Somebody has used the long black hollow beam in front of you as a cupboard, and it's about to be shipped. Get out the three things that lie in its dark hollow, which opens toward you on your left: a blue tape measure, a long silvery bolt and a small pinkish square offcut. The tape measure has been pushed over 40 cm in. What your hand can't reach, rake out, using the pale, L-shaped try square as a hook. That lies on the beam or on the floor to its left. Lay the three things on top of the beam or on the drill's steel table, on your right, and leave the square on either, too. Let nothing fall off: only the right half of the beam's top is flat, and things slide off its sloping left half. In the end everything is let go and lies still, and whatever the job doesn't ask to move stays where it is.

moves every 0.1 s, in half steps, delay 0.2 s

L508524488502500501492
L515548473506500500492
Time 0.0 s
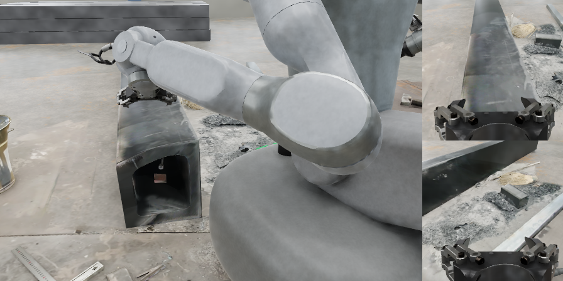C526 R631574551438557554564498576097e664549424 L458574459483559579598502520097e537537338

L518570464505498497484e530448472
L518574464505500497488e510444463
L520566469503502497492
L515568473503500499492
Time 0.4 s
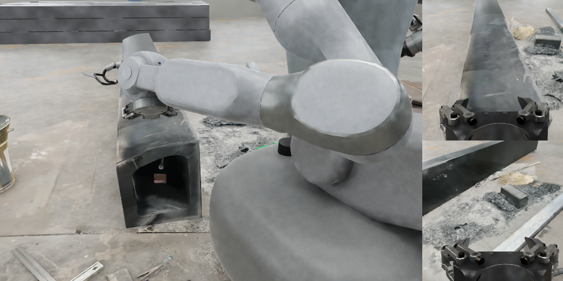C526 R631574551438557554564498576097e664549424 L460582455482555582598502520084e542532336

L513572479504500499493e485476481
L513570479503498497495e467470471
L513574479499500497500
L511574487503502499500
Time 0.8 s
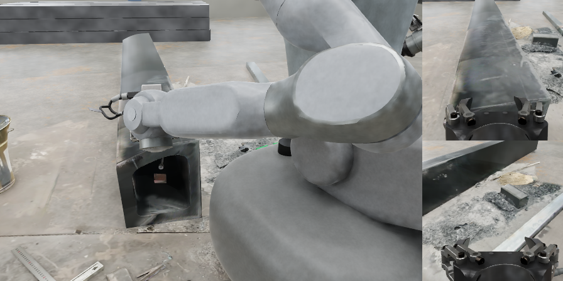C526 R631574551438557554564498576097e664549424 L463595451482552584598502520074e542527333

L505568491e459502491
L504570495e447500487
L507576498501502498500
L506570500
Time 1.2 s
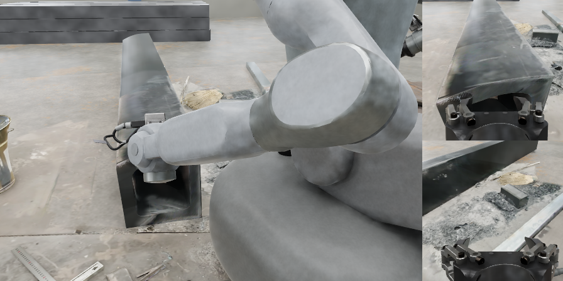C526 R631574551438557554564498576097e664549424 L464608449483551585598502519073e536527331

L500570506500502500500e461526511
L500570515e452528512
L500566513503502499500
L500564519
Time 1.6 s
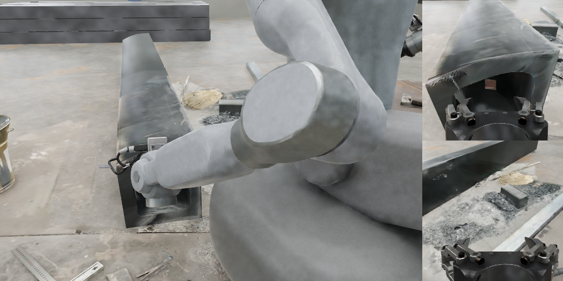C526 R631574551438557554564498576097e664549424 L464621450484550585598502518073e529531332

L496570526
L495560530502500501500e468538530
L494554532e466536529
L494552532
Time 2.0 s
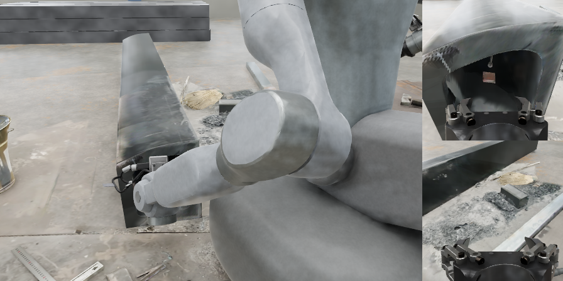C526 R631574551438557554564498576097e664549424 L464634454485548586599501517073e524539338

L495542534502502501500
L494534525
L496530518
L496522518
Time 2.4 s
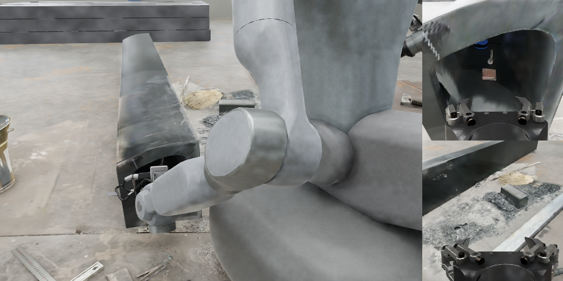C526 R631574551438557554564498576097e664549424 L463642461485547587599501516073e519546344

L497518516503498499500e482510511
L498514512e481506508
L501514509
L499510510
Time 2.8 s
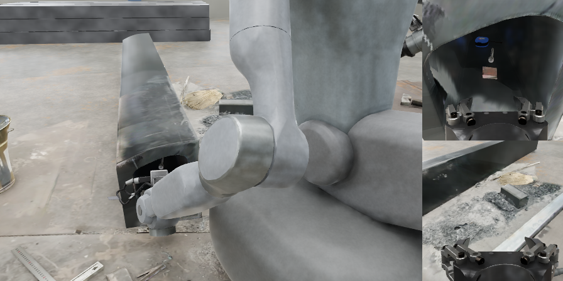C526 R631574551438557554564498576097e664549424 L462646464485547587599501517073e516549347

L497508510
L498510508
L499508508
L500504506
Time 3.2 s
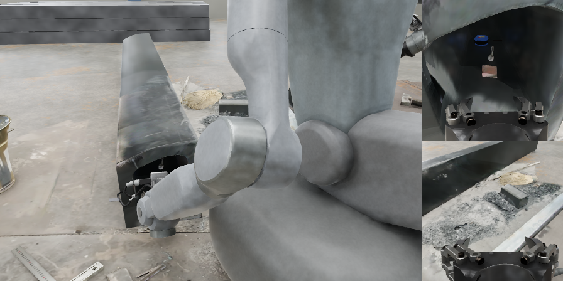C526 R631574551438557554564498576097e664549424 L462648466485547587599501517073e515550348

L501502504
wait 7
L494506525508500502500
L487512553514500502500
L486518563516500501500
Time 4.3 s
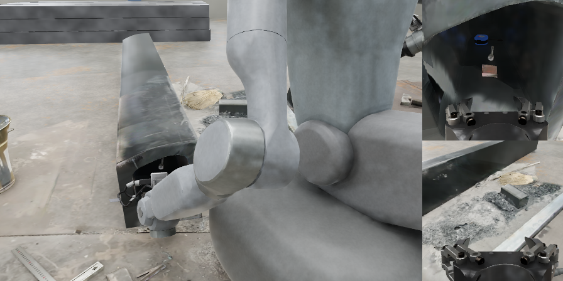C526 R631574551438557554564498576097e664549424 L461649467484546588599501517073e514552351

L487518553514500502500
L489518541510500501500
L492516533508500501500
L492512527506500500500
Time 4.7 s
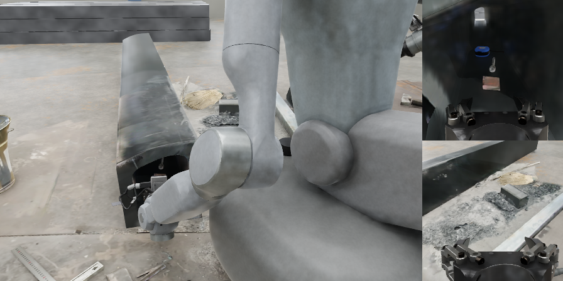C526 R631574551438557554564498576097e664549424 L459651479484535592599501517073e512559361

L496510520504500499500e480510523
L497506516504500499500e482506517
L496506513
L496506511504500501500
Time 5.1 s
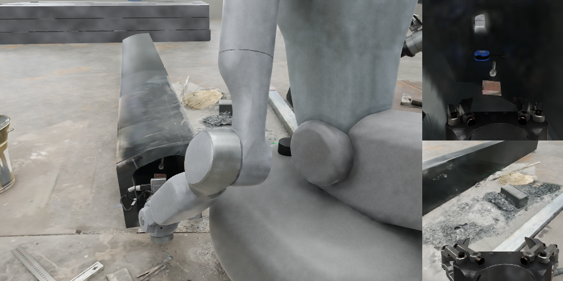C526 R631574551438557554564498576097e664549424 L458653485484530594599501517073e509562367

L496504511
L499508508
L499504510502500501500
L499502510
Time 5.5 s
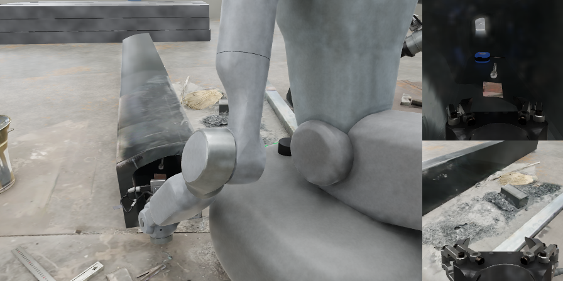C526 R631574551438557554564498576097e664549424 L457654487483528594599501517073e508563371

L501502504
hold
hold
hold
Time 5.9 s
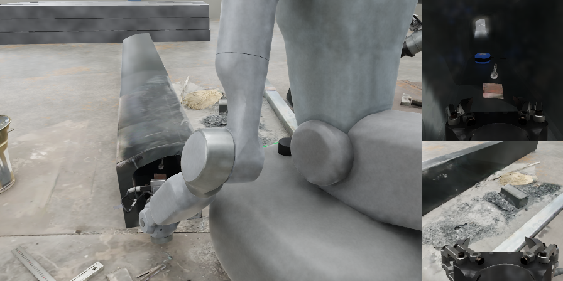C526 R631574551438557554564498576097e664549424 L456654489483527595598501517073e507564373

L496506526
L493512548
L494506546
L494508532
L494510525
L494504532
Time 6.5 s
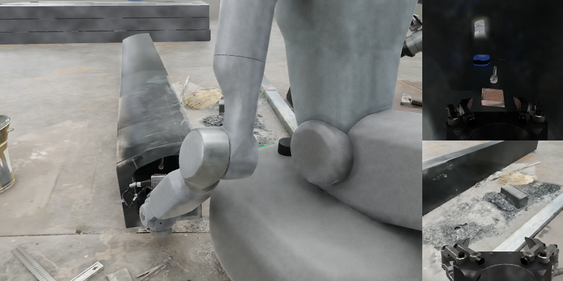C526 R631574551438557554564498576097e664549424 L455655496483527595599501517073e506566379

L496502520
L498504514
L498506512
L497502516e484500512
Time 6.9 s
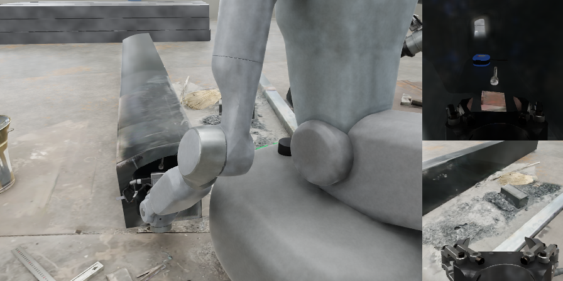C526 R631574551438557554564498576097e664549424 L454656501483527595599501517073e505567383

L498502514e482500509
L496502511
L496502511
L494502511
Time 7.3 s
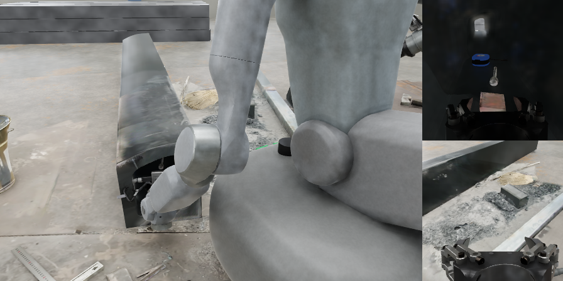C526 R631574551438557554564498576097e664549424 L454656504483527595599501517073e503567384

L498502508
L499500502502500501460
L500500500501500498460
L500502500501500498460
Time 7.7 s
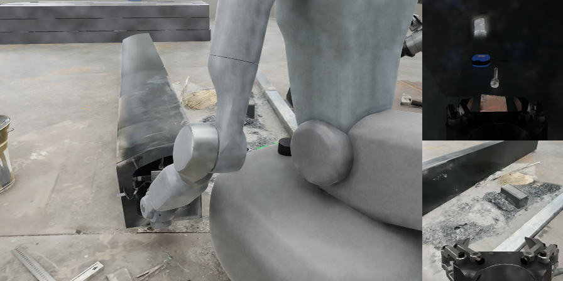C526 R631574551438557554564498576097e664549424 L454656506483527595599501517067e502567386

L498498499500500500460
L498500499500500500460
L498498499500500500460
hold
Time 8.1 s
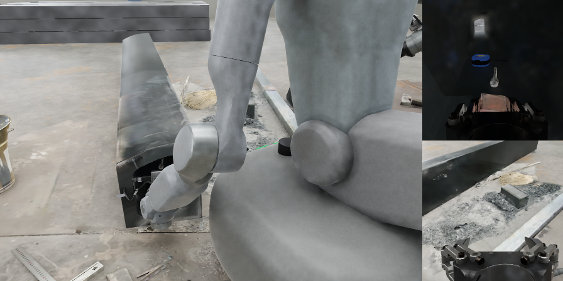C526 R631574551438557554564498576097e664549424 L454657506484527595599501517043e502567386

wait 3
L505490472
L509480444502500501490
L507486452
L506482456
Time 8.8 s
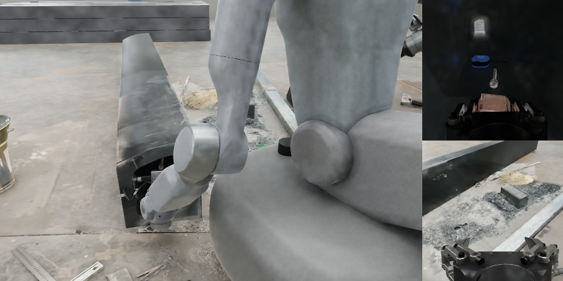C526 R631574551438557554564498576097e664549424 L455655502484527595599501517043e503567383

L508472450500500500490
L509480433
L510476436496500501490
L511472438496498501490
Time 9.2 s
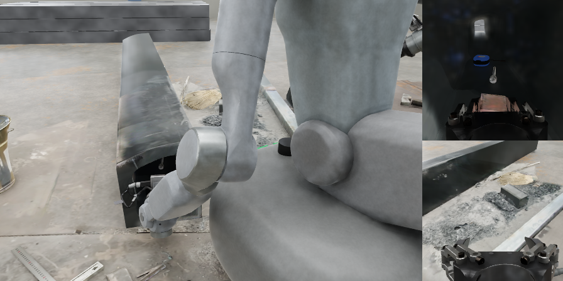C526 R631574551438557554564498576097e664549424 L456653491484528595599500517043e505563371

L509472438
L513470439496498499490
L511466438
L512464443497498501490
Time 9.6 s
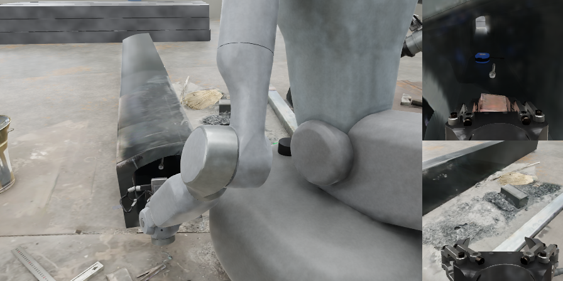C526 R631574551438557554564498576097e664549424 L459648478483531594598500518043e509557358

L512464443496496501490
L514462442496496499490
L513460445496496499490e534458452
L515446440496496501490e538444445
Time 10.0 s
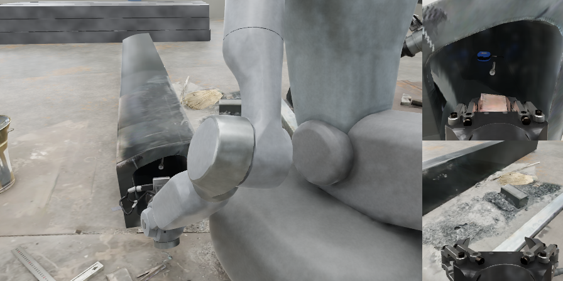C526 R631574551438557554564498576097e664549424 L462642465481534592598501520043e513548346

L517428434496494501490
L514408444496496499490
L512390462498498499490
L505378485
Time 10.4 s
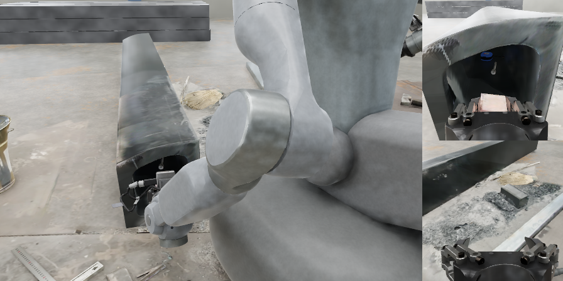C526 R631574551438557554564498576097e664549424 L466632451479538590597500523043e519535335

L503376497
L500372506
L502374507
L502390507e521436479
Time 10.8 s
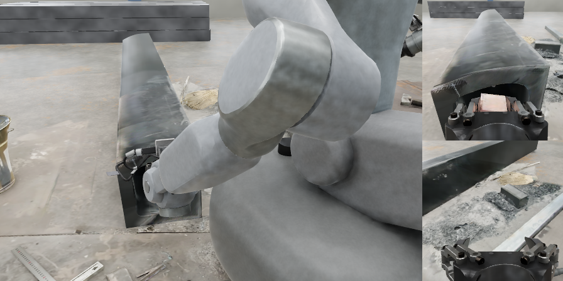C526 R631574551438557554564498576097e664549424 L467609447478539589597500524043e523518325

L502408507e521446486
L501448504
L499480502
hold
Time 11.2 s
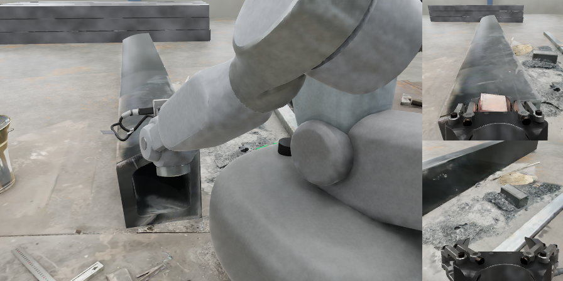C526 R631574551438557554564498576097e664549424 L467590448478539590597500523043e526506321

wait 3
L508500528
L518500556
L519492552
L511492552
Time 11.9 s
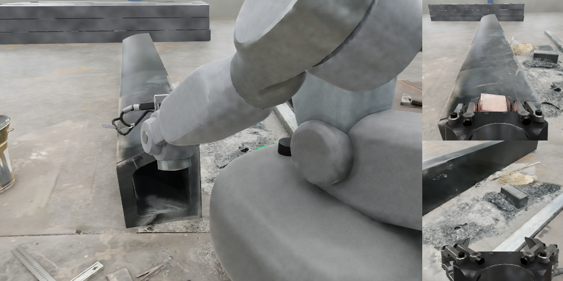C526 R631574551438557554564498576097e664549424 L468589451478540589597501524043e526507321

L507500563
L510492575
L504492573
L497496575
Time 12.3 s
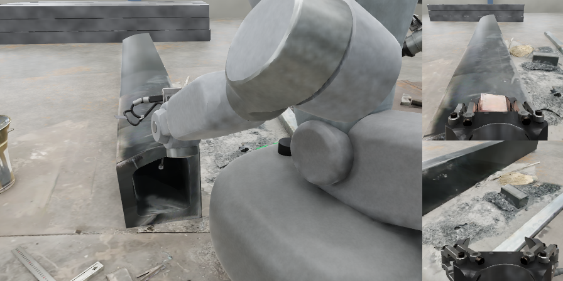C526 R631574551438557554564498576097e664549424 L470589462478539589597501524043e523515324

L495494574
L496494572
L495496574
L494496572
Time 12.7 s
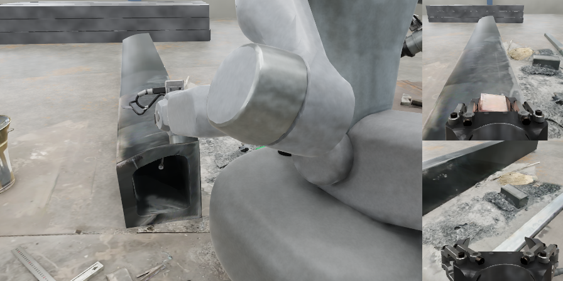C526 R631574551438557554564498576097e664549424 L469589476478539589597500524043e518527329

L494496572e482564549
L493498573e485564554
L493498569
L493498569
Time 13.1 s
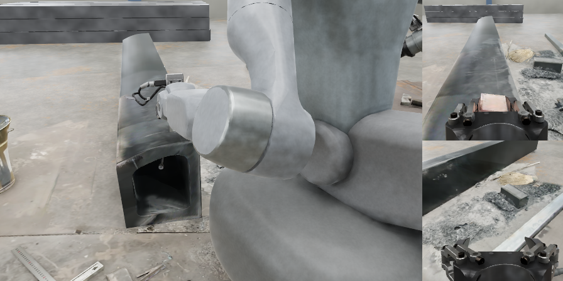C526 R631574551438557554564498576097e664549424 L468589490478539589597501523043e514539338

L491500573
L494498572
L491508567
L493516561
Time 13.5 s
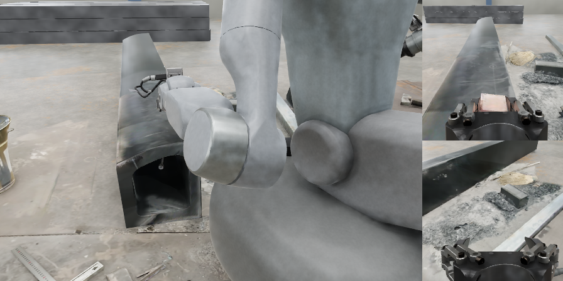C526 R631574551438557554564498576097e664549424 L466589504478539590597501523043e510550349

L492516550
L494520538
L493522529
L495520522
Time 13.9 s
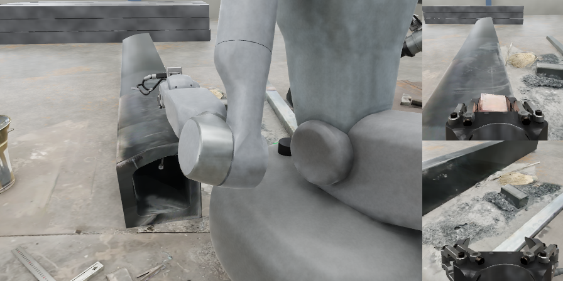C526 R631574551438557554564498576097e664549424 L465591514478539590597500523043e507557359

L497512516
L498510514
L498510512
L498510512
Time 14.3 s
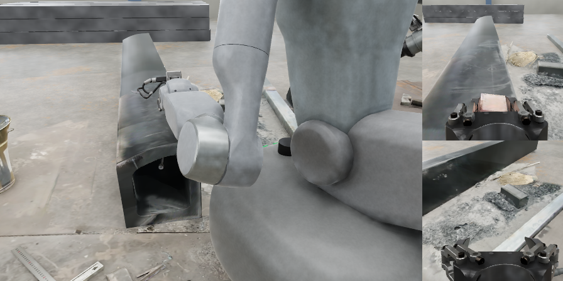C526 R631574551438557554564498576097e664549424 L464595518478539590597500523043e506559363

L499510510
L496508511
L497508510
L499504510
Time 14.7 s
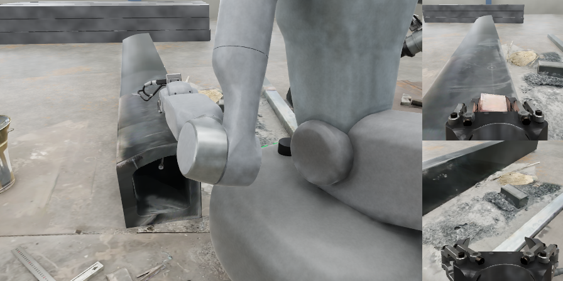C526 R631574551438557554564498576097e664549424 L464597520478539590597500523043e505560365

L500502506499500502522
L501498504501500503522
L501498503502500501520
L501502503500500500506
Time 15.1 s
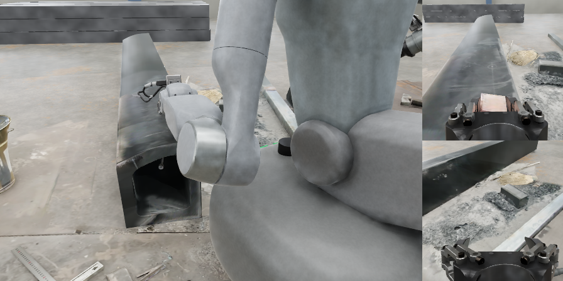C526 R631574551438557554564498576097e664549424 L463598521478539590597501524052e505561366

Le490498499
Le490498499
hold
hold
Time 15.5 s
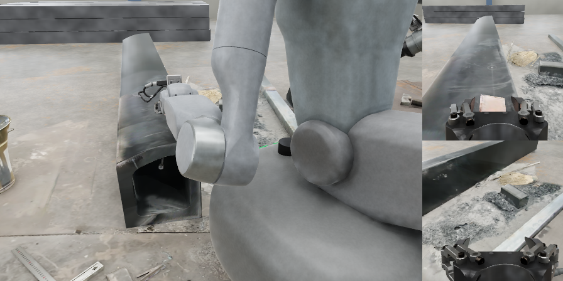C526 R631574551438557554564498576097e664549424 L464598521478538590597501524064e505560365

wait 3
L507484473
L513466445
L514464431
L512468430
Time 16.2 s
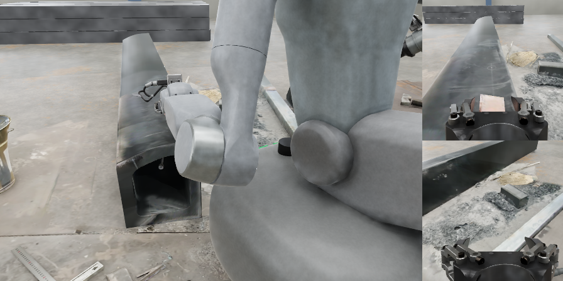C526 R631574551438557554564498576097e664549424 L465596518478538590597501523064e505559362

L511474434
L509484432498500499500
L508490429
L508494429
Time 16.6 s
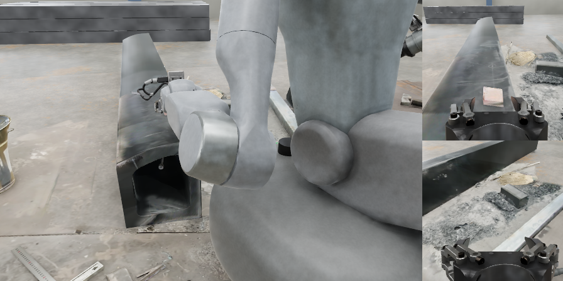C526 R631574551438557554564498576097e664549424 L467591504478539590597501524064e508550349

L508496429498500499495
L507498427496500499495
L506500428
L505498430e537444457
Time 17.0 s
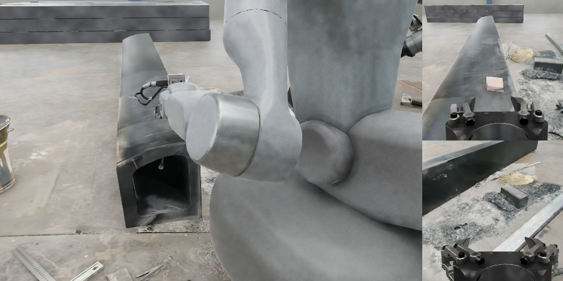C526 R631574551438557554564498576097e664549424 L468590490478540589597501524062e513540338

L507500427e540440460
L504500428497500501500
L506500428496500499494
L507498427496500499494
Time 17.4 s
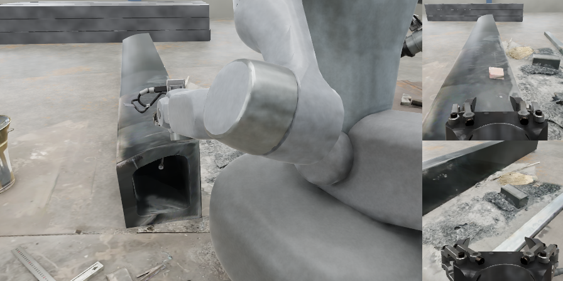C526 R631574551438557554564498576097e664549424 L470590476478540589597501523060e519528330

L506500428
L504506428
L503512425
L502518427
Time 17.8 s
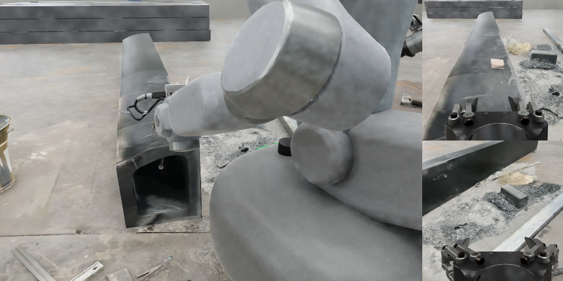C526 R631574551438557554564498576097e664549424 L471590462479541589597501523054e523515324

L495538444496500499494
L491558457498500499494
L488564465
L490570480
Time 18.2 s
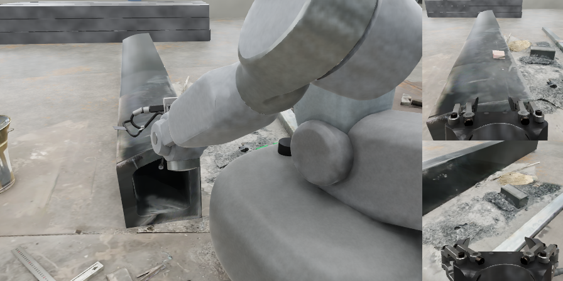C526 R631574551438557554564498576097e664549424 L471594450479542588597501523051e526509322

L485572493
L485572500502500501500
L486572504
L486576510
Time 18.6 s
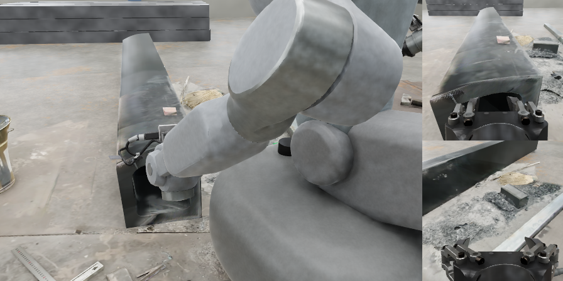C526 R631574551438557554564498576097e664549424 L468607447479541589597501523049e524517324

L487570515502502501500
L488566524504502501494
L488568530503500499494
L491560535503500499500
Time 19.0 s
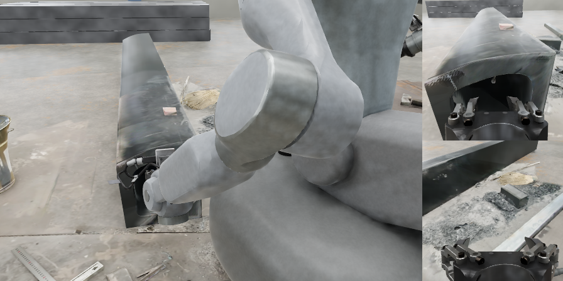C526 R631574551438557554564498576097e664549424 L466621451479539590597501523048e521528330

L491554541504500501500
L492550550504500501500
L493544554504500499500
L493540556504500499500
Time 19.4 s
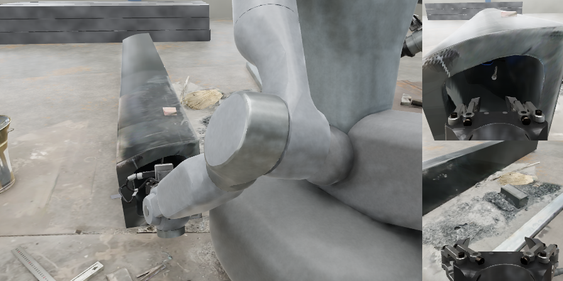C526 R631574551438557554564498576097e664549424 L463632459479537591598501522043e518540338

L494540559504500501500
L496536558506500502500
L494536557
L494540559504500499500
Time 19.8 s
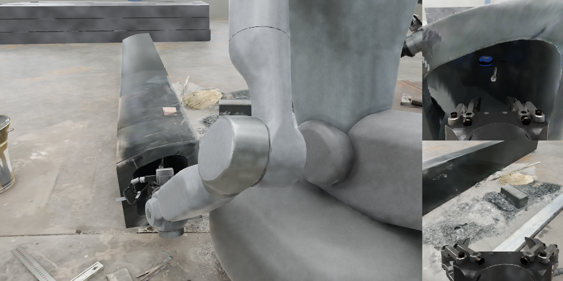C526 R631574551438557554564498576097e664549424 L462639471479533592598501522043e516550349

L493536561
L494536559504500499500
L491532562e475530559
L493530561502500501500e473526559
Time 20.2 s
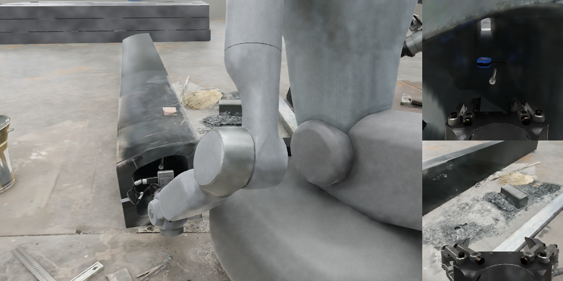C526 R631574551438557554564498576097e664549424 L460646484479529593598501522043e513559360

L491524562504500501500
L490522558
L492520552
L492514539
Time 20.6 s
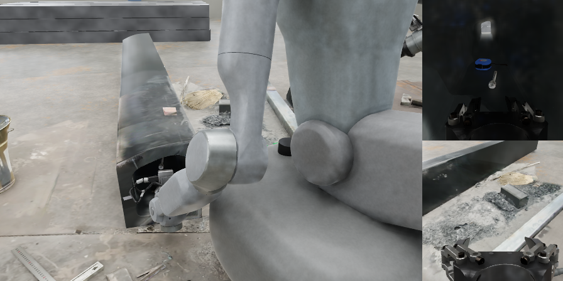C526 R631574551438557554564498576097e664549424 L458650496478526594597501522043e509564372

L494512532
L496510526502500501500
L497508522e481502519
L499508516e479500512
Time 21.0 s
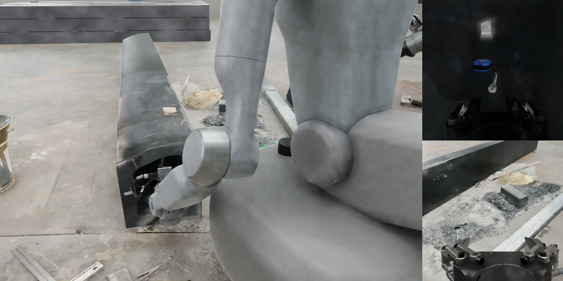C526 R631574551438557554564498576097e664549424 L456652505478526594597501522043e507567380

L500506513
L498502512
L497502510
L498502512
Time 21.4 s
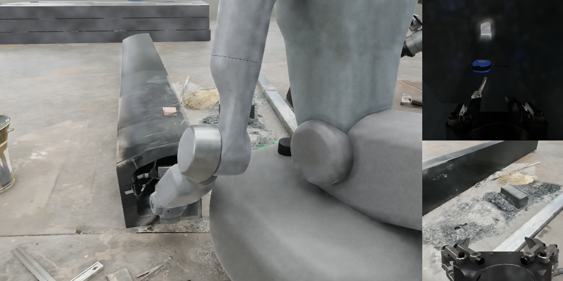C526 R631574551438557554564498576097e664549424 L456653508478525594598501522043e504567384

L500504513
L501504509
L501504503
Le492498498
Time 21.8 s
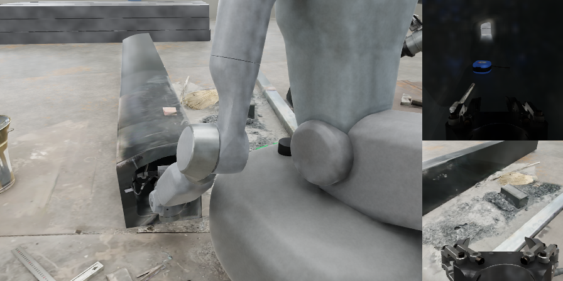C526 R631574551438557554564498576097e664549424 L455653510478525594597501522043e503567386

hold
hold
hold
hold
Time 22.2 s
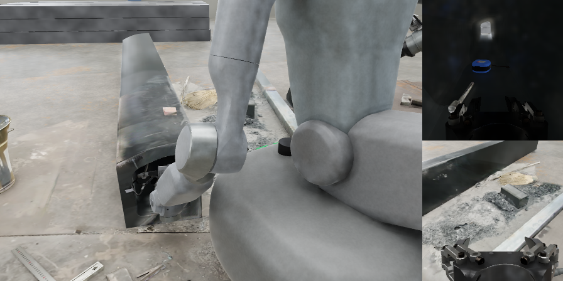C526 R631574551438557554564498576097e664549424 L455654511478525594598501522043e503567385

L490500474496496501493
L482500452491494501493
L486502458493496502495
L478500476497490503495
L471500485497486503500
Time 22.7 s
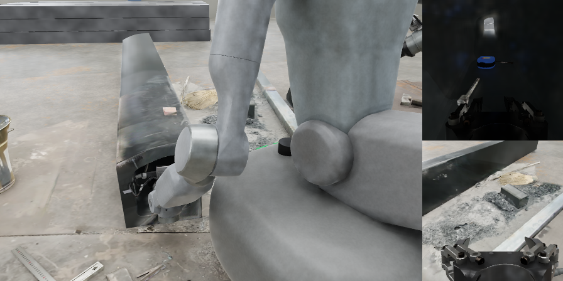C526 R631574551438557554564498576097e664549424 L453654505476529593597502524037e503566381

L474504481495486503500
L480504485497488503500
L488502492499490502500
L490502493497492501500
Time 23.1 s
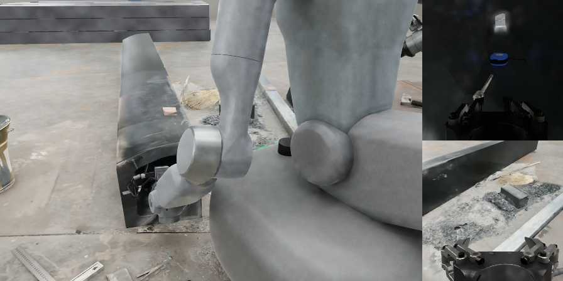C526 R631574551438557554564498576097e664549424 L447655502467530589594506533033e504566379

L488504492497494501500e492496493
L488502492499494502500e487496494
L491504495497494501500
L492502498497494501500
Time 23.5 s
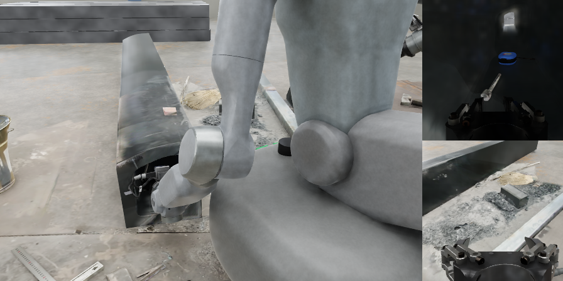C526 R631574551438557554564498576097e664549424 L444655500461531587592508538033e505566379

L492500498499494502500
L496502499
hold
hold
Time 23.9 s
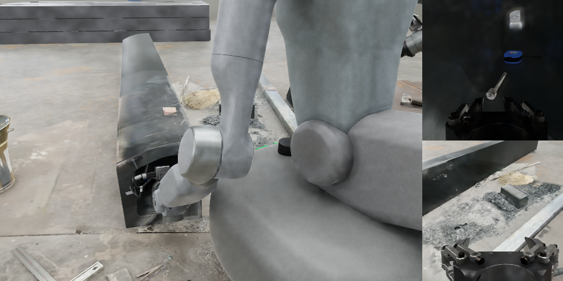C526 R631574551438557554564498576097e664549424 L442655500458531585590509542033e504566379

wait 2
L492502512
L486504525500496500500
L485502533
L488506532500496500500
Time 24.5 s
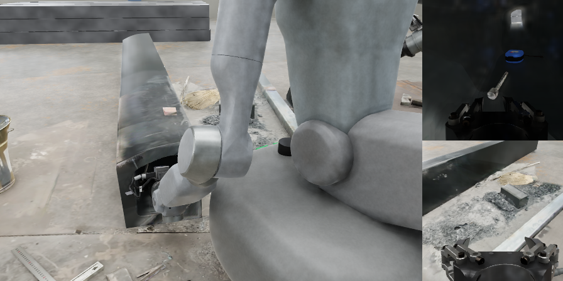C526 R631574551438557554564498576097e664549424 L440655501456531585590509543033e504566381

L493506517
L504506514501504498500
L508508513501508496500e475496507
L510504514502512494500e469494505
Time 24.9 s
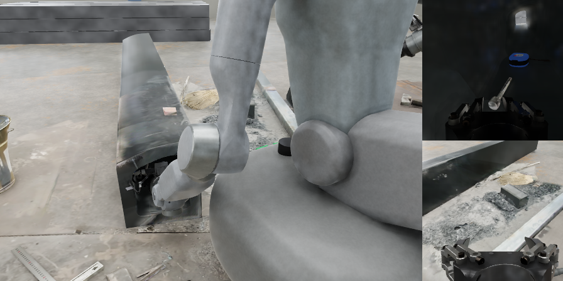C526 R631574551438557554564498576097e664549424 L438656506455530584589509545033e503567386

L516502509502516494500
L518504504504514495500
L511504504503510497500
L511504504501508498500
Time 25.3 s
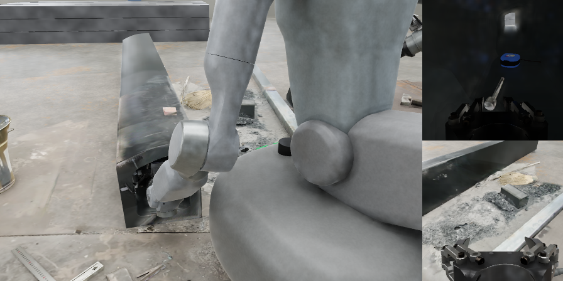C526 R631574551438557554564498576097e664549424 L441656508463530588593505537033e499567387

L511502504501510496500
L513502504501512496500
L509504505501510496500
L508502502501504498468
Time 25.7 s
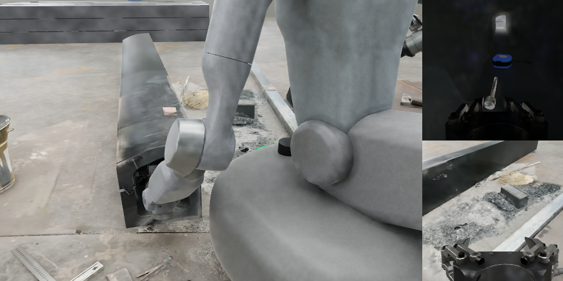C526 R631574551438557554564498576097e664549424 L443656509470529591595502531033e497567388

L504502501500500500468
L504502499500500500479
L504502499500502500482
L504502499500502500482
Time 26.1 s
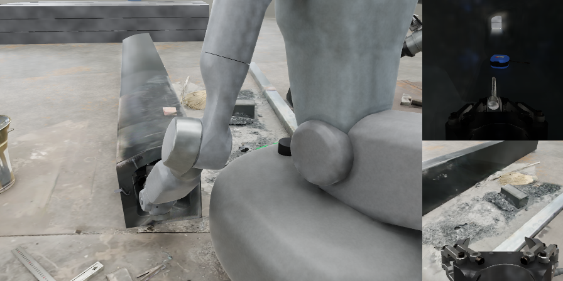C526 R631574551438557554564498576097e664549424 L443656510472529592596501529020e496566388

L504502499498500499482
hold
hold
hold
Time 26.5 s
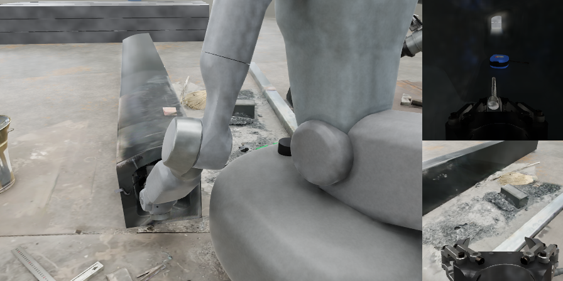C526 R631574551438557554564498576097e664549424 L444656510473529592596501528020e496566388

hold
L511490472502504501490
L523480448502506501490
L515486459
L513480464
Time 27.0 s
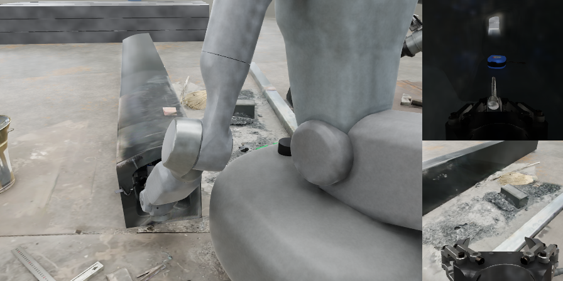C526 R631574551438557554564498576097e664549424 L446656506475529592596501526020e496566385

L516472455
L518482438498500499490
L517480440
L516472444500502500490e526480443
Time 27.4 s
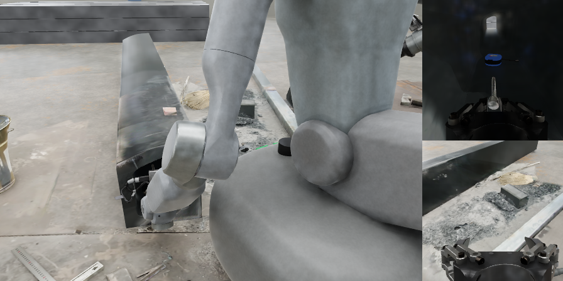C526 R631574551438557554564498576097e664549424 L450654496476530592597501525020e498562373

L516478442e532480447
L514478442498500499490
L517474440
L514476442498500499490
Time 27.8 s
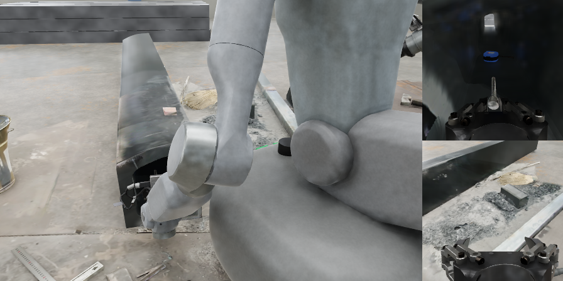C526 R631574551438557554564498576097e664549424 L454651483477532592597501524020e502558362

L512476441
L511472440498498499490e527466450
L510474442496498499490e530466453
L512472443
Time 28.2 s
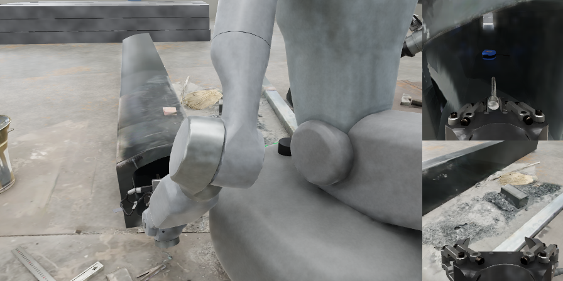C526 R631574551438557554564498576097e664549424 L458647470478534592597501523020e505551351

L512470441497500501490
L511476440496500501490
L510474442496500499490
L511472440e531460464
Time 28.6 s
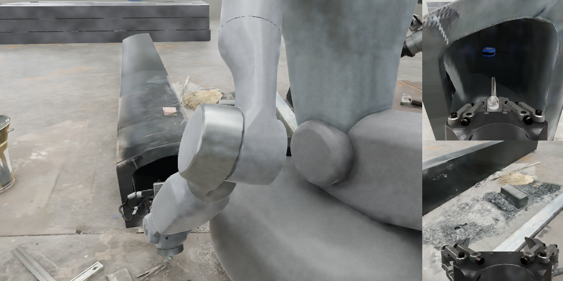C526 R631574551438557554564498576097e664549424 L462643457478537590597501523020e510543342

L512474441498500499490e536464467
L510472442496498501490
L511468440
L509470444498498499490
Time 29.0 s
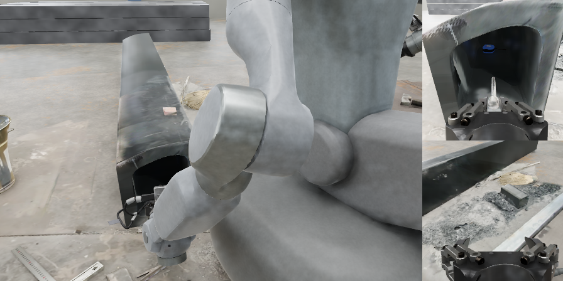C526 R631574551438557554564498576097e664549424 L465639444479540589597500523020e514535334

L512450441496498499490
L515426440496500501490e541422458
L512404456e548414461
L508390475
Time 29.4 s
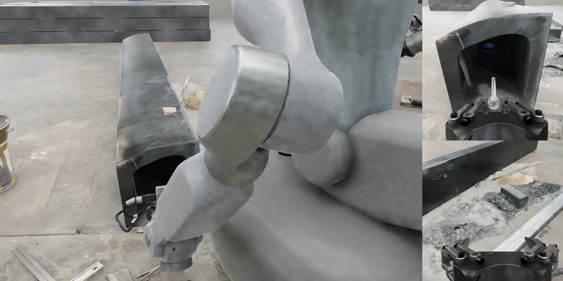C526 R631574551438557554564498576097e664549424 L468631431479543588597500524020e517523327

L505378497
L506378506
L505376512e535412484
L505378512e537410491
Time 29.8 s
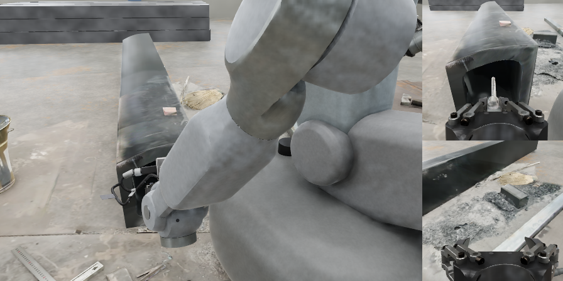C526 R631574551438557554564498576097e664549424 L471611425478544587597501524020e524504320

L505394510
L505410510
L502448507
L498480506
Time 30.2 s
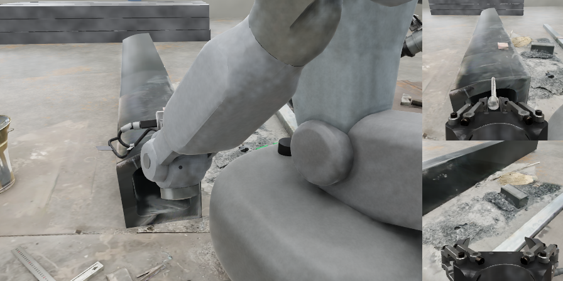C526 R631574551438557554564498576097e664549424 L472590426478543588597501524020e529488318

L497496503
L497496501
L497496501
L497496501
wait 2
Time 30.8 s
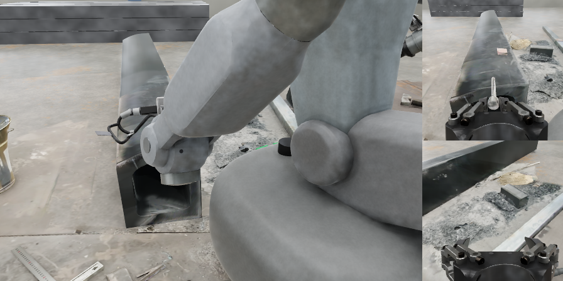C526 R631574551438557554564498576097e664549424 L472585427478543588597501524020e530484318

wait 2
L503502530502500501490
L506504561506500500490
L508498555508500501490
L508498553508500502490
L509504564508500502490e484550503
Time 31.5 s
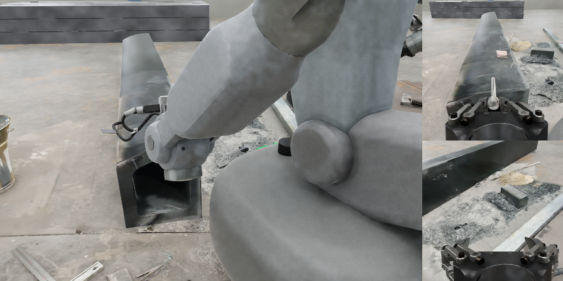C526 R631574551438557554564498576097e664549424 L472586433478541588597501524020e529489318

L511500579510502501490e479560506
L511502577510502501490
L509502576510500501490
L508502574510500501490
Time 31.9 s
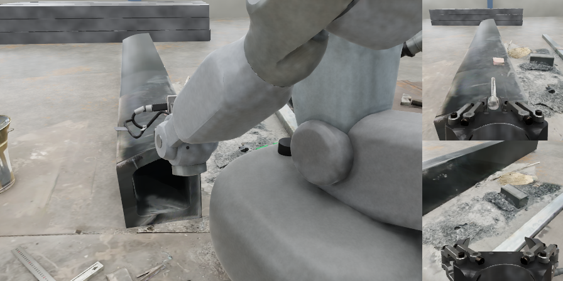C526 R631574551438557554564498576097e664549424 L474586446477536590597501524020e527499319

L506512567508500502490
L503524558506500502490
L501526542
L497526530
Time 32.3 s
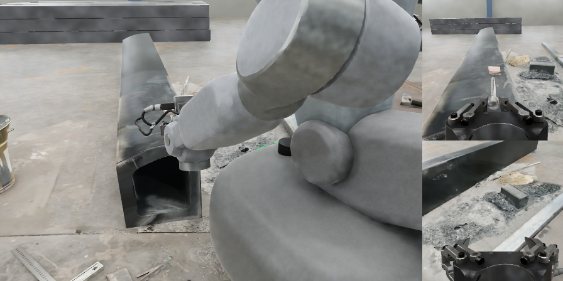C526 R631574551438557554564498576097e664549424 L475588460477531592597501524020e526512322

L497526522
L496524518
L499518510
L499514508
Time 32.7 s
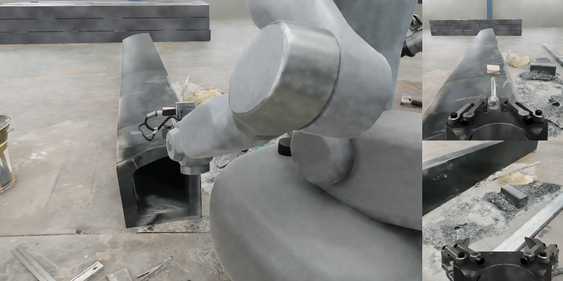C526 R631574551438557554564498576097e664549424 L475593466477530593597501524020e524520326

L499514510e486512506
L497512510e484512505
L499512508
L499512508
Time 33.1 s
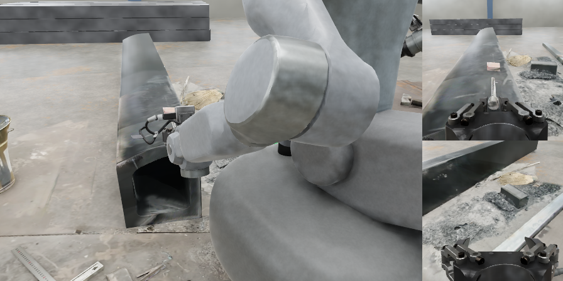C526 R631574551438557554564498576097e664549424 L474595467477530593597501524020e523523327

L499512510
L498510508
L499506504502500501518
L501502503500500500518
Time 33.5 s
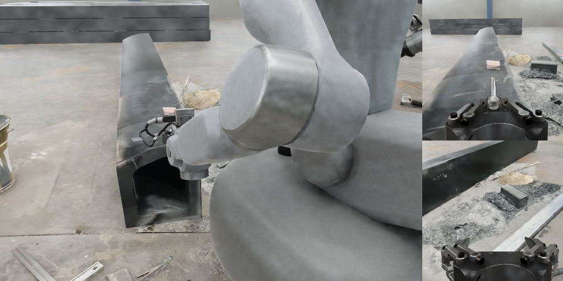C526 R631574551438557554564498576097e664549424 L474597469477530593597501524020e522525328

L501502503500500500516
L501500503500500500505
hold
hold
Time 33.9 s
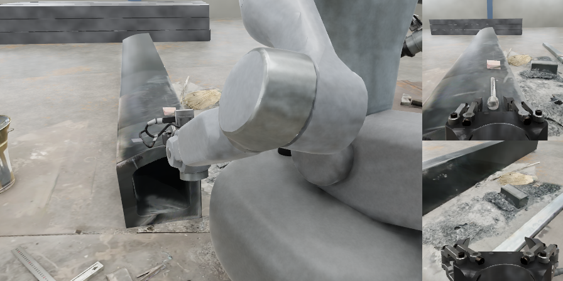C526 R631574551438557554564498576097e664549424 L474598469477529593597501524036e522525328

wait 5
L504484474496498499500
L508468448490494497500
L500464433487486496500
L490464434487480494500
L489472448491482495500
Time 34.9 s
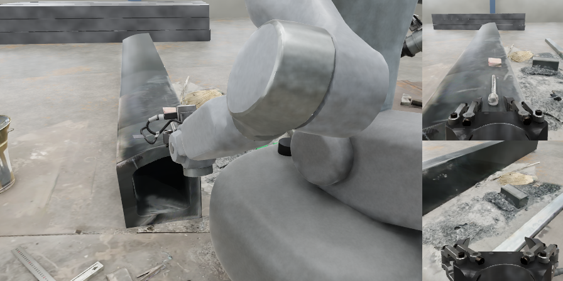C526 R631574551438557554564498576097e664549424 L475595462474535590596500527037e525518325

L476490457492478493500
L460504456490470491500e511472493
L452512453488466490500e502482494
L456516459489468488500
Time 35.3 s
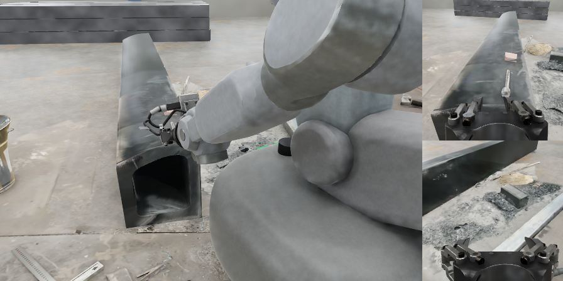C526 R631574551438557554564498576097e664549424 L470592451462543582590498543037e532508322

L456516461491466489505
L450512461492464491505
L449512463492464491505e489514503
L449512463493466489500e473516500
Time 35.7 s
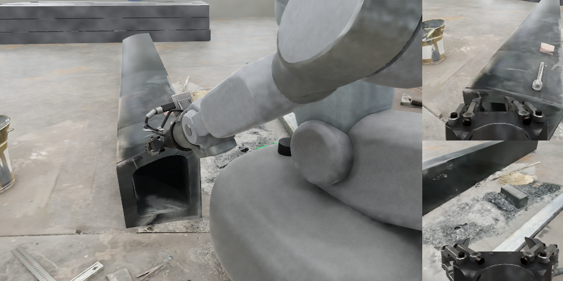C526 R631574551438557554564498576097e664549424 L460597441447553566576496565039e535507322

L457518470493468489500
L452518466492466491500
L454520466495466490500e487544515
L454520466495464490500e475544513
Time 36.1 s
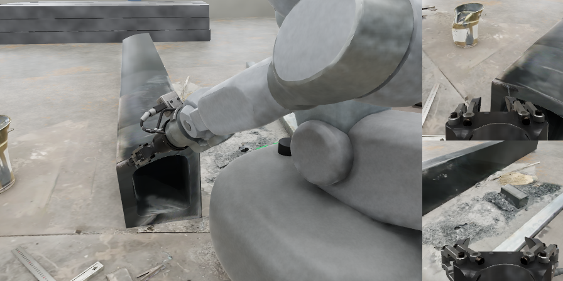C526 R631574551438557554564498576097e664549424 L450602432437562547557496582042e535513324

L459526470495466490500
L463530471497466491500
L460534466497464491505e482558530
L462536467497464491505e468556530
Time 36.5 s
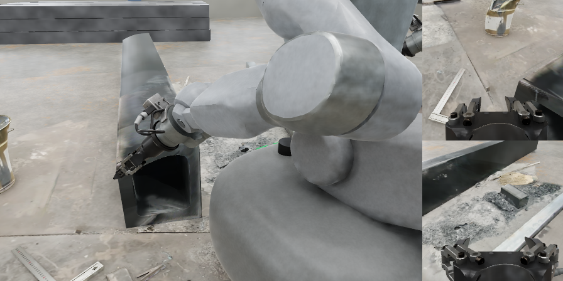C526 R631574551438557554564498576097e664549424 L442607425432569527533496594043e533524329

L465538472497466491500
L469542473499464491500
L467544471499462491500e472556541
L472546470499462491500e457548535
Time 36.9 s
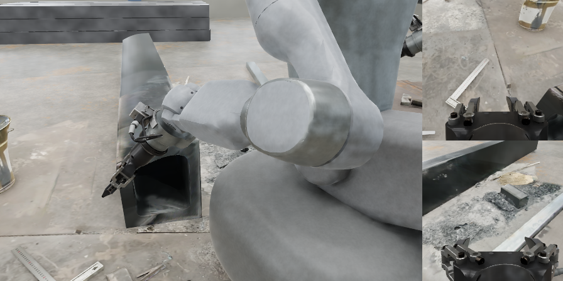C526 R631574551438557554564498576097e664549424 L435615418433574507508497600047e530536336

L472546474501464492500
L478552476501464492500
L475554473502462492500e471544545
L479556474502462492500e463538543
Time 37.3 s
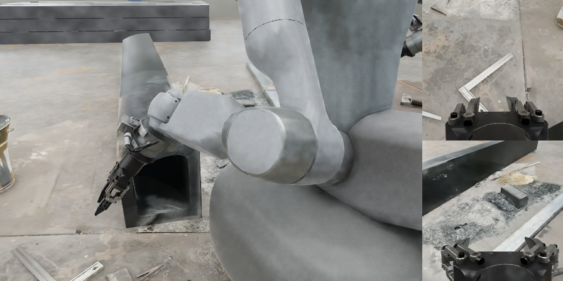C526 R631574551438557554564498576097e664549424 L430624412438578489480498598047e526547345

L477554472501464492500
L481558475502462492500
L479556472502460492500
L485554476502464492500e463526543
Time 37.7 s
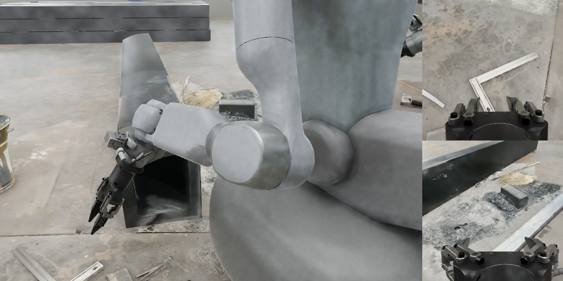C526 R631574551438557554564498576097e664549424 L425635407448582476455498589047e521555355

L488534484501476496500e464510516
L488528484499482496500
L494530487501482496500
L488526486501480496500
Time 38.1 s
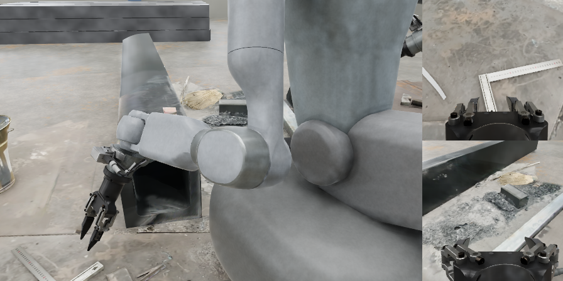C526 R631574551438557554564498576097e664549424 L423644403458584466437499577047e516560363

L492524487501484496500
L494514492501490498500e477500501
L496512492500492500500e477496495
L494510492500492500500
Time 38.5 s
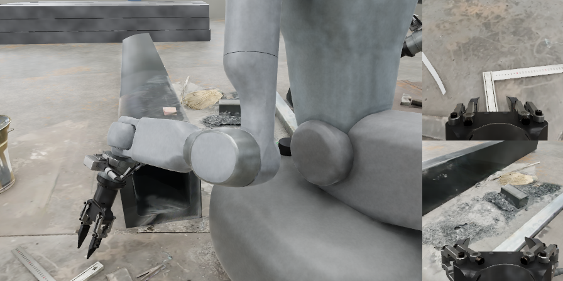C526 R631574551438557554564498576097e664549424 L421649402464586463428500570047e513563368

L498514493501492498500
L495510494501492498500
L496510492501492498500
L494510494501490498500
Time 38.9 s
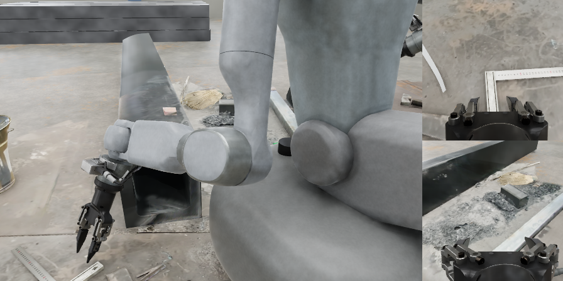C526 R631574551438557554564498576097e664549424 L421652401466586461425501566047e510563369

L495506494500494500500e482496496
L497502497e484494491
L499500496
hold
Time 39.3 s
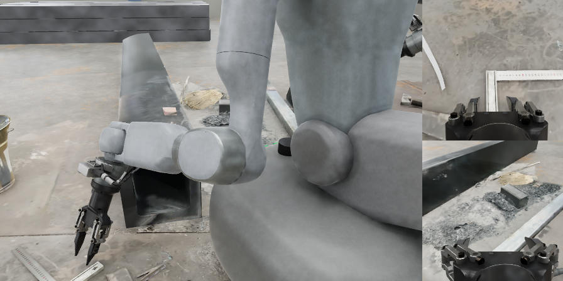C526 R631574551438557554564498576097e664549424 L420653400469586460422501563047e508563370

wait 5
L492518491
L485534482
L490526484
L491522489
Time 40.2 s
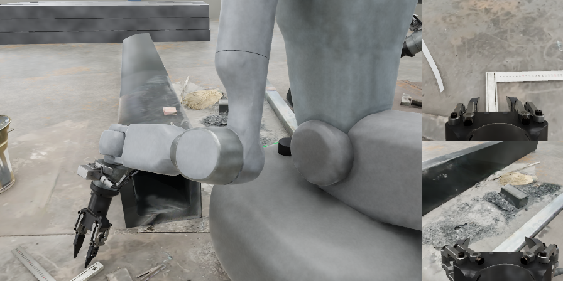C526 R631574551438557554564498576097e664549424 L419655399468586460422501563047e507563369

L490524493502498501500
L491526489
L492520491
L493514496e485498501
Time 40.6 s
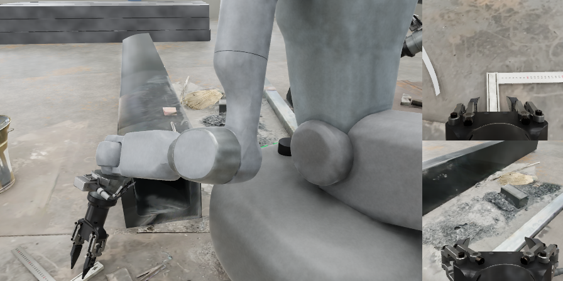C526 R631574551438557554564498576097e664549424 L417661396469586460422501563047e506563370

L495512496e485498500
L494512498
L500514500
L497512501
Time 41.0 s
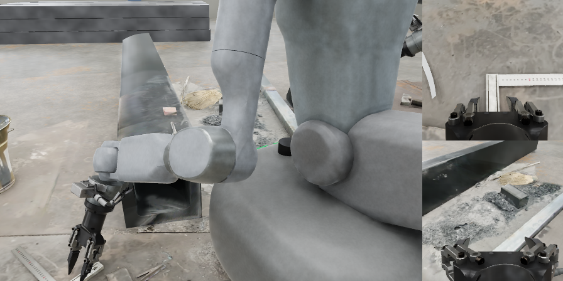C526 R631574551438557554564498576097e664549424 L416664395469586460422500562047e504563370

L499512502
L499510502
L499506504501500498460
L501502504501500498460
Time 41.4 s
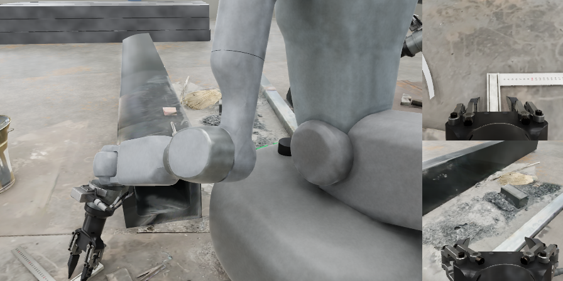C526 R631574551438557554564498576097e664549424 L416666394469586460422501562047e504563371

L499500504500500500465
L499498504500500500476
L499498504500500500475
L499500502500500500475
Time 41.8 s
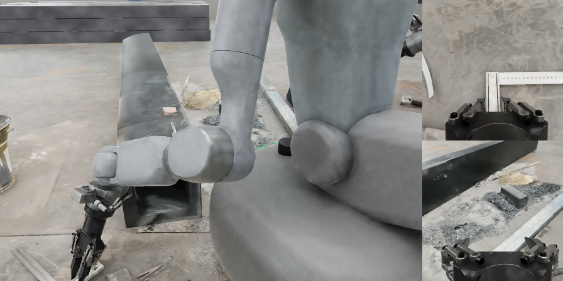C526 R631574551438557554564498576097e664549424 L416667394469586460422501562026e504563371

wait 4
L499472502
L500444500
L494428500
L489426501
L493454502
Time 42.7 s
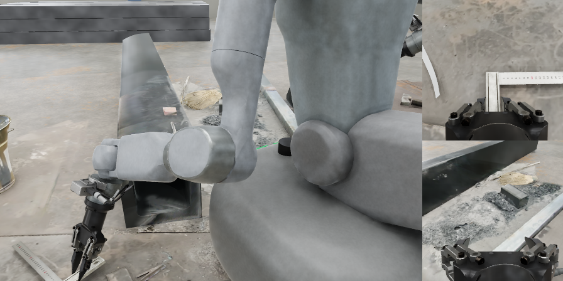C526 R631574551438557554564498576097e664549424 L417660395470586459422502562026e504562369

L496482501
L501498496
hold
hold
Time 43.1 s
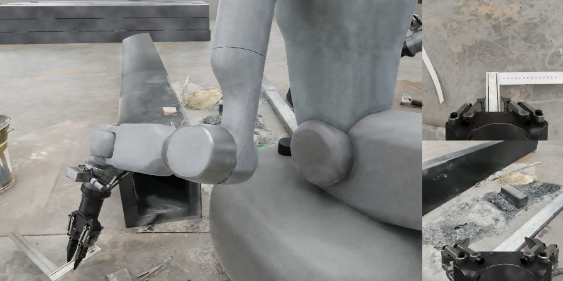C526 R631574551438557554564498576097e664549424 L416653395469586460422501562026e504561366

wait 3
L495474503499510502490
L492450506499520504490
L486424510498532506490
L487410515498538508490
L486402517498540508490
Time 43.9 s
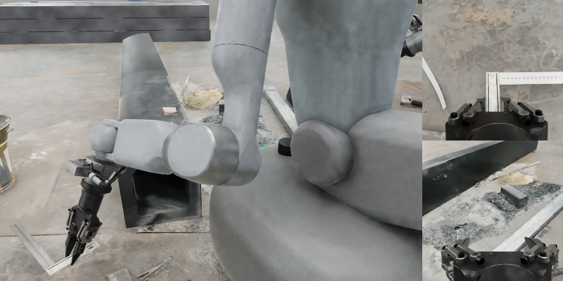C526 R631574551438557554564498576097e664549424 L415647395465586462428501569026e505558361

L484402518498540508490e507458444
L482402517498540508490e509456446
L484404516499538508490
L484404516499538508490
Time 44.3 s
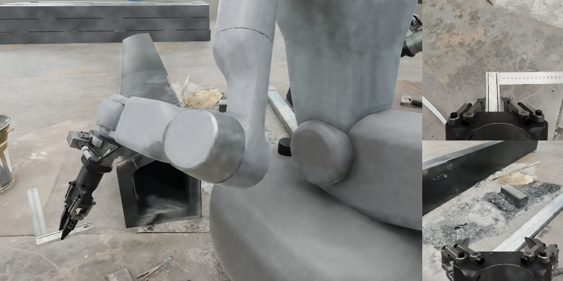C526 R631574551438557554564498576097e664549424 L413628397452583472450501587026e506549348

L486406517498540508490
L490416520498540506490
L493426523499540504490
L494438525499538504490
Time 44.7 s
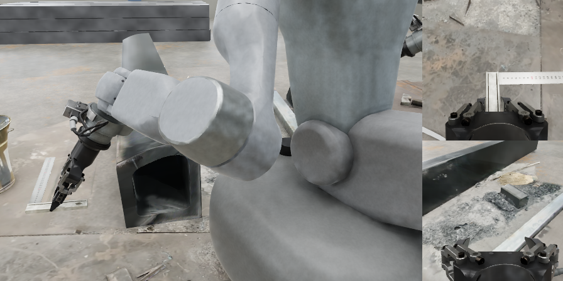C526 R631574551438557554564498576097e664549424 L411610400443581486476500597026e506537337

L496446526499538504490e495438463
L497454529499540502490
L497458529499540502490
L497464530499538504490
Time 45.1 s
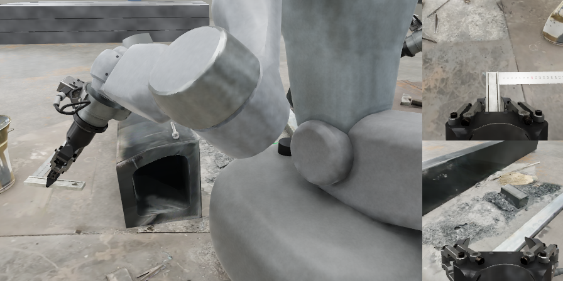C526 R631574551438557554564498576097e664549424 L410599406440580503505501600026e504523328

L500470532497538501490e459410477
L502476534498538499490e446400479
L500478534497538501490
L500484532497538501490
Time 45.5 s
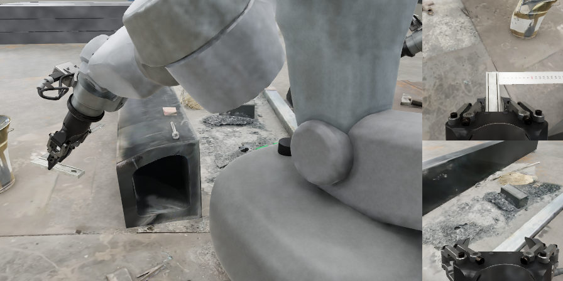C526 R631574551438557554564498576097e664549424 L411592413443580519533501594026e500509323

L500486532498538499490e454424500
L500488534498538499490e446416506
L498488533497538501490
L500488532498536499490
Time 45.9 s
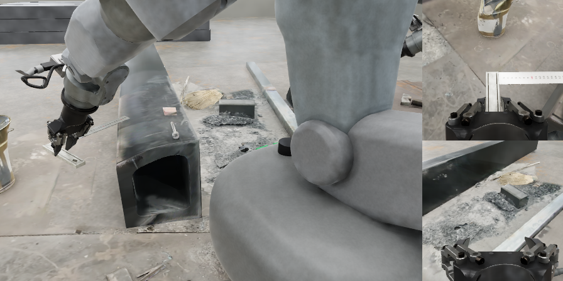C526 R631574551438557554564498576097e664549424 L412589421451580534559501581026e492494322

L500488532498536499490e457448516
L500488534498538499490e453450521
L502488534497538501490
L502488534497536501490
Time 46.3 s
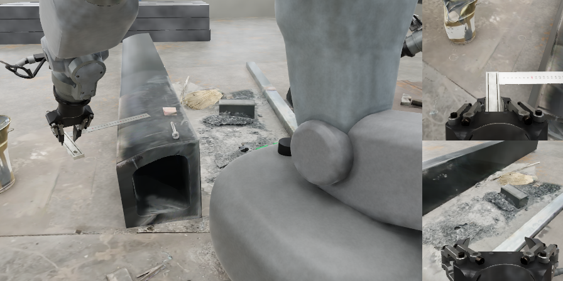C526 R631574551438557554564498576097e664549424 L414586429463581546579501561026e483484325

L507490538498538499490
L508490540500538500490
L508492540500536500490
L513494540498536499490e466512521
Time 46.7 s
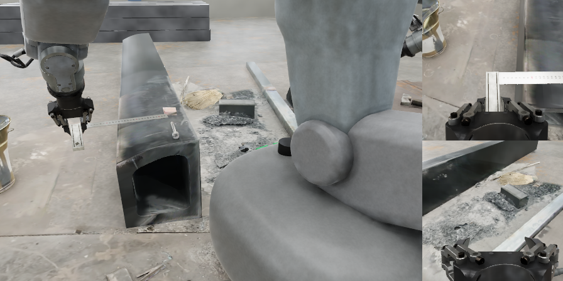C526 R631574551438557554564498576097e664549424 L417584438478581554593502536026e475479329

L516492543497538501490e466520521
L516492547499538502490
L520494548500538500490
L525496548500536500490
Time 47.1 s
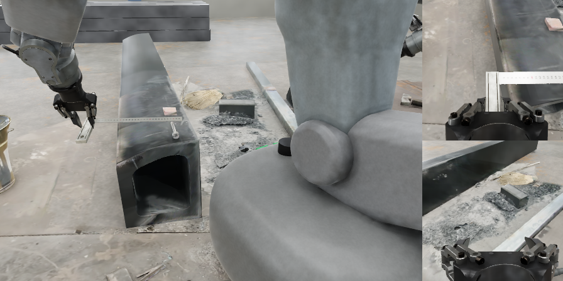C526 R631574551438557554564498576097e664549424 L422584446494582556600502509026e468480334

L529498547499536502490e459518535
L534500551499538502490e458522539
L539500556500538500490
L541504555498538499490
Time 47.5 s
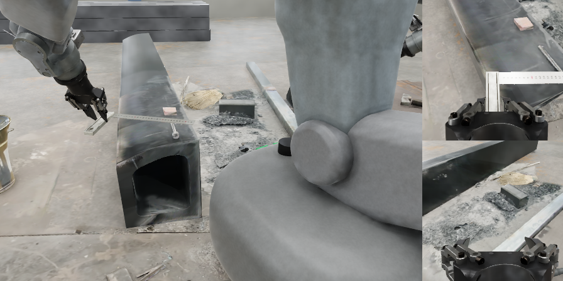C526 R631574551438557554564498576097e664549424 L429583456509583555598502481026e459482341

L543504556497538501490
L523500534499522502490
L525502533499522502490
L535506541497530501490
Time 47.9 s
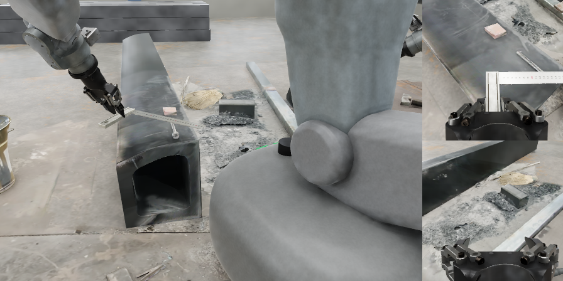C526 R631574551438557554564498576097e664549424 L438584466523584550590502456026e449483352

L530500537500522500490
L525500535500522500490
L533504542497532501490
L528502536500524500490
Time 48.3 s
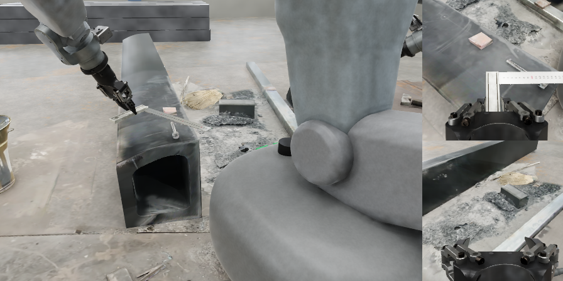C526 R631574551438557554564498576097e664549424 L444585473530584545581502441026e443484360

L523500534500522500490
L531504541497530501490
L528502536499522502490
L524500537501522503490
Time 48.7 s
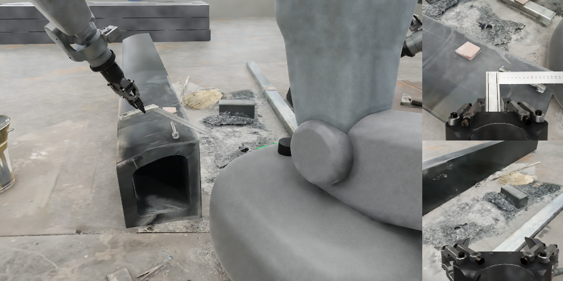C526 R631574551438557554564498576097e664549424 L451586480538585537567502426026e438485371

L532504544499530502490
L530500537500522500490
L520500536499522502490e486490565
L528504545497530501490e486490590
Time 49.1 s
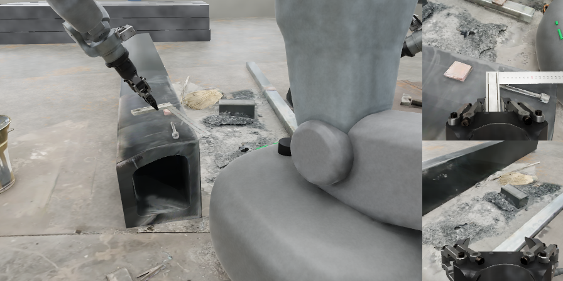C526 R631574551438557554564498576097e664549424 L459586488544585528551502414026e433485385

L526500538499524502490
L518512529499518502490
L517522531497522501490
L526520531498520499490
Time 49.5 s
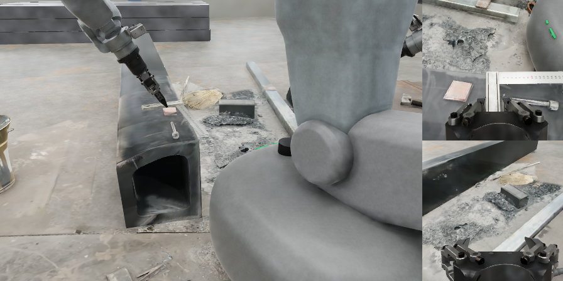C526 R631574551438557554564498576097e664549424 L465587495547586520536502407026e431484399

L507526517497510501490
L500530506
L501528504500504500490
L499522504
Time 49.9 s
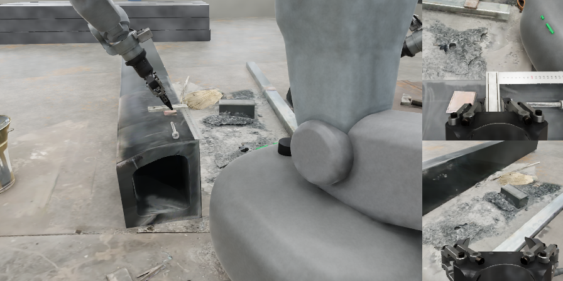C526 R631574551438557554564498576097e664549424 L469591500549586514525501403026e431486409

L497518503
L497516501e501492515
L496514499e501490515
L494512500
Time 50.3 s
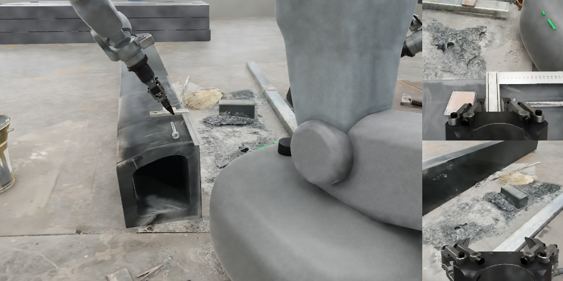C526 R631574551438557554564498576097e664549424 L470596500549586513523501403026e431487412

L495510503
L497512503
L498508499
L496504499500500500516
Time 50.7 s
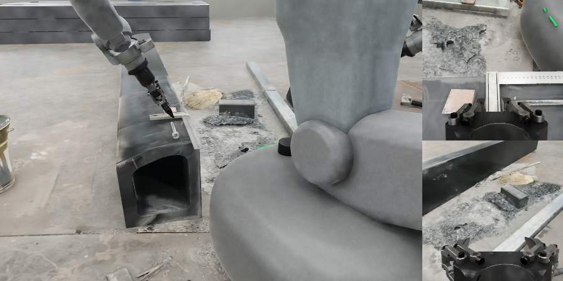C526 R631574551438557554564498576097e664549424 L469598500549586513523501403026e431486414

L496500501500500500516
L496500501500500500514
L496502501499500502505
hold
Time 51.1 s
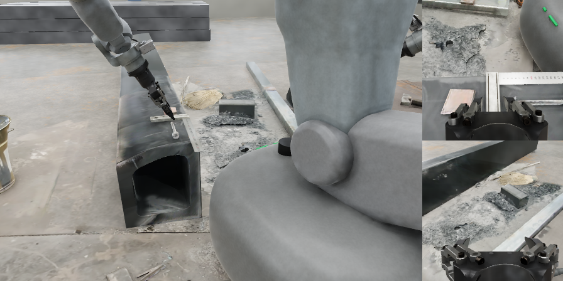C526 R631574551438557554564498576097e664549424 L469599500549586513523501403039e431486414

hold
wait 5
L493472496502490494500
L488444492504480489500
L488440484506472487500
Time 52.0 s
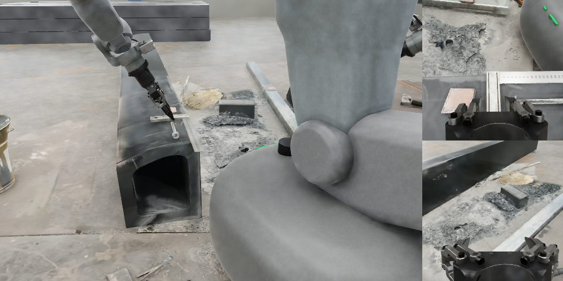C526 R631574551438557554564498576097e664549424 L469598500549586513524501403041e431486412

L501450477511468487500
L510470468512466487500
L516482463512466489500
L523490459512468489500
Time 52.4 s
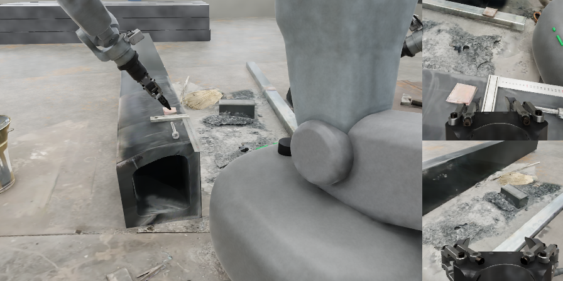C526 R631574551438557554564498576097e664549424 L466588497552581529545503411041e432484396

L524492457512468487500
L523496455511466487500
L523496455510466488500
L525496455510468488505
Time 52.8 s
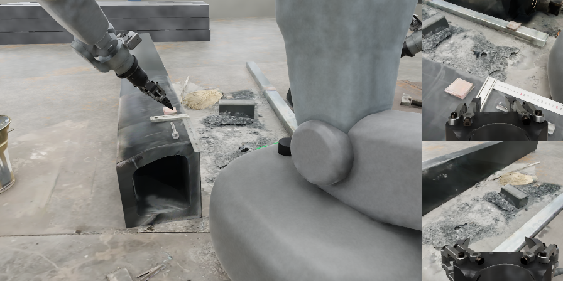C526 R631574551438557554564498576097e664549424 L468586490547573549566507425041e436485375

L524494457512468489505
L522494457512466489505
L525494455511466487500
L524496457512466487500e557502426
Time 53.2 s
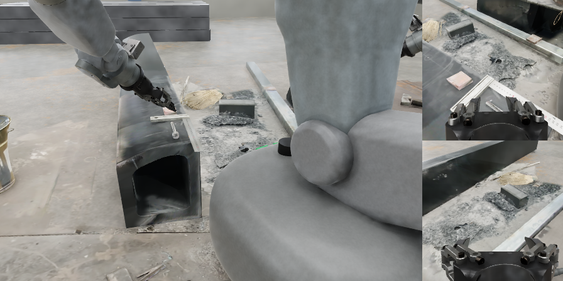C526 R631574551438557554564498576097e664549424 L470585482537566566583508445046e445484358

L522496457512466489500e561506427
L528496459514466490500
L530496459516468490500
L536506453514468490500
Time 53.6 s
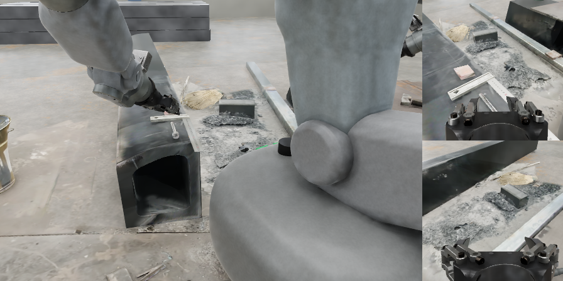C526 R631574551438557554564498576097e664549424 L472584474523557579595506468047e456483344

L537512451516466490500e549510459
L548516448517466493500e548526463
L550520449519468493500
L537512470512482495500
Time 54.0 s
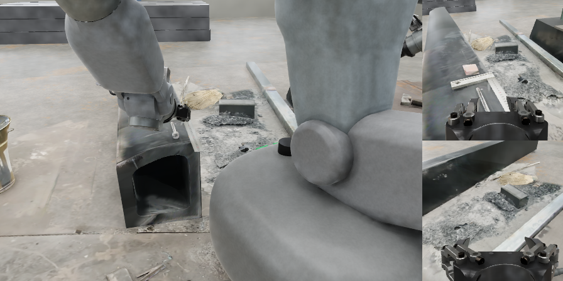C526 R631574551438557554564498576097e664549424 L478585465505546589600504493047e464484336

L526518471508484496500
L523512474513482500500
L529522467509482499500e587546456
L520516477507486498500e583536463
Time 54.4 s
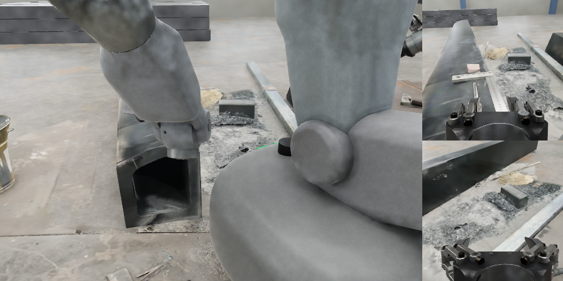C526 R631574551438557554564498576097e664549424 L485587459492536593600503508047e473490331

L514512483509488499500
L508514488508490501500
L506516489504492501500
L505512491504494501500
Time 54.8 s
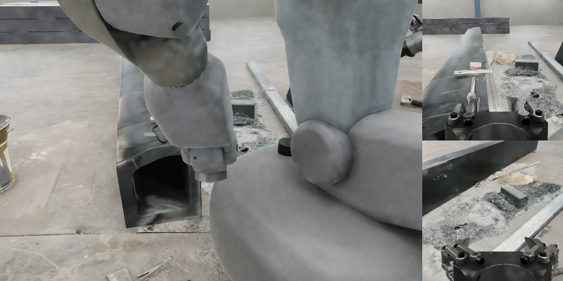C526 R631574551438557554564498576097e664549424 L489590454484531594599501517047e487498324

L504510493504494499500e541518490
L502512492503494499500e545516491
L502508492504494501500
L504506495504496501500
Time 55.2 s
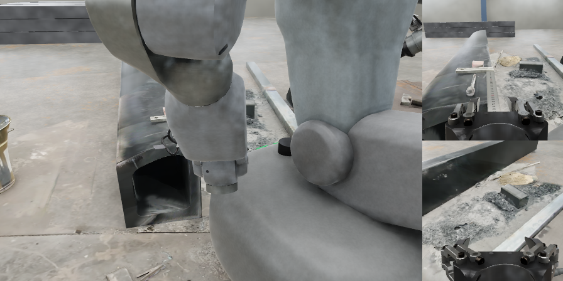C526 R631574551438557554564498576097e664549424 L490593453480528594598501521047e494502323

L501506496
Le513504498
Le511502497
hold
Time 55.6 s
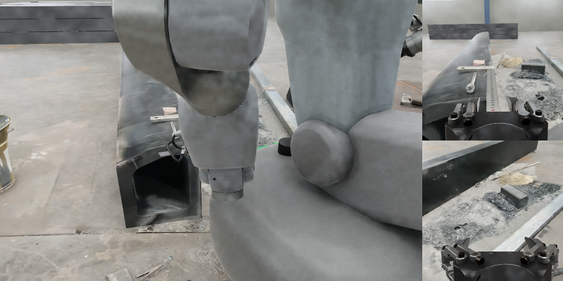C526 R631574551438557554564498576097e664549424 L491594452478527594597501523047e499504322

hold
hold
L496510505
L496520511
L498520514
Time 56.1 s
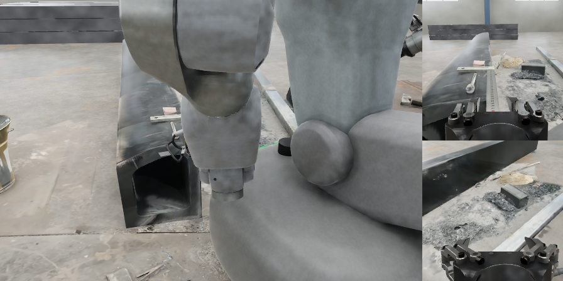C526 R631574551438557554564498576097e664549424 L491594452477526594597501523047e500505322

L499512508
L500510506e521516500
L502512507e525516500
L496510507
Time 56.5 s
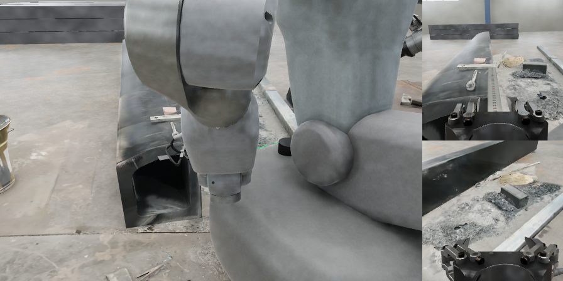C526 R631574551438557554564498576097e664549424 L490597454478526594597501523047e501508323

L495508509
L498510508
L499510508
L501508504e519512500
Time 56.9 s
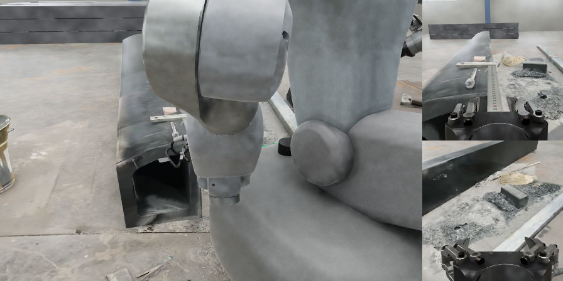C526 R631574551438557554564498576097e664549424 L489599455477526594597501523047e504511323

L501504503501502498460e519508500
L498500499500500500460
L498500499500500500465
L500500500500500500477
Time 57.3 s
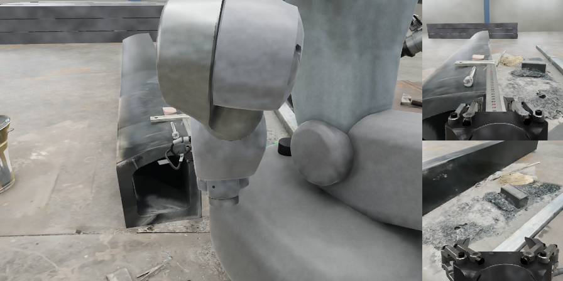C526 R631574551438557554564498576097e664549424 L489601456478526594597501523031e506513323

L500498500500500500476
L500498500502500501476
L500500500
hold
hold
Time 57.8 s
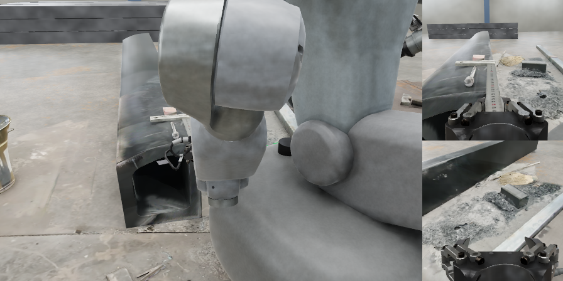C526 R631574551438557554564498576097e664549424 L489601456478526594597501523025e506513323

hold
L500472500
L501446498
L498424499
L497420501e512442483
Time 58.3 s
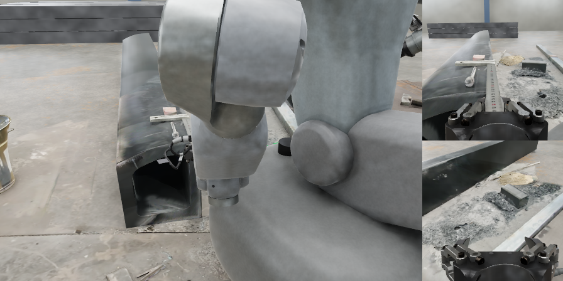C526 R631574551438557554564498576097e664549424 L489599455478527594597501523025e506510323

L499448502e516464488
L499474504
L499492504
L499494502
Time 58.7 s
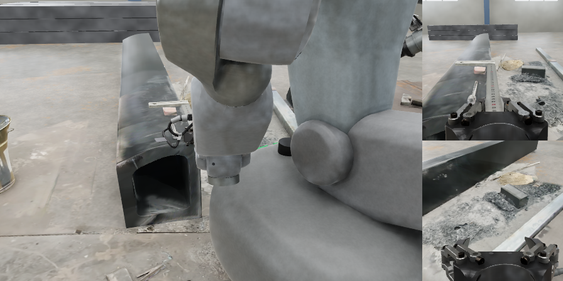C526 R631574551438557554564498576097e664549424 L489588455478526594597501523025e507502320

L501494503
L501492503
L499494502
L499496502
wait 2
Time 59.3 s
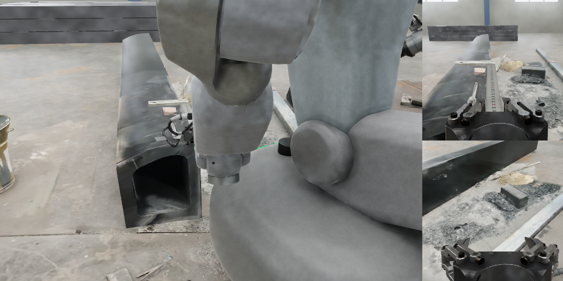C526 R631574551438557554564498576097e664549424 L489587455478526594597501523025e507501320

L503496471496500499490
L504492440494502498490
L506496449
L505498451496502501490e525458493
L505494439496502501490e534446492
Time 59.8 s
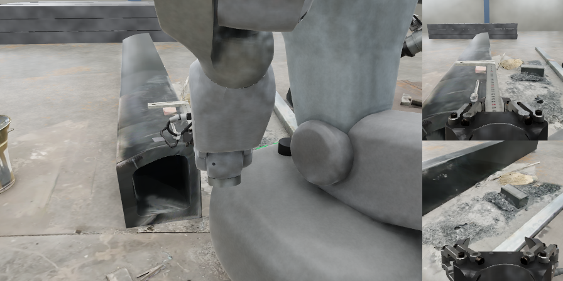C526 R631574551438557554564498576097e664549424 L490586448479528594598500522025e507494319

L503498423492500499490
L503498425492500499490
L505498424492500498490
L505498424492500498490e542448501
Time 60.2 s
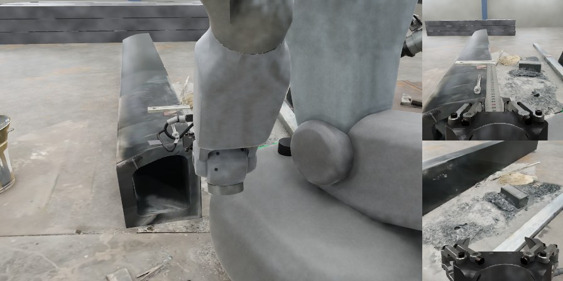C526 R631574551438557554564498576097e664549424 L491584436480530593598501521025e511483318

L505498424492502499490e558454502
L501496423494500500490
L501498423494500500490
L498506422492498499490e623494516
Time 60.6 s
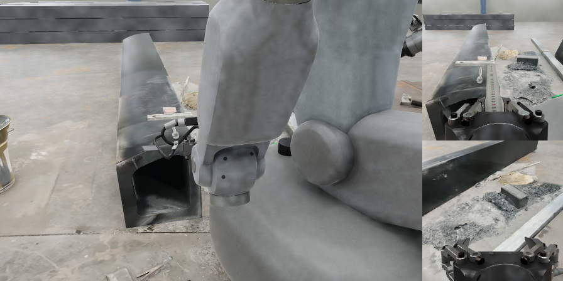C526 R631574551438557554564498576097e664549424 L493583422482534592598500519025e519473318

L493514422489500501490
L494518427490500499490
L491540449490500499490e536528505
L486564466490500499490e515548499
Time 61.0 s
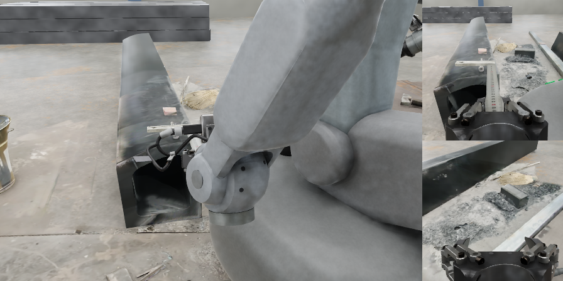C526 R631574551438557554564498576097e664549424 L494584408483539590598500518025e539472321

L483568480490500499490
L486570485490500499490
L483572493490500499490
L484574499490502497490
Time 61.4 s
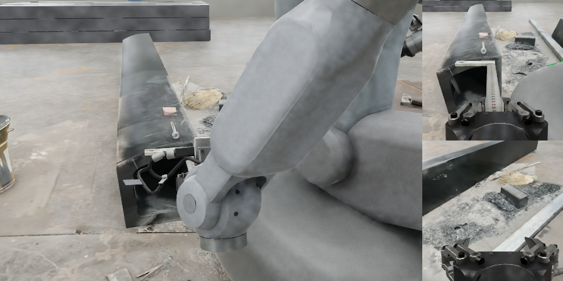C526 R631574551438557554564498576097e664549424 L492595401484546587599501517025e542479321

L485574501492502498490
L486576506492500498490
L487574506492500498490
L485566520
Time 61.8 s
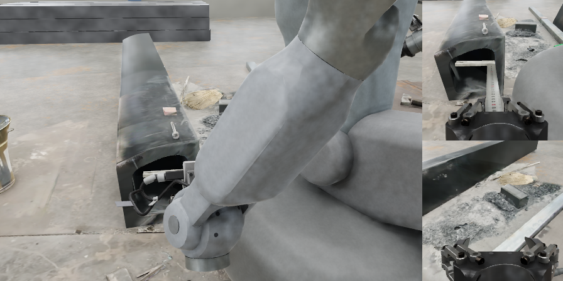C526 R631574551438557554564498576097e664549424 L488609401486551585599501515025e538490320

L481560534e467560504
L482556543e465558506
L484544550504500499490
L485534560506500500490
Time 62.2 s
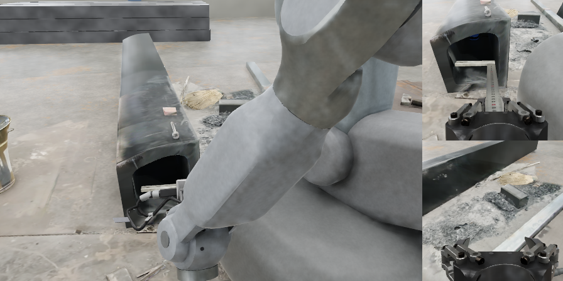C526 R631574551438557554564498576097e664549424 L485622407486553583599502515025e534502321

L484530564506500500490
L485526567508500501490
L485524567508500501490
L483524566508500501490
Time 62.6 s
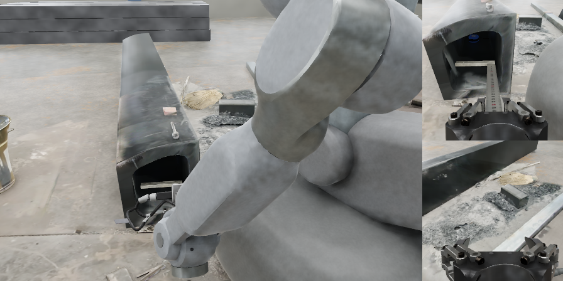C526 R631574551438557554564498576097e664549424 L481628419487549586599501515025e530514324

L483524566508500501490
L485524567508498501490
L485522567508498501490
L485522567508500501490e476552530
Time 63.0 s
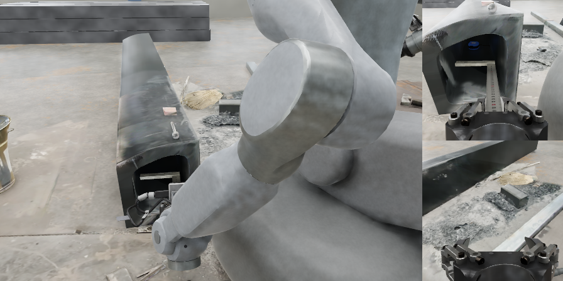C526 R631574551438557554564498576097e664549424 L478632433486544589599502515025e528525329

L485524567508500501490e471550533
L485522567508500501490
L484522569506500500490
L484520569506500500490
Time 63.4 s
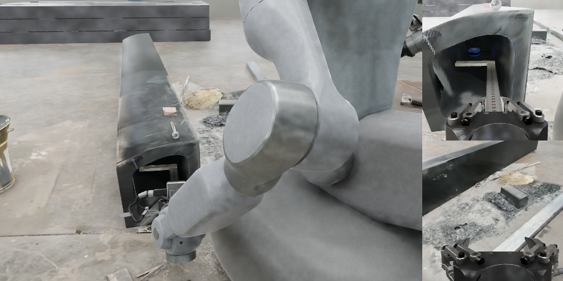C526 R631574551438557554564498576097e664549424 L475636446486538591599502515025e524536335

L484520569508500501490
L485522567508500501490
L484522569506500500490
L486520569506500500490
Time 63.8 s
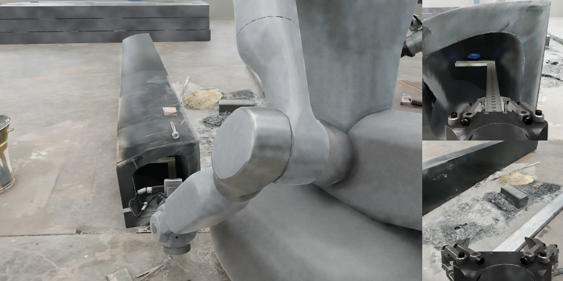C526 R631574551438557554564498576097e664549424 L471639460485533593599502515025e520545343

L486520569506500500490
L486520569506500500490
L486520569506500500490
L486518569506500500490e470532554
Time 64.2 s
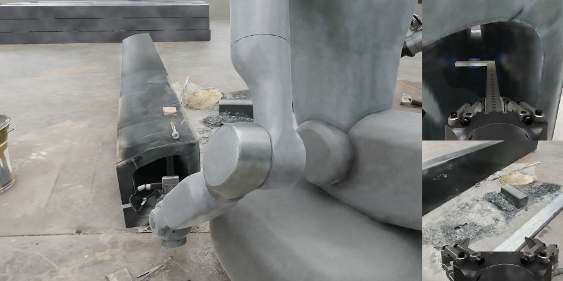C526 R631574551438557554564498576097e664549424 L468643474485528595599502515025e517554353

L486518569506500500490e470530555
L484518569
L482518570504498499490
L486516571
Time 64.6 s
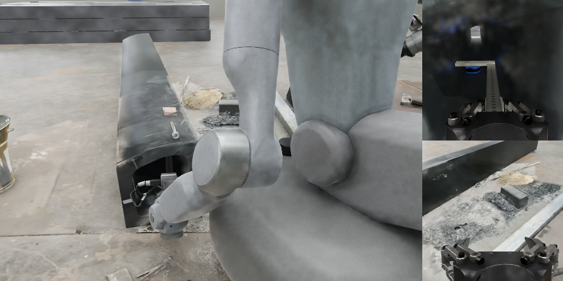C526 R631574551438557554564498576097e664549424 L465645488485524596599502515025e512561365

L486514569504500499490
L484512570
L485510573
L486510571e470512560
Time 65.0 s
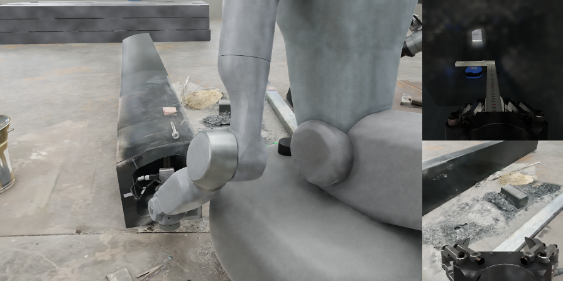C526 R631574551438557554564498576097e664549424 L461648502485521597599501515025e509566377

L486508571502500501490e467508563
L486508565
L486506556
L490506543
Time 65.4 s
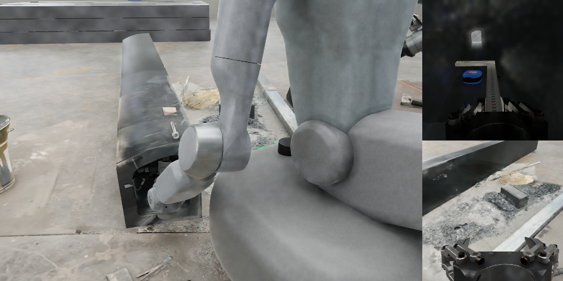C526 R631574551438557554564498576097e664549424 L458649516485520597599501515025e504568389

L495506536
L495506530
L495504528
L495504522
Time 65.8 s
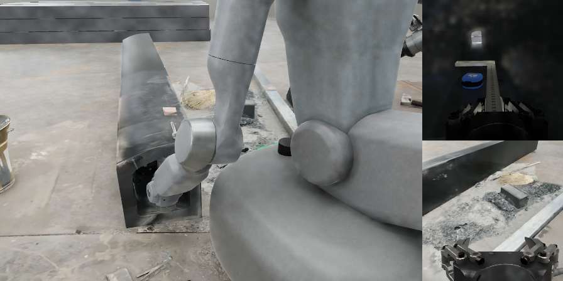C526 R631574551438557554564498576097e664549424 L456649524485520597599501515025e501569397

L496502518503500499490e481496519
L499502516e482496515
L498504514
L496502513
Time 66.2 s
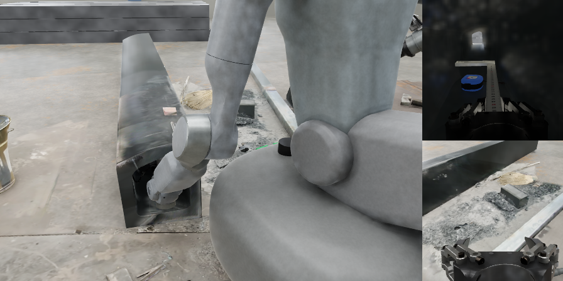C526 R631574551438557554564498576097e664549424 L455650528485519597599500516025e499569402

L496500513
L498498512
L499500508
L501500504
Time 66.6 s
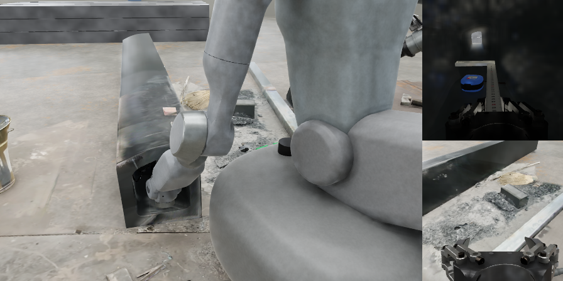C526 R631574551438557554564498576097e664549424 L454650530485519597599501515025e498568404

L503500505
L503498503
L501498503
hold
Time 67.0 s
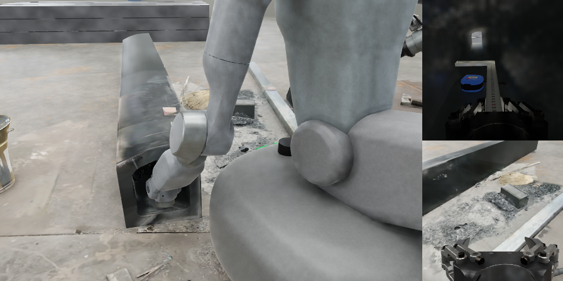C526 R631574551438557554564498576097e664549424 L454650531485519597599501515025e498568405

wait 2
L500514500490500499490
L501528498482500498490
L506518481488500498490
L509510465494500500490
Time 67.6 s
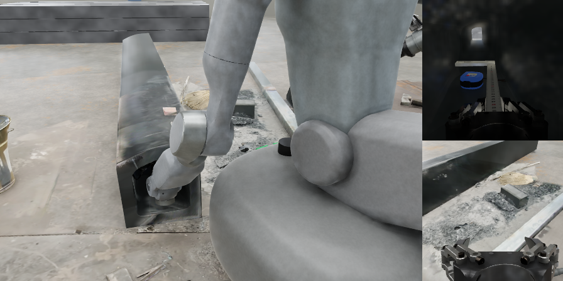C526 R631574551438557554564498576097e664549424 L454652531485524596599501516025e498568404

L514508444
L514502431
L512498441e500492441
L511496440e500490441
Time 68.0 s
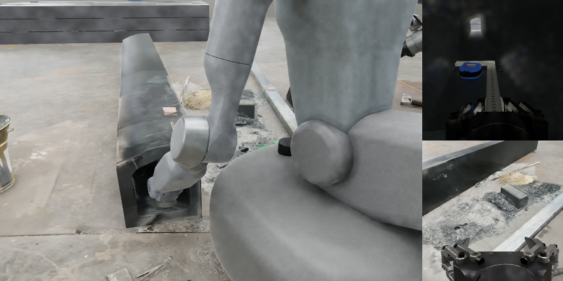C526 R631574551438557554564498576097e664549424 L457655523485528595599501515025e499568396

L518494437
L519498433498502499490
L514500429
L512494430
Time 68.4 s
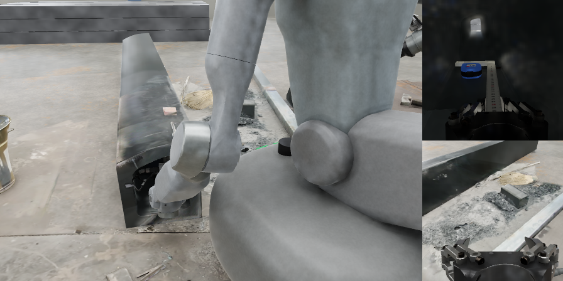C526 R631574551438557554564498576097e664549424 L460655511485528595599501515025e500566384

L515496433
L516500430
L514498429
L514498431498500499490
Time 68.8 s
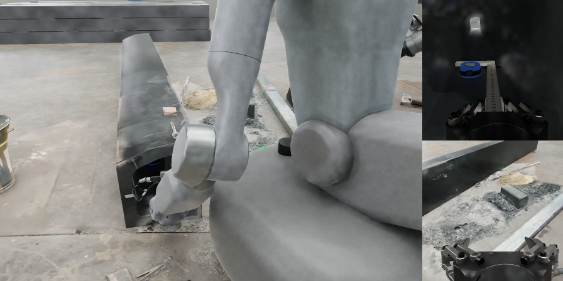C526 R631574551438557554564498576097e664549424 L463654498485529595599501515025e502563373

L517496432496498499490
L522492431496496499490e534476446
L521492433e539478451
L523492434494494498490
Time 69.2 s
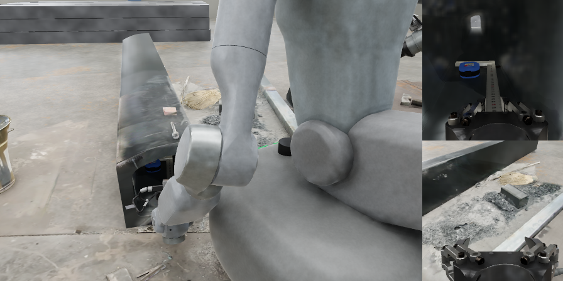C526 R631574551438557554564498576097e664549424 L467654484485530594599501516025e505559363

L525488435494492500490
L528486438494494500490
L528486438494494498490
L525486435494494498490
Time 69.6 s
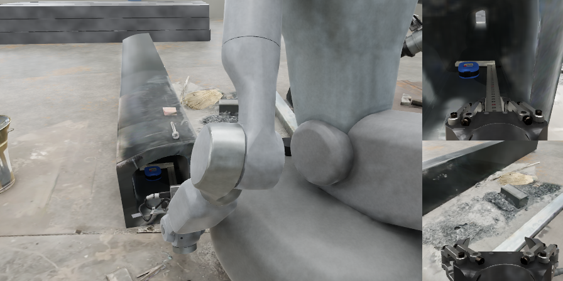C526 R631574551438557554564498576097e664549424 L472652471481534592598501520025e512553353

L526488437494494500490
L525490435494496500490
L524488432494496498490
L519490433494496498490
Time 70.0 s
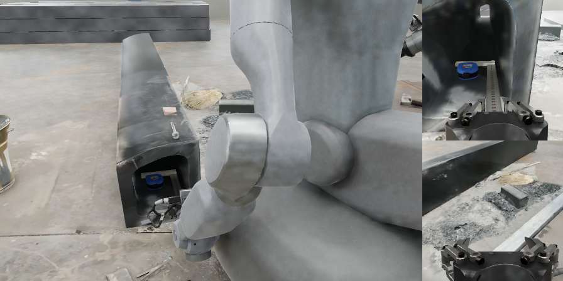C526 R631574551438557554564498576097e664549424 L477650459478538590597501524025e517546344

L517492434
L514490437496500501490
L512494441
L508496454
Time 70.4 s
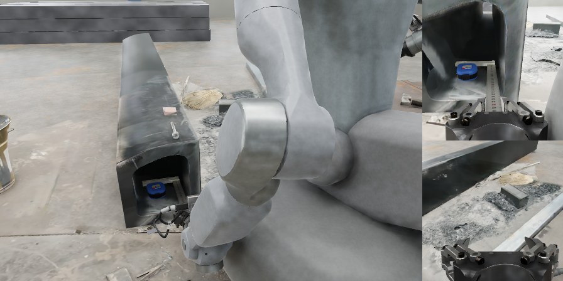C526 R631574551438557554564498576097e664549424 L481648446476541588597501526025e521539337

L505496464498500499490
L505498466
L505498470e514486490
L505498478e514490494
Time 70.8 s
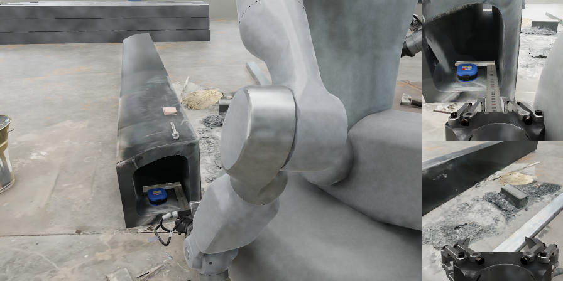C526 R631574551438557554564498576097e664549424 L483647438477542587597501526025e522535334

L502500480498500499490
L502502480
L502500480
L504500482497500501490
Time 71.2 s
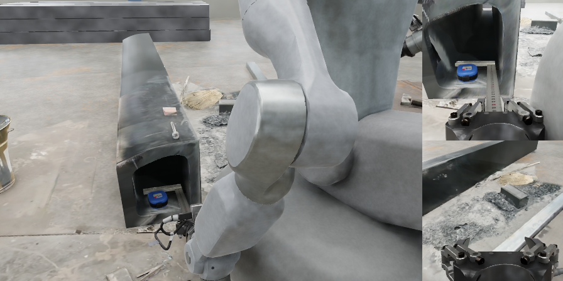C526 R631574551438557554564498576097e664549424 L484647435477543587597500525025e523533333

L504500480
L502500486
L503500490
L502500494
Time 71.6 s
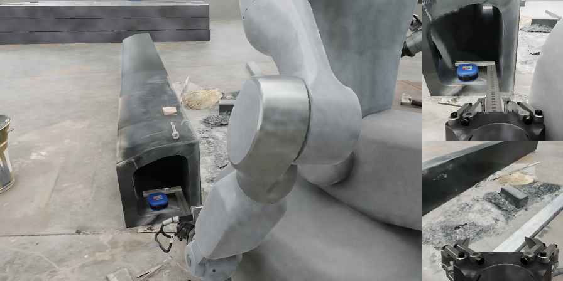C526 R631574551438557554564498576097e664549424 L484646432477544587597501526025e523532332

L502500494
L502502494
L502502494
L502502494
L501502496
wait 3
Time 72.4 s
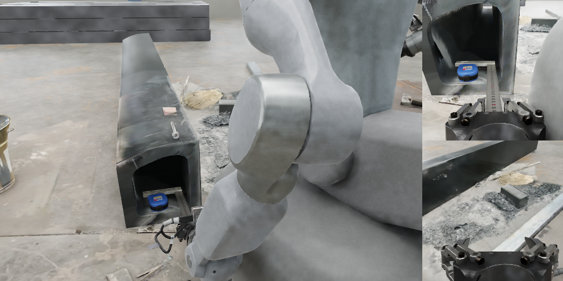C526 R631574551438557554564498576097e664549424 L484646431477544587597501526025e523530331

L493472510500502500490
L483444520502506501490
L484422497502508501490
L489420467498506499490
L506444441492504498490e517426466
L511460440492502499490e531440476
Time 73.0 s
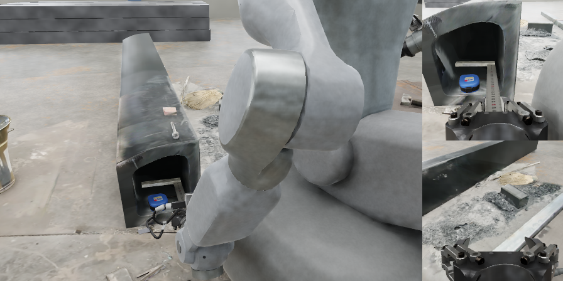C526 R631574551438557554564498576097e664549424 L483636430480544587598501522025e521523327

L507470446494500500490
L507470444494502500490
L509464444494502498490
L509466444494502498490e523446488
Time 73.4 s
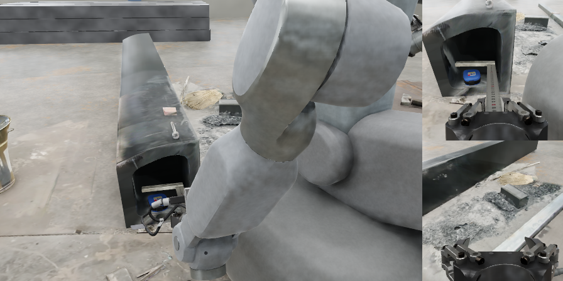C526 R631574551438557554564498576097e664549424 L485629417482550585598501520025e525509322

L513444445e535432490
L513420445497500501490
L516400463
L517388486504500501490
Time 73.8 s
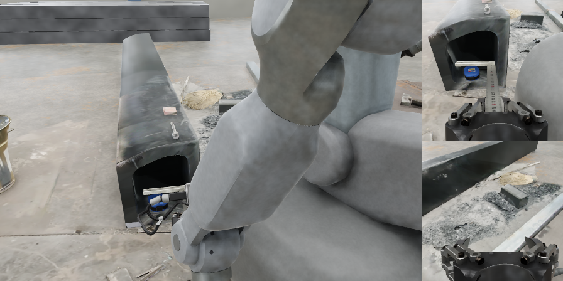C526 R631574551438557554564498576097e664549424 L488620405484554583598501519025e528496319

L515380507510498503490e541406509
L513382506510498503490e550410516
L512384516510498501490
L511386525510500501490
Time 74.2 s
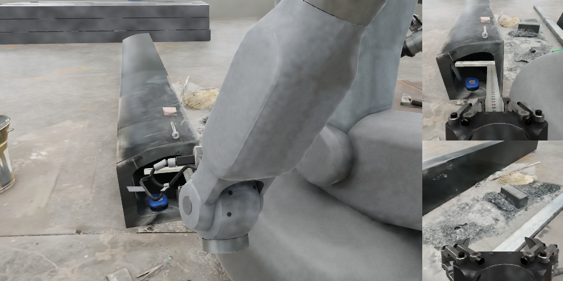C526 R631574551438557554564498576097e664549424 L492599400483552584598501519025e534476319

L511426552513500504490e547472517
L507468571513498504490e556528509
L500486571514496502490
L498498571512498502490
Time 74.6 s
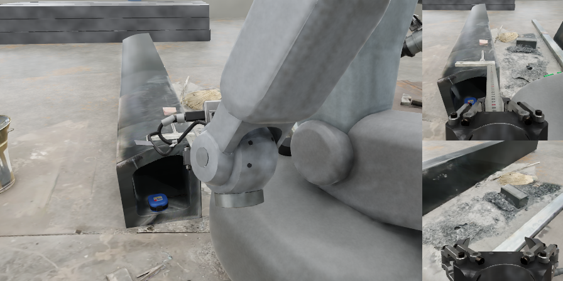C526 R631574551438557554564498576097e664549424 L495582406482546587598501520025e541464323

L498514573512498502490
L497512575512498502490
L494512572510498501490e478560489
L491514575510498503490e464560487
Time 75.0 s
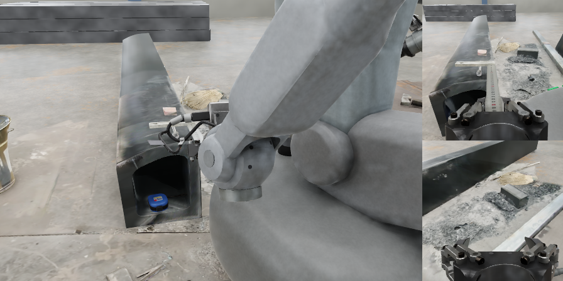C526 R631574551438557554564498576097e664549424 L495583420480539590598501521025e545475322

L495512574510500501490
L493510573510498501490
L486512575510498501490
L485510573508498501490e455564496
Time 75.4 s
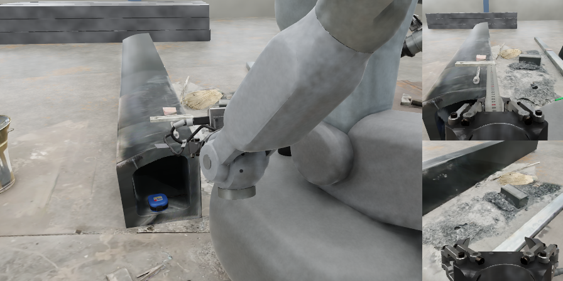C526 R631574551438557554564498576097e664549424 L494587433479534592598501522025e541487321

L484512569506498502490e442560496
L491514568506500502490
L490512564508500501490
L493508542e469540505
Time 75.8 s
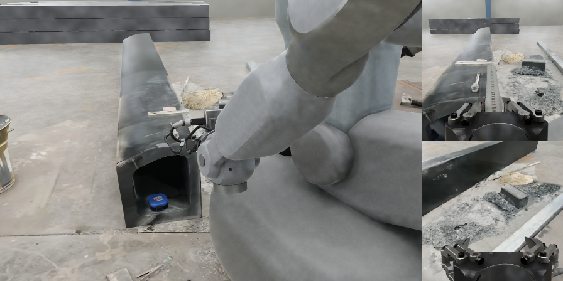C526 R631574551438557554564498576097e664549424 L491590446477530593597501524025e535499321

L495516523e465530504
L498524518502500501490
L497526516
L498520514504500501490
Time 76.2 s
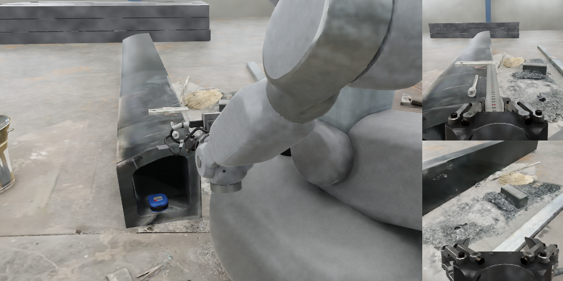C526 R631574551438557554564498576097e664549424 L489593454477528593597501524025e531508322

L497516510e478520503
L498512506e475512500
L501512504
L498510506
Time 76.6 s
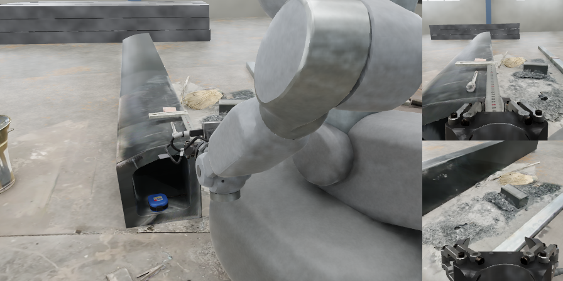C526 R631574551438557554564498576097e664549424 L489597455477526594597501524025e529513323

L498508506
L499508504
L499506504
L499502504503500499526
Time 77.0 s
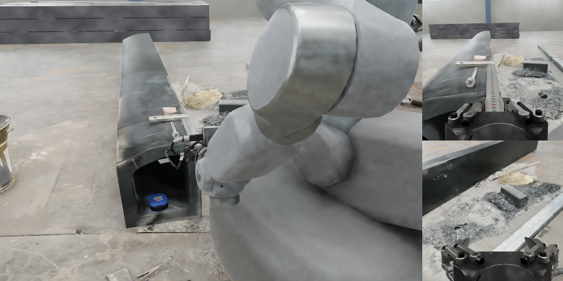C526 R631574551438557554564498576097e664549424 L489600455477526594597501524025e528515324

L501500504503500499526
L501502504500500500523
L502504501498500499507
hold
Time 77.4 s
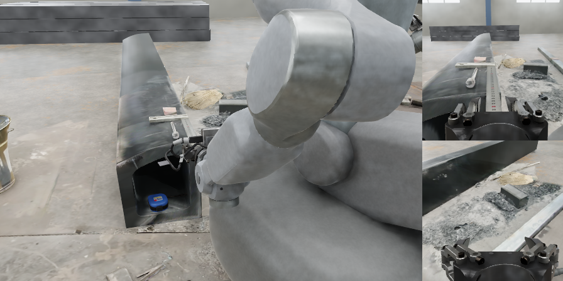C526 R631574551438557554564498576097e664549424 L489600456477525594597501524047e528516324

hold
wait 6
L507498471496500499500
L512494441490500497500
L509498451492500499500
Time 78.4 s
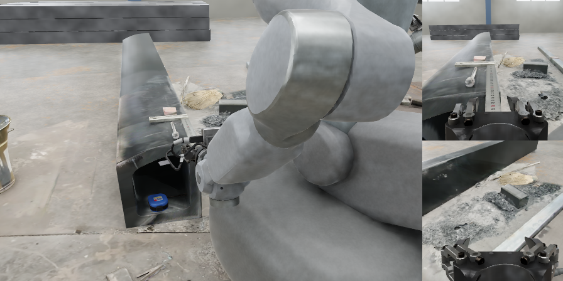C526 R631574551438557554564498576097e664549424 L489600455477526594597501524050e528515324

L492510460490500499509
L478526451486498498509
L480528452488498498506
L471538472490498499514
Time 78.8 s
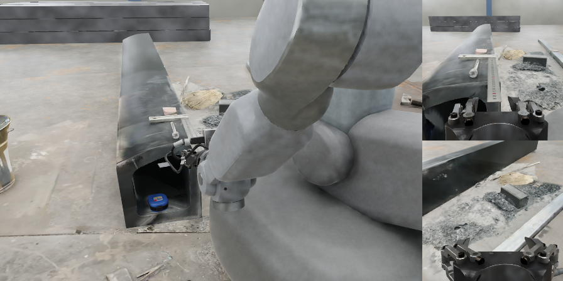C526 R631574551438557554564498576097e664549424 L490601446477533592597500524055e527507321

L457550484490498499513
L448552492490498499509
L453558496490498499510
L456560501492498499508e493550517
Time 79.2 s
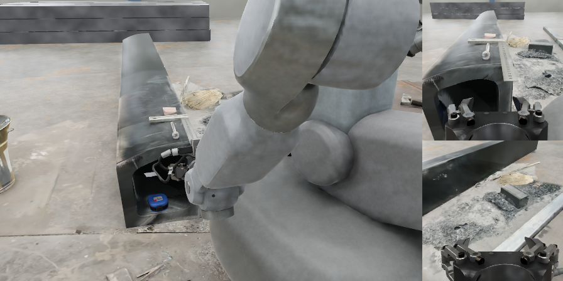C526 R631574551438557554564498576097e664549424 L483610440476540588597500526070e524508321

L457560503492496498505e496550518
L460562506492494498500
L466564514494496500500
L472564516494496498500
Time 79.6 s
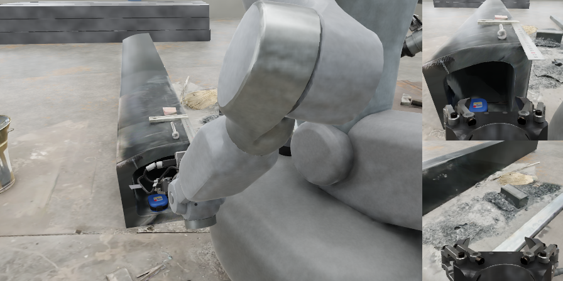C526 R631574551438557554564498576097e664549424 L475621441475546585596500528078e521517324

L472566516494496498500
L474562517496496499500
L479554514496496499500
L485544508
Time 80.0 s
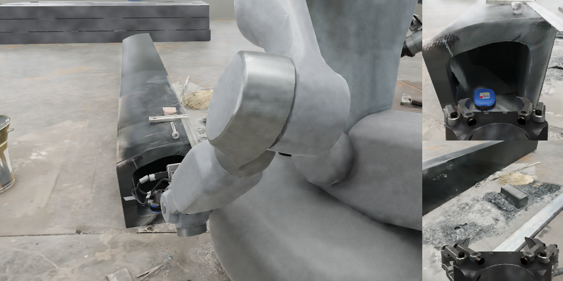C526 R631574551438557554564498576097e664549424 L469634445473549583595501531078e518527329

L489536507496498499500
L489530507
L491524508
L492520504498498499500e508518513
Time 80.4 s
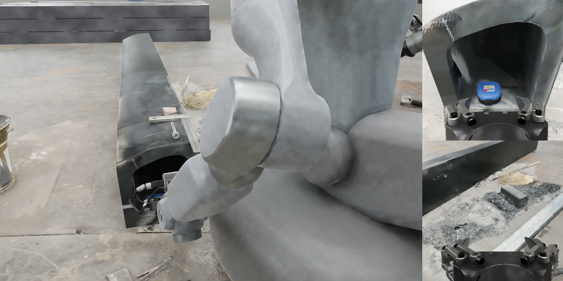C526 R631574551438557554564498576097e664549424 L466642447472551581595501532078e517534333

L497516503e512514510
L495512503
L491512503
L492512504
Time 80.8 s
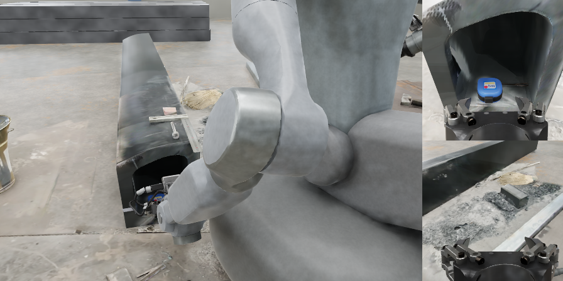C526 R631574551438557554564498576097e664549424 L465645448471552581594500533078e517537336

L495512503497500501500
L499510502
L499504502
hold
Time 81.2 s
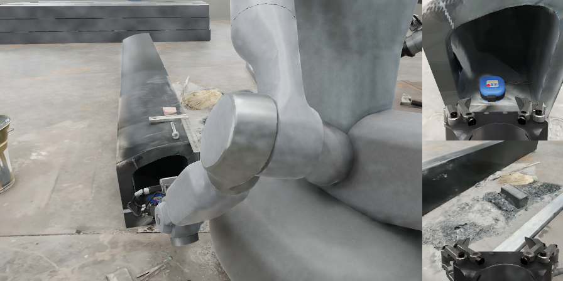C526 R631574551438557554564498576097e664549424 L463647449471552580594501533078e517539337

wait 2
L493520515500504500500
L488536532500508500500
L482534543500508500500
L483526539
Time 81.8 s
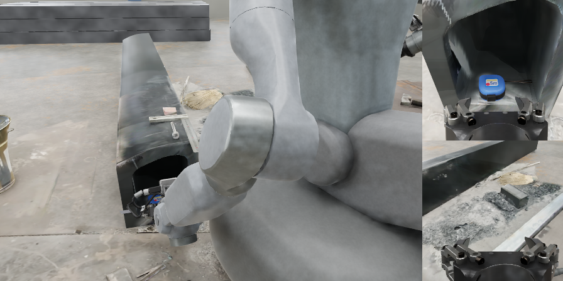C526 R631574551438557554564498576097e664549424 L463650451473553581595501532078e515541339

L492516525
L495512522
L496510520
L495506523
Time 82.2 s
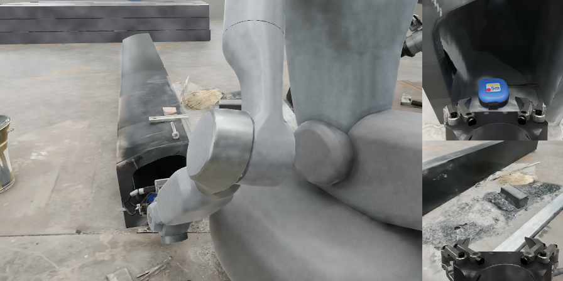C526 R631574551438557554564498576097e664549424 L460654458474552581596501529078e512546345

L498504512
L499504510
L497506510
L496504513
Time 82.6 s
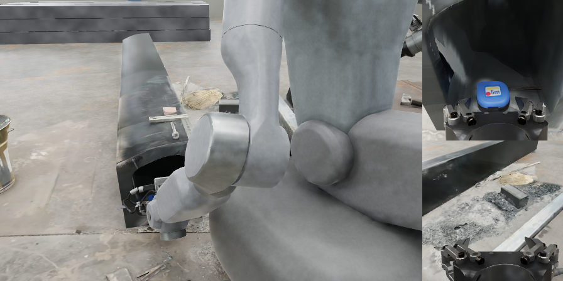C526 R631574551438557554564498576097e664549424 L459655461475553581596501529078e511549347

L496504511
L498504512
L498504512
L499504508
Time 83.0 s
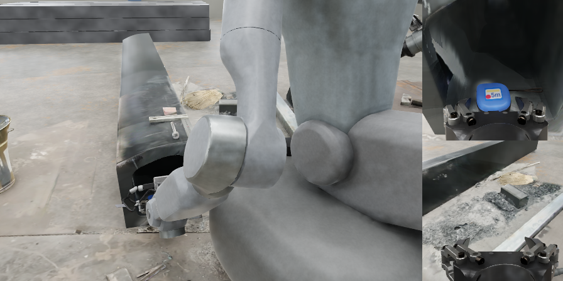C526 R631574551438557554564498576097e664549424 L458656464475553581596501529078e510550348

L499502502500502500460
L501502498500502500460
L501502498500500500460
L500500500500500500460
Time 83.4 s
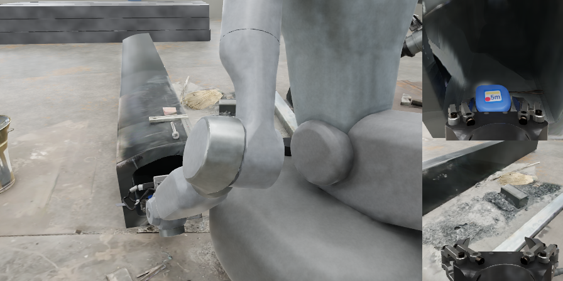C526 R631574551438557554564498576097e664549424 L458656465475553581596501529064e510551349

L500500500500500500460
L500500500500500500460
hold
hold
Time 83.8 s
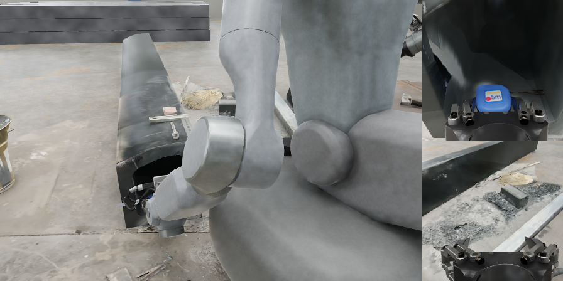C526 R631574551438557554564498576097e664549424 L458656465475553581596501529061e510550348

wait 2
L500472481
L500444460
L499424439
L502416434502502501490
L505408432
L504402436501504503490
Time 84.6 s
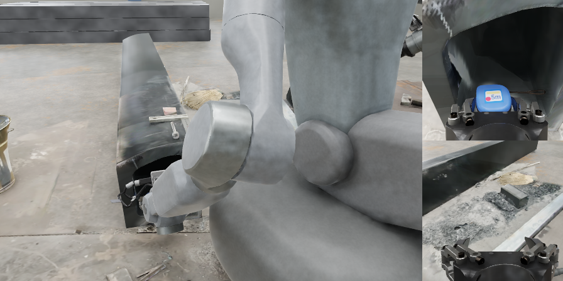C526 R631574551438557554564498576097e664549424 L459646455475553581596501529061e511541340

L501388456
L500378473502504501490e520414452
L499368496504504501490e520420462
L494368505504504501490
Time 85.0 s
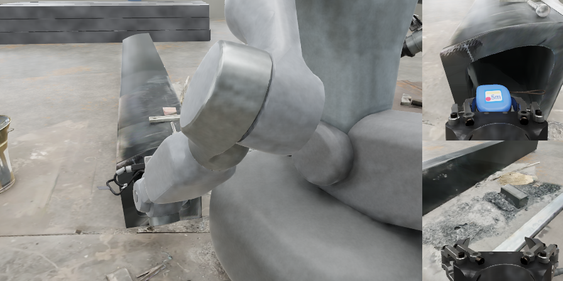C526 R631574551438557554564498576097e664549424 L459628443477554581596501527061e513523327

L497368510
L495368509
L499384508501504503490
L500402506501504503490
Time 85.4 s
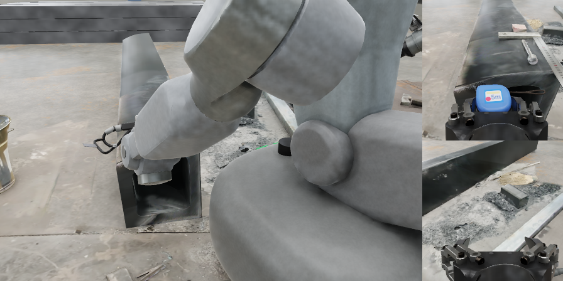C526 R631574551438557554564498576097e664549424 L458603442478553582597500526061e515507321

L501444504e520476496
L501478504e515498499
L499494502
L499494504
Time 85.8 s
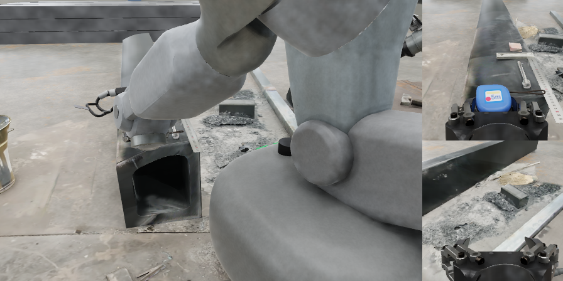C526 R631574551438557554564498576097e664549424 L458589442479553582597501524061e518497318

L499494504
L499494504
L499496502
hold
hold
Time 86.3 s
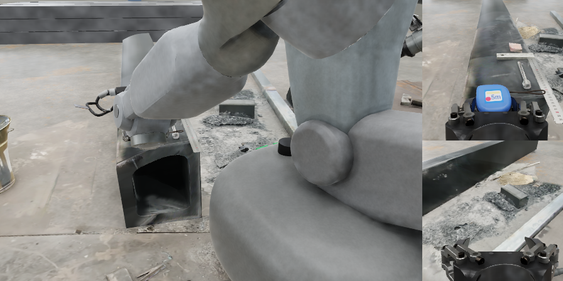C526 R631574551438557554564498576097e664549424 L458588442479553582597501524061e518498319

L517498526
L534498551
L534496546
L526498550
L521502559
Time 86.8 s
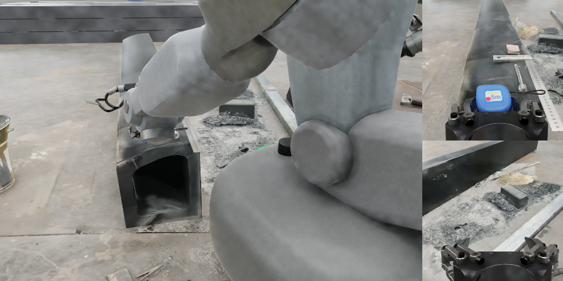C526 R631574551438557554564498576097e664549424 L462588448479553582597501524061e518501319

L528496572
L515496572
L505498575
L501498576e469574532
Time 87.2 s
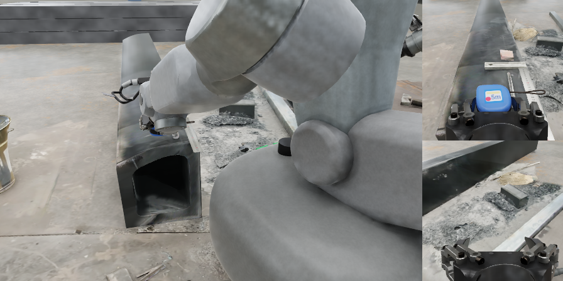C526 R631574551438557554564498576097e664549424 L465588459479553582597501524061e514510322

L500498573e471574537
L495498574
L494500572
L496502572
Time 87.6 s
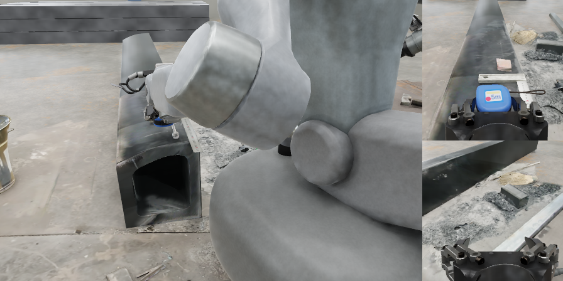C526 R631574551438557554564498576097e664549424 L465588474479553582597501524061e507524328

L496504572
L496504572
L496504572
L496504572e448542559
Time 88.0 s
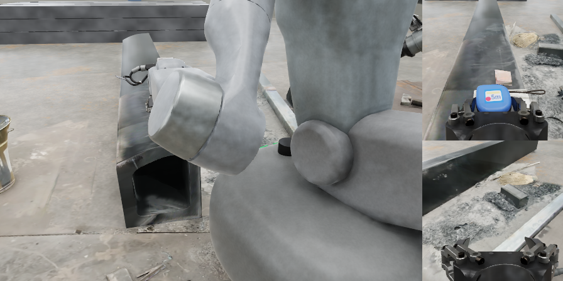C526 R631574551438557554564498576097e664549424 L463588489479553582597501524061e500537339

L495502570e444534558
L495504570
L496506572
L494504572
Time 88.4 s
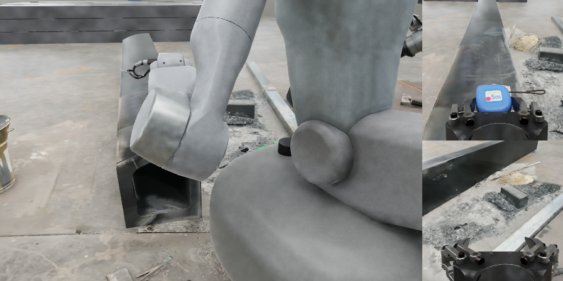C526 R631574551438557554564498576097e664549424 L462587503479553582597501524061e491546351

L495506570e454520565
L492506571e447514567
L493506569
L493514569
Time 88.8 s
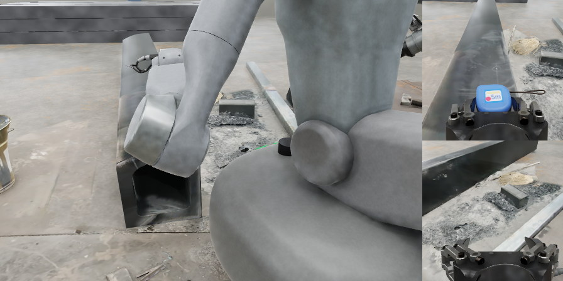C526 R631574551438557554564498576097e664549424 L461587518479552583597501524061e485553365

L493520563e468508561
L492524552e461498549
L492526537
L495528528
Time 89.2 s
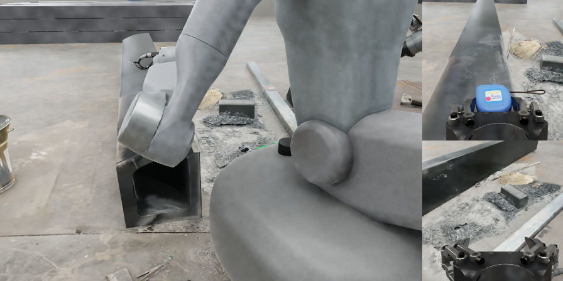C526 R631574551438557554564498576097e664549424 L460589532479552583597500524061e479557378

L496528520
L496520513e469484511
L497518510e464480507
L494516506
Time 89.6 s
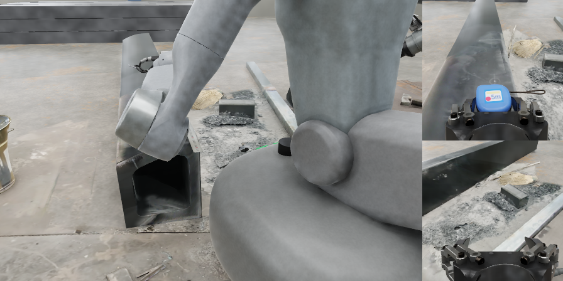C526 R631574551438557554564498576097e664549424 L459593537479552583597500524061e476557384

L498518506
L498516506
L499514508e474486509
L499514508e470482509
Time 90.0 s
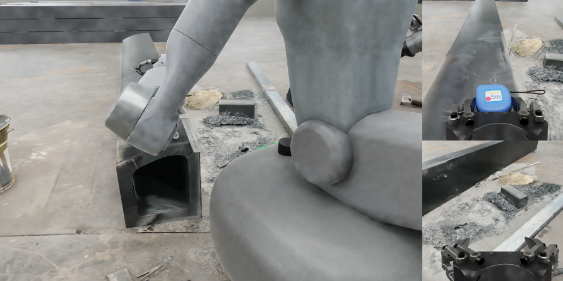C526 R631574551438557554564498576097e664549424 L458595539479553582597501524061e471554385

L494512505
L497510501499500502522
L498506499500500500522
L501504498500500500519
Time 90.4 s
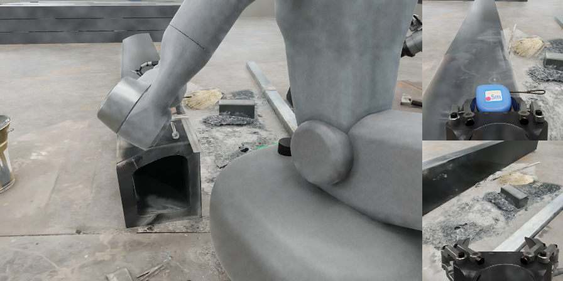C526 R631574551438557554564498576097e664549424 L458597540479552583597501524061e468553387

L499506497498500499506
L499506496
L499504497
L499504497
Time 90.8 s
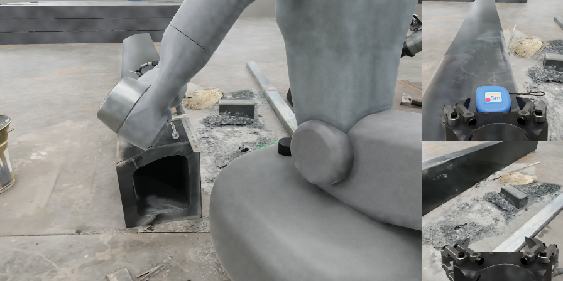C526 R631574551438557554564498576097e664549424 L458597541479552583597501524081e468553387

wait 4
L504476489
L506450475
L511414466
L513400460e462456461
L515406465e456450467
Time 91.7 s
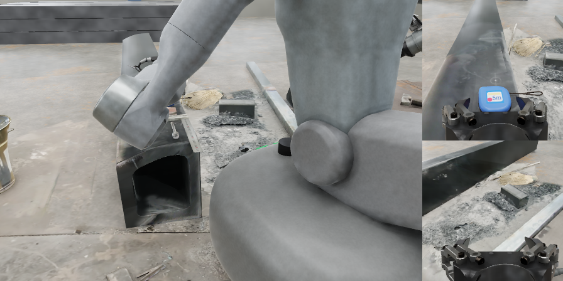C526 R631574551438557554564498576097e664549424 L458592537479554582597501524081e466550384

L514422469
L514458483
L505480497e491488495
Le492492499
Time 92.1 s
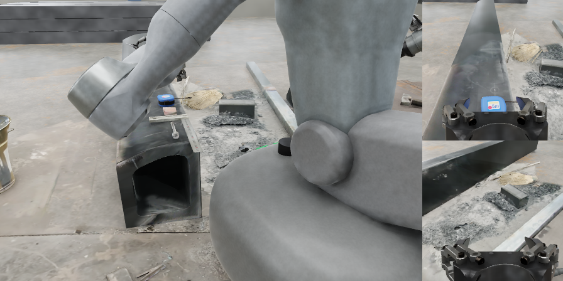C526 R631574551438557554564498576097e664549424 L460576530479553582597501524081e461543378

L502496501
L502496501
L504498501
hold
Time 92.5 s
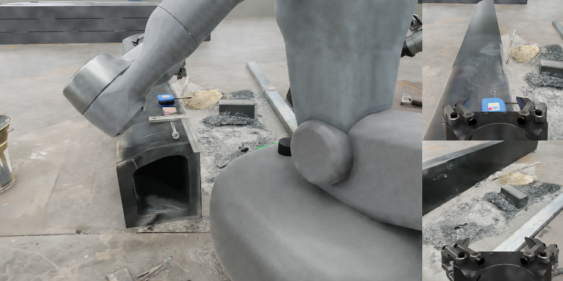C526 R631574551438557554564498576097e664549424 L460575529479553582597501524081e460542377

hold
hold
hold
hold
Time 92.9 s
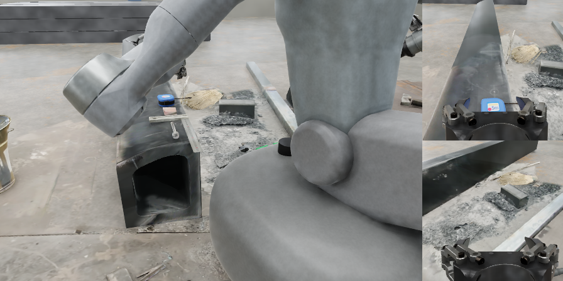C526 R631574551438557554564498576097e664549424 L460575529479553582597501524081e460542377

hold
hold
hold
hold
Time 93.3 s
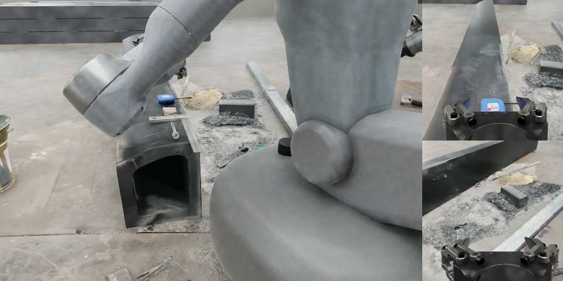C526 R631574551438557554564498576097e664549424 L461575529479553582597501524081e460542377

hold
hold
hold
hold
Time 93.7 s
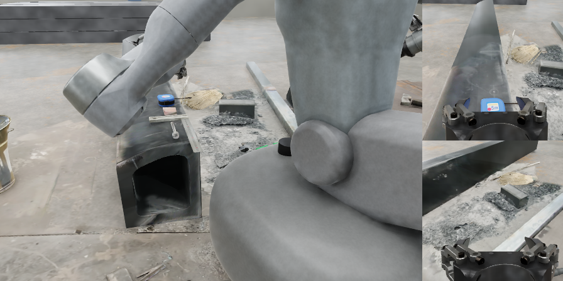C526 R631574551438557554564498576097e664549424 L461575529479553582597501524081e460542377

done
